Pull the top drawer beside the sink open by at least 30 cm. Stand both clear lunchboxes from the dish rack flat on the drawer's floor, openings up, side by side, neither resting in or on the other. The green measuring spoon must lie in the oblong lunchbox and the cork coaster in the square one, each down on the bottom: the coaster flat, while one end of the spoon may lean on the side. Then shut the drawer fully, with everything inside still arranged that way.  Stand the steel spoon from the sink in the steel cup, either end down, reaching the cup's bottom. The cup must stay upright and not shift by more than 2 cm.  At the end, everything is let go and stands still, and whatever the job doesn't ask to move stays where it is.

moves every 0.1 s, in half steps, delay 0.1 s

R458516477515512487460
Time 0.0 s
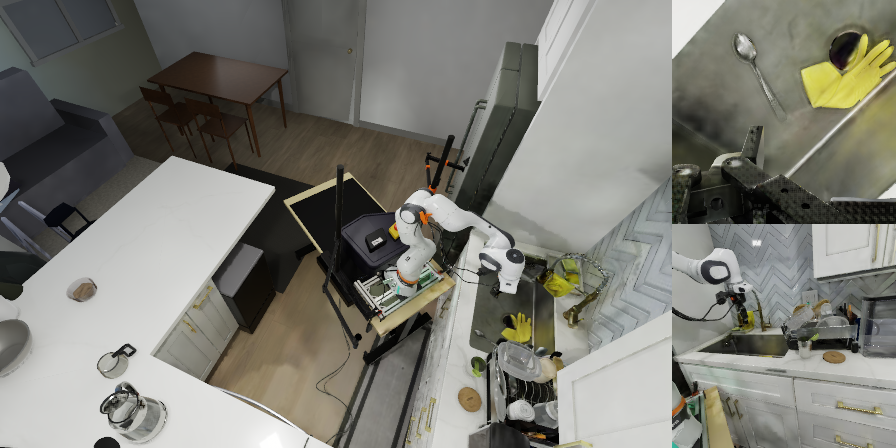C549 R704853441526597502589476538088e593773514

R419532454528522474460
R389540440534524468460
R402536451532524470460
R410532452532524470465
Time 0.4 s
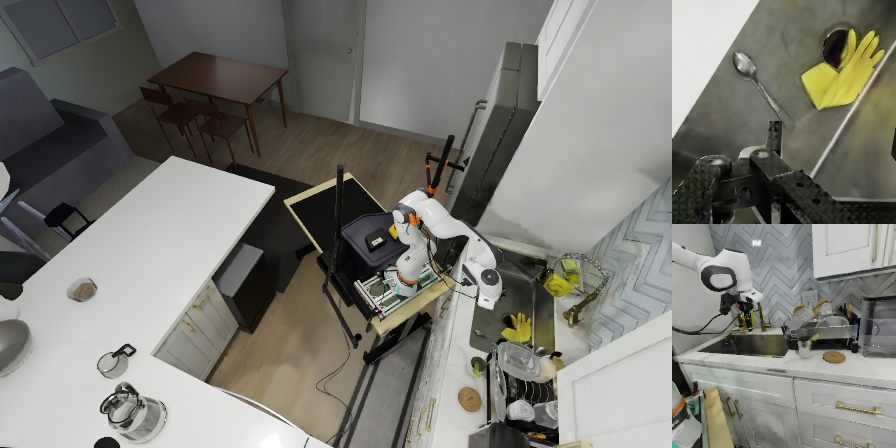C549 R687859432543589515588455516063e588774514

R404536447532524468474
R404538447534524468483
R406536445534524470492
R408536442528524470500
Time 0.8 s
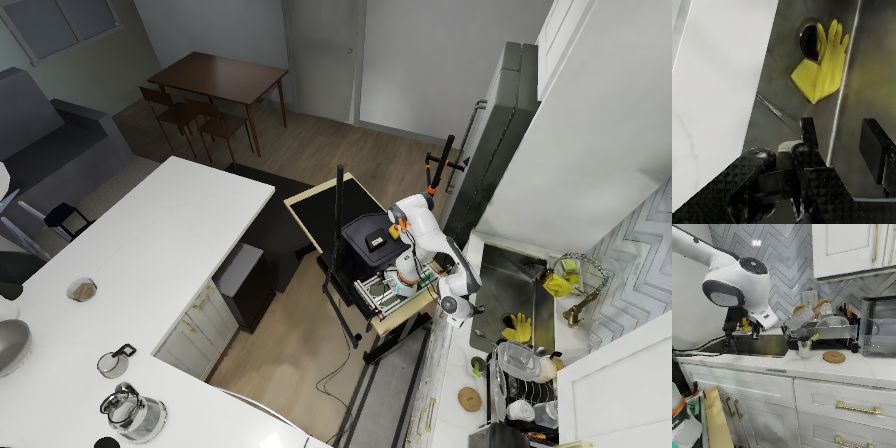C549 R666867421566572524575436486032e586773509

R410538440524524472500
R413544438518526473500
R417548434514526475500
R421554431507528479500
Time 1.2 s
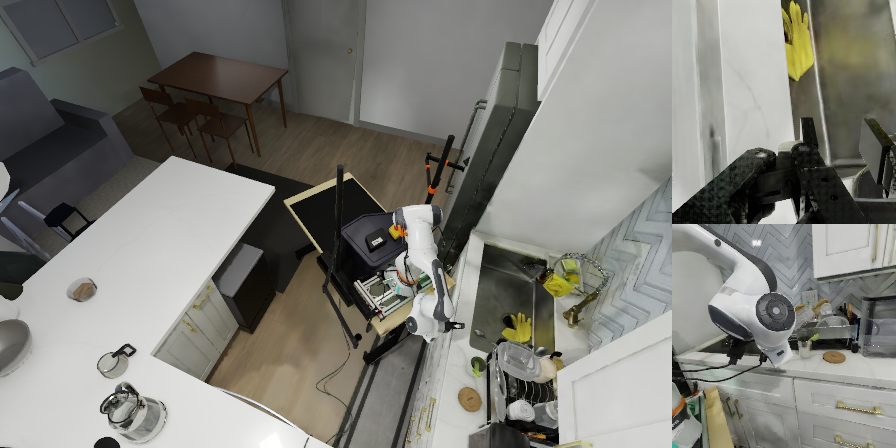C549 R647876408583553519556427461032e591771492

R423558429501530482500
R431562429493532484500
R433568427487534487500
R440572424481534491500
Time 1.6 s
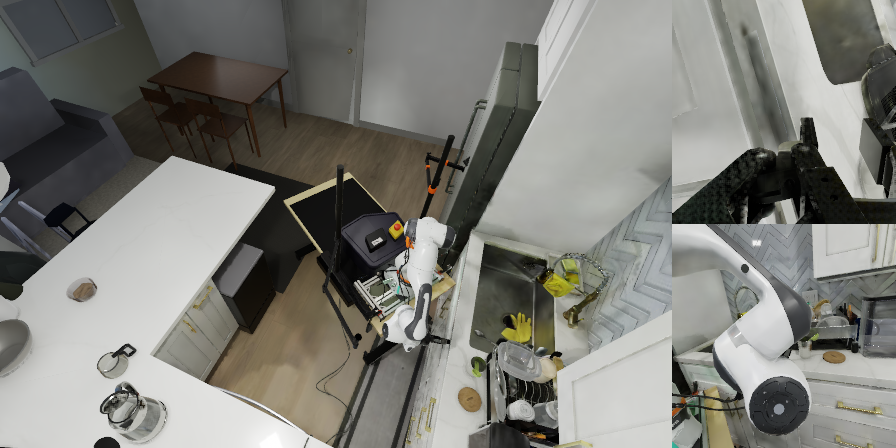C549 R630888393591542498536421451032e601774471

R442574424476536496500
R448578423472536500500
R452580421468538502500
R454582419464538505500
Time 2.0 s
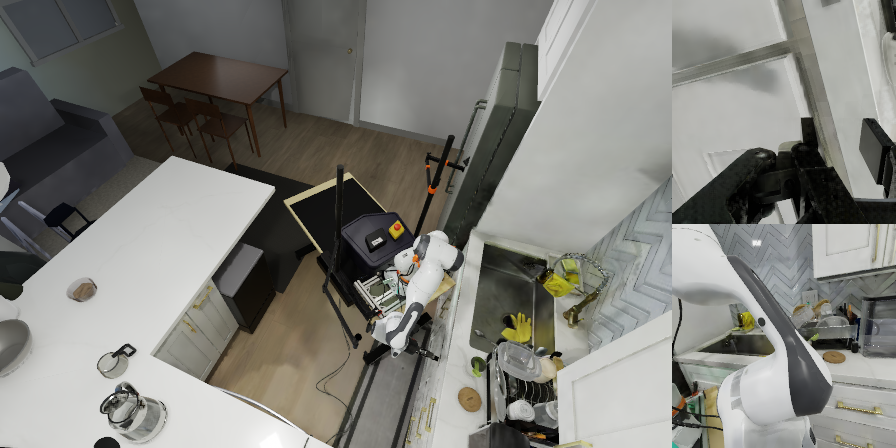C549 R618904377587537467522411459032e608783451

R454584421464540505500
R454582423464540505500
R452582421464538505500
R452582419464538505500
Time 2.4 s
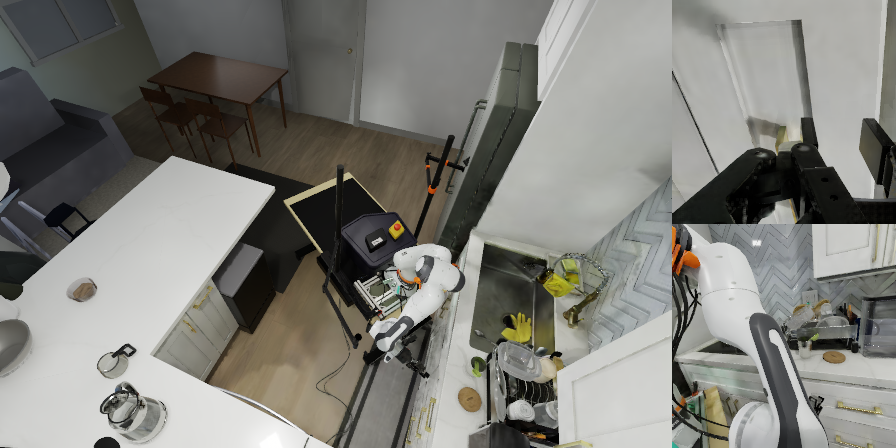C549 R608921361571527435517404478032e609798434

R452582419464540505500
R473548454480524501500
R495514486494506500500
R498484496
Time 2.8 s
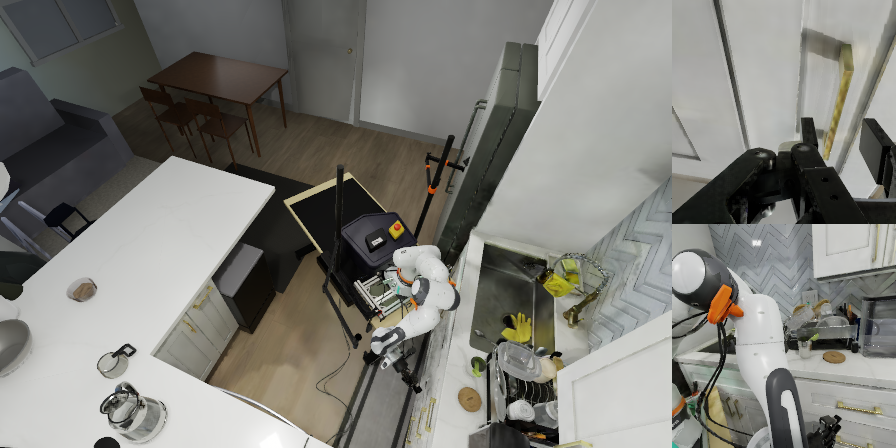C549 R601935349555514418515401493032e607815422

R498494500
R502506504
hold
hold
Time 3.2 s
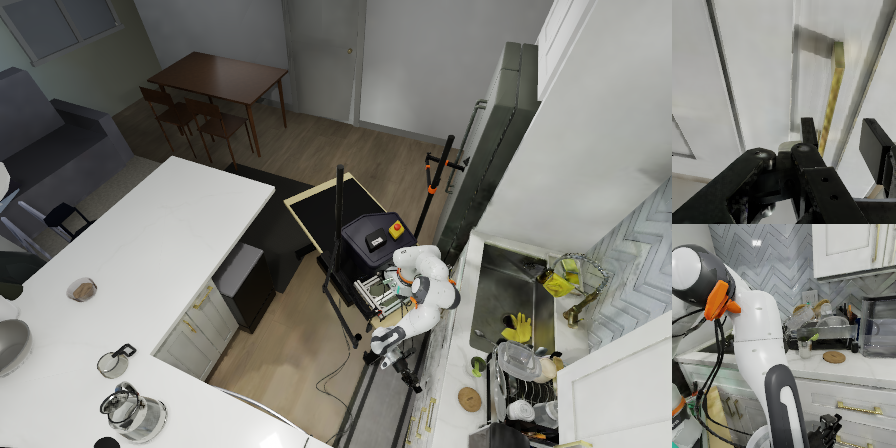C549 R601934349555515418516402493032e607814422

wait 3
R522500468
R544500437
R555502426
R544506439
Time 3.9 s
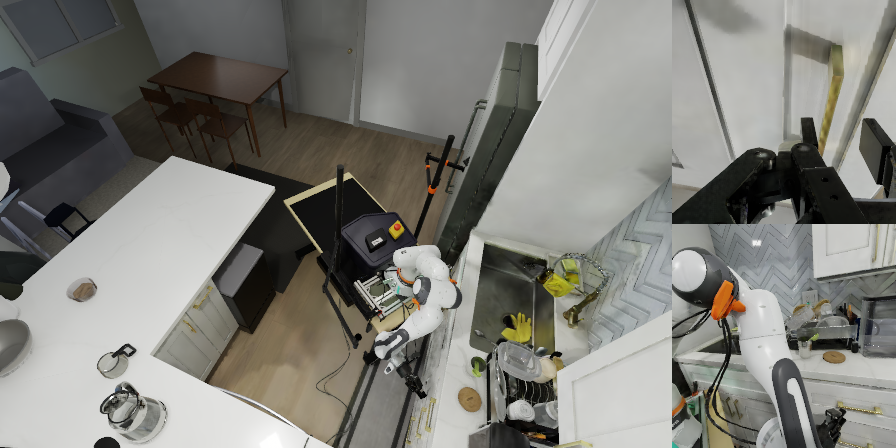C549 R606934341555514418516402494032e609814422

R523508456
R521510460
R512506477
R504502494
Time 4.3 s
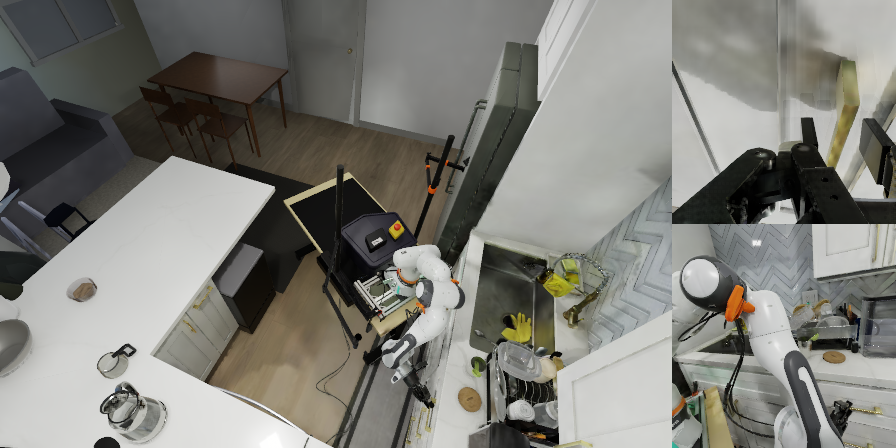C549 R612935332555515418516402493032e612816422

R496500502
hold
hold
hold
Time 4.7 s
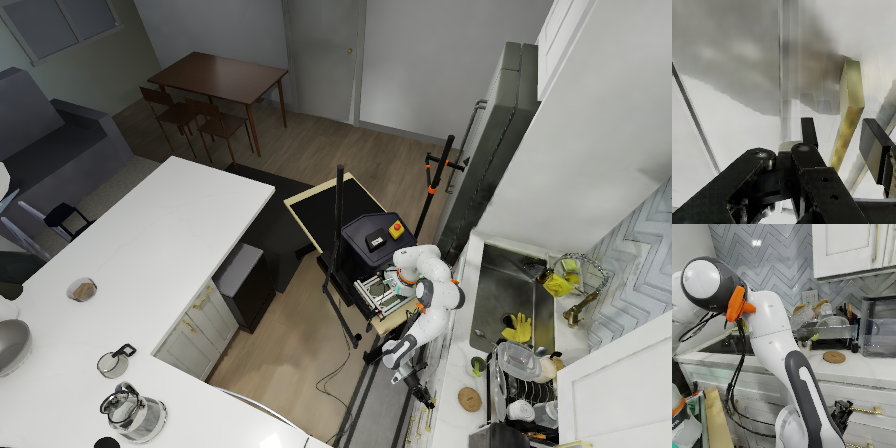C549 R612935331555515418516402493032e612816421

R502500500500498500468
R502500500500498500468
R500500500500500500471
R498500500500500500480
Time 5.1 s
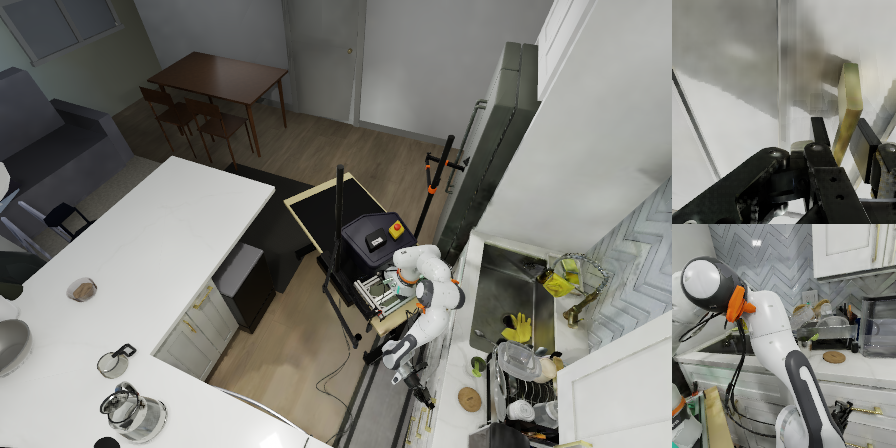C549 R613935331555515418516402493016e612816421

R498500500500500500489
R500500500500500500492
R500500500500500500492
R500500500500500500492
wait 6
R461500517
R422500532
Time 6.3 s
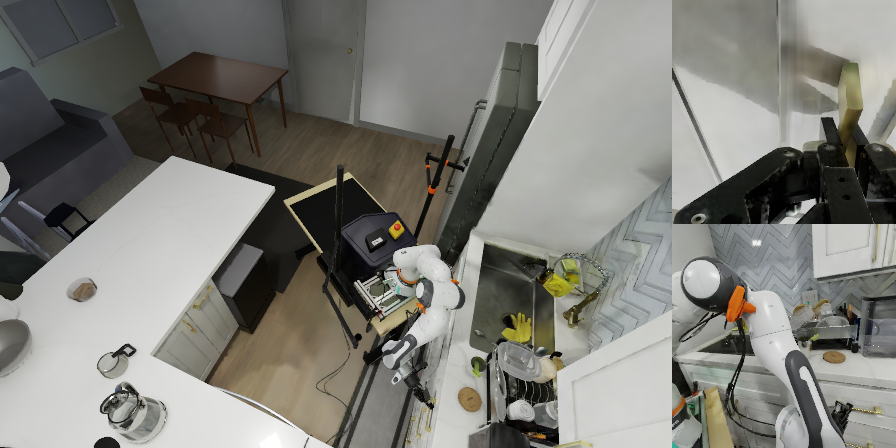C549 R612935332555515418516402493009e611817421

R391500546
R385500548
R401500541
R418500534
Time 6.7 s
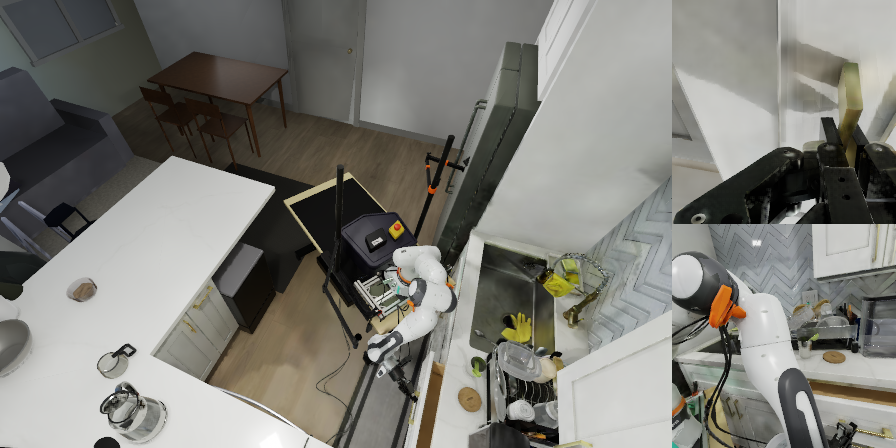C549 R592935340555515418516402493009e602818421

R420500534
R410500536
R403500541
R401500541
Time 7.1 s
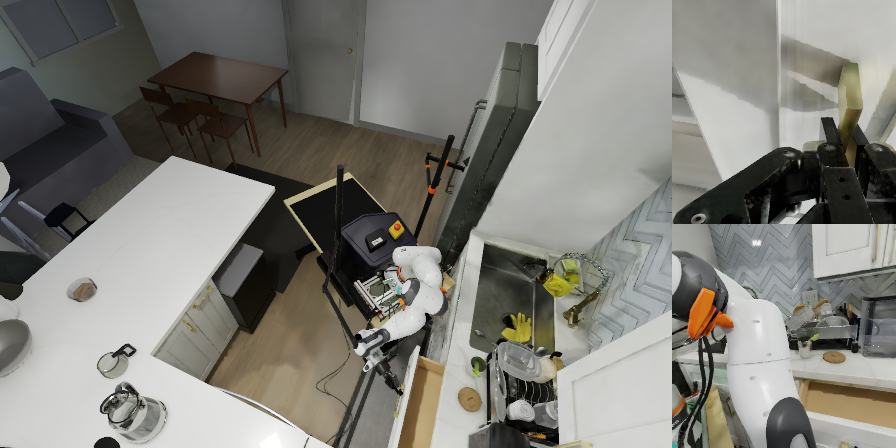C549 R575935347555515418516402493009e594821420

R407500539
R410500536
R410500536
R408500539
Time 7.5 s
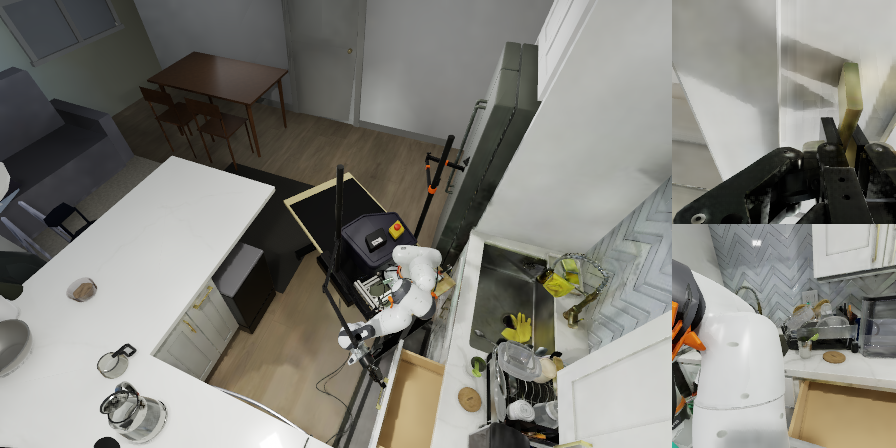C549 R555935355555515418516402493009e583825421

R407500539
R407500539
R445500522
R482500507
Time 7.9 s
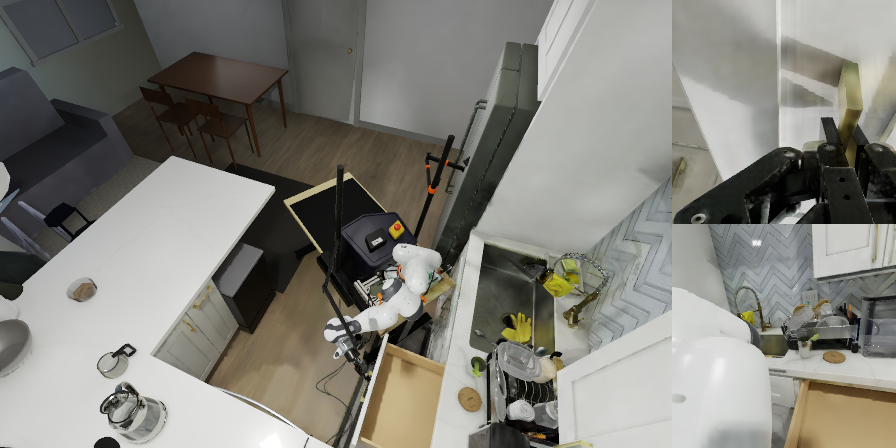C549 R537935363555515418516402493009e573830423

R514500493
R519500491
R510500495
hold
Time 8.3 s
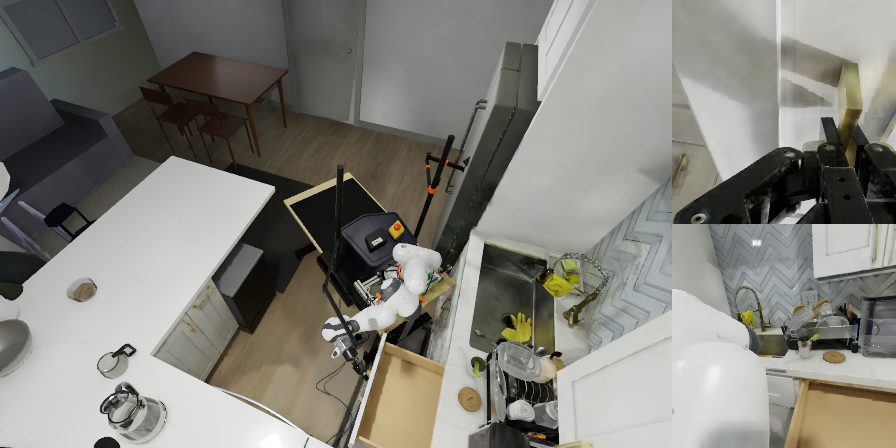C549 R537935363555515418516402493009e571831424

hold
hold
R500500500500500500516
R500500500500500500516
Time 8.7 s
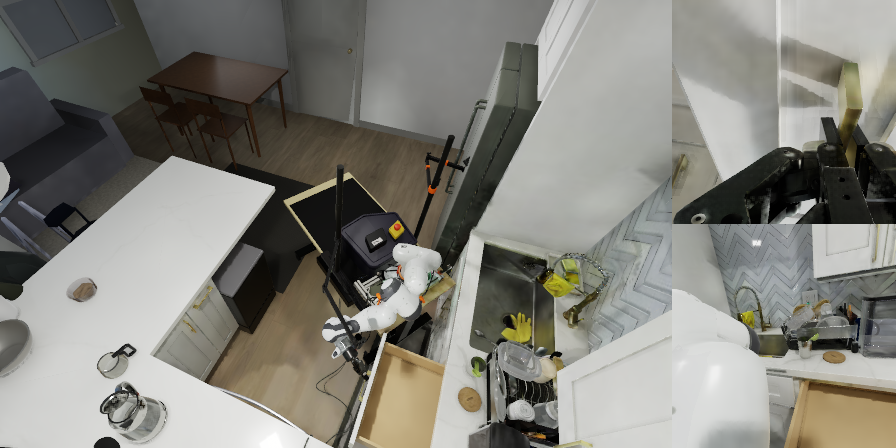C549 R537935363555515418516402493009e571831423

R500500500500500500516
R502500500500500500507
hold
hold
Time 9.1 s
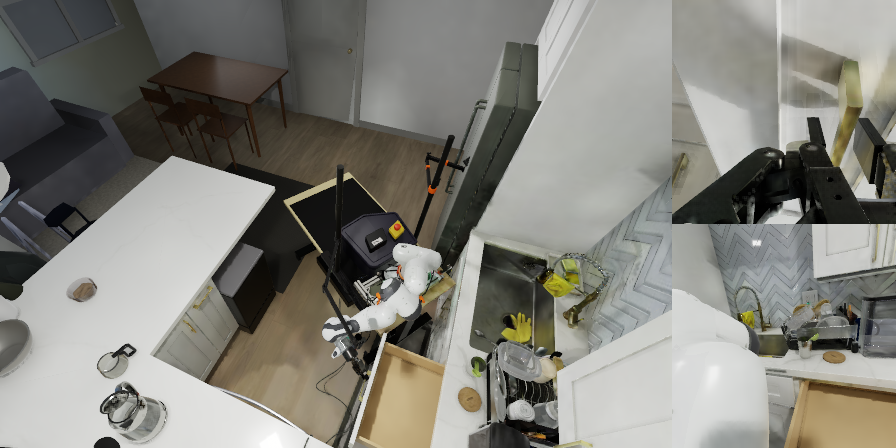C549 R537935363555515418516402493025e571831424

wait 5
R486496525
R471492550500502498500
R478444554495520486500
R497402540492536474500
R524376522494542470500
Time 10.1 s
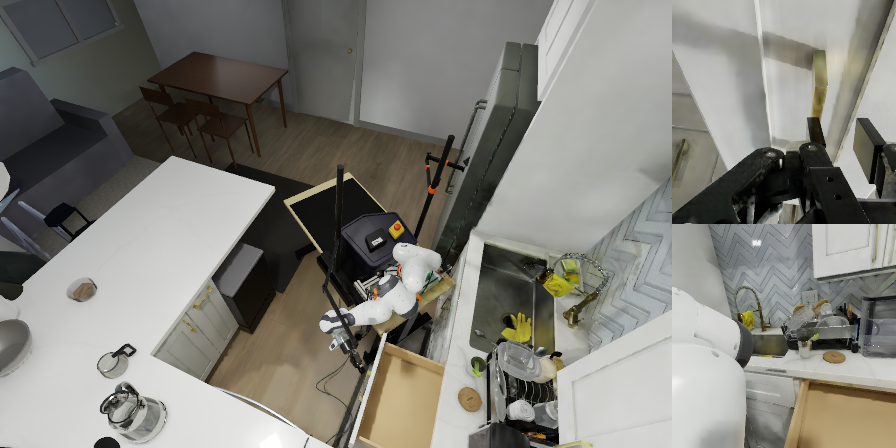C549 R532928372548509413509401494025e569825427

R527378514496540470500
R532384504499530462500
R540386499501522456500
R549388488501510452500
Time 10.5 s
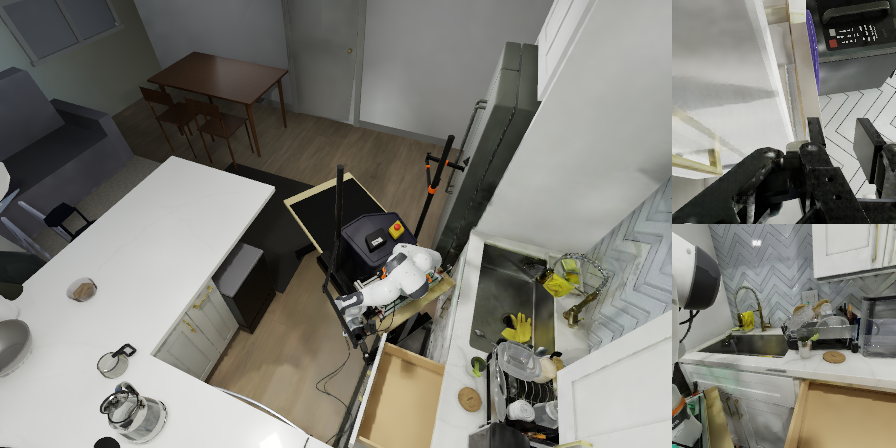C549 R538902375526498403481402497025e577799440

R555394484500504448500
R561400486503498454500
R565400487505494460500
R582410496509482479500
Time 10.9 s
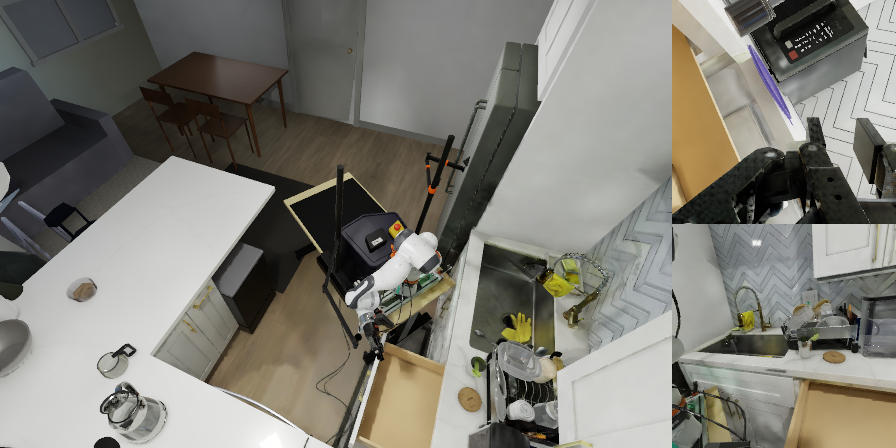C549 R551880372523490403447415496025e586781460

R590424502512472499500
R599438507513462515500
R605442511514456523500
R607448512514454525500
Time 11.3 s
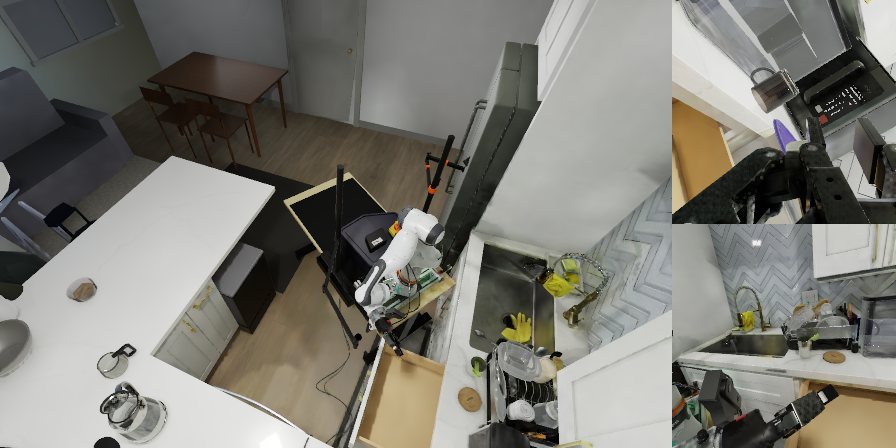C549 R572864372544499410452415477025e592771486

R605448511514456527500
R607448508514458527500
R607448510514458527500
R607450510514464531500
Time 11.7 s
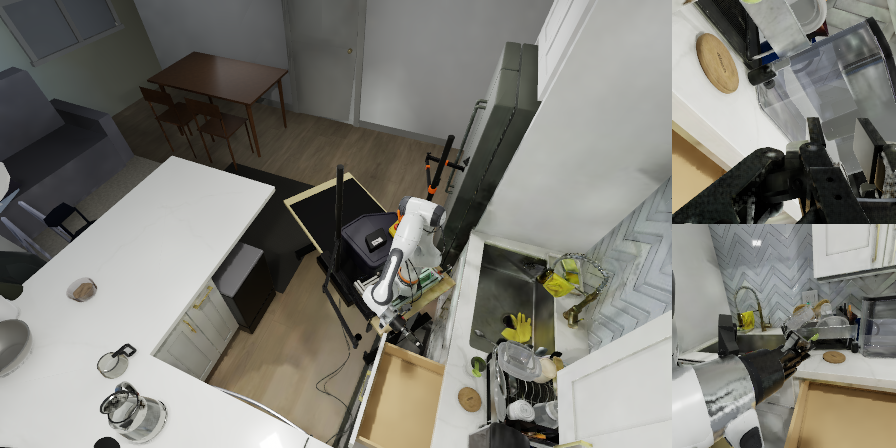C549 R596853375570518430480411458025e597770505

R605454511515470535500
R611454510511476539500
R609458510509480541500
R609464506507488546500
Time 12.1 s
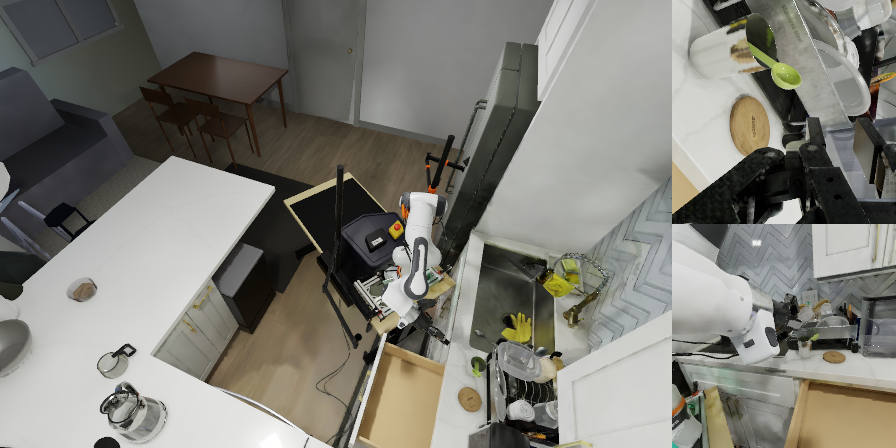C549 R620843378575542449515415450025e601773518

R611464506505492548500
R613466508504498552500
R611468508502500554500
R611468506500502554500
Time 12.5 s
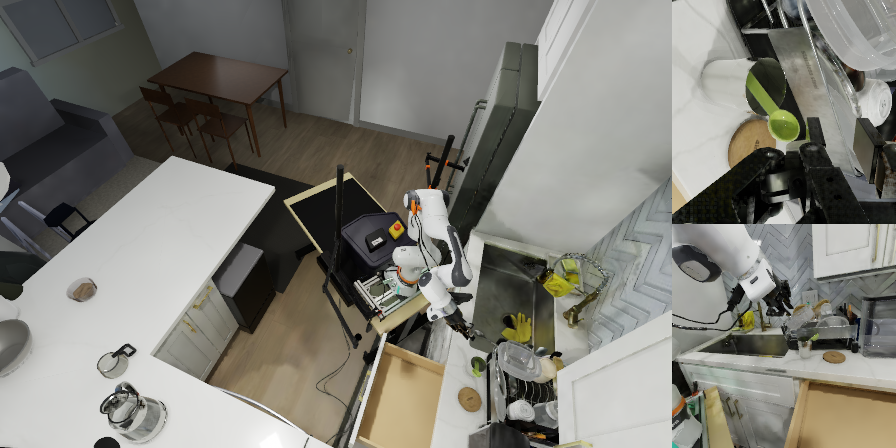C549 R644836380557568455547427450025e609776526

R609468506500502552500
R607468504502502554500
R609466506502502554500
R608464502502502554500
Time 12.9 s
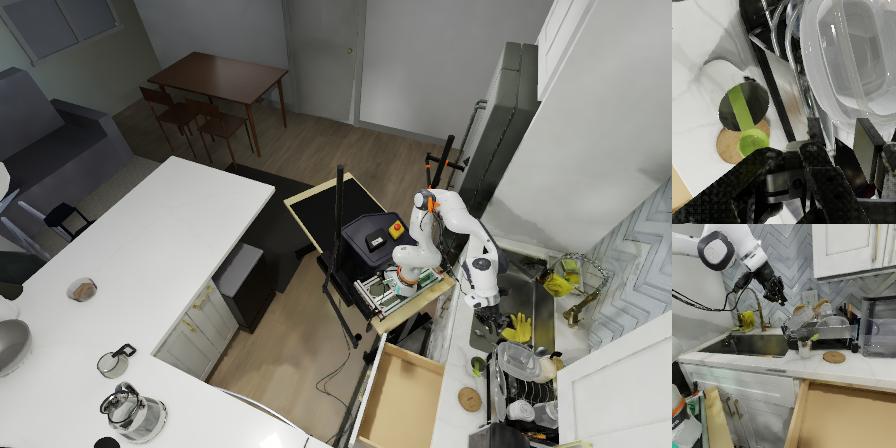C549 R668829382527585454573451452025e621778528

R610464502500502554500
R612464502500502554500
R614462502502502554500
R564476497502504530500
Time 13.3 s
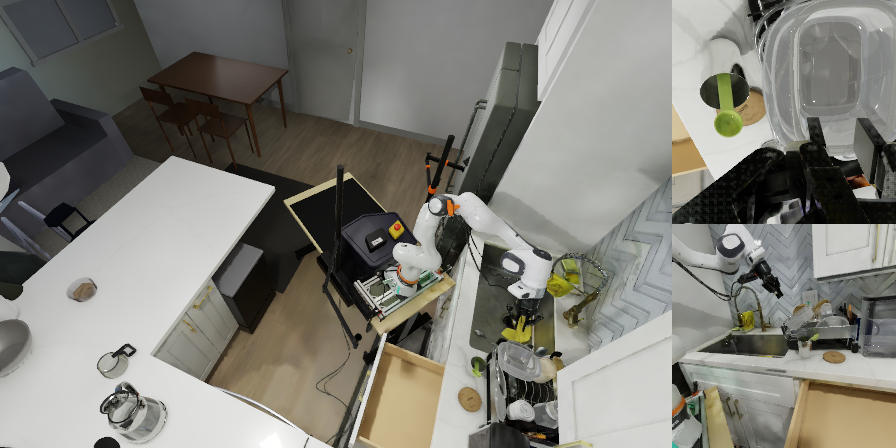C549 R692822385491588453587483453025e633778519

R518486493500504506500
R487502493
hold
R504498502
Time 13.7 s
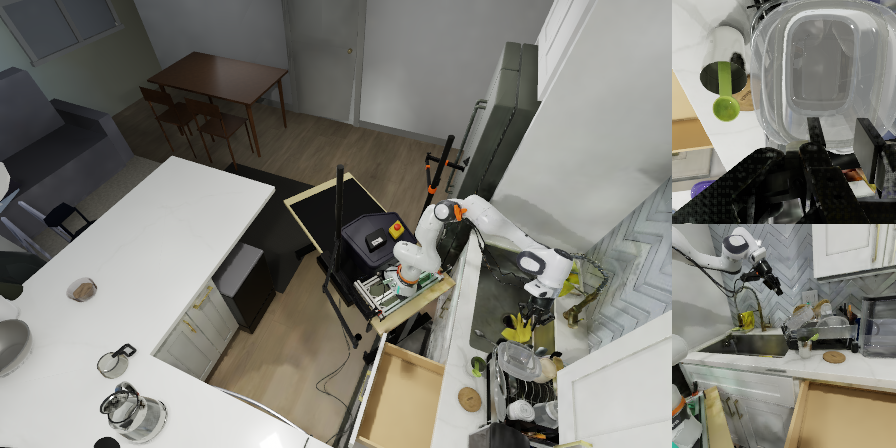C549 R696820384484587454587491452025e637778512

hold
hold
hold
hold
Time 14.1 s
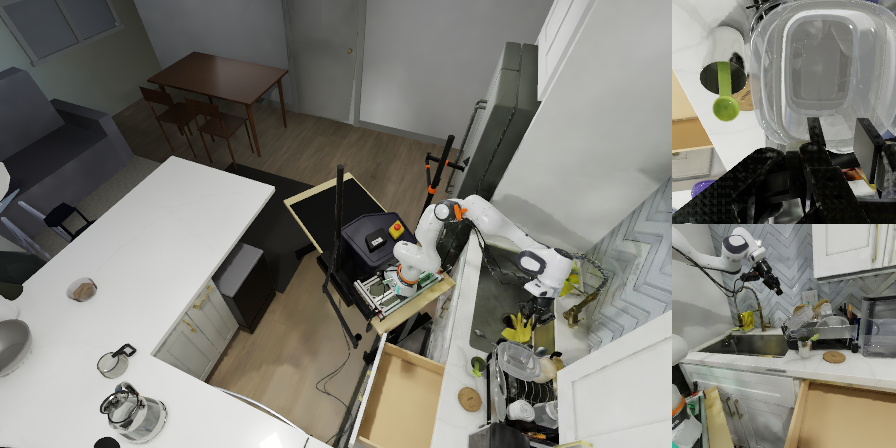C549 R697820384484587454587490452025e637778512

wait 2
R473544488498496494500
R448588476493494488500
R433612465489492485500
R444602470489492487500
R466576474493494492500
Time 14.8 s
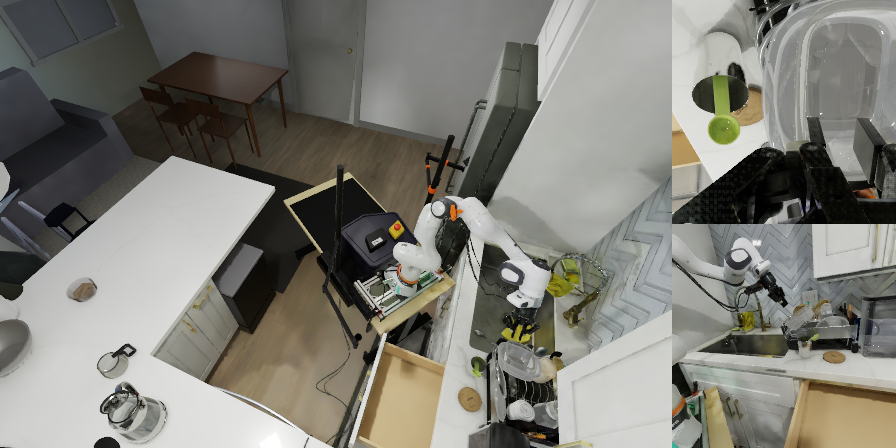C549 R687837379492586450588482455025e634777516

R478562471496496496500
R496546472
R494538472
R499520486
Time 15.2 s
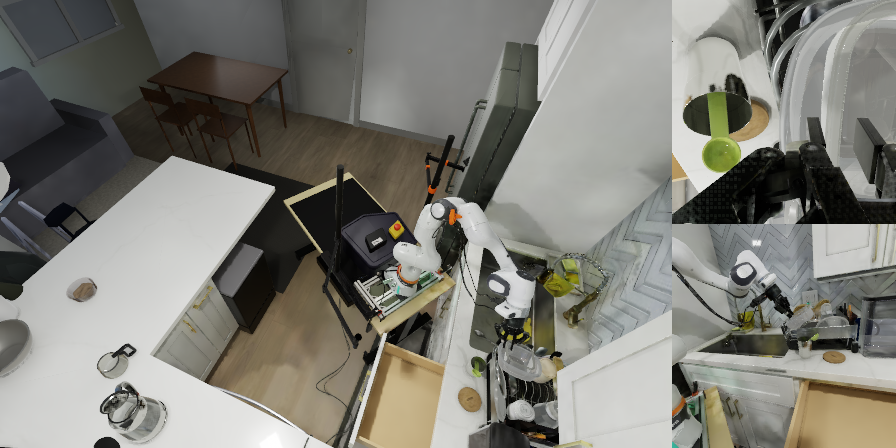C549 R683850373496585448588478458025e633776513

R500506496
hold
hold
hold
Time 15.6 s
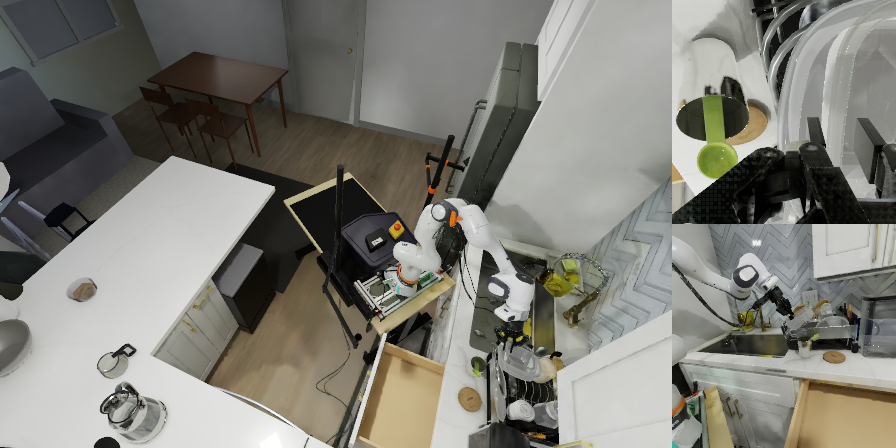C549 R683852372496585448588478458025e634776511

hold
R498498502500500500476
R500498502500500500476
R500500500500500500478
R500502500500500500488
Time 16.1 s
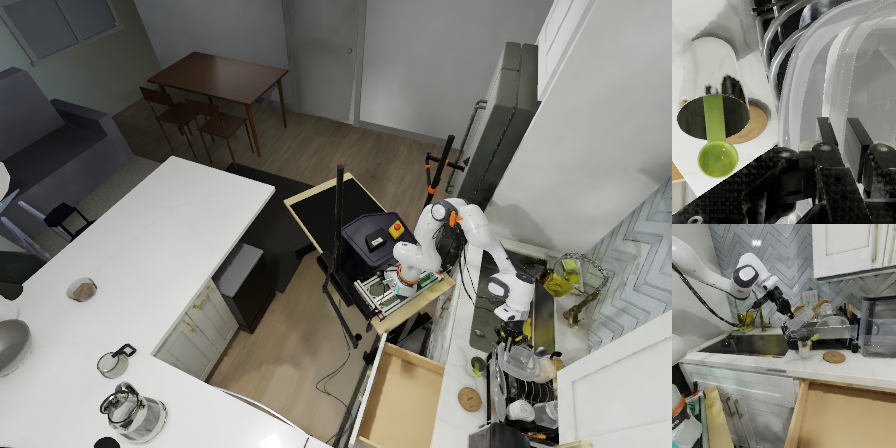C549 R683851372496585448588478458011e634776511

R500500500500500500491
R500500500500500500492
R500500500500500500492
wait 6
R503482510
R505464520
R507436538
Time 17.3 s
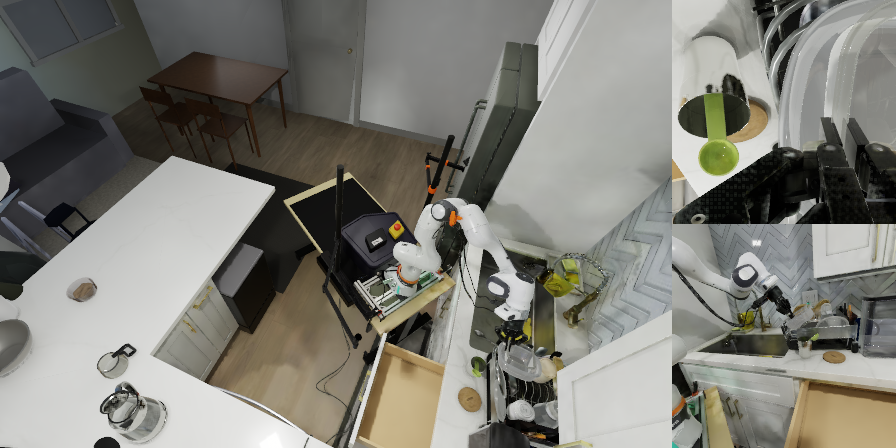C549 R683849373496585447588478458009e633776513

R503426546
R458442535506502500492
R419466520510504499492
R388492498514504499492
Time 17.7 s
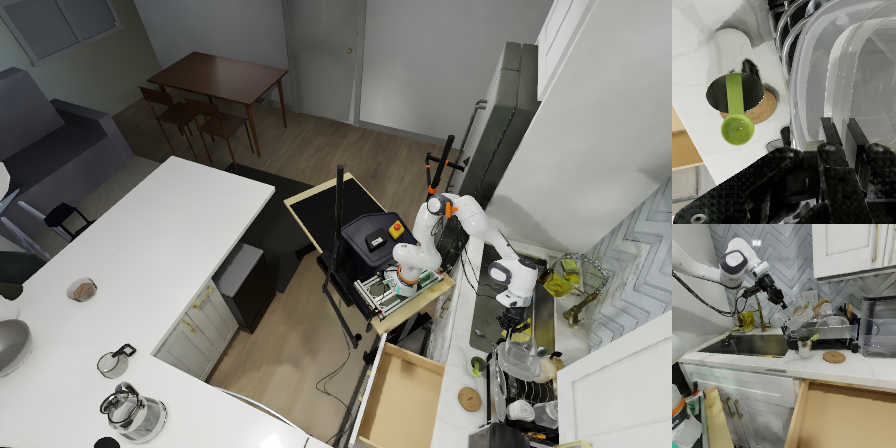C549 R678837380494586449587480456009e631778522

R387504494514504501492
R385510492512506501492
R385508492512506501492
R383508492512506503492
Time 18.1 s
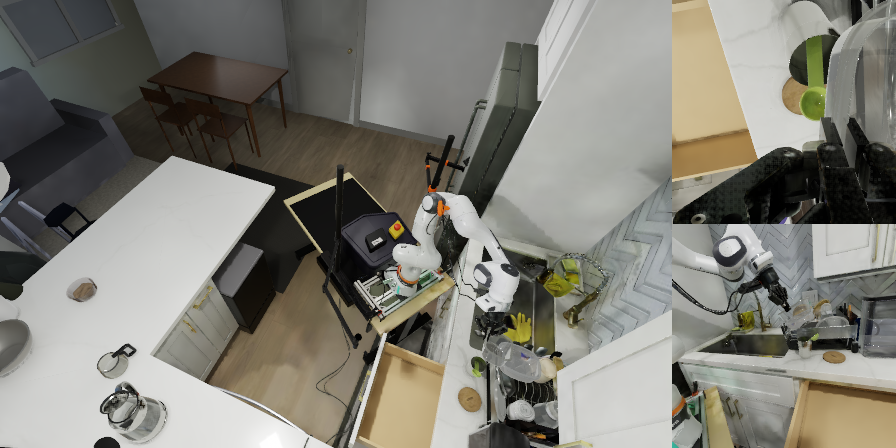C549 R654838379492590458585484450009e627777522

R383508490514506503492
R387520488514504501492
R389530486514500497492
R395544483514498495492
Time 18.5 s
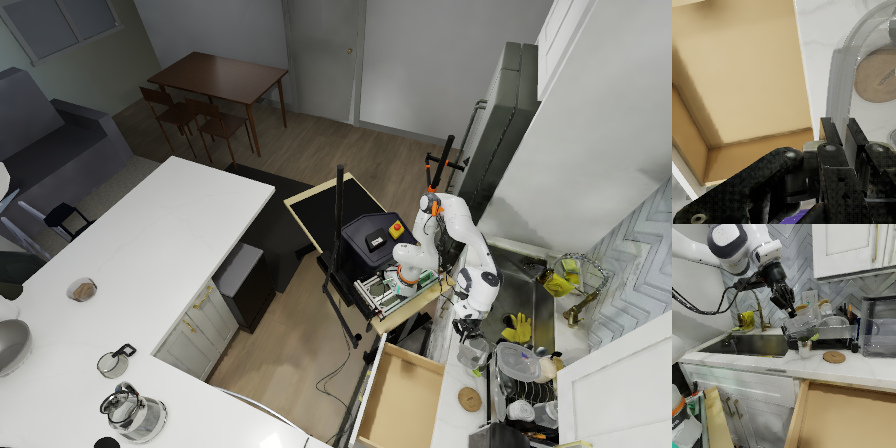C549 R629841377489594468583491445009e624775517

R398554481514496495492
R410568478514492493492
R416578478513488491492
R428588477513486489492
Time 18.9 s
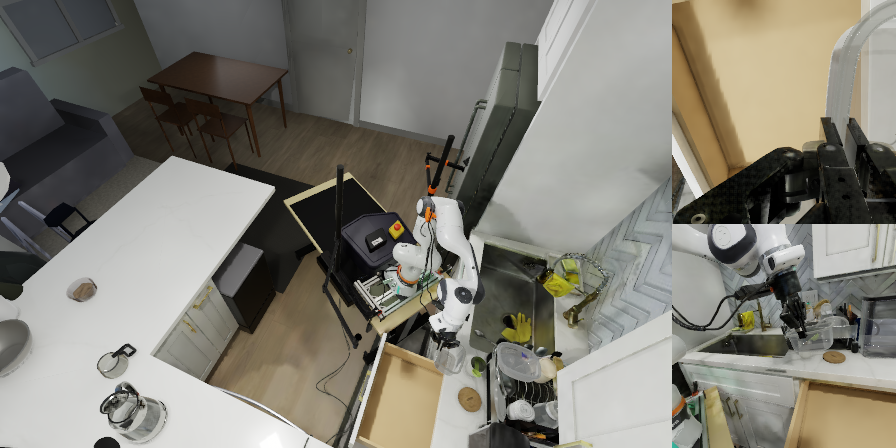C549 R608854374494597478585493447009e618771506

R432592477511486487492
R438594474511486487492
R438592476511486487492
R448598476511488487492
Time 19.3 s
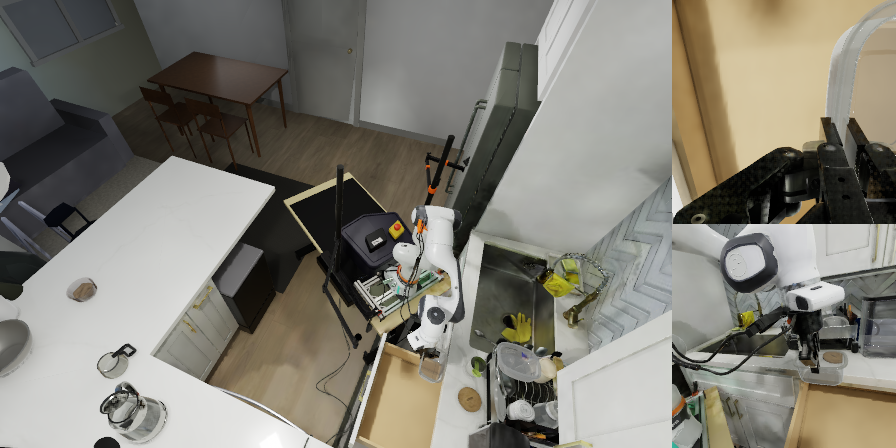C549 R593874370504599487589491455009e610770490

R454604477509490489492
R471610482505492492492
R481612483504494494492
R495616488
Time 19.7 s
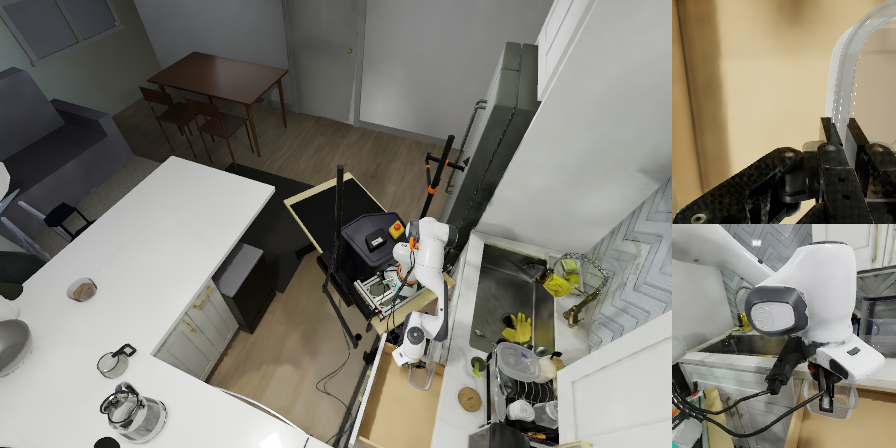C549 R584897367511599494591488461009e601773471

R501618490
R509618491
R508618493
R504568494
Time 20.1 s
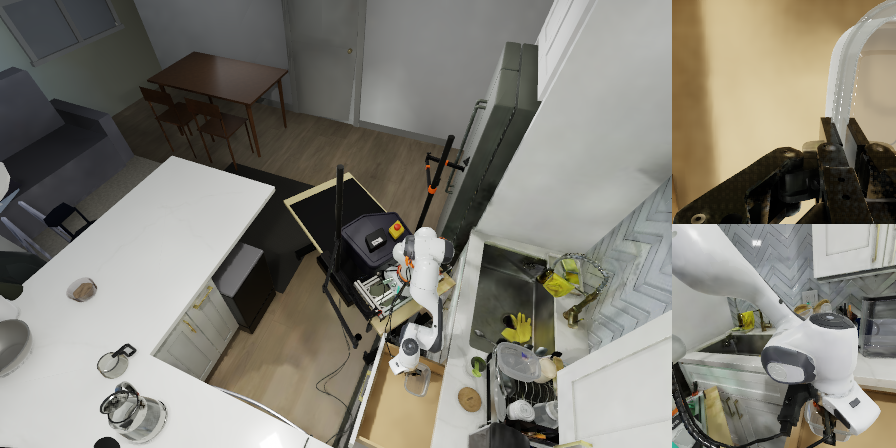C549 R585922366512599495591487461009e596780456

R500518494
R500482496
R500492502
R500508500
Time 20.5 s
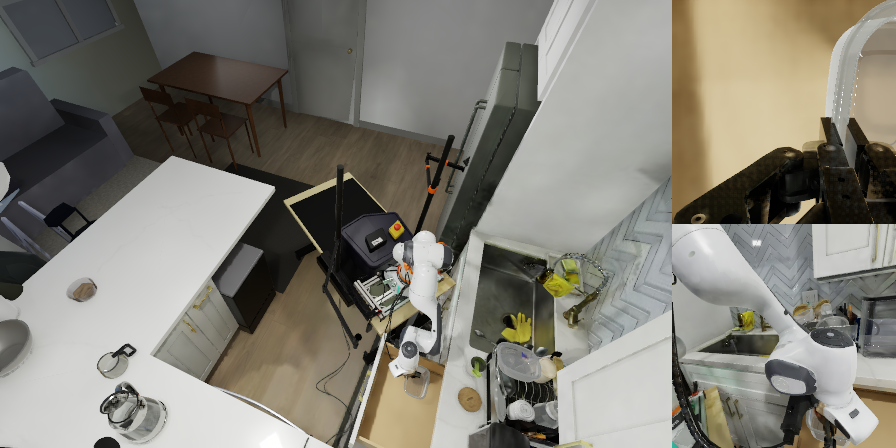C549 R585927365512599495591487461009e595783451

R498506496
R502498496
hold
hold
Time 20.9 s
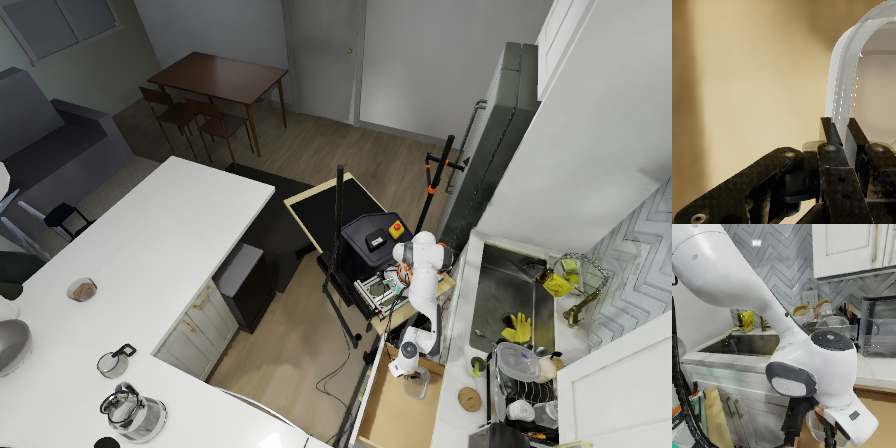C549 R585928365512599495591487461009e595783451

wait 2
R500516502
R500532502
R498544498
R498544496
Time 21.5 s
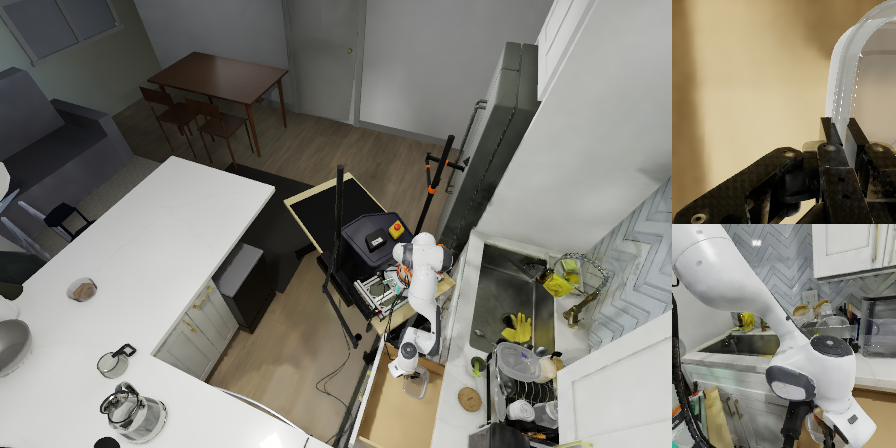C549 R585932366512599495591487461009e594785449

R500522496
R500506496
hold
hold
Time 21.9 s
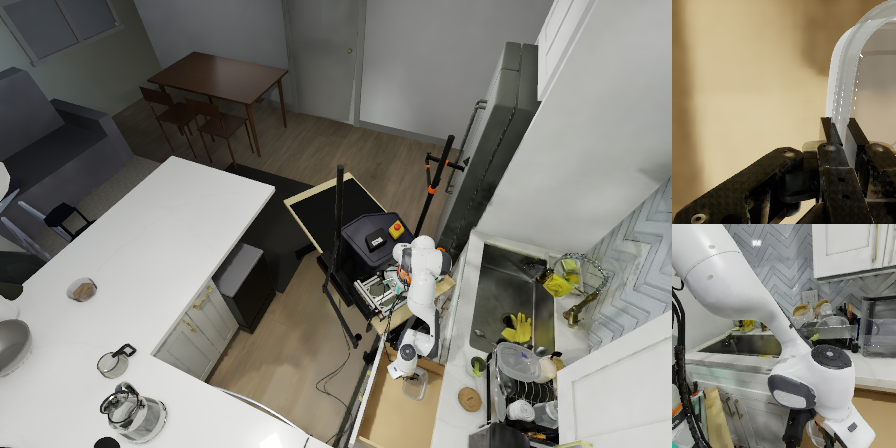C549 R585936365512599495591487461009e593787446

hold
R500502500500500500520
R500502500500500500520
R500502500500500500519
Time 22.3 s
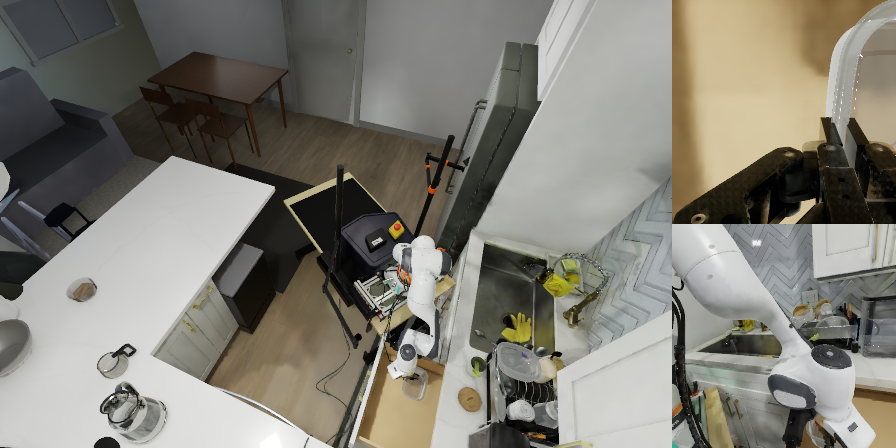C549 R585936365512599495591487461013e593787446

R500500500500500500511
hold
hold
hold
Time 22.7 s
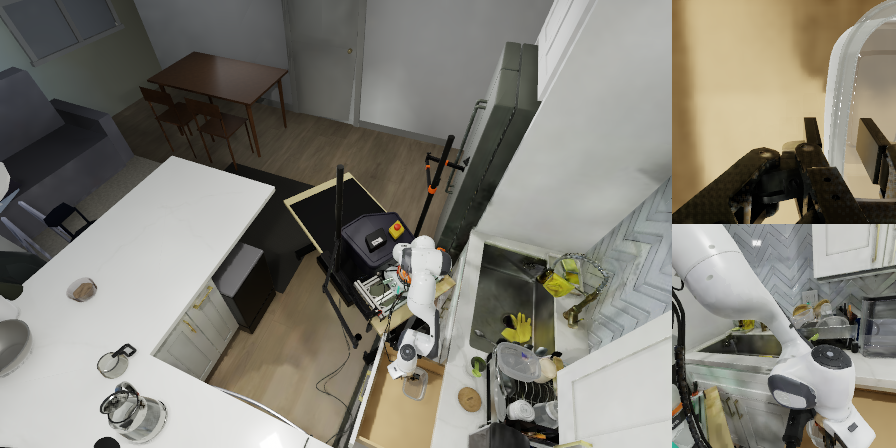C549 R585936365512599495591487461028e593786447

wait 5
R500466500
R498434500
R517398509512508505500
R535390518523518510500
R553386516527522514500
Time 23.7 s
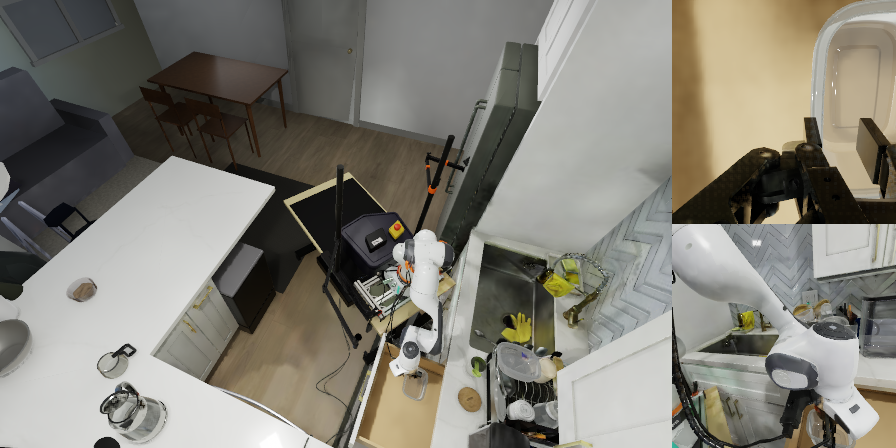C549 R587921366510599499590490457028e597781454

R551386514527524514500
R549390517521524515500
R557392512513522517500
R567396513501518518500
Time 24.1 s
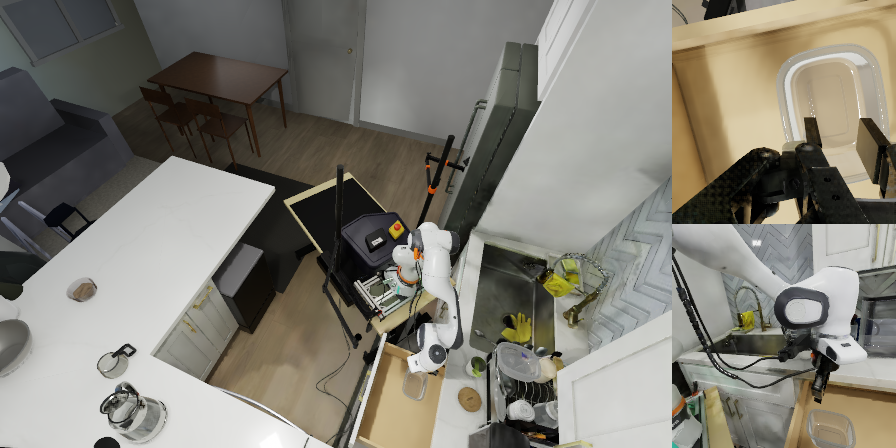C549 R599897368502599514581507441028e604775465

R567396513495516518500
R571400513485514519500
R573402511479512520500
R575404511477512520500
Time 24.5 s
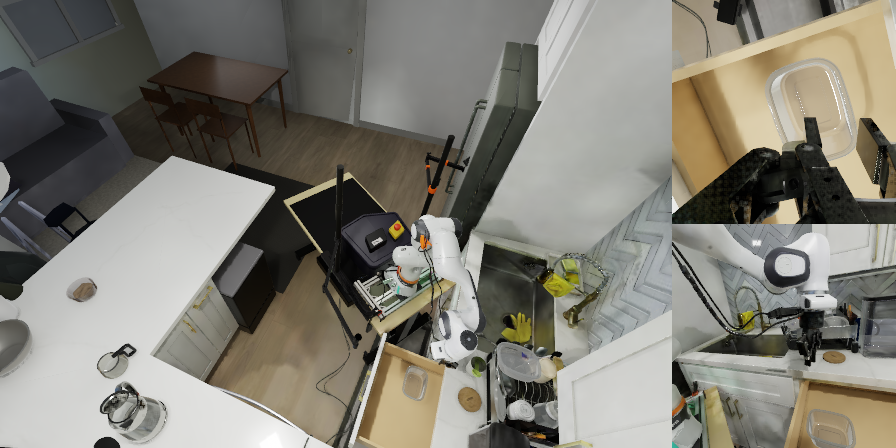C549 R615875370490599508572512432028e608771478

R573406511479512520500
R577406509479508518500
R583410510479506516500
R587418514479502514500
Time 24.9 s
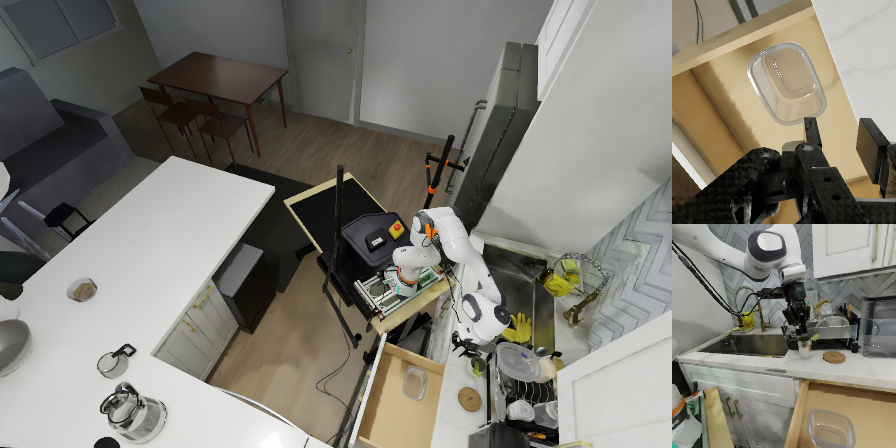C549 R632855372478597492566509426028e611770490

R593424513481496511500
R601436515482490507500
R603442515482486505500
R609450516484482503500
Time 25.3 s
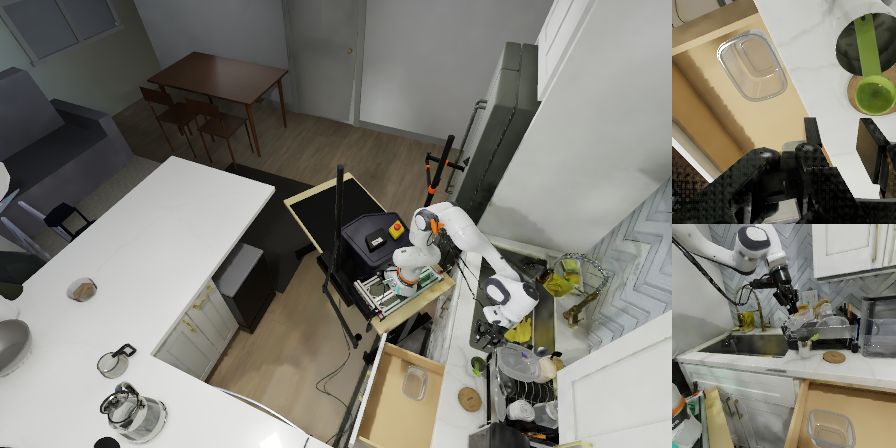C549 R653839375473594477570502429028e613770496

R614454518486478501500
R613458516486478499500
R613460514486478499500
R615460514486476501500
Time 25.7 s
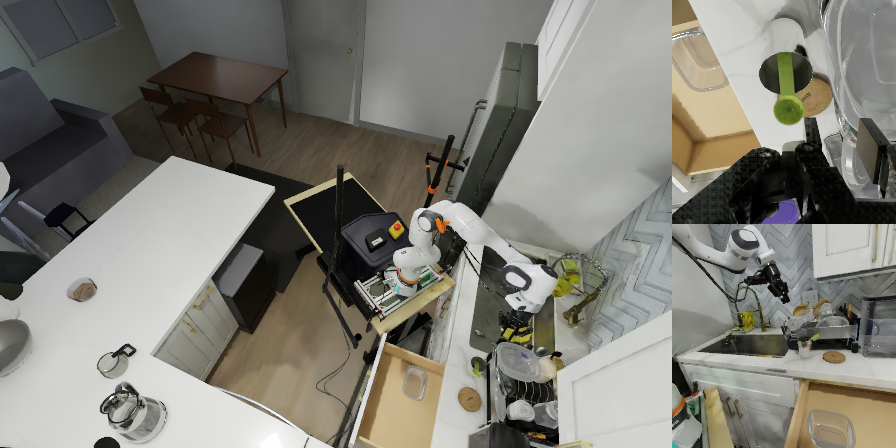C549 R678829379479590463581495442028e615770497

R615458516488476501500
R565478505492488501500
R516494499
R489502493
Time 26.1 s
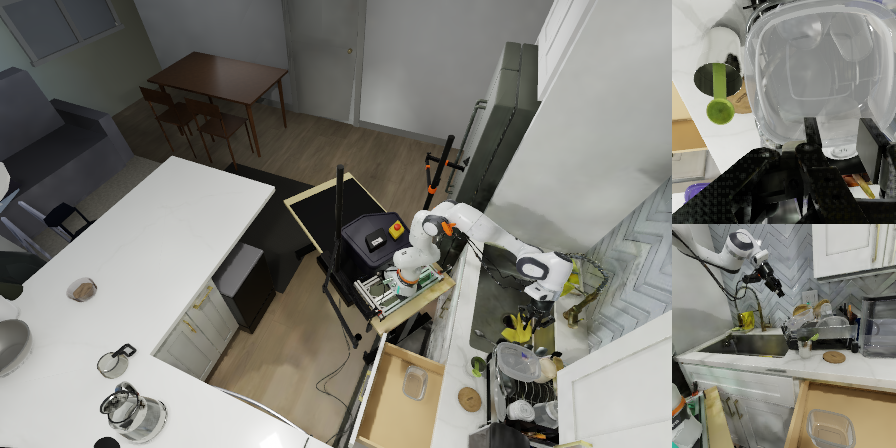C549 R696823382484587454588492453028e617770493

hold
hold
hold
R472536494495494492500
R443572488493490484500
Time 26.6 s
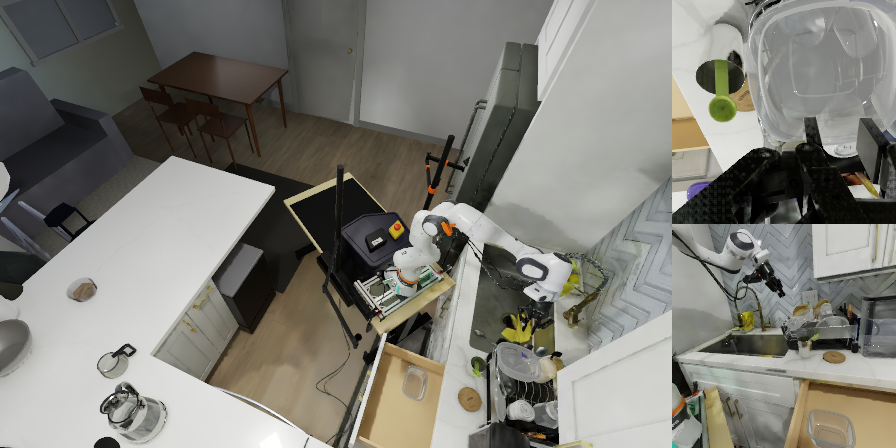C549 R695824381485587454588491453028e617770495

R423596487491488481500
R431588491489488483500
R447580486491490485500
R451578481493490486500
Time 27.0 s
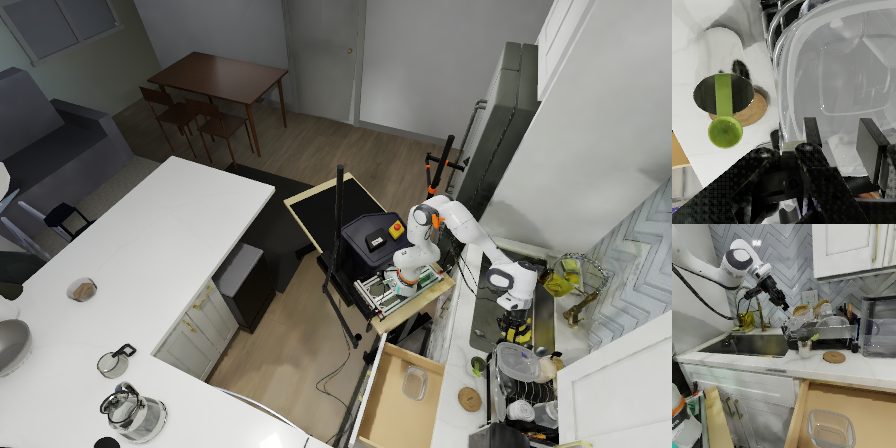C549 R681841378498585447590478461028e611770506

R472564478497494490500
R486552477498496494500
R500538476
R500534476
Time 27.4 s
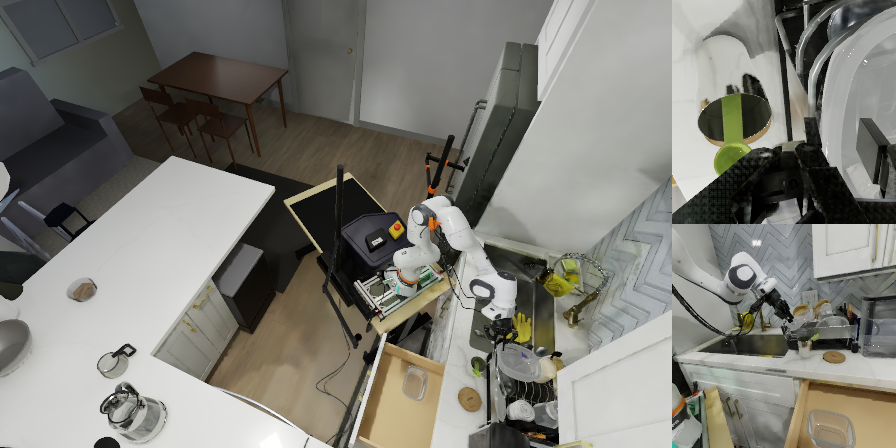C549 R676854374506584445590472466028e610770505

R501516486
R502502494
R500496500
hold
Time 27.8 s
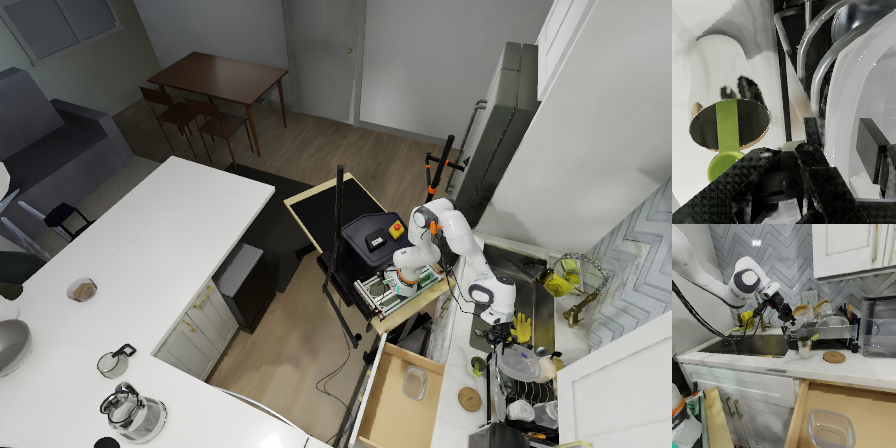C549 R676857371506583445590471466028e612770501

hold
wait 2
R500500500500500500472
R500500500500500500472
R500500500500500500474
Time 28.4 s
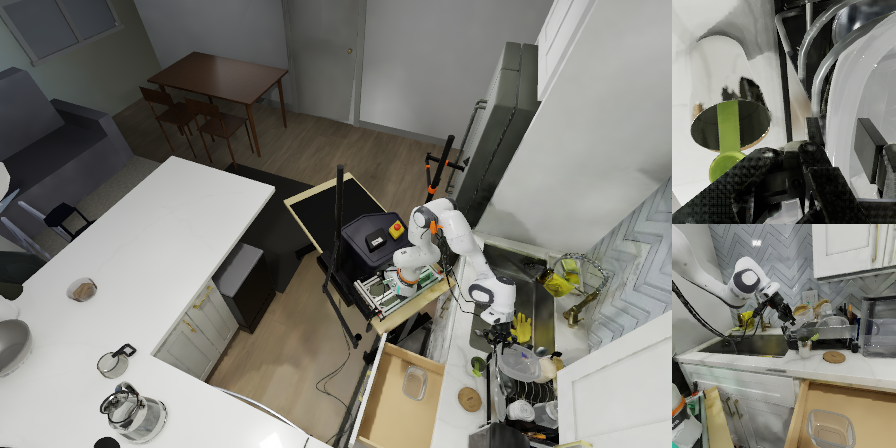C549 R676857372506583445590471466021e612770501

R500500500500500500484
R500500500500500500490
R500500500500500500491
R500500500500500500491
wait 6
R503480512
R508460522
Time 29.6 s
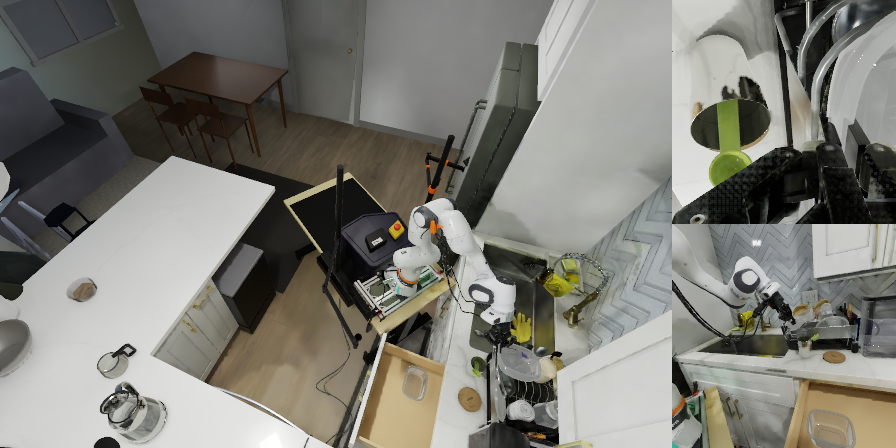C549 R676857372506583445590471466010e611770502

R505430538
R499418542502502500491
R449444514509518491491
R408476480517532483491
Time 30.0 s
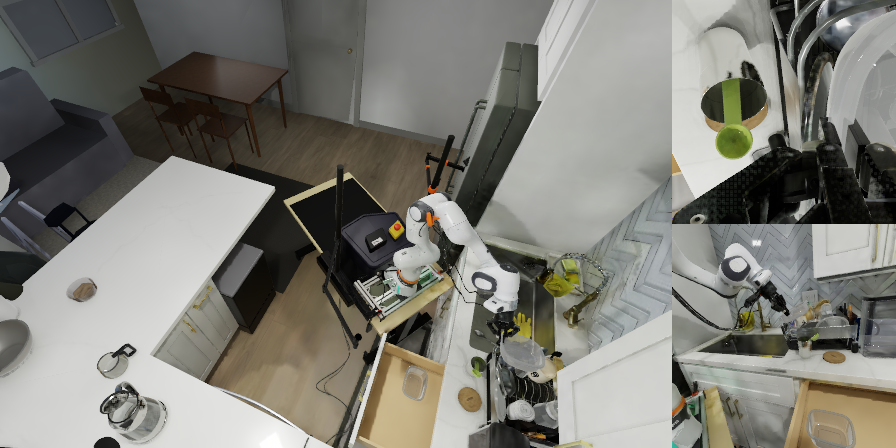C549 R675843379505584445588471463010e608771511

R380502450521536478491
R388506450521534478491
R392506453519534481491
R388508450519536481491
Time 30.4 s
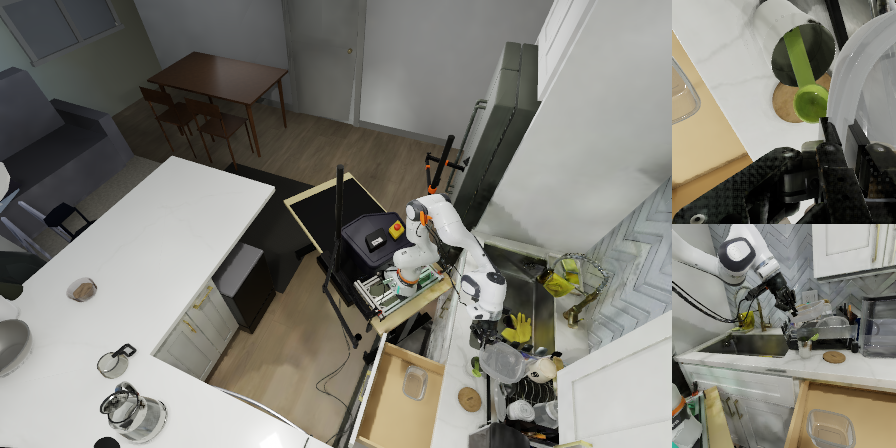C549 R651843371504590457570467437010e606771509

R388508450519538481491
R388506450519536481491
R392510449519530481491
R390516450517526483491
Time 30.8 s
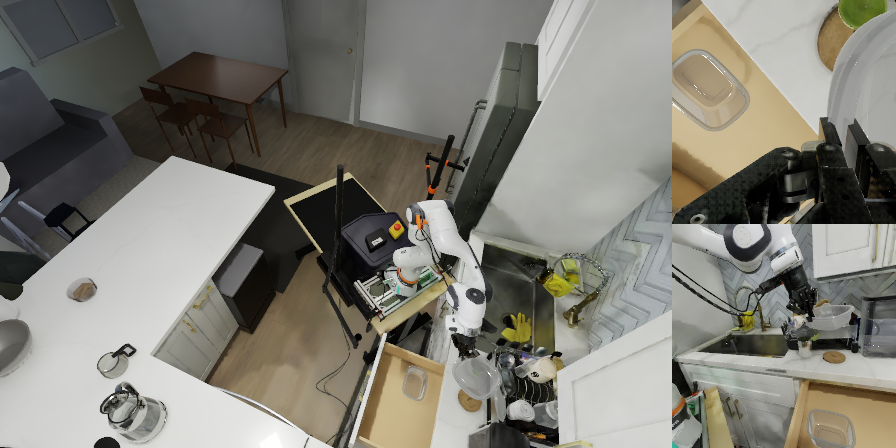C549 R626846361506595468544469416010e605770499

R392528446513514487491
R398536445511502489491
R404550443509490491491
R404556441506480496491
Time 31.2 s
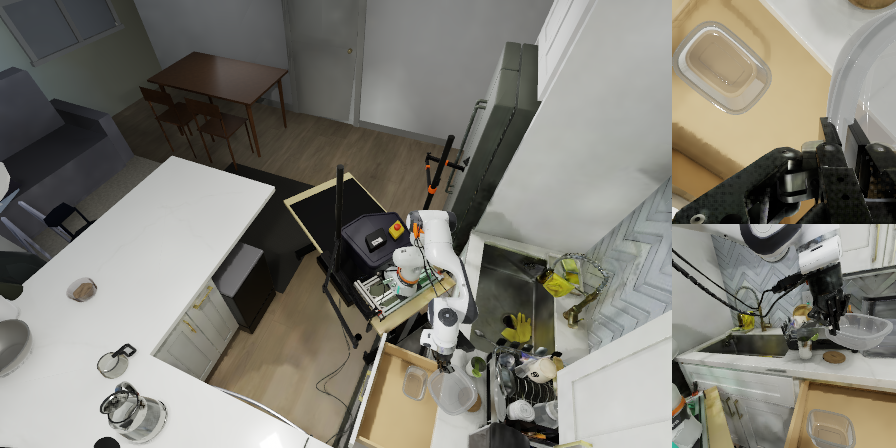C549 R604853351512597477535474410010e604770484

R412568442502468498491
R416572446500460500491
R416576444498458502491
R416576444498456502491
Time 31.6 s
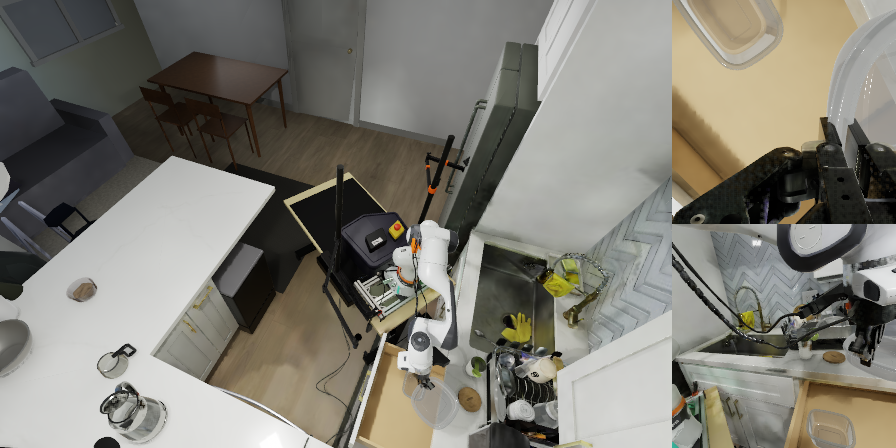C549 R585868340517597483557476421010e601776464

R418576444498456502491
R416574444498456500491
R424584445498460500491
R432592449498462500491
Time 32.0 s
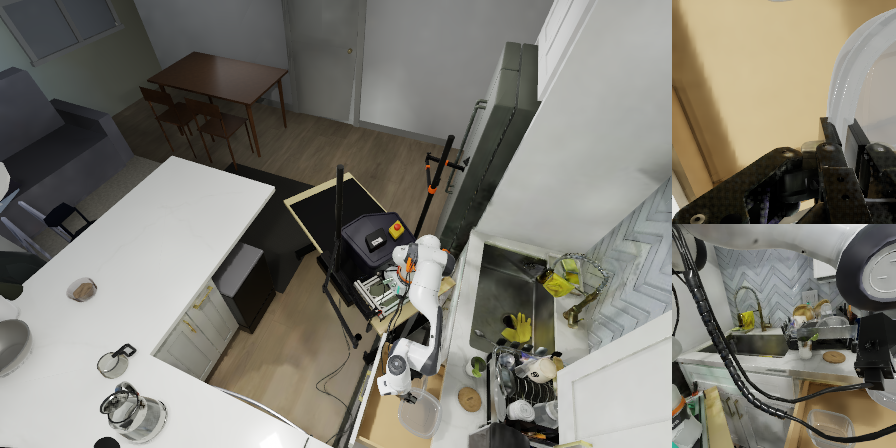C549 R567885329520597488580476444010e596787445

R451606457498470502491
R466612466498480502491
R484618479498488502491
R497622484
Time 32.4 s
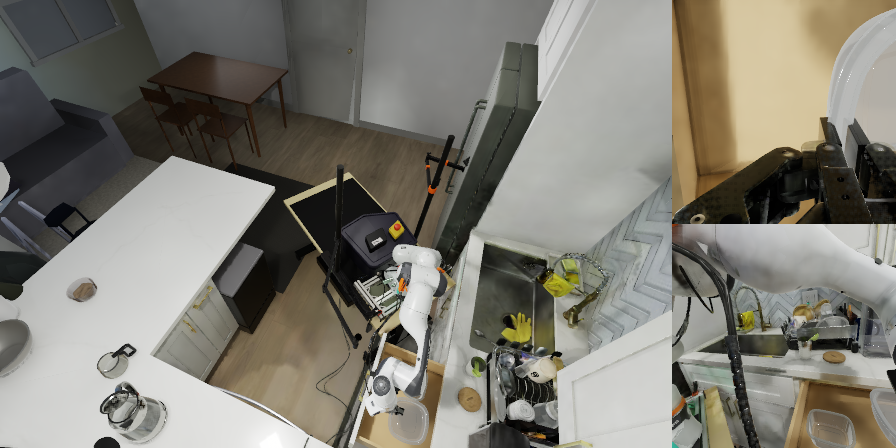C549 R558908322522597492589477461010e590803431

R505622490
R505622490
R501570492
R497516492
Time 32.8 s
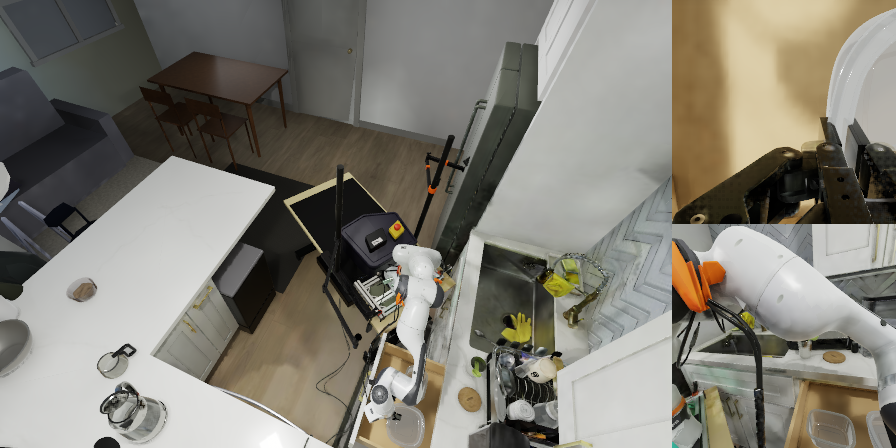C549 R559934321521597492590477462010e588814424

R498480494
R498492500
R496512502
R498506498
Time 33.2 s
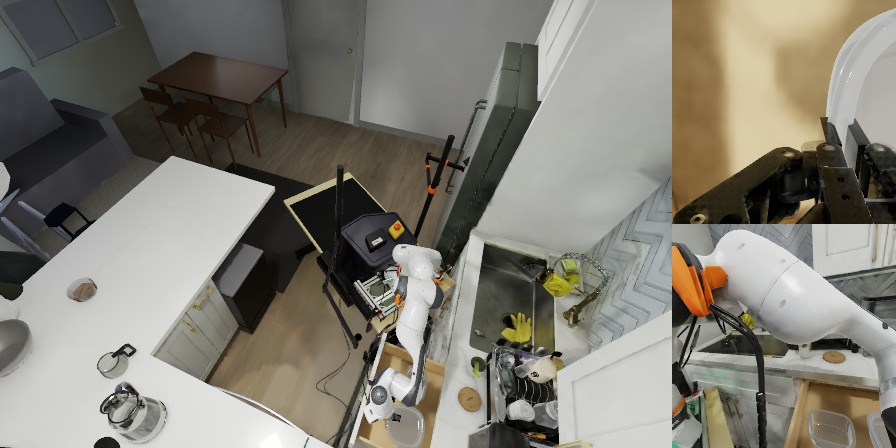C549 R559934321522597492590477462010e588815424

R500494498
R500496500
hold
hold
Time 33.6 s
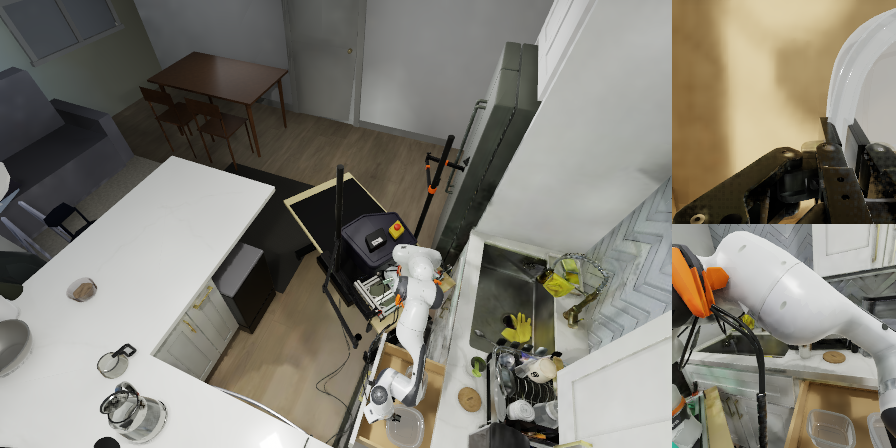C549 R559934321521597492590477462010e588815424

hold
hold
R500516500
R500532500
R500544498
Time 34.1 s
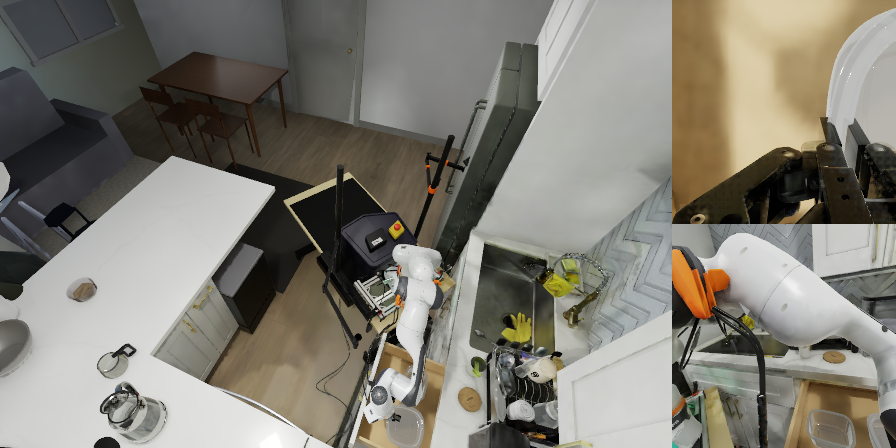C549 R559936321521597492590477462010e588816423

R500540496
R500520496
R500514498
R500512498
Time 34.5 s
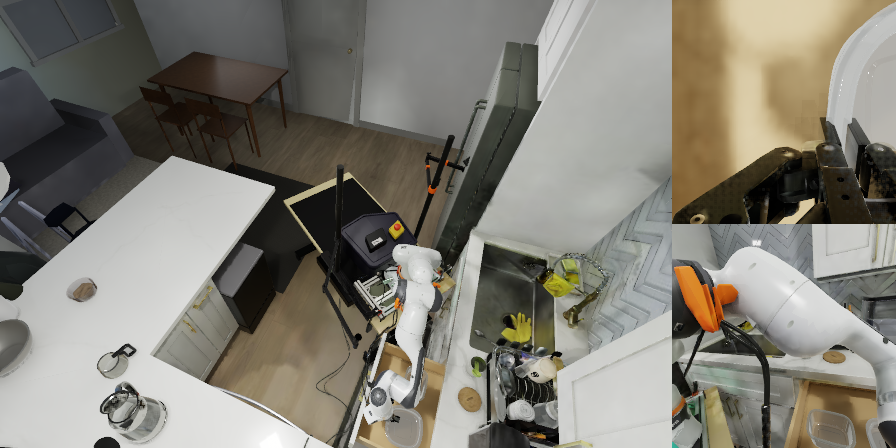C549 R559940321521597492590477462010e587819422

R500512500
R500512500
R500512500
R500512500
R500512500
R500512500
R500512500
R500512500
R500512500
R500512500
R500512500498500500540
R500512500498500500540
R500480502500500500540
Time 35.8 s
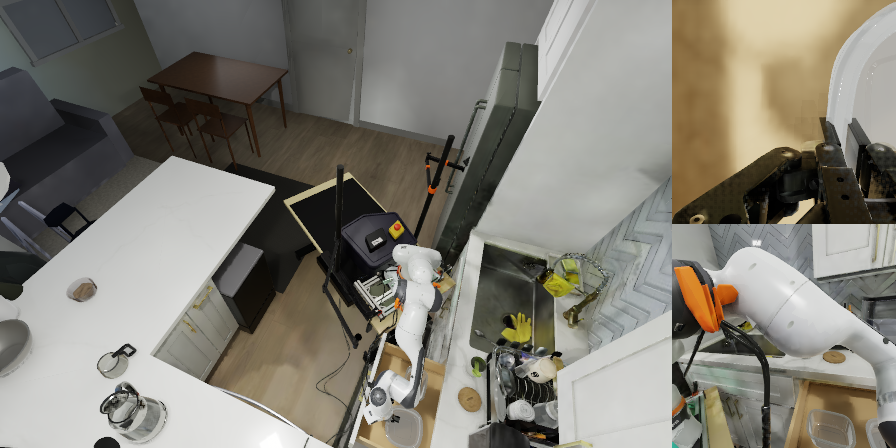C549 R558941321521597491590477462015e587819422

R498438502500500498539
R523404514502498496530
R550410531504494494522
R579420535506494494513
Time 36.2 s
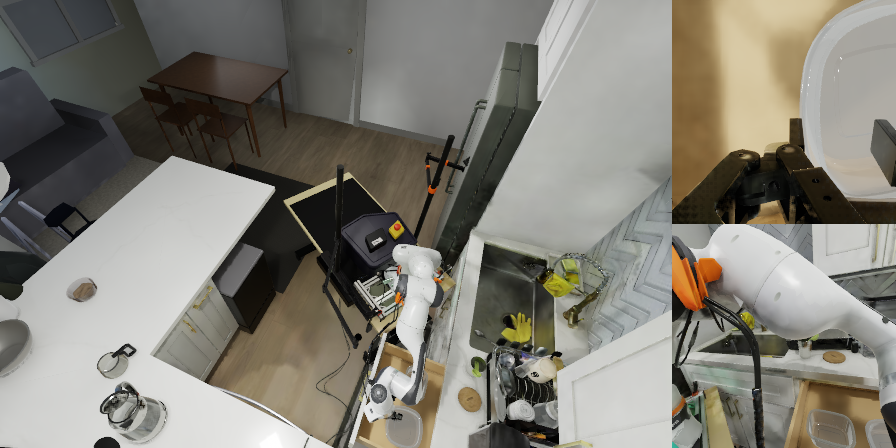C549 R561928322524597492590475464049e588812426

R584420532505494492500
R583416534505494492500
R579416537503496492500
R581418536504498494500
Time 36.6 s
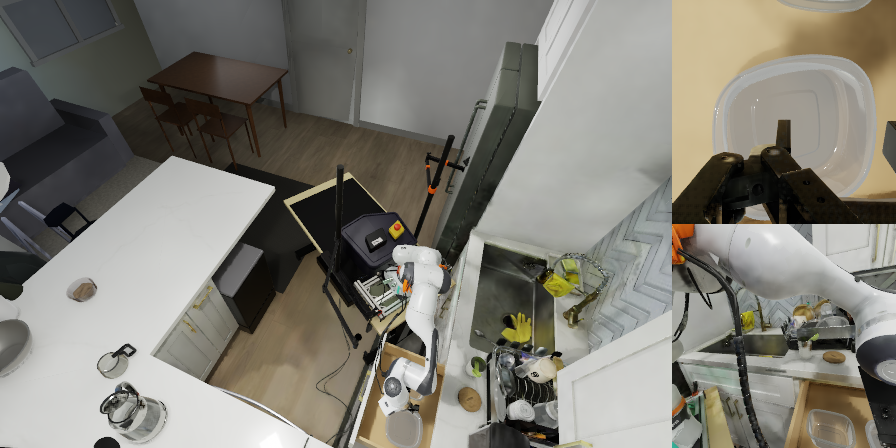C549 R579910328530595496589470467058e594798434

R583418536504500496500
R581418534506502498500
R581418534506502498500
R581420534504504500500
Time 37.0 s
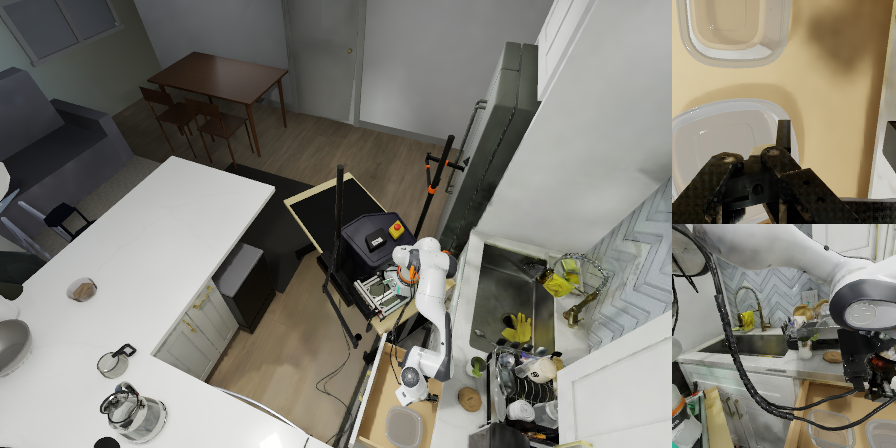C549 R597892334534594498588468466058e600787445

R583422536504506502500
R587426538504506506500
R587430536503506510500
R589436538503510516500
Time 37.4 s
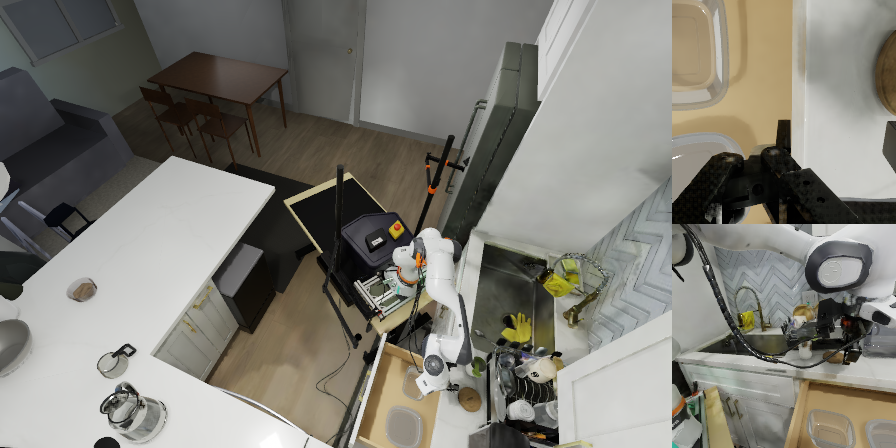C549 R615875341532595499587470461058e605779456

R593438540503512520500
R595442537502512526500
R593446538502512530500
R593450540504512532500
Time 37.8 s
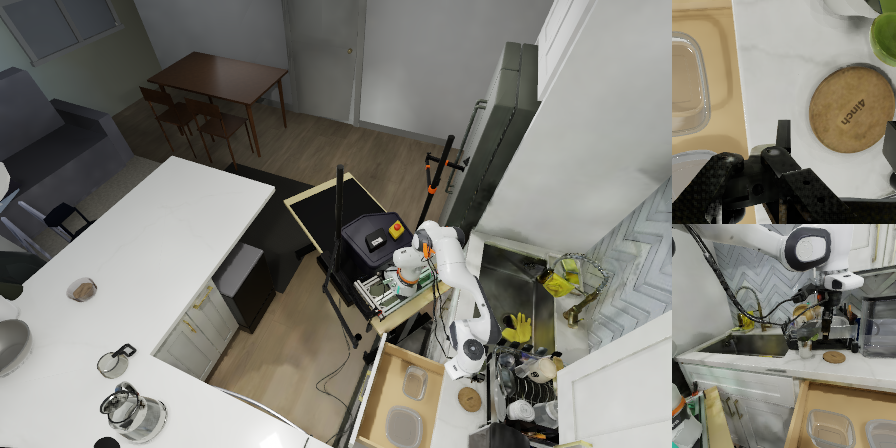C549 R636862349517599499587484454058e610775466

R595448537504514534500
R551468518501508520500
R512492501500502506500
R479508493
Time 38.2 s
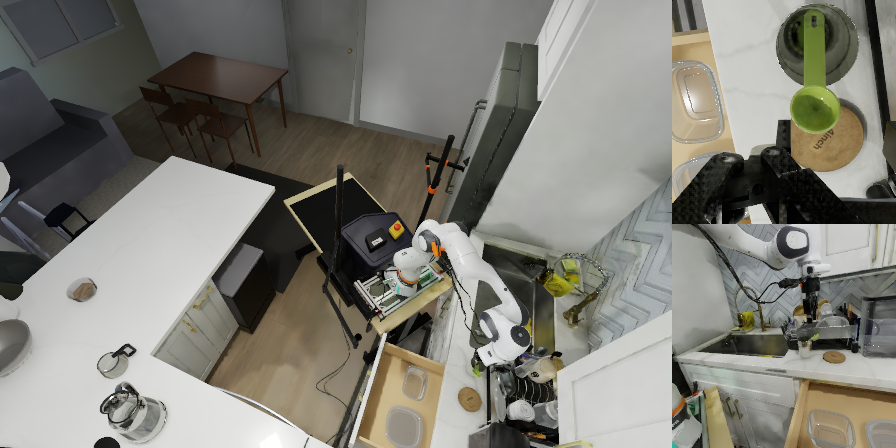C549 R652853355500600500585500448058e614774469

R496504498
R508498503
hold
R496500500
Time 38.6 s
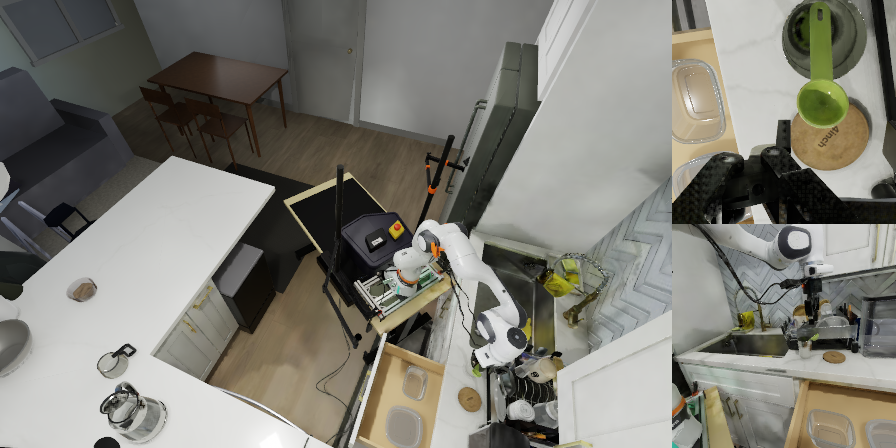C549 R651854354500600500585500448058e614774468

hold
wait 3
R500532500
R500564502500496500500
R502574498
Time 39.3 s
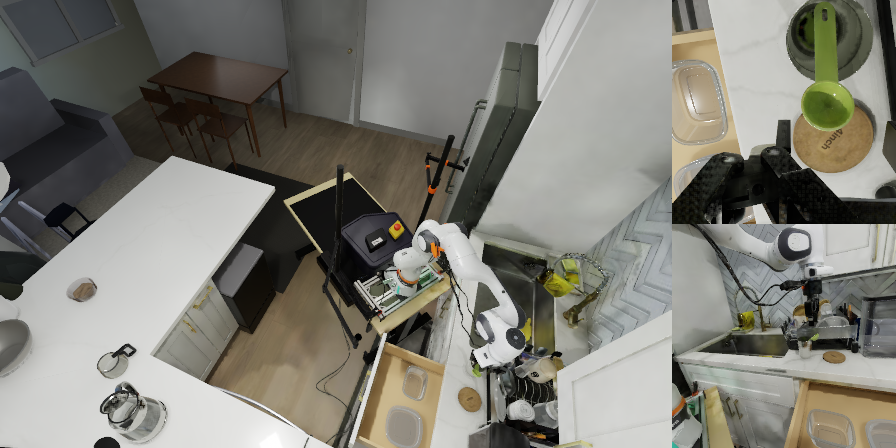C549 R650858355500600501586500448058e614774468

R502558496
R502536498
R502536500
R502522498
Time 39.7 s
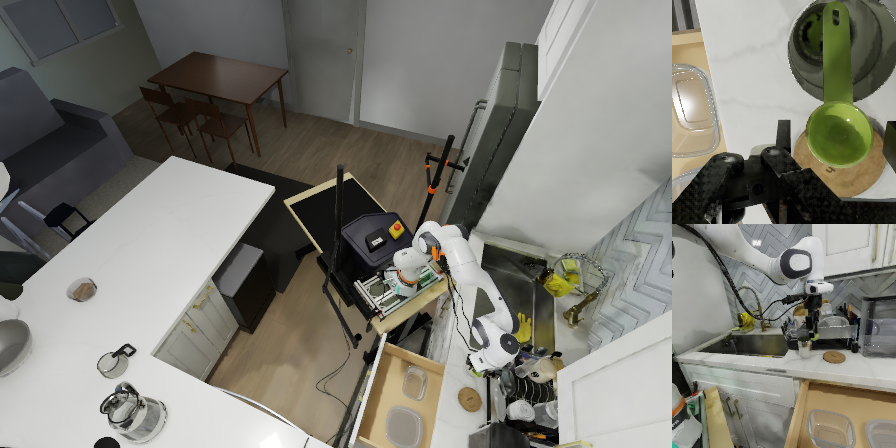C549 R650869355500600501586500449058e614775466

R502508496
R502498498
hold
hold
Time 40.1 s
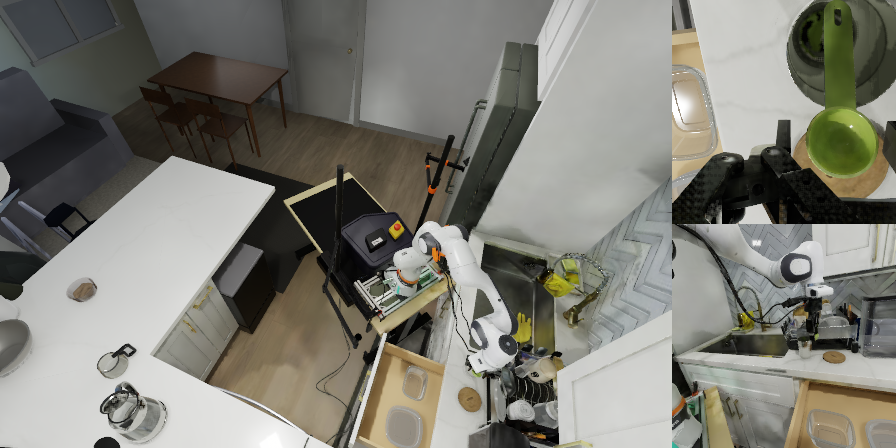C549 R650871355500600500586500449058e614775466

hold
R502500500500500500460
R500500500500500500460
R500500500500500500460
R500500498500500500460
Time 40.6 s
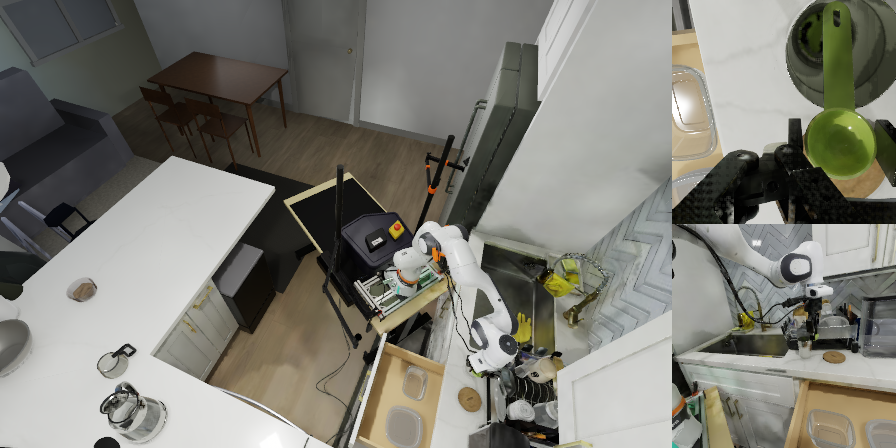C549 R651871355500600500586500450044e614775466

R500500500500500500460
R500500500500500500460
R500500500500500500460
hold
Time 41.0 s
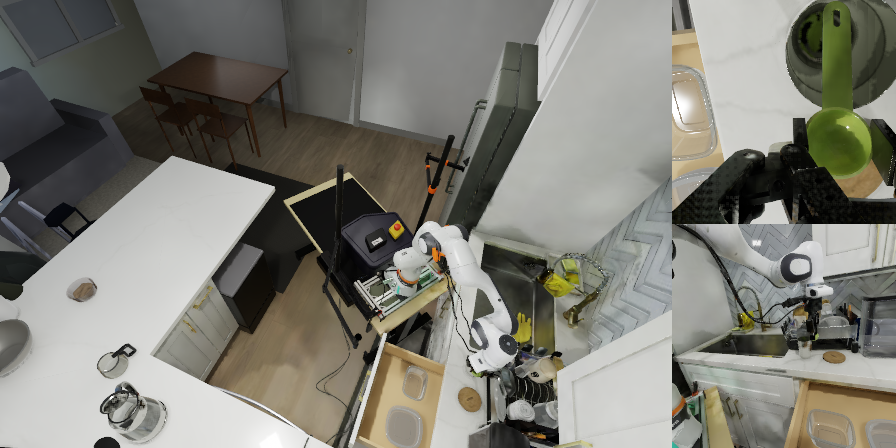C549 R651871355500600500586500450041e614775466

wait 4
R500500498
R496478494
R493456488
R491424489
R489412493
R452468495504492500490
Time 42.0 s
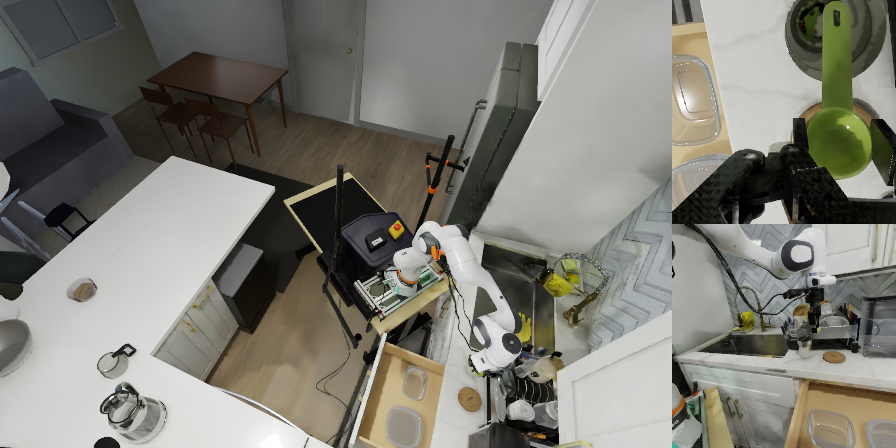C549 R649860352500600500586500449041e614775466

R414532498506486498490
R393584496506486496490
R406582497504486496490
R416578502506486496490
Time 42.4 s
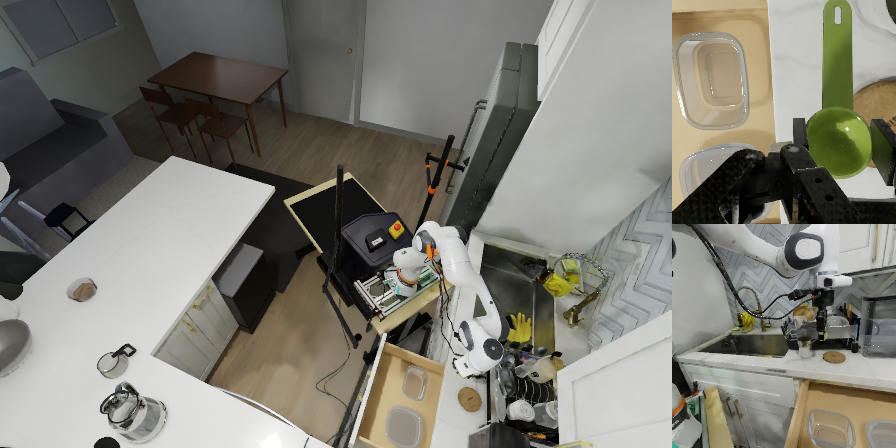C549 R631867352501600504590501457041e611775465

R412582498506486496490
R406584497504486496490
R410582498504486496490
R408576501506498496490
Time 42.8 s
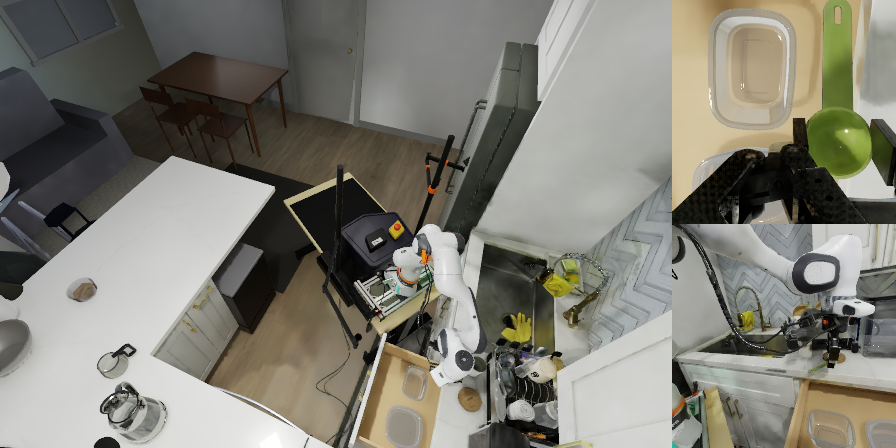C549 R612885352502600509594501467041e608778459

R402572501506508496490
R430588499504508498490
R462608499502508498490
R494626496
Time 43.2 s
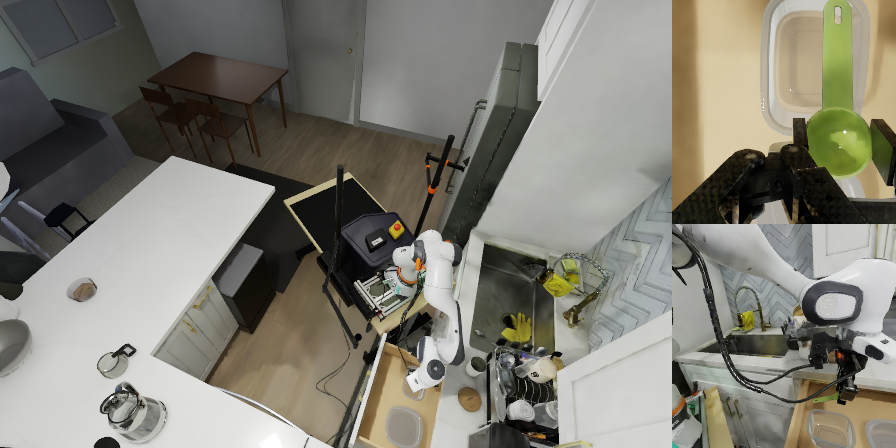C549 R594902353505599513593501463041e605783451

R498626496
R500568498
R502516498
R504482498
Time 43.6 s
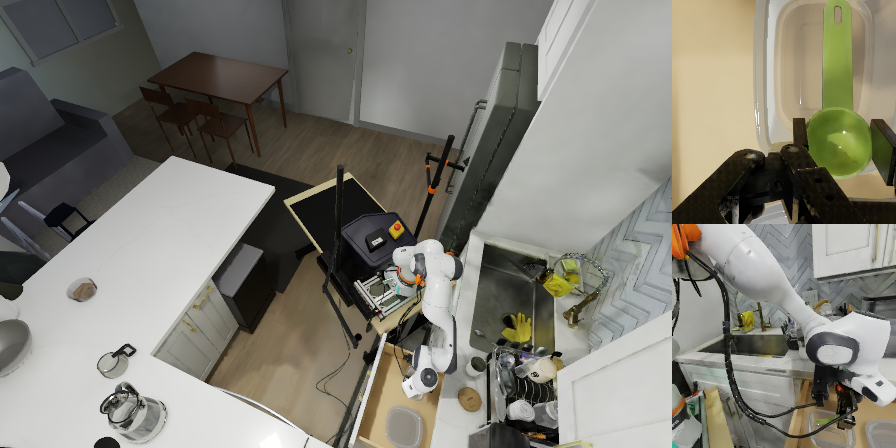C549 R593923353504599513592501462041e605790441

R502492502
R502506502
hold
R502496500
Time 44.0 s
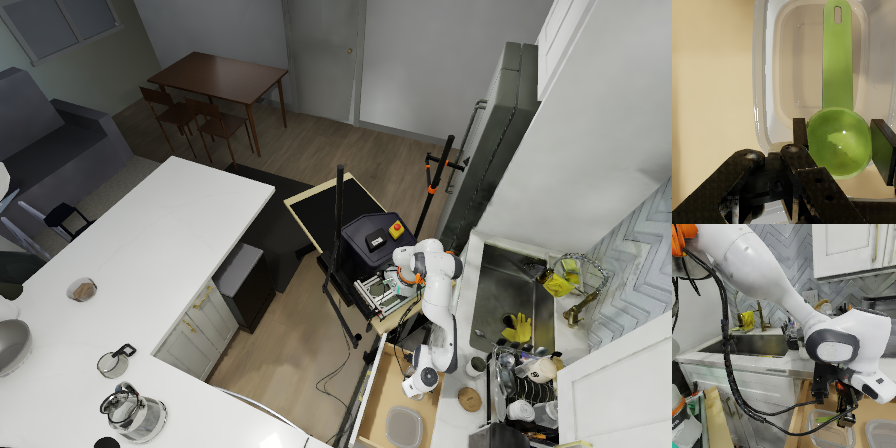C549 R593922353505599513592500462041e605789442

hold
hold
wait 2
R500524500
R500550500
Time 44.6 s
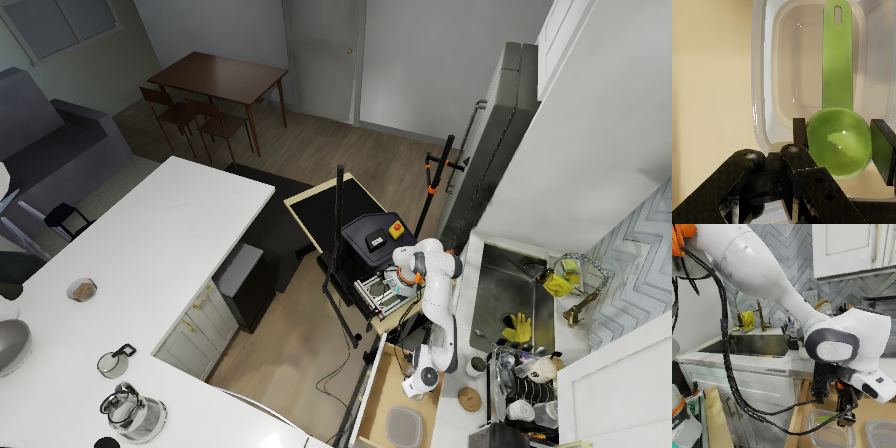C549 R594922353505599513592500462041e605790441

R498568496
R498564496
R500556496
R500558496
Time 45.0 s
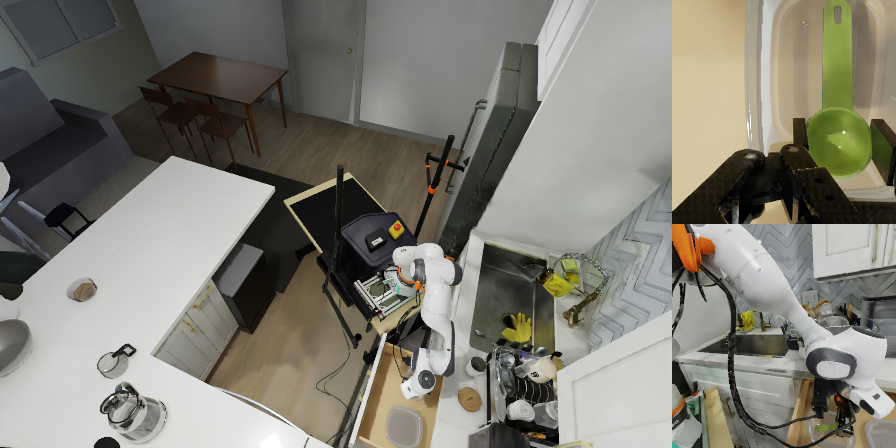C549 R593934353505599513592500462041e605794436

R500538494
R500510494
R502492498
hold
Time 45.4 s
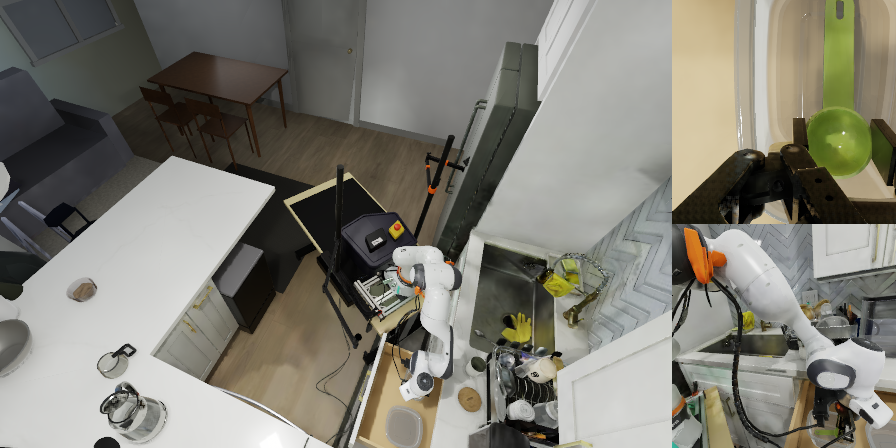C549 R593940353505599513592500462041e605798433

hold
hold
hold
R500502498500500500514
R500502498500500500509
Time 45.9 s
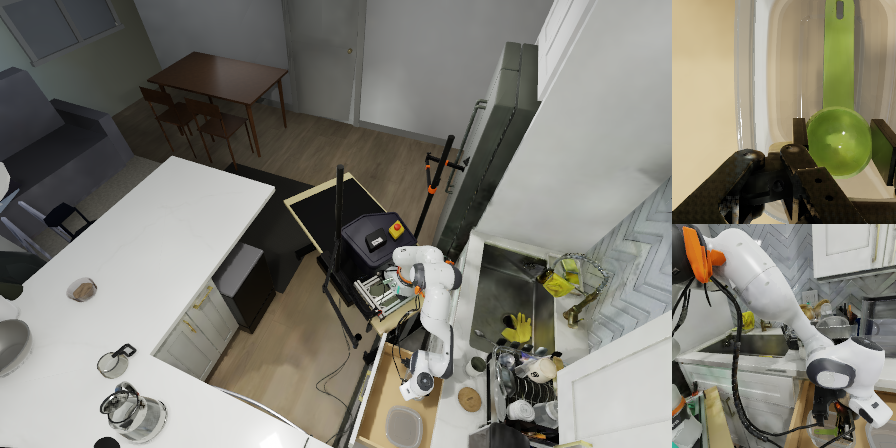C549 R594940353505599513592500462041e605797433

R500472498500500500509
R500440500
R496414498500494498500
R490412499496488498500
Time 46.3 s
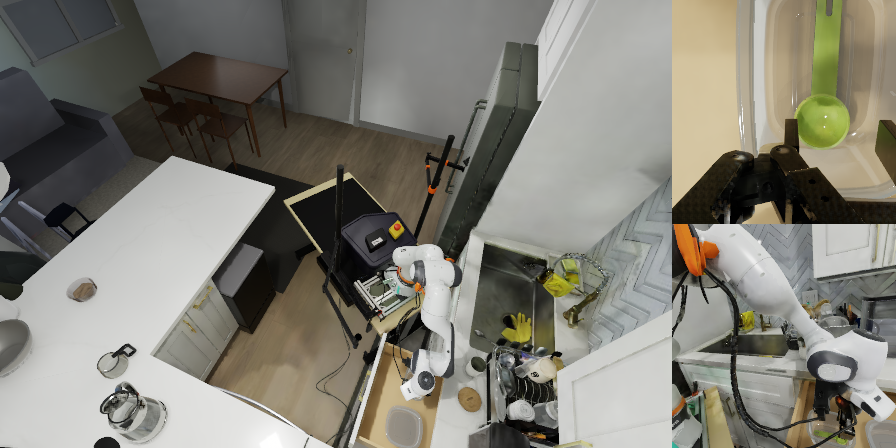C549 R594932352506599512593499463050e604794436

R479430483488472495500
R472440476483458491500
R472446468481456489500
R474446466481456487500
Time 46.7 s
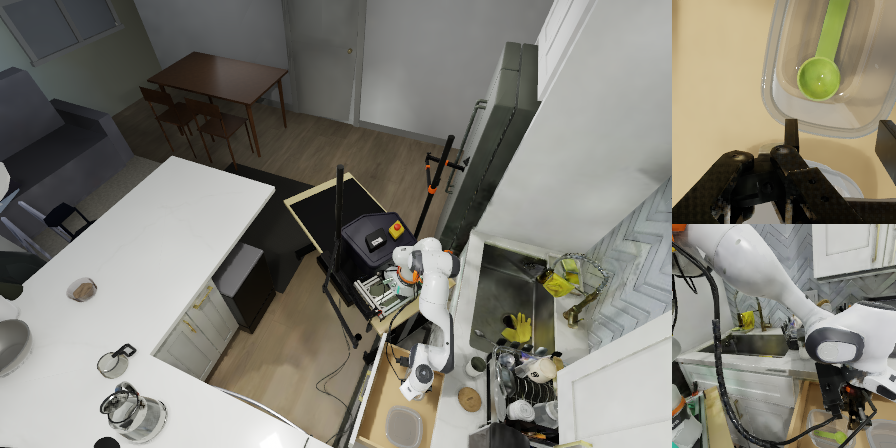C549 R589917347508600504599492486050e602788443

R482446467479456487500
R486448471481456487500
R506452475479454489500
R526452476479454487500
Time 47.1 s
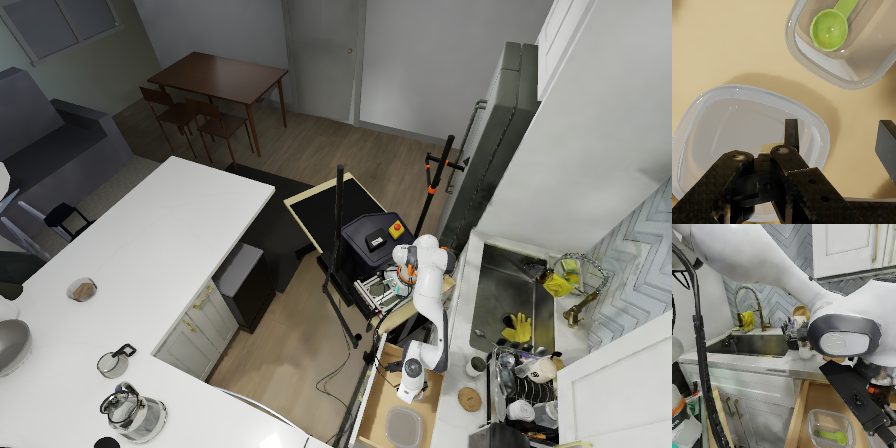C549 R585906340517598493597485521050e598785447

R553456484479456487500
R565460489479456487500
R590464494479456489500
R604468497477458490500
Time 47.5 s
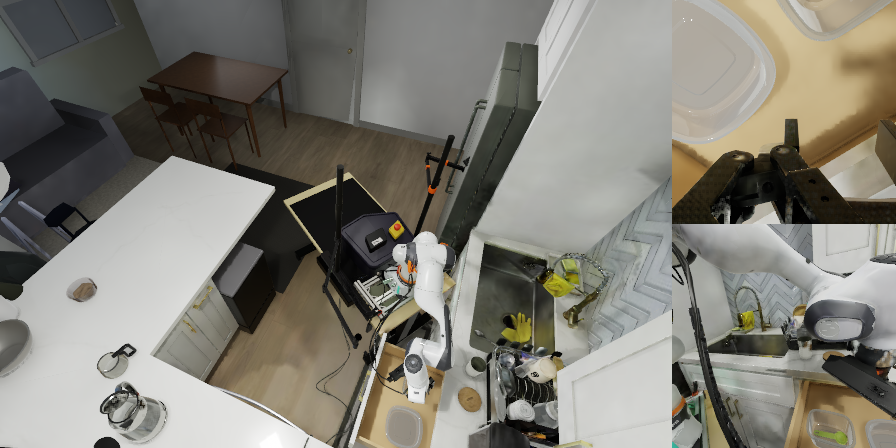C549 R597897336529595486582484555050e598783451

R610470496477458488500
R610470498477458488500
R608466496477458488500
R610466498477456488500
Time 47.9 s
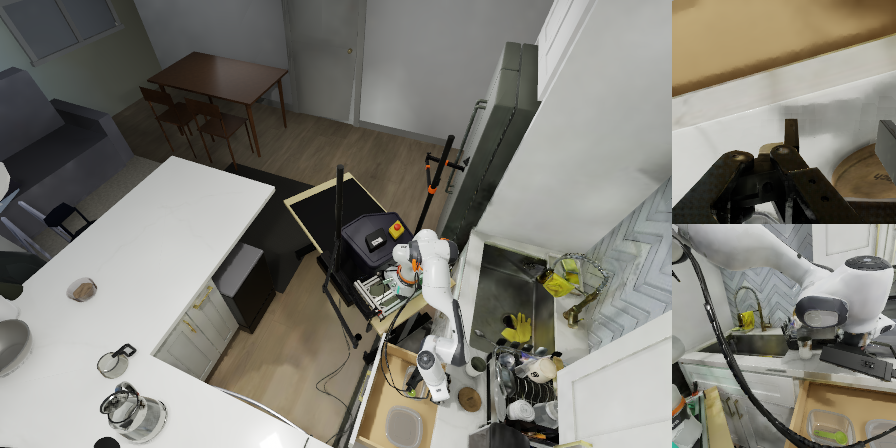C549 R621890335542589481559489580050e601781453

R612474496479460489500
R612482490481464489500
R611508478487478493500
R604528471494490496500
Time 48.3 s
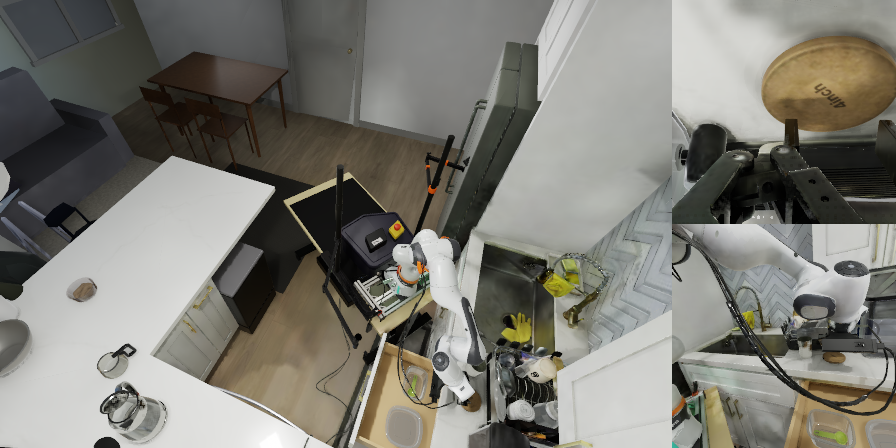C549 R645885334554583482533499594050e604781452

R559524480
R515504491
R484492501
R494498504
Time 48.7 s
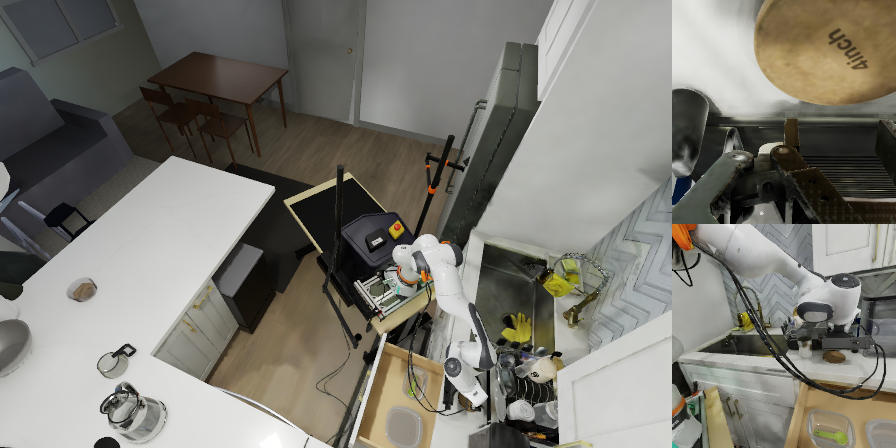C549 R656888330555582482531500595050e605785447

R504502504
hold
hold
hold
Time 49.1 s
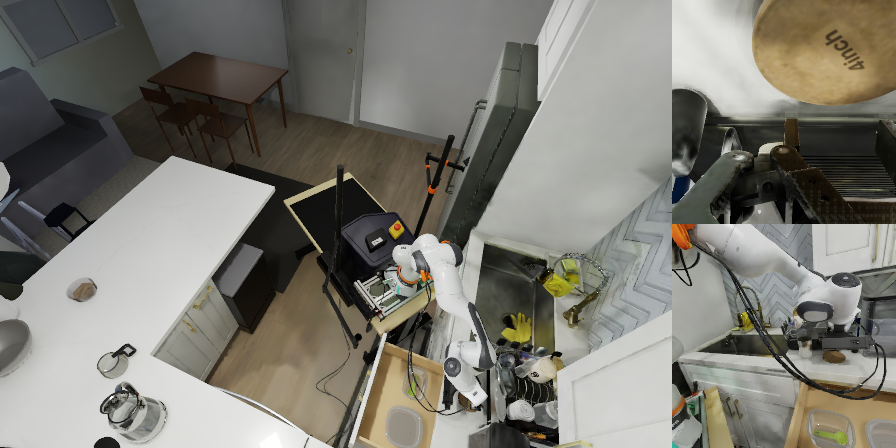C549 R656888330555582482530500595050e605785447

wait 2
R510522497502500500538
R522546492502500500538
R519556491500500500536
R509546491498500500527
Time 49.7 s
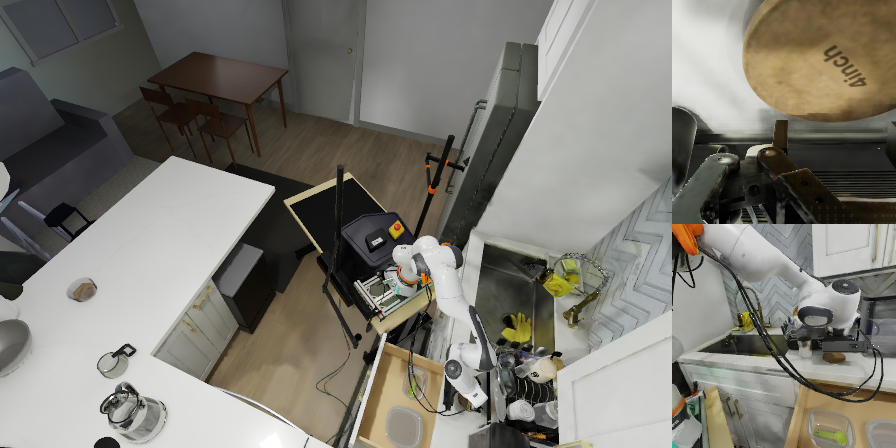C549 R658894330555582483530499595066e606787445

R498518496498500500518
R500506498498500500510
R488498505
R475498512
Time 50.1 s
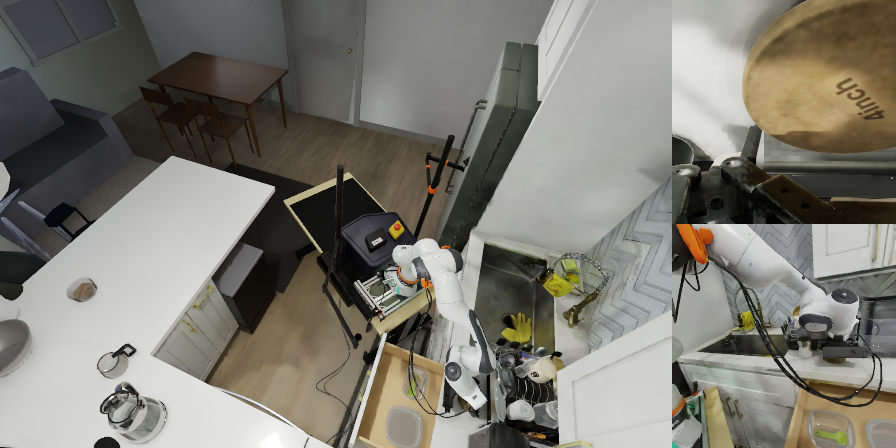C549 R658899330554582483530500595088e605788443

R453498519
R446500524
R440500526
R442500526
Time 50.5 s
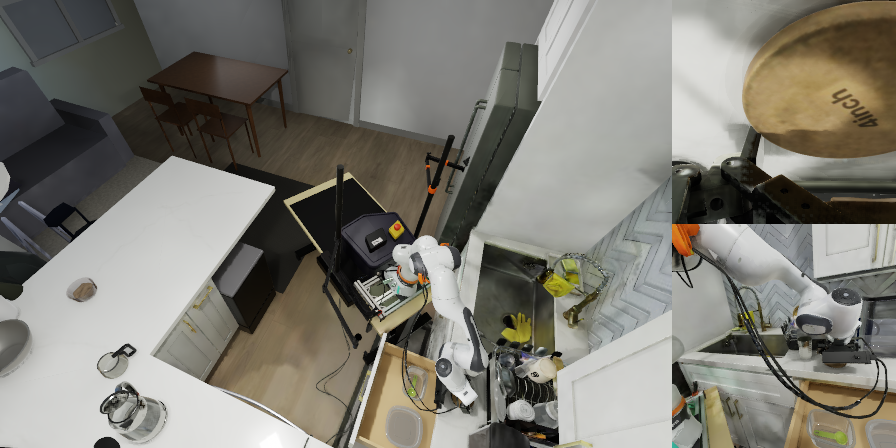C549 R648899334554582482531500595088e603786446

R444498526
R446498526
R455498519
R465498515
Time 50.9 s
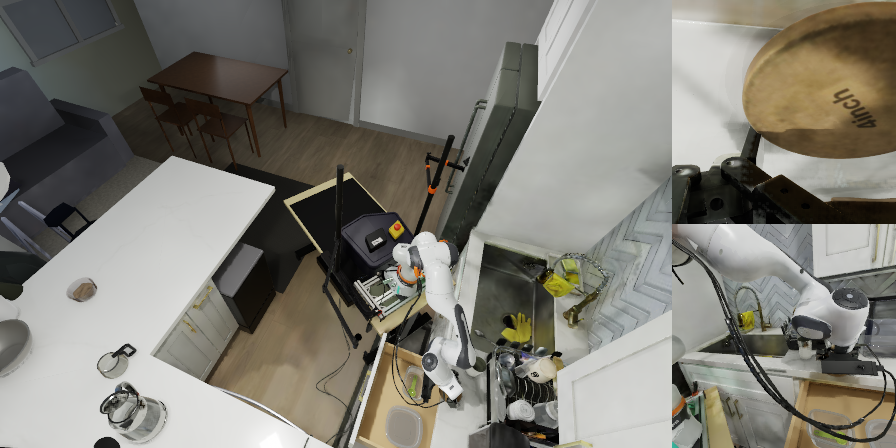C549 R636899339554582482531500595088e601783450

R486500507
R498500504
R506468500502504494500
R506436498505508490500
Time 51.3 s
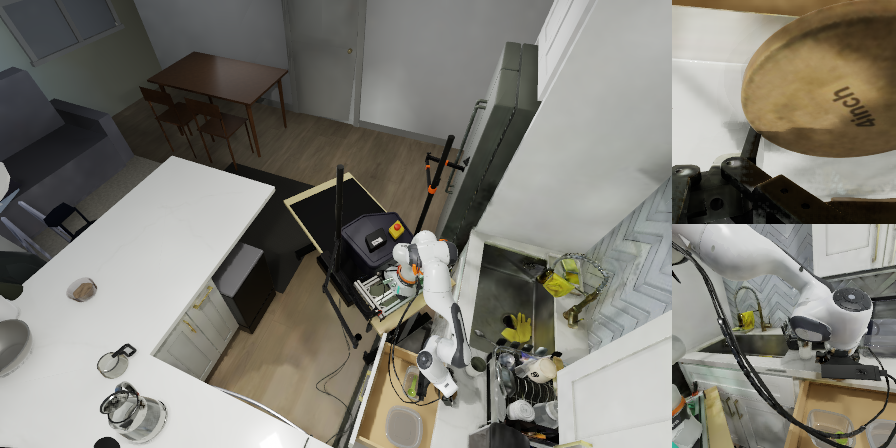C549 R633898340554582482531500595088e600782452

R492438505512518477500
R483468511518530467500
R473494514519534461500
R477486514517532463500
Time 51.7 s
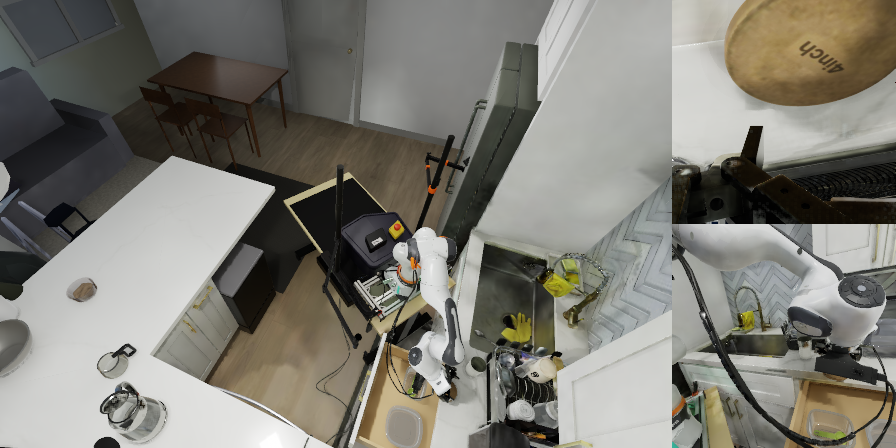C549 R630888342565573480545483587088e599780456

R483476511517532463500
R481478515519532463500
R479480516519532463500
R477480512517534463500
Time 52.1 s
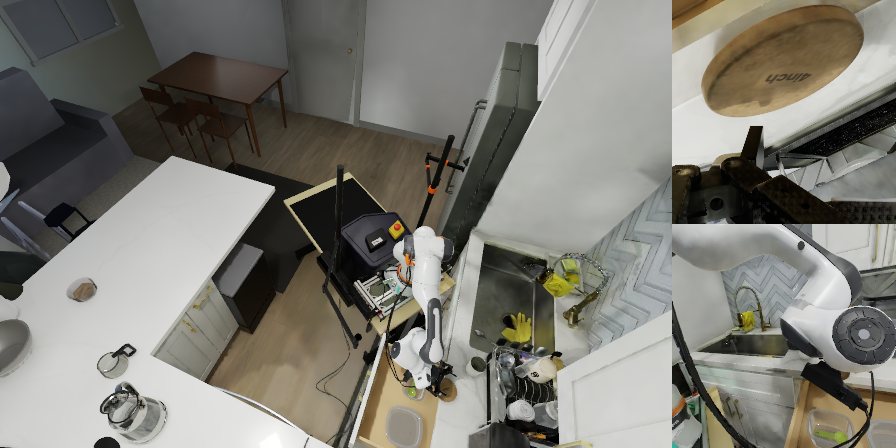C549 R626885345578557473557456570088e595779458

R477482514517534463500
R479486518519532463500
R477496522519532463500
R478504524517534463500
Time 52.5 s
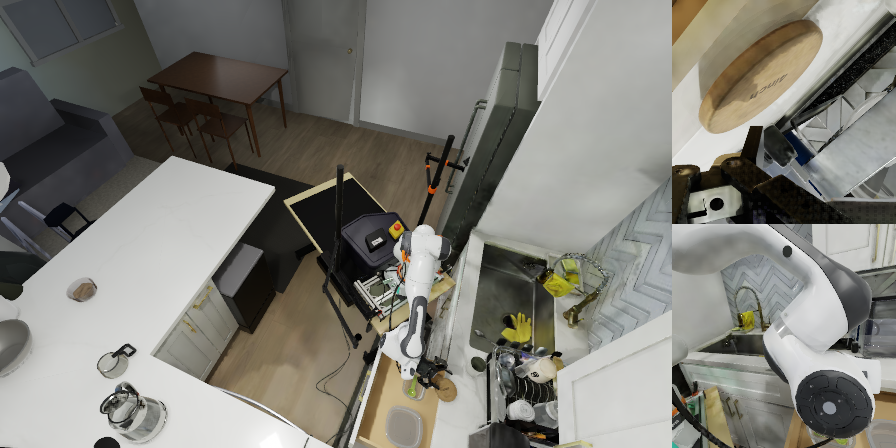C549 R620882348583539460555431547088e593778461

R478510528518534465500
R478510528518534465500
R478508528519534463500
R476510528519534463500
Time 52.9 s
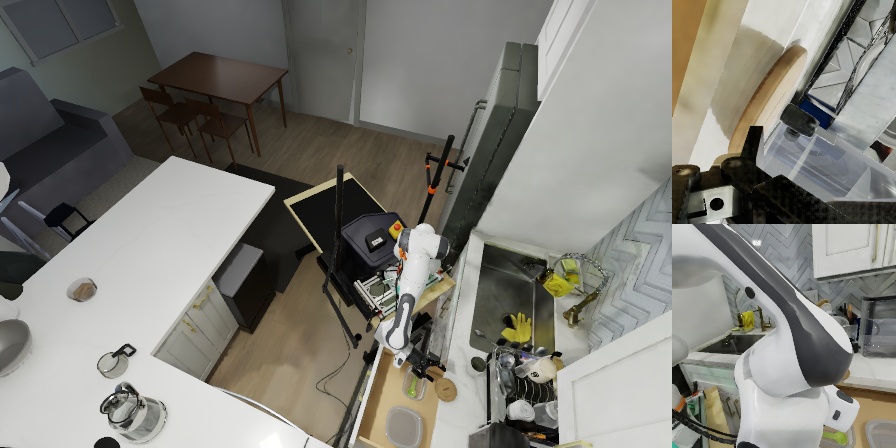C549 R615884354579524444542412522088e592777463

R476512528518534465500
R478512526518534465500
R489542513518534465500
R496568498520536465500
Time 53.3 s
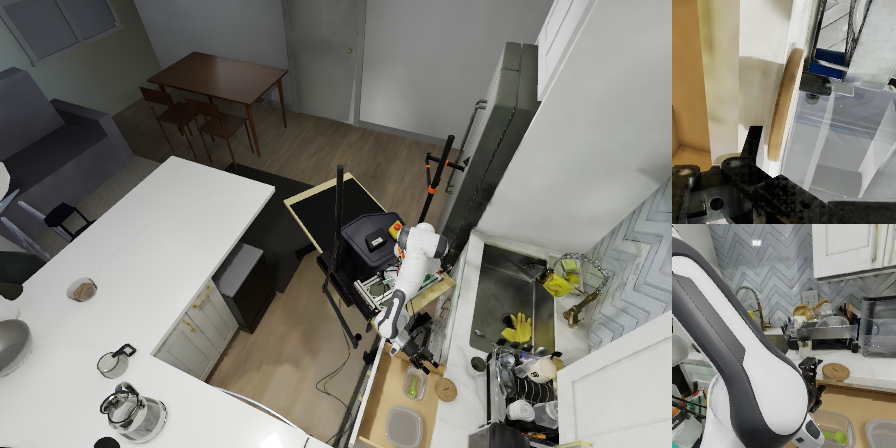C549 R611888360568514428519402499088e591777463

R501552492511520479500
R504514494500506496500
R493486492
R498496498
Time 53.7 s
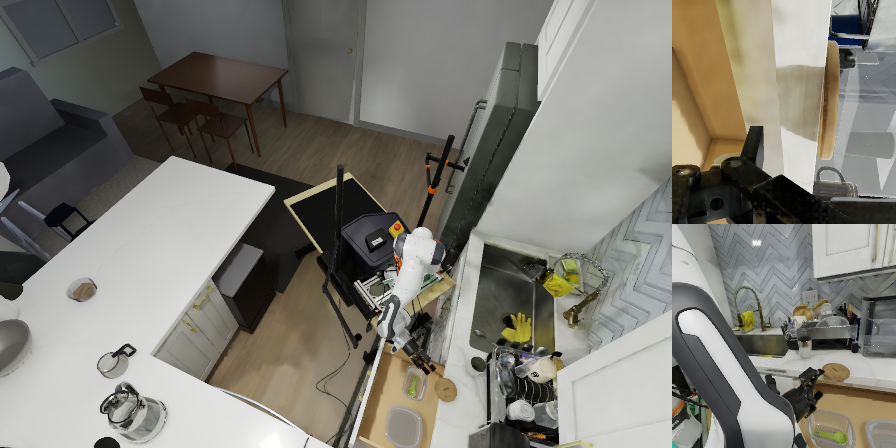C549 R611896359560510421506401492088e587780458

R500504500
hold
hold
hold
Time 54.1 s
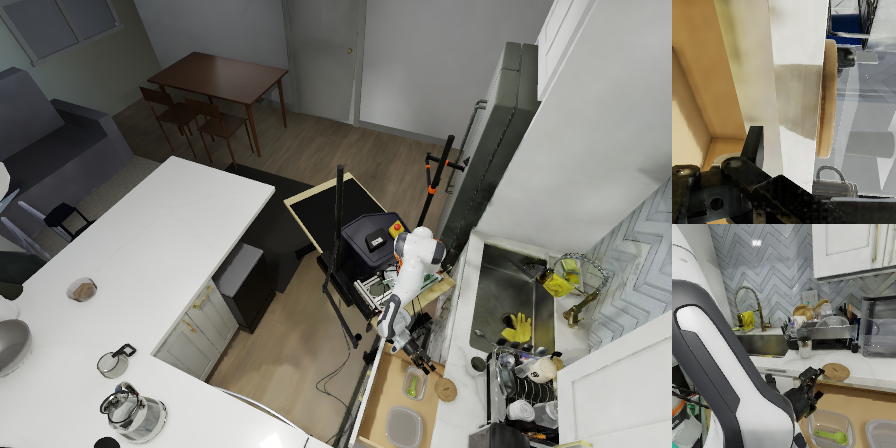C549 R611896359560511421506401492088e588780458

hold
hold
R518502477500500500460
R537504453500500500460
R542508449502498500460
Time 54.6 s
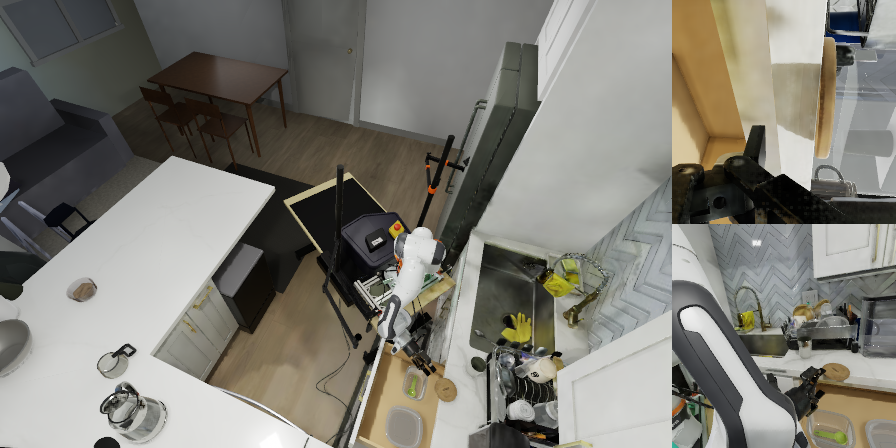C549 R612895356560510421506400492081e588781457

R528506464502500502460
R503502486500502500460
R502500498500500500468
R502502502500500500478
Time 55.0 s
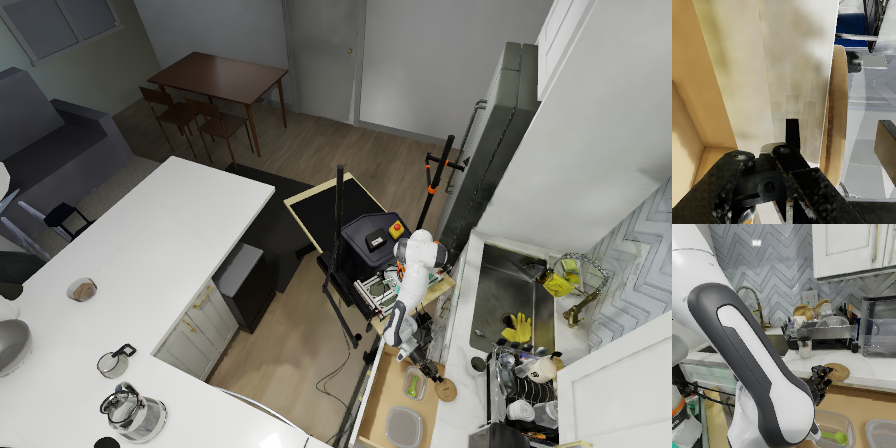C549 R617896350560510421506401492045e589782454

R500500500500500500487
hold
hold
hold
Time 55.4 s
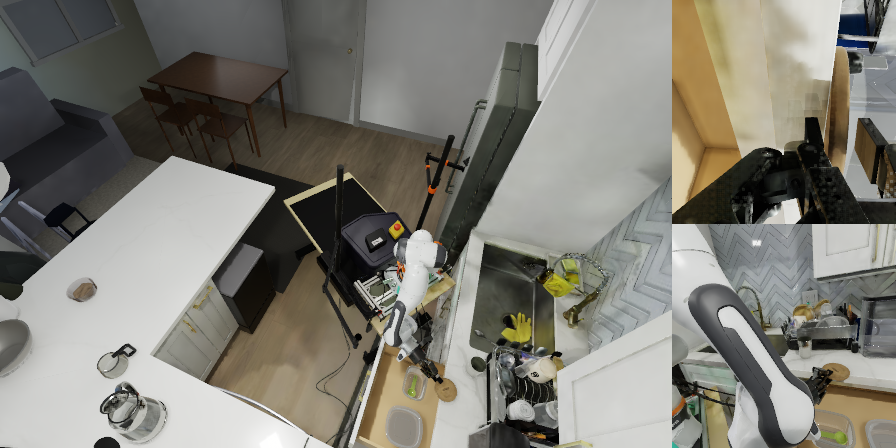C549 R617896350560510421506401492027e589783454

R500500500500500500474
R502500500500500500474
R500500500500500500476
R500500500500500500486
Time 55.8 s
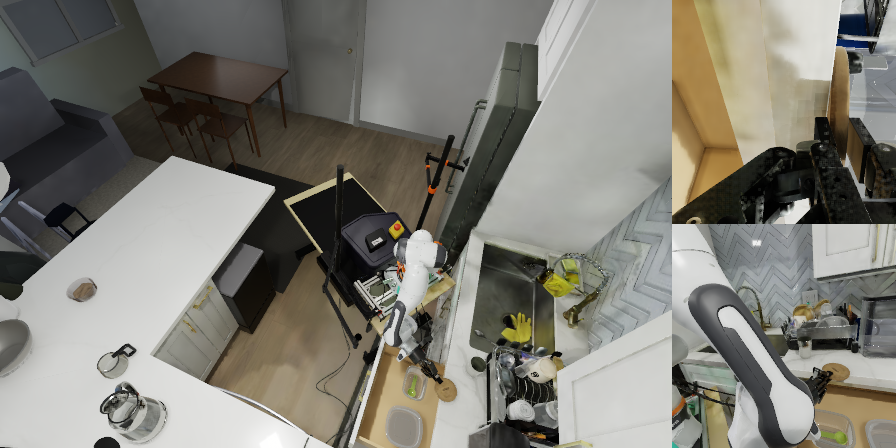C549 R617896350560510421506401492013e589782454

R500480500502500502490
R500456500502500502490
R468448502504504502490
R440458502504510502490
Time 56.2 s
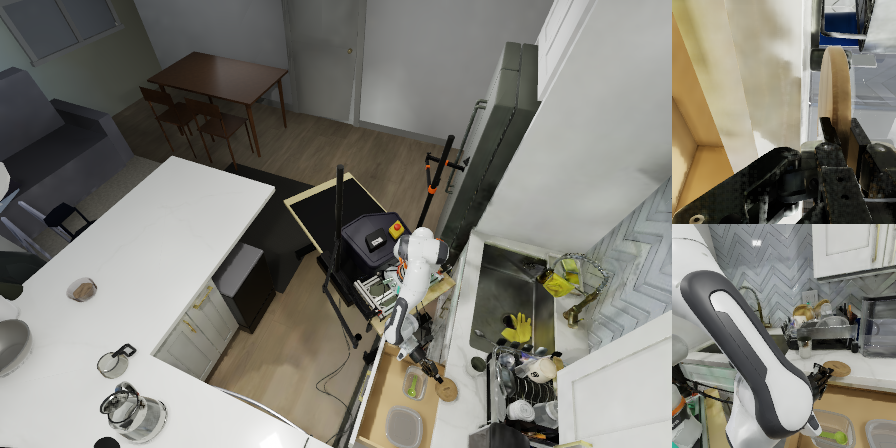C549 R616891350559511420507401491011e591780458

R406486497508516505490
R397502491513518507490
R411526466523522510490
R428546447531526510490
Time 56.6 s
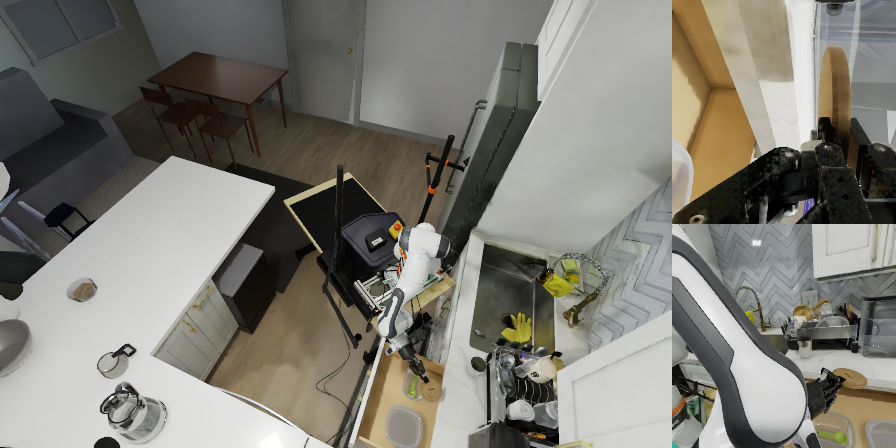C549 R597889348548520415509402482011e592777463

R451562429537528511490
R459564425537528511490
R455564425537528511490
R453566425537528511490
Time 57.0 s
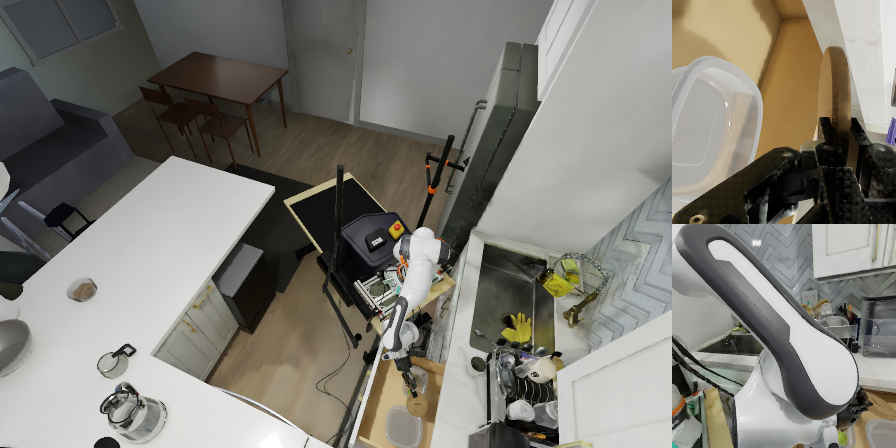C549 R585902336528546416511411455011e592782455

R453566425537528513490
R453566427537528513490
R475536454521516507490
R491508481506504502490
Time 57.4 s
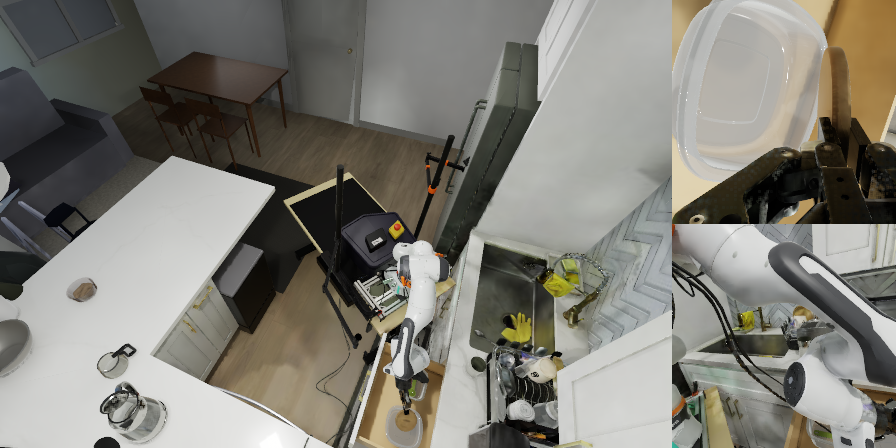C549 R576915322508568427507427432011e591792440

R496492506
R496492504
R506498498
hold
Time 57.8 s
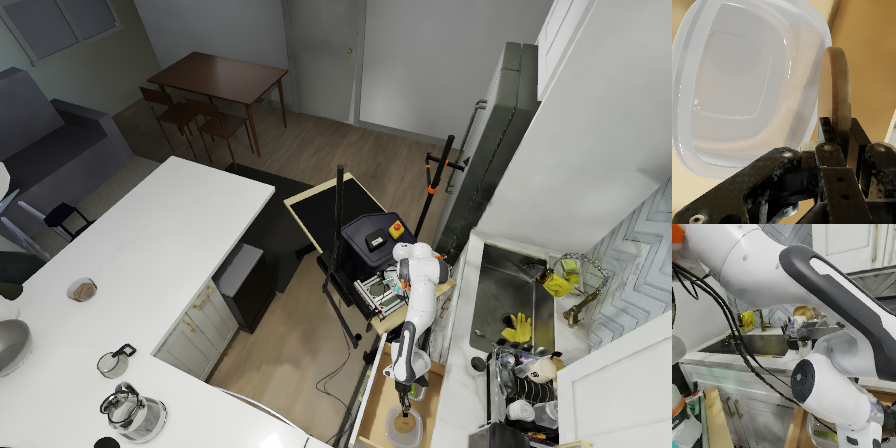C549 R575915321507569428506428431011e591794438

hold
hold
hold
R500524496
R501550490
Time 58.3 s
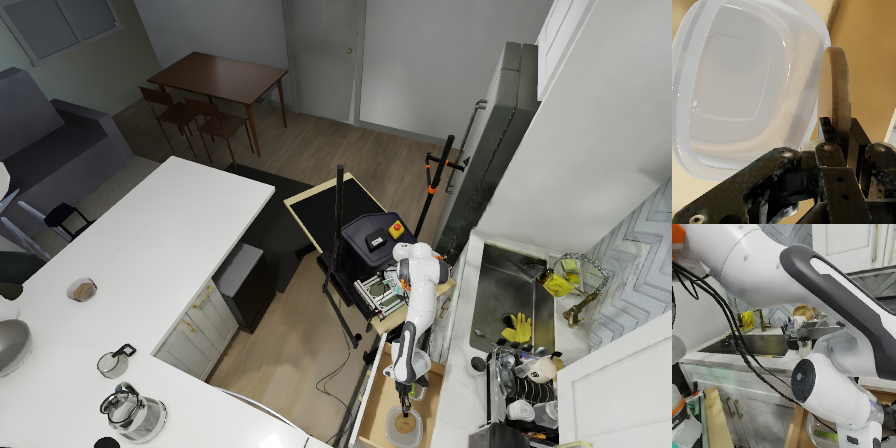C549 R575916321507569428506428431011e591795437

R503568486
R503562484
R501552484
R501556486
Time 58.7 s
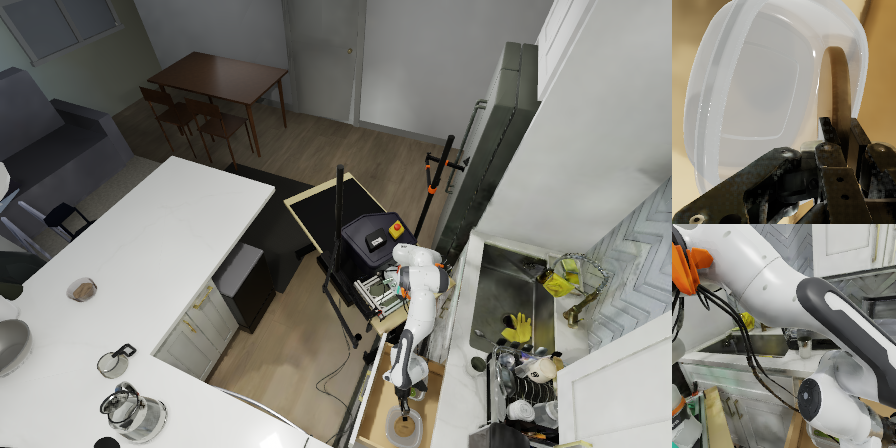C549 R576928319507569428506428431011e591802431

R499536492
R500510496
R498488498
R500496500
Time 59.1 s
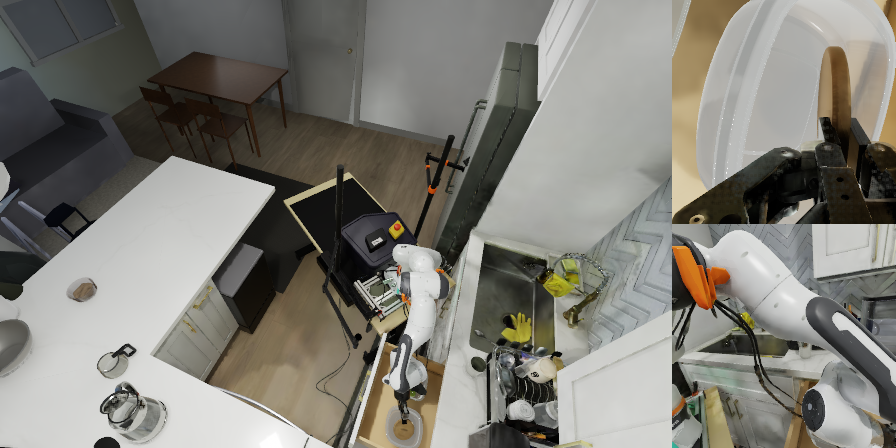C549 R576934317507569428506428431011e592807428

hold
hold
hold
R498500500498500502514
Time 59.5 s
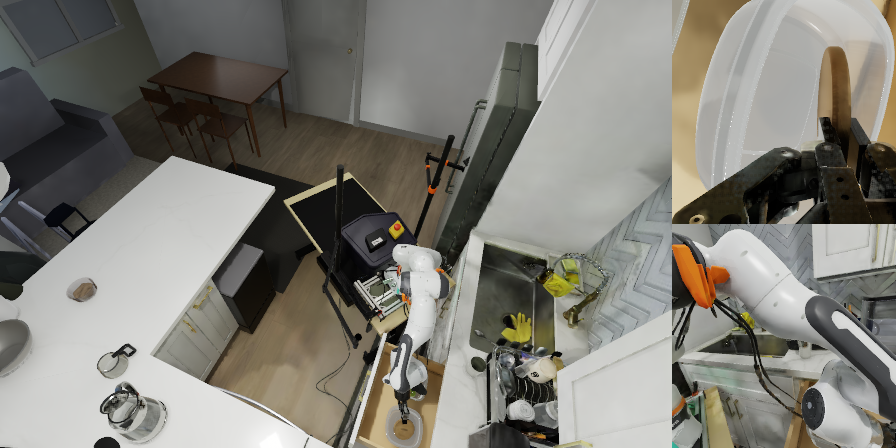C549 R576934317507569428506428431011e592806428

R500500500498500502510
R500500502500500500510
hold
R497474520
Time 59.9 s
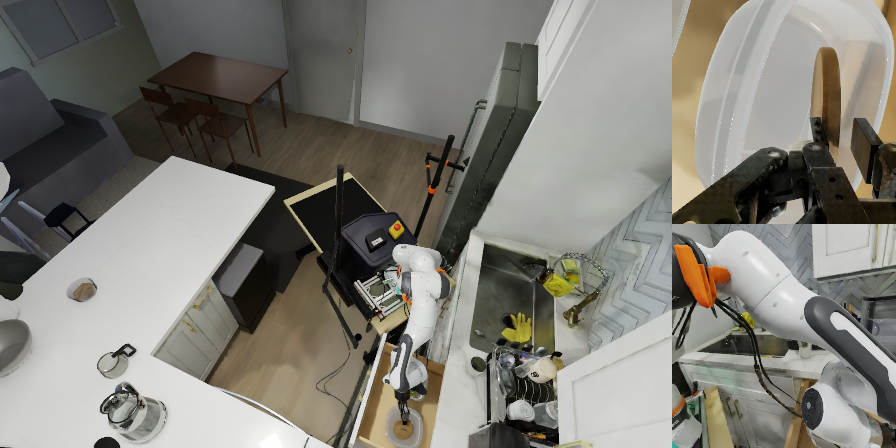C549 R576934317507569428506427431021e593805429

R497450540
R498430560
R501430566
R510428578
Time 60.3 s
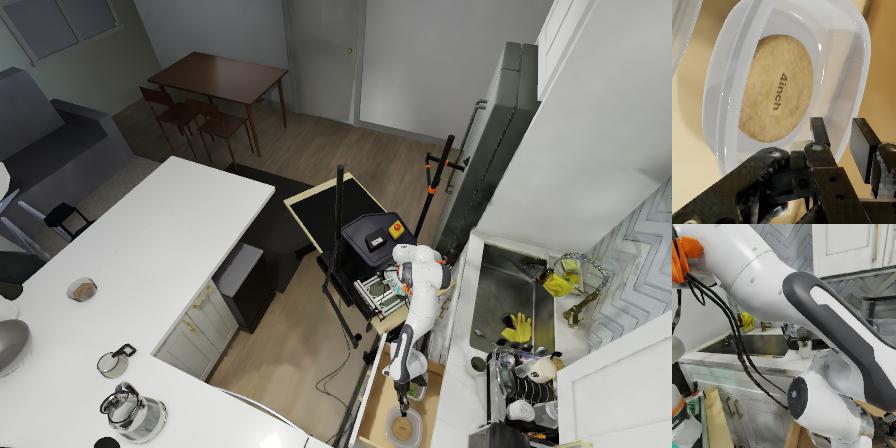C549 R575924326506569428506428431021e594796437

R512420587502500496500
R515410595
R515412595502498496500
R517416595504498496500
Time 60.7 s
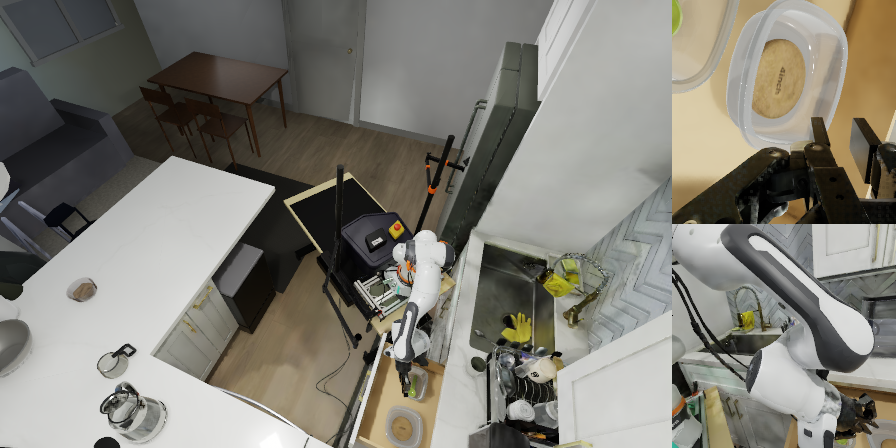C549 R577906343507569428505428431021e598781455

R517416595
R510450555
R505488518
R497516492
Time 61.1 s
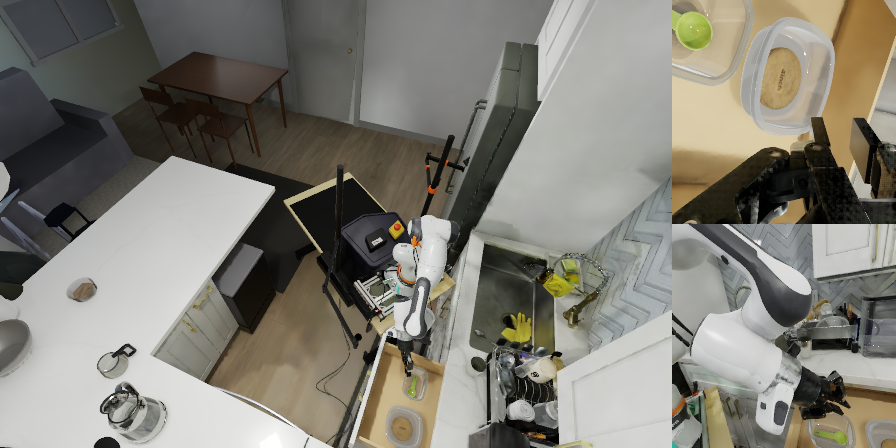C549 R580892358508570429505429430021e604772476

R498508494
R500494500
hold
hold
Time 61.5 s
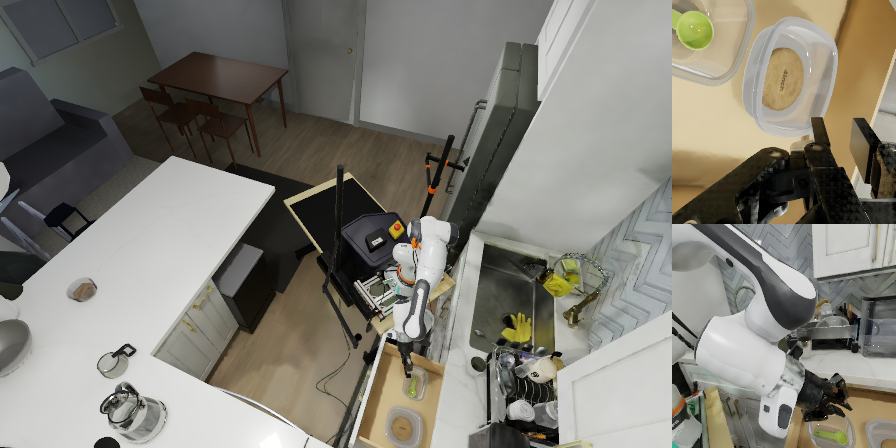C549 R580893357509570429505429430021e604772474

hold
hold
hold
R465512539506498504480
R431522577515496511480
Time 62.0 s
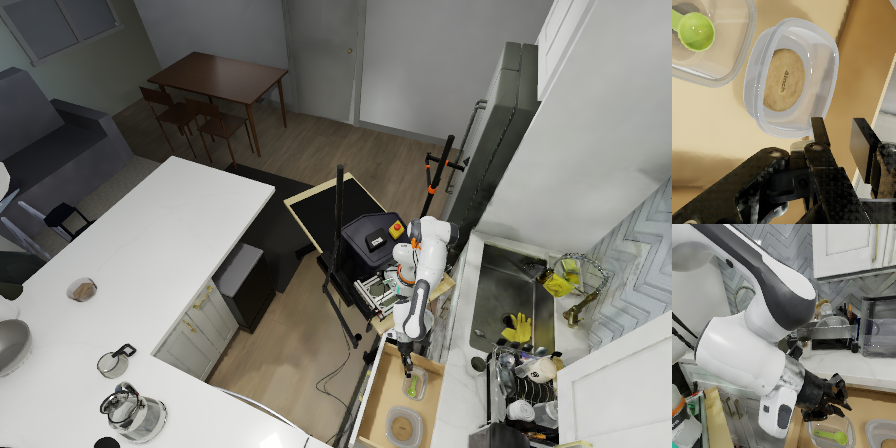C549 R579894358508571430505430429019e604772475

R415526600517496513483
R426520593517494511492
R426524591517494511500
R422524594517494511500
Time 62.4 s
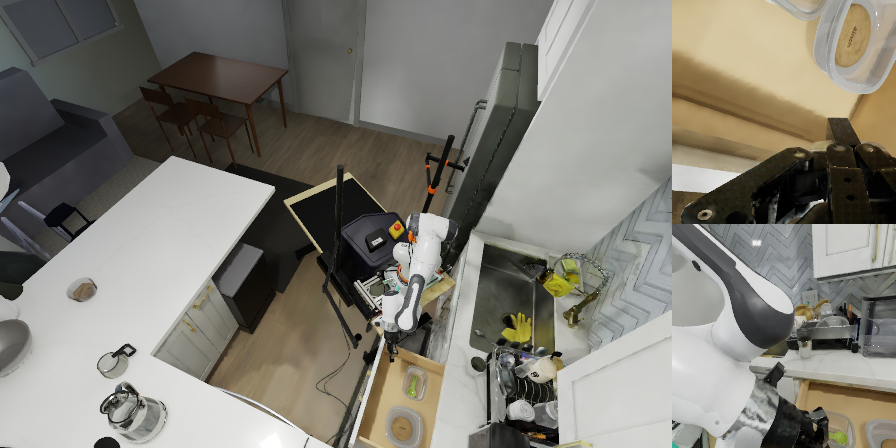C549 R562899377503580439514440421000e603771481

R437528597512492505500
R449534602512488499500
R469550600507484489500
R483560593503484484500
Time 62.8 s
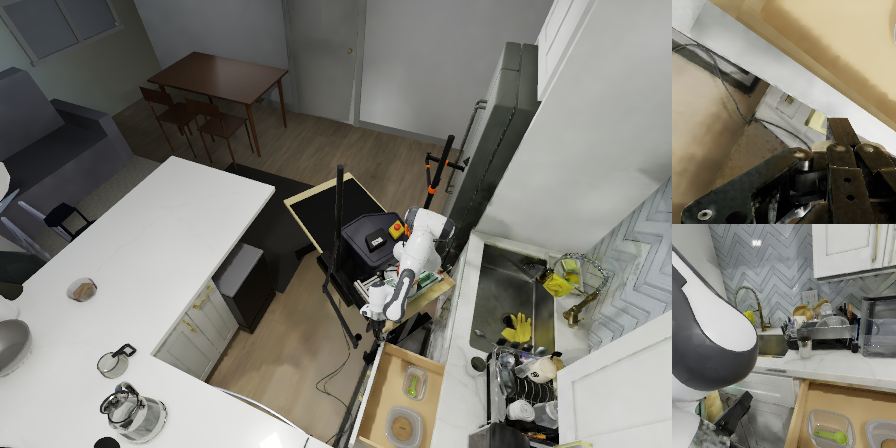C549 R549907398505585447521448417000e600770484

R494578555501490488500
R497588518
R519568485
R533540482
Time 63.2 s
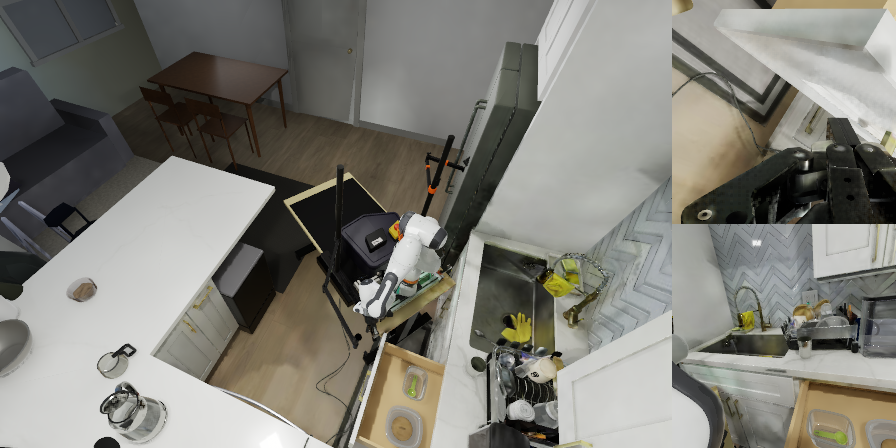C549 R549923408514585449522447418000e593772477

R547506479498498500500
R555500480498496500500
R576500473492490497500
R598500463487486493500
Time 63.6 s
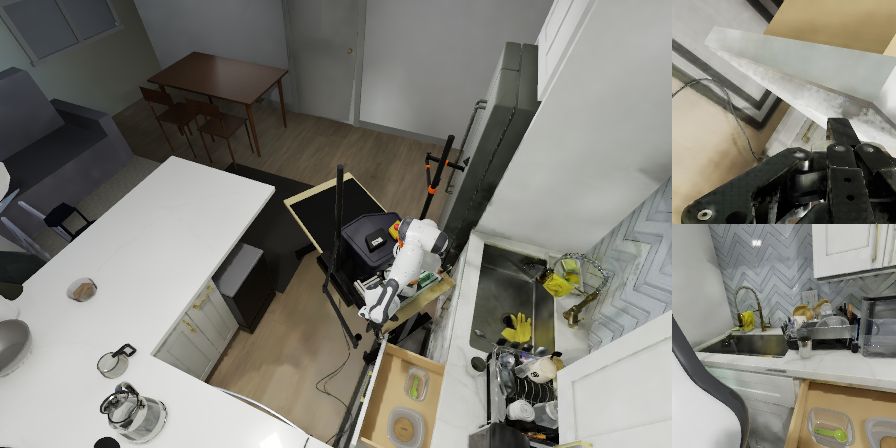C549 R556926404514584448524446419000e593774471

R605498460485484489500
R596498463487484491500
R588498466487484493500
R586500466487484493500
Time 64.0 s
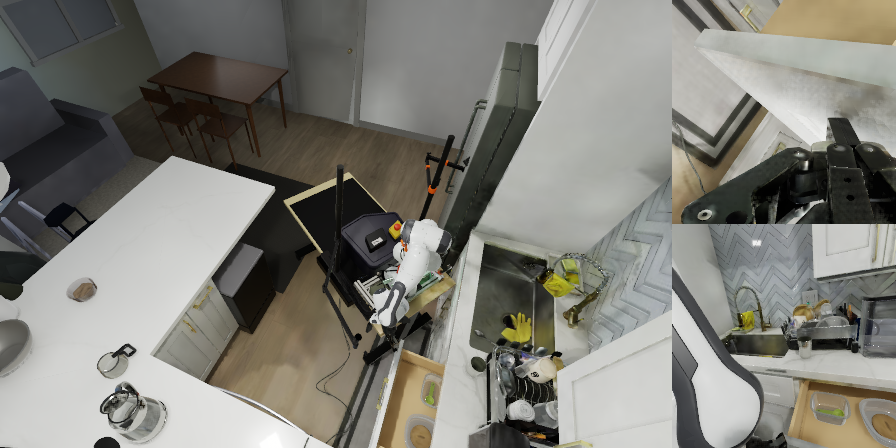C549 R576925396526578442529437428000e596774470

R592500465487484491500
R596500463487484491500
R594500463487484493500
R592500463487484493500
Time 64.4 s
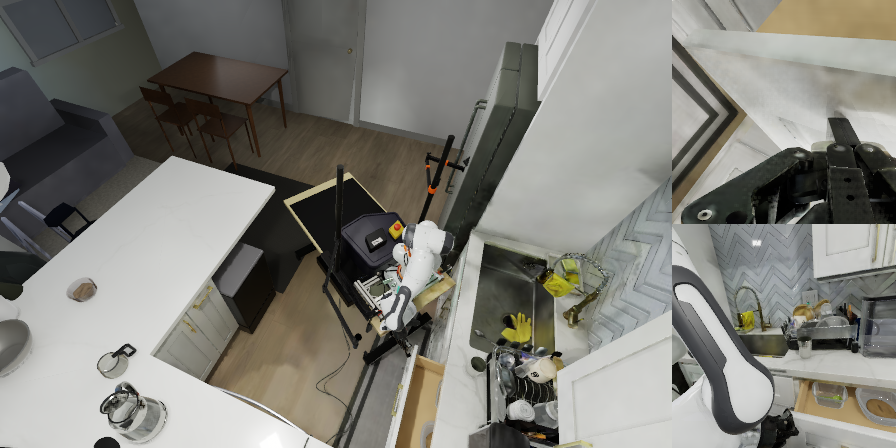C549 R594925388536570439533429438000e597775466

R590500464487484493500
R590500466487484491500
R588500466487484491500
R588500468487484493500
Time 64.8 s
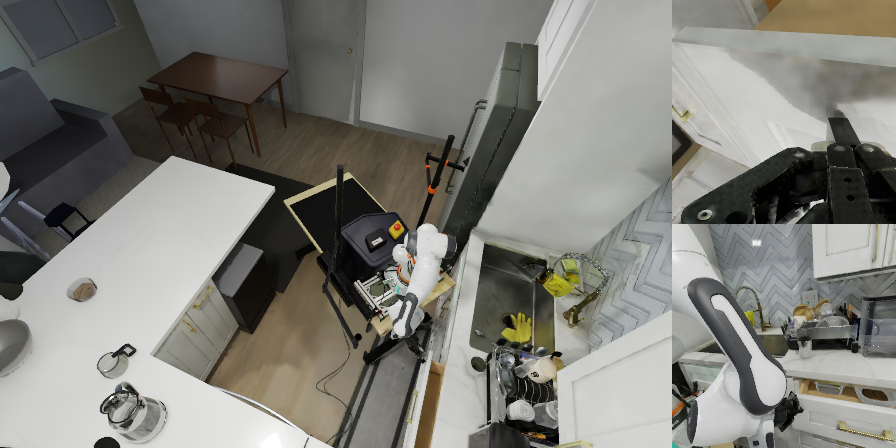C549 R611925381547562437536422449000e599777461

R570500473492490495500
R555500480496492496500
R537500485496494498500
R527500488496496498500
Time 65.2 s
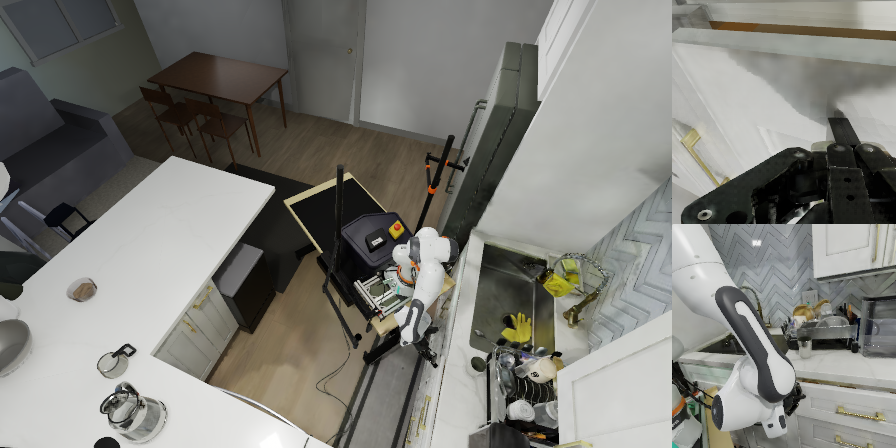C549 R625925376554557438537418457000e601779456

R527500490496496496500
R531500490498496496500
R524500492
R514498497
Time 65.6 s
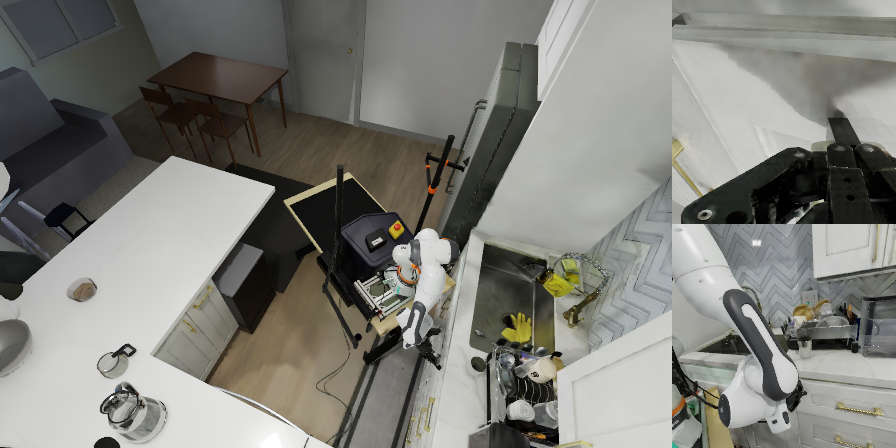C549 R629925374556555437536416459000e602780454

R504498502
R504498502
R504498502
R504498502
R504498502
R504498502
R504500502
R504500500
R504500500
R504500500
R504500500
R479486516500494502522
R454472531500490504522
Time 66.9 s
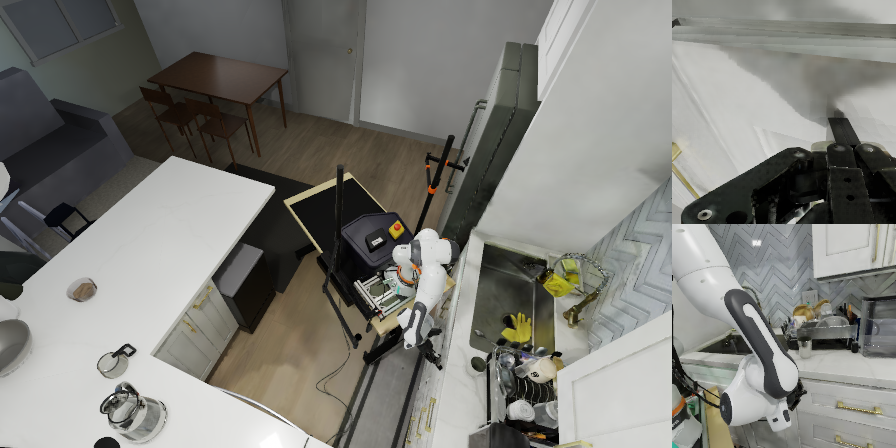C549 R630925374556555438537416460002e602780456

R455446549505476512520
R480432558507462520511
R504426556510454523500
R500428554510456523500
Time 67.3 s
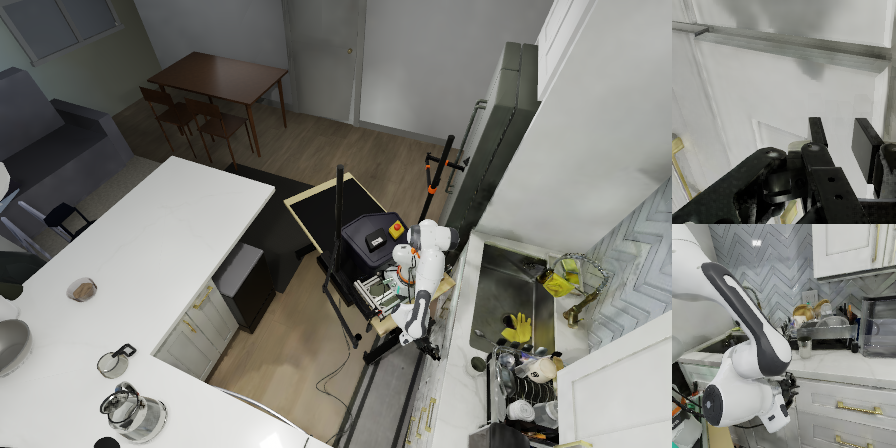C549 R626913383563562453554422468023e603773471

R494434559510456523500
R496430554510456523500
R504428556510458523500
R508434558510456525500
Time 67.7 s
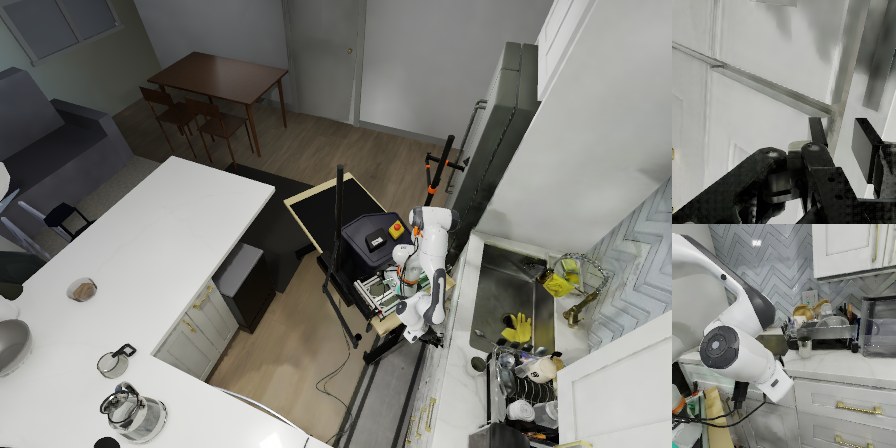C549 R627898395562575479574434486023e608770493

R536442556508462528500
R562448550506466530500
R593470540500478530500
R602488529498490526500
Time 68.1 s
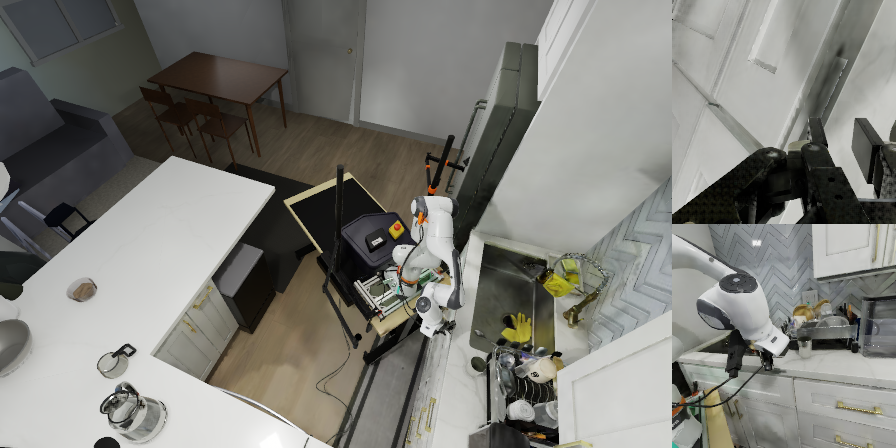C549 R638886406549587499587451507023e613771511

R606504521496496522500
R607506514496498522500
R609502510496498522500
R611502512496498522500
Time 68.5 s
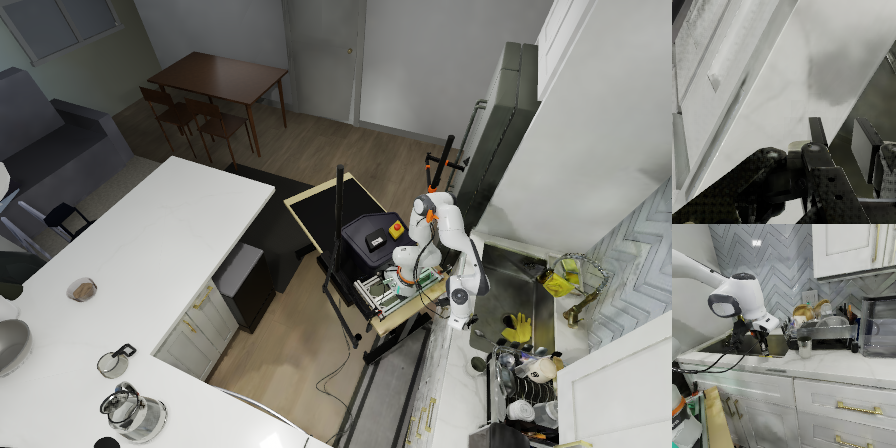C549 R662886412533595498594468513023e616773517

R609502508495498520500
R609502510495498520500
R611502510495498520500
R609502508496498522500
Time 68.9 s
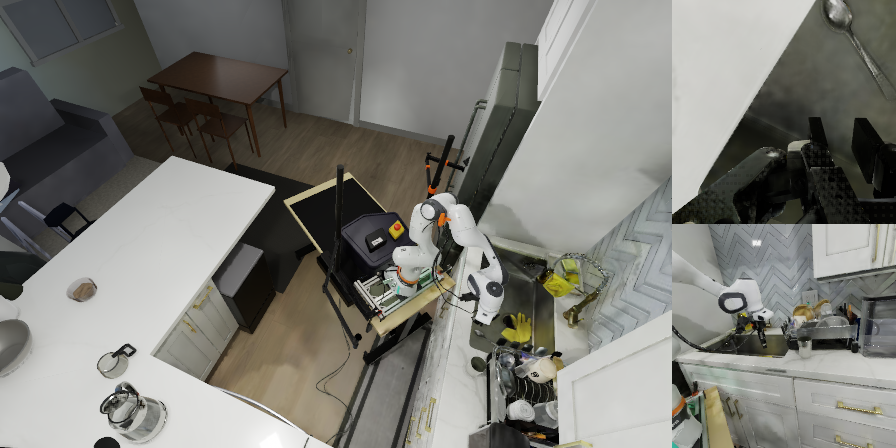C549 R686887417517598496597483516023e621773512

R611502506496498522500
R611502506496498522500
R564500497499500512500
R517498489
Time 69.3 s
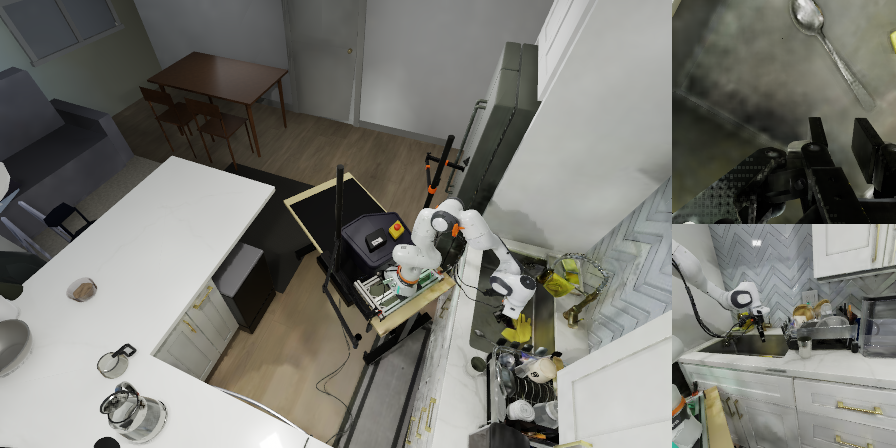C549 R709888421502600493598499519023e626772500

R487500485
hold
R500498496
R497498492
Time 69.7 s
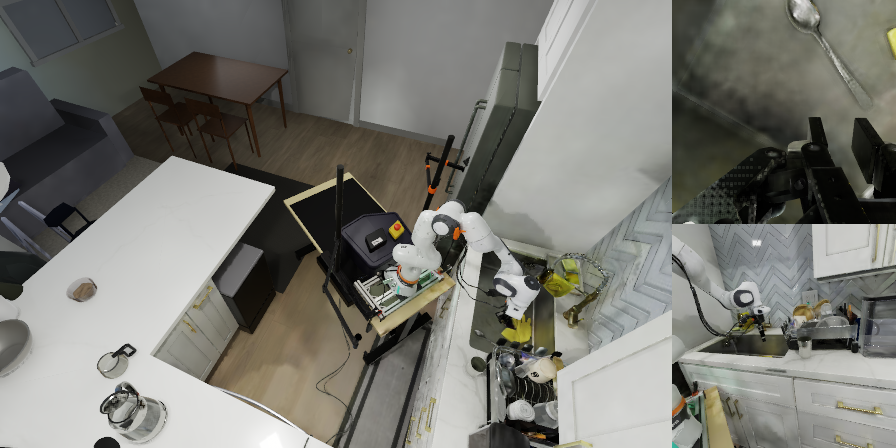C549 R709888420501600494598500519023e626772496

R498500494
hold
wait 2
R502500500500498498500e502500504
R512498503498494496500e505502510
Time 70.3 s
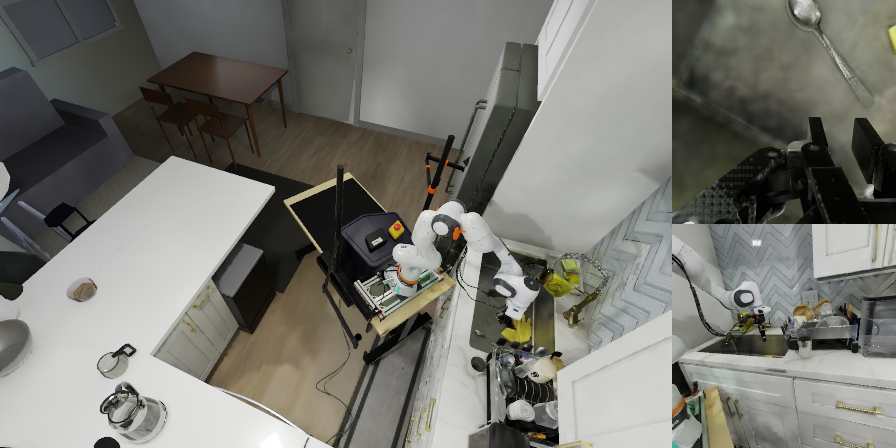C549 R709888419502600494598499519023e627772496

R523494506498490494500e511504519
R533494512495486492500e520506529
R539496513495482490500e526510534
R545502513493480490500e533514536
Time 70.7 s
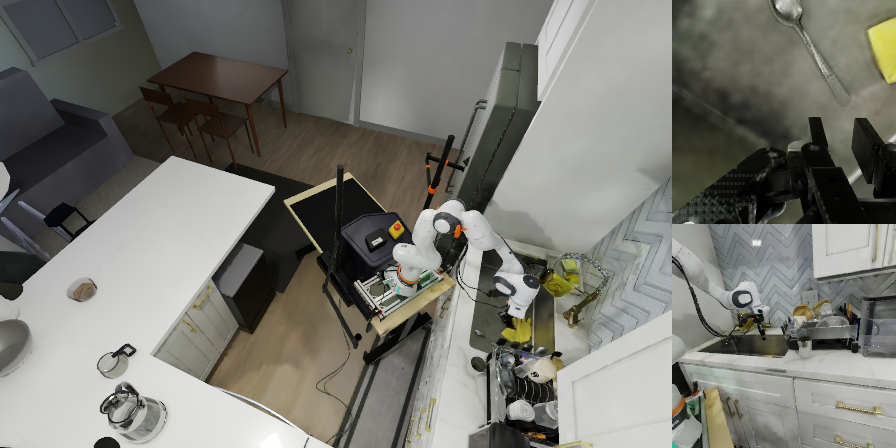C549 R714887421508599492596495527023e629773500

R547510513493476490500e541518539
R549520513491474491500e547524539
R547532511491474491500e553528538
R541548507489474493500e559534534
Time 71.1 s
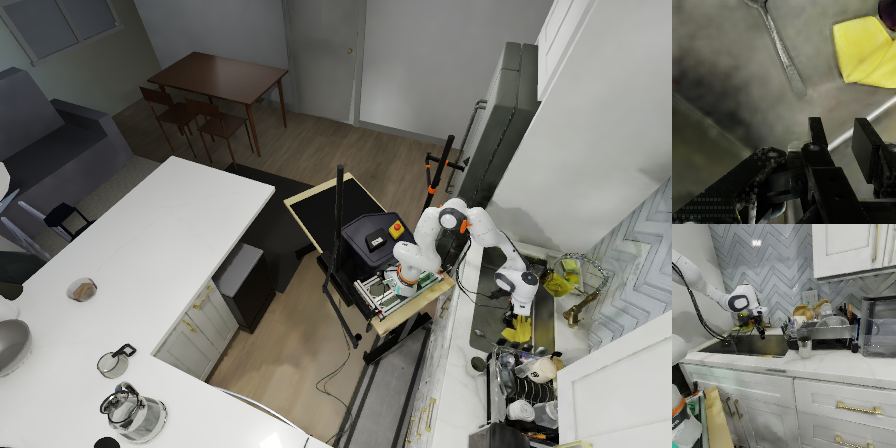C549 R724889424517598489589490545023e637777507

R534562504490474495500e564538528
R526574502490476499500e566544521
R516586499492478501500e567546515
R502594496492480501500e565550507
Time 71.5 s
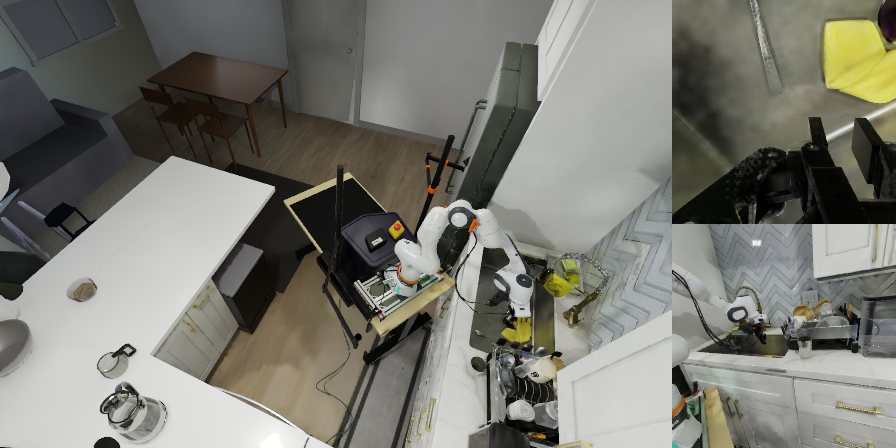C549 R730903425521597485579492561023e649785512

R492600495492480503500e562550502
R482602497494484504500e556548496
R476600498494488504500e551546490
R470592496496488504500e545542487
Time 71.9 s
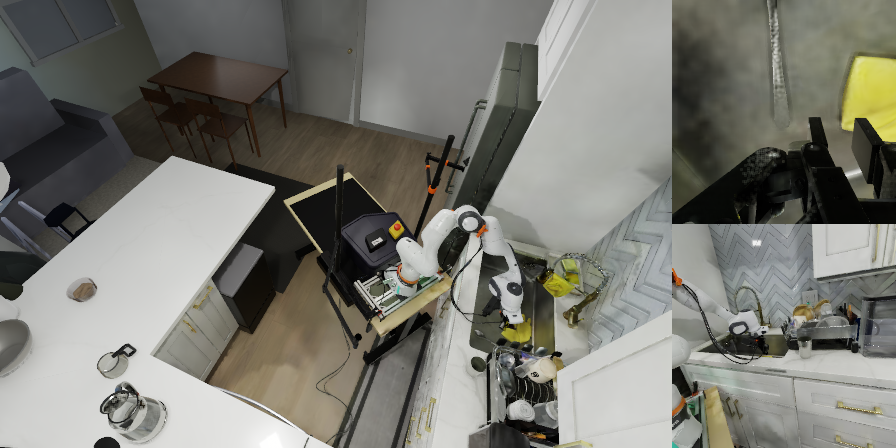C549 R726924425520597483570498571023e661794513

R468580500496490506500e537536487
R472564502498494504500e529530488
R480548503498496502500e521522490
R490528501e512514493
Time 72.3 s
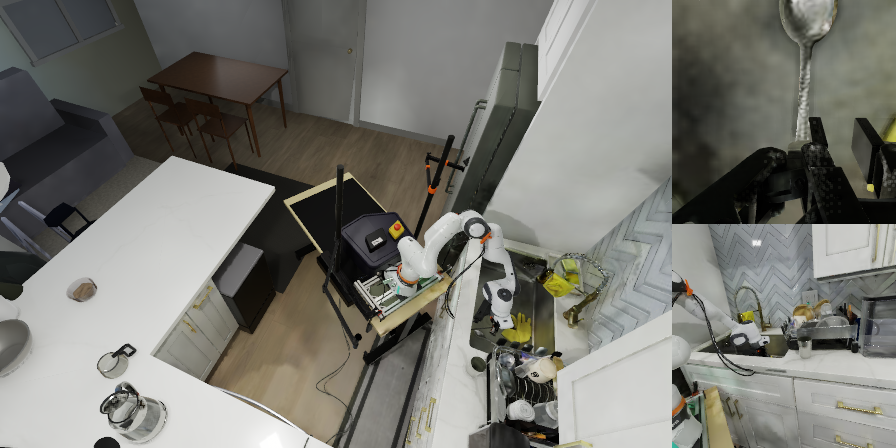C549 R719939425517597482566503575023e668801511

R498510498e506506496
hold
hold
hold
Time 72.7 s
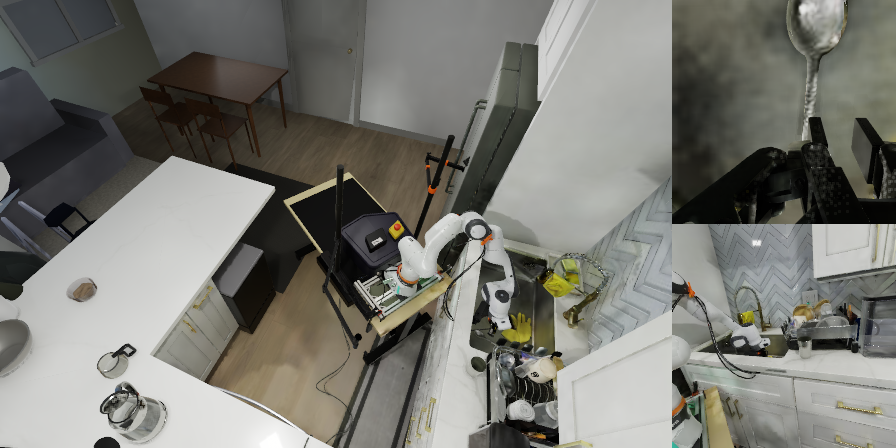C549 R718941424517597482565503576023e670804510

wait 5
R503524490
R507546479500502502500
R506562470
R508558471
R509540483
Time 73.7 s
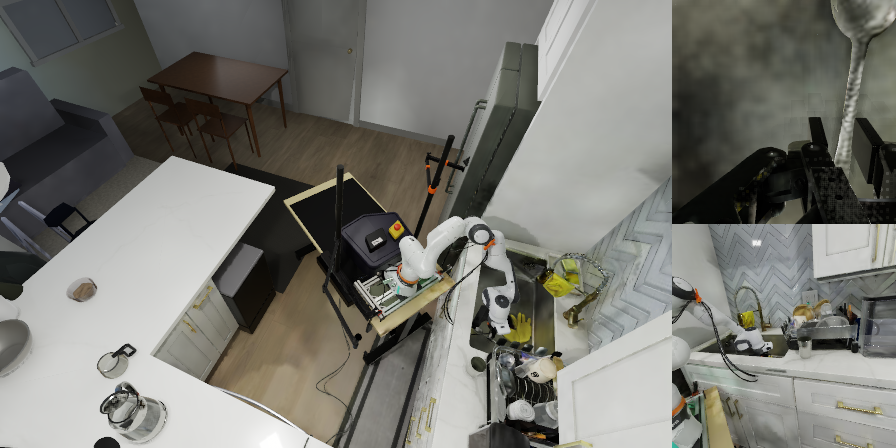C549 R719951421516597482566503575023e675810507

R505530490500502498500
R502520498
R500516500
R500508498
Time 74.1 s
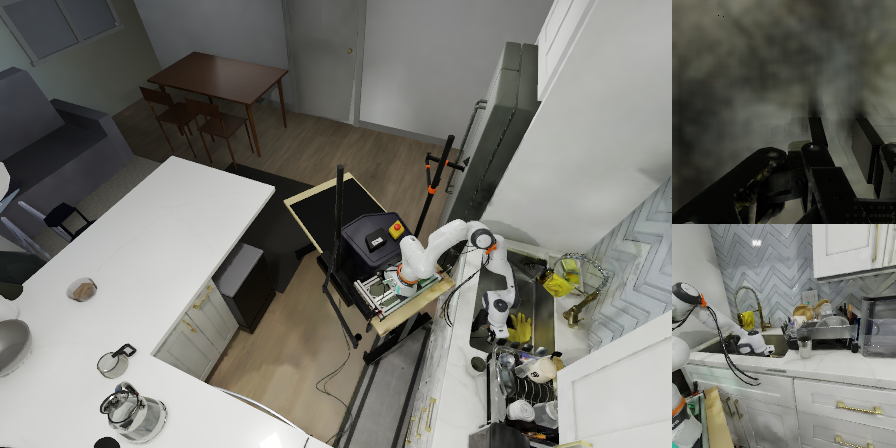C549 R720956419517597482567502575023e678815505

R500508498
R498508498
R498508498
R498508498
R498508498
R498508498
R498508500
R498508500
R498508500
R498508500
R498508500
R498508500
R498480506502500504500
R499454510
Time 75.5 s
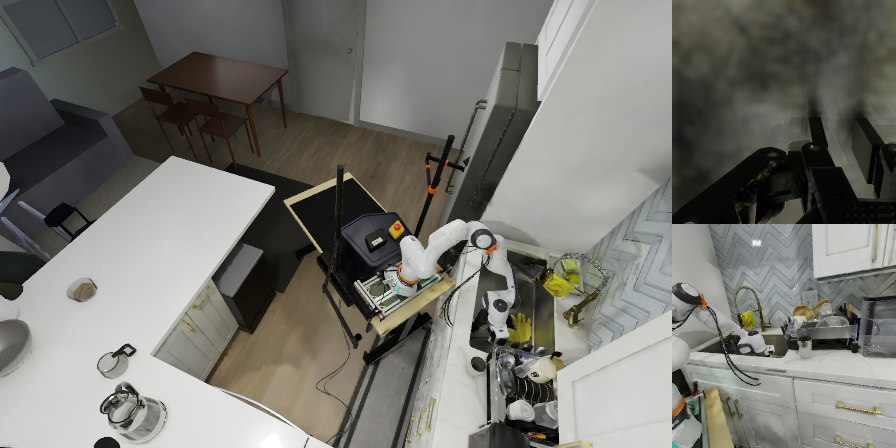C549 R720956419517597482566503575023e677815506

R499456538507498510500
R499478564513494513500
R497506570511494517500
R500508562511496515500
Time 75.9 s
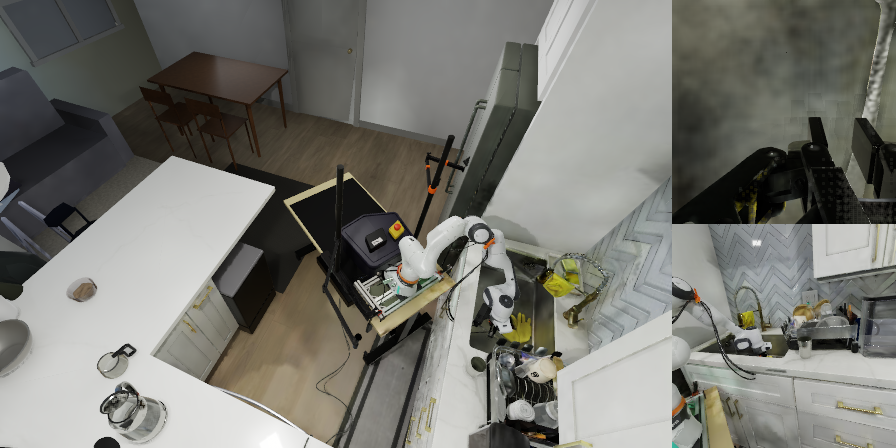C549 R720951428510599489564502577023e674810509

R498520534507500510500
R498532504
R497532492
R502522496
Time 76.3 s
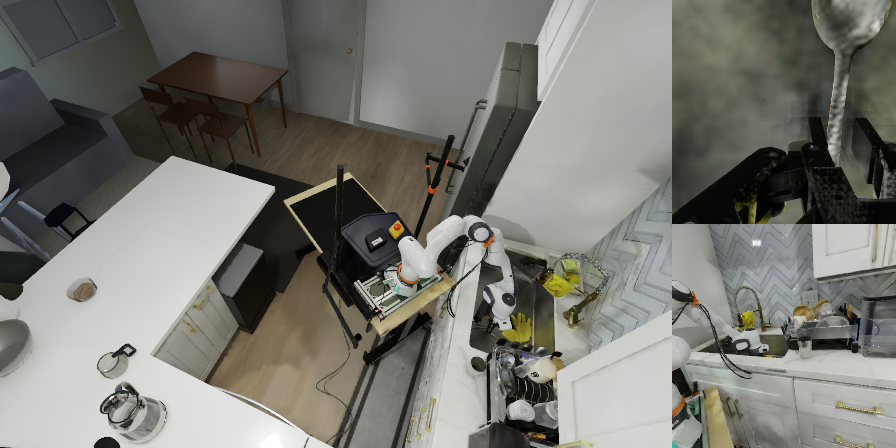C549 R720956434505600493563503578023e675812513

R500510500
R500508500
R500508502
R500508502
R500508502
R498508502
R498508502
R500508502
R500508502
R500508502
R500508502
R498508502
R500508502
R498508502500500502478
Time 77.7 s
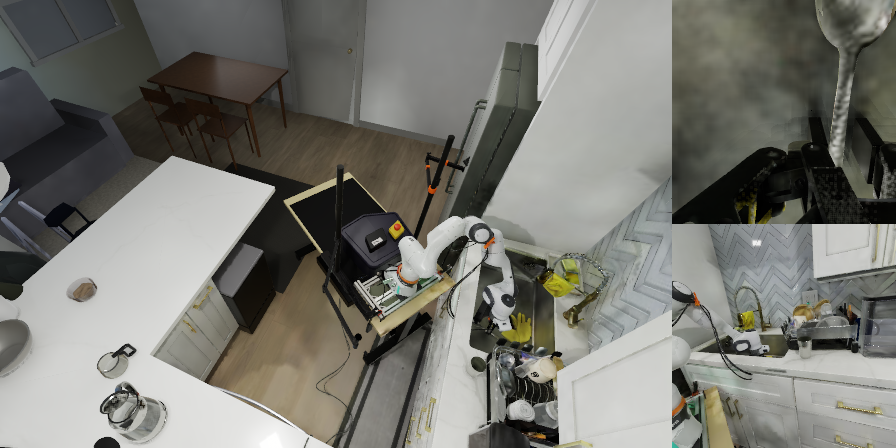C549 R720956434505600493563502578023e676813512

R498506502500500502478
R498506500498500502480
R494504496498500502490
R494504496498500502491
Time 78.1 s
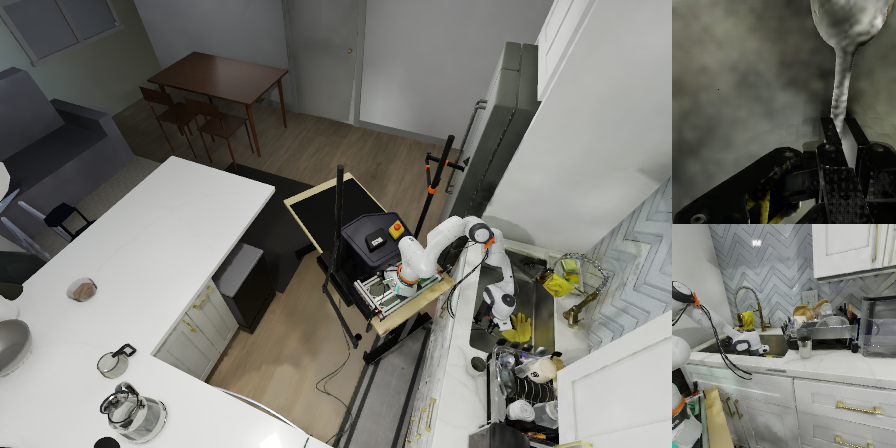C549 R721956435506600493563502578009e675813512

R500500500500500500491
R500500500500500500491
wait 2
R500488500
R500476500
R497454510
R494440525
R488436533
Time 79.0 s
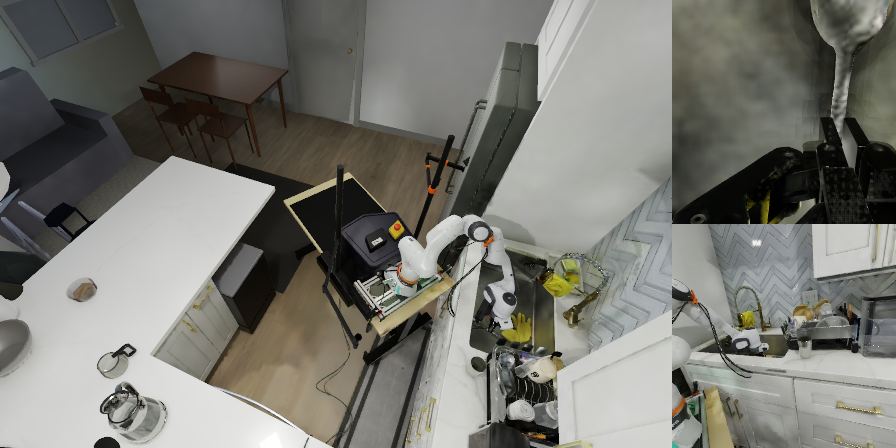C549 R721951435506600493563502578009e673810513

R486438531
R491462517
R496484506
hold
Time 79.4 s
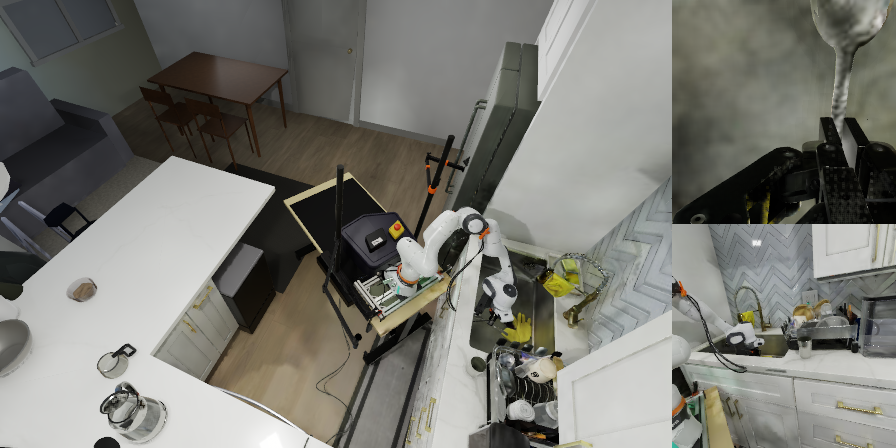C549 R719942440506600493563502578009e666802517

hold
R502496502
R498496502
hold
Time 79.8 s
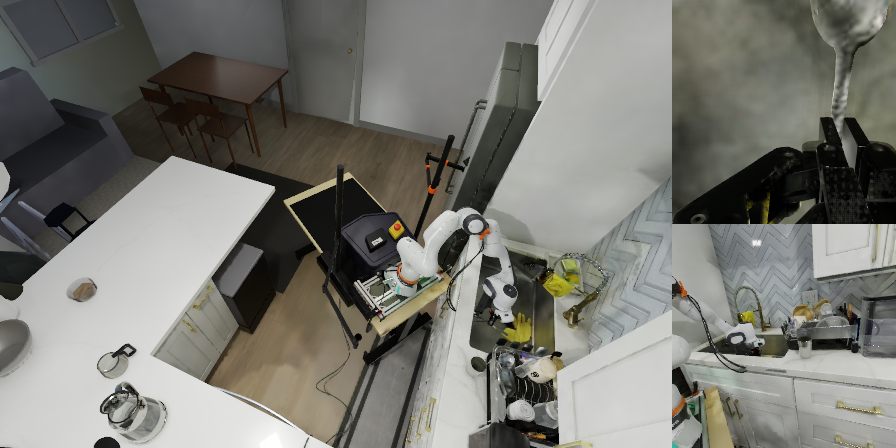C549 R719942440506600493563502578009e667802517

hold
hold
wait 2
R504456470498524494491
R506410441495546488491
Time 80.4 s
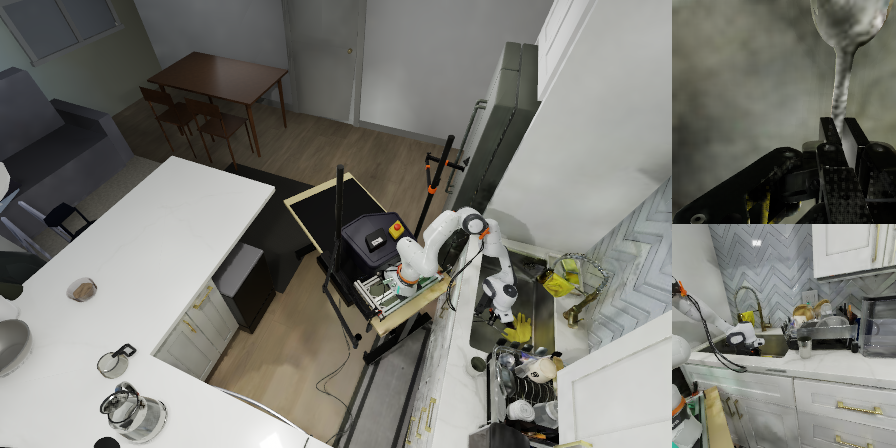C549 R719941439506599492566502575009e665801517

R496380438503552488491
R481386453511552489491
R461390463518548493491
R452390475524546494491
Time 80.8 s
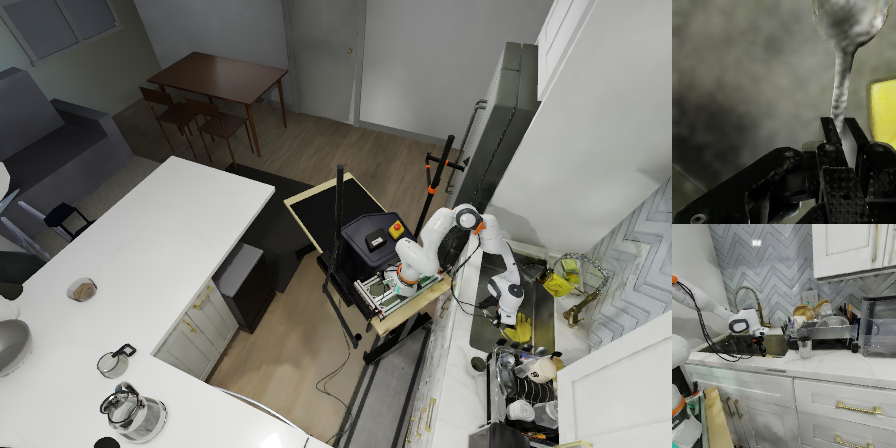C549 R718918427512599492589493545009e657791516

R437392492532544496491
R432396499536540497491
R424400509538538497491
R424400507538536497491
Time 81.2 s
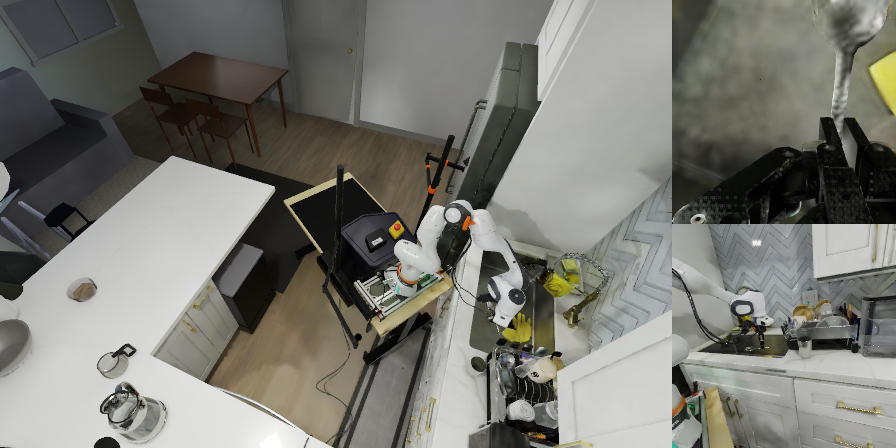C549 R704896424515598512598484510009e644782513

R426400507540534495491
R428400501540536495491
R431400483542536493491
R434402469542532493491
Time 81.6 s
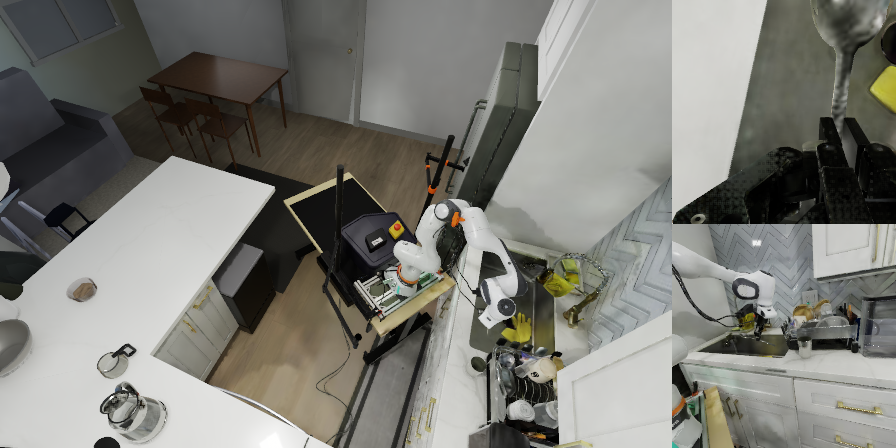C549 R688876425525590535596483476009e637777509

R442406442543530491491
R447410426541528489491
R459420409537522487491
R467428400535520485491
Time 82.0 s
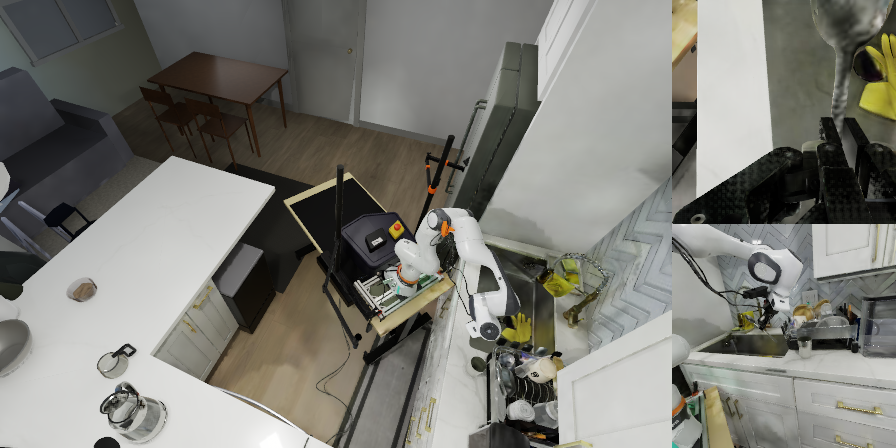C549 R675857413541574553586488450009e624773489

R474434392533518486491
R472436390533516486491
R474434390533516486491
R476432389531518488491
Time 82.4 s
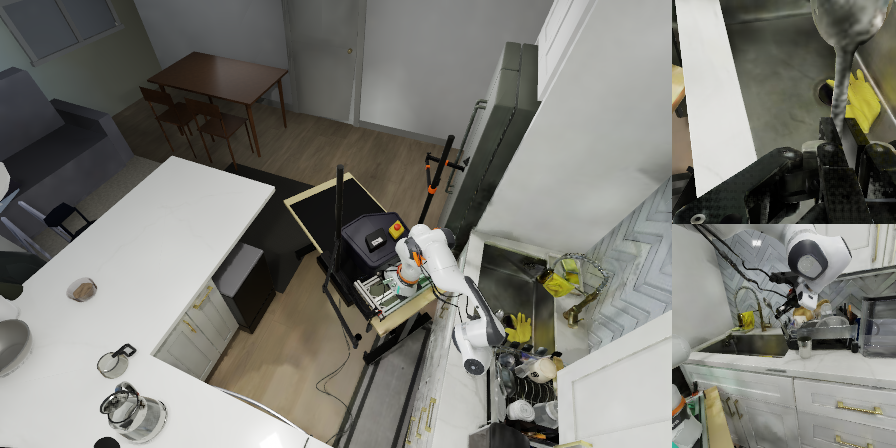C549 R668844391557553563576494436009e596779459

R470474394523514490491
R469514398518508493491
R484524441510504495491
R496498478
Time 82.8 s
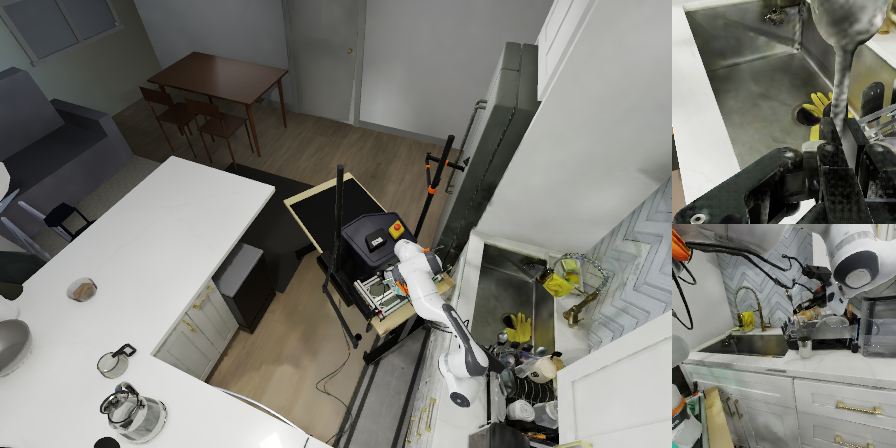C549 R662843370566537565570501428009e584795439

R500480504494500502491
R502486504
hold
R498498496
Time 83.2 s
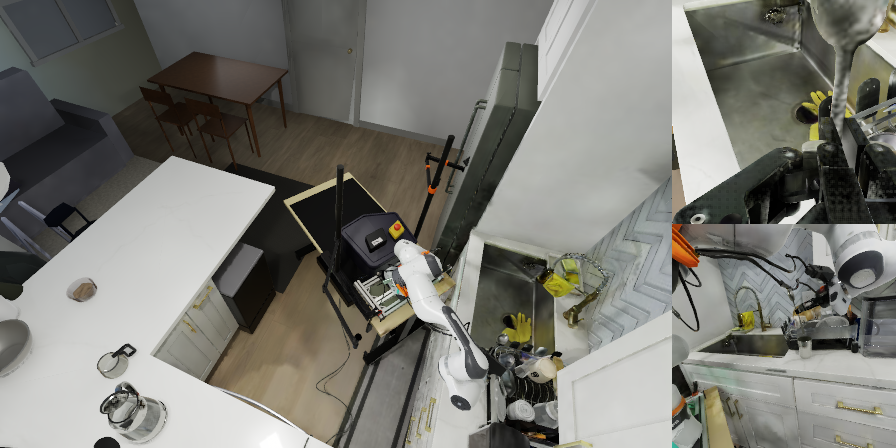C549 R662842369566538565570501428009e584797437

R502492500
R504494502
hold
hold
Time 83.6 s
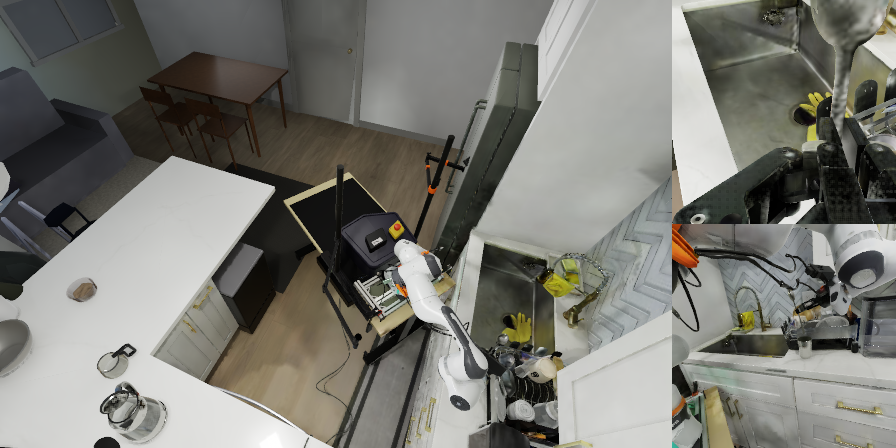C549 R662841369566538564570500428009e584797437

hold
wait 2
R500526498
R500552498
R498572498498500502491
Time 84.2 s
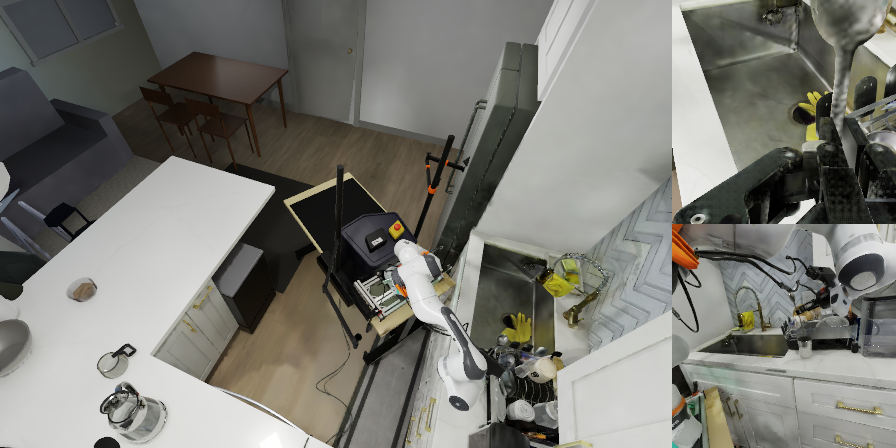C549 R662844369567538564569500428009e584798437

R498568498
R498558498496498504491
R500556498494498504491
R500554498492500507491
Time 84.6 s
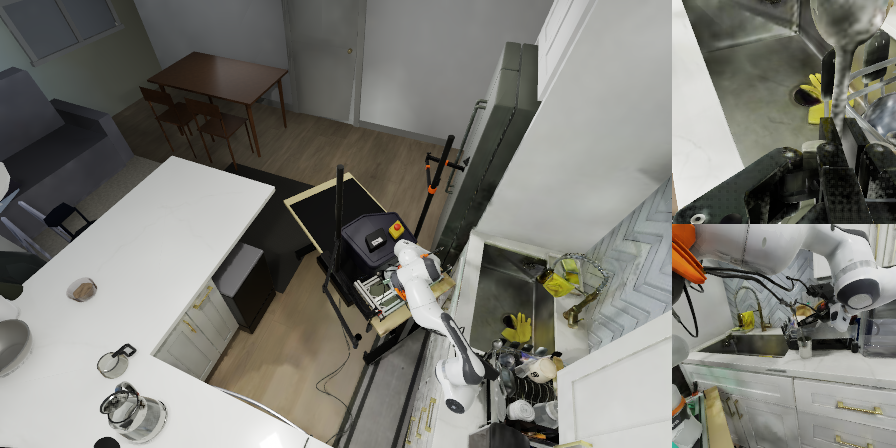C549 R662858369566540564570500428009e583800435

R498550500493500509491
R498544502493500509491
R502540502493500509491
R502532504493500509491
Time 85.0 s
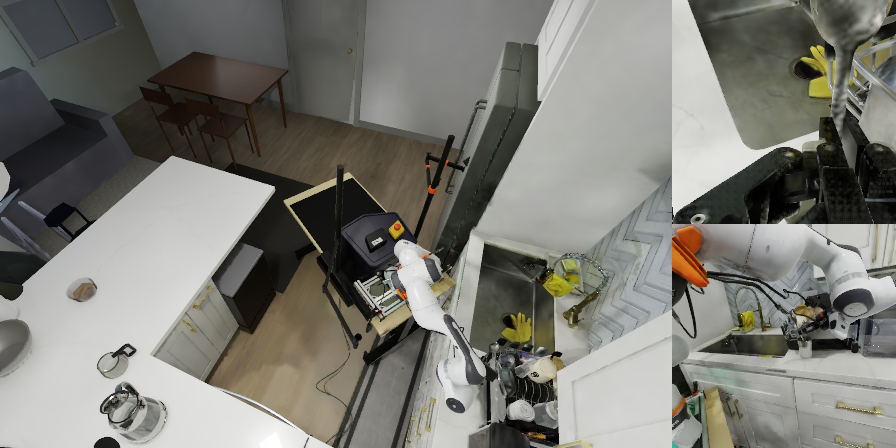C549 R662867369564547561569500428009e584800435

R500524504492500507491
R500512502
R498506502
hold
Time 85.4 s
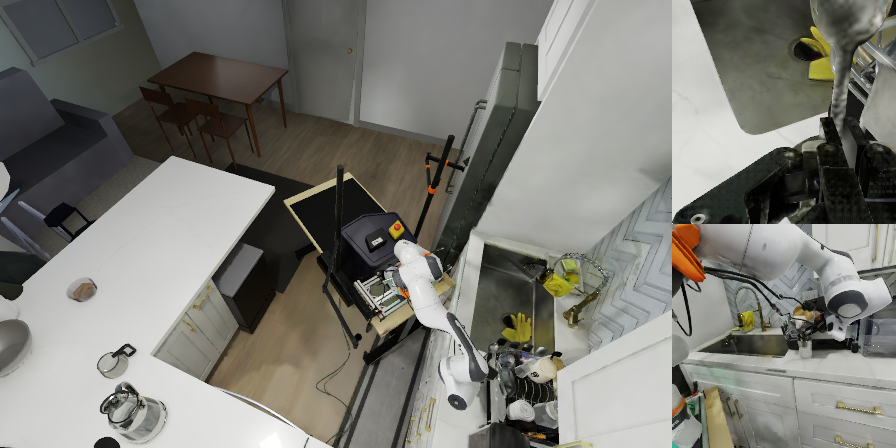C549 R662871369562551559569500428009e585798436

hold
R498502500500498500516
R498500500500498500516
R498500500500500502516
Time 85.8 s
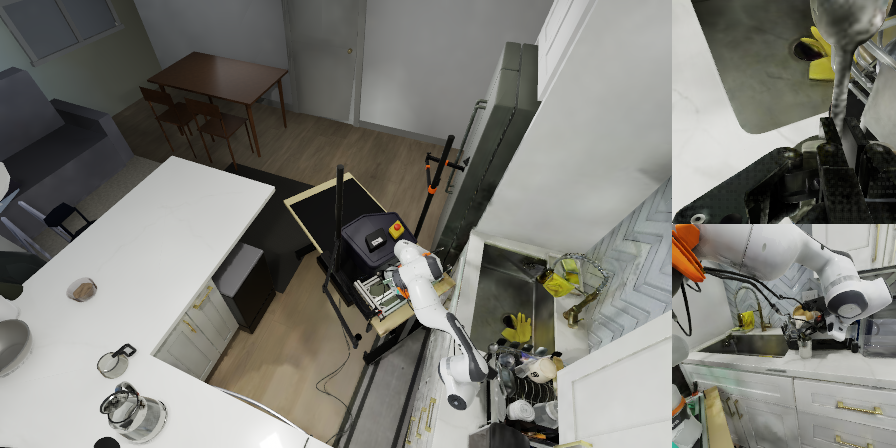C549 R662871369562551560570500428013e585798436

R500502500500500502507
R485490487
R472478474
R453460455
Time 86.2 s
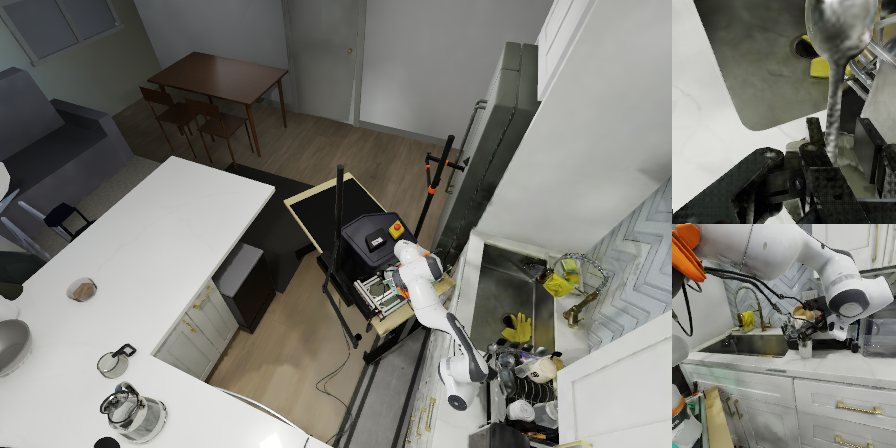C549 R661870368561552559570500428025e585799436

R446454448
R444452442
R444452442
R468472466
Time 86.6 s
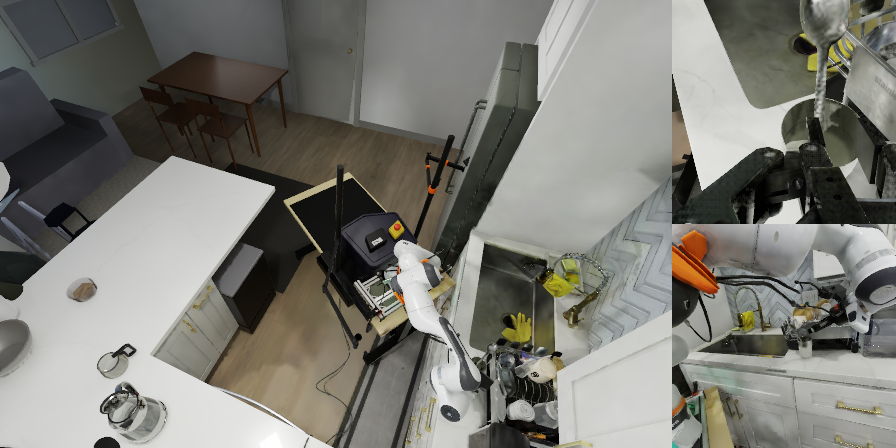C549 R649861357562552559569500428025e583805431

R491492491
R506504504
hold
hold
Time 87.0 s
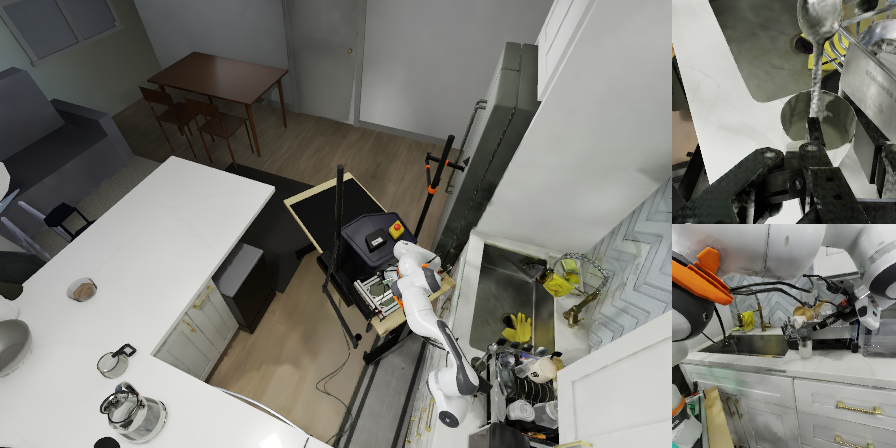C549 R647859354561552560570500428025e584810428

hold
hold
hold
hold
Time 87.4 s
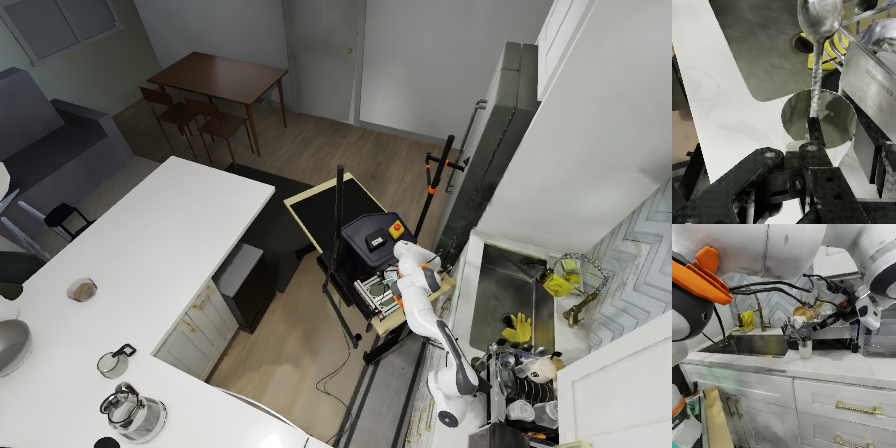C549 R647859354561552560570500428025e584809428

hold
hold
hold
hold
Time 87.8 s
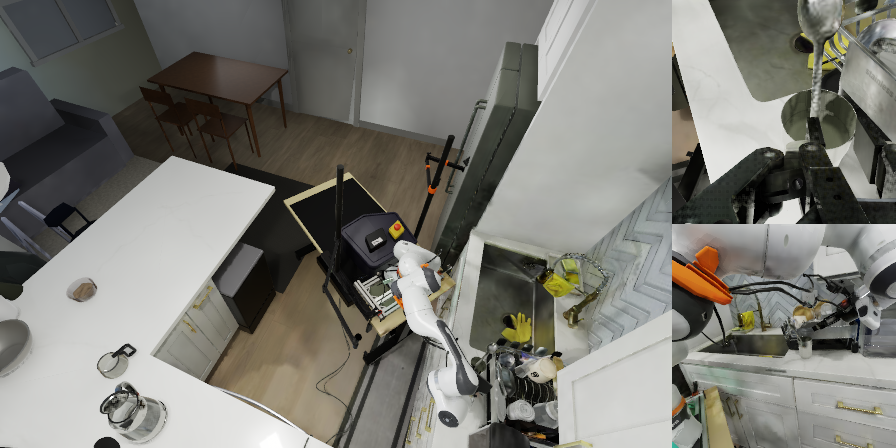C549 R647859354561552560570500428025e584809428

hold
hold
hold
hold
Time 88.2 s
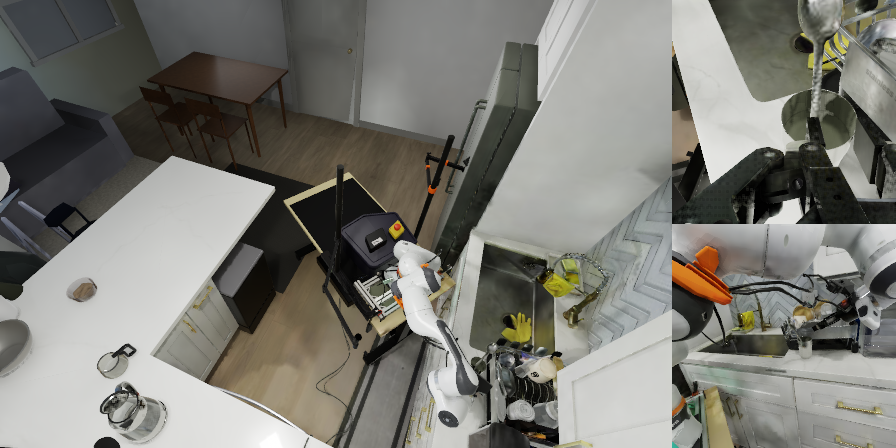C549 R647859354561552560570500428025e584809428

hold
hold
hold
hold
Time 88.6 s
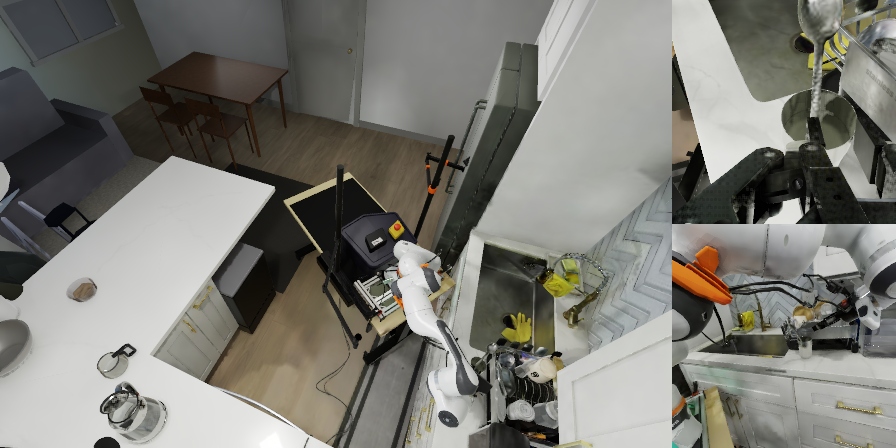C549 R647859354561552560570500428025e584809428

done
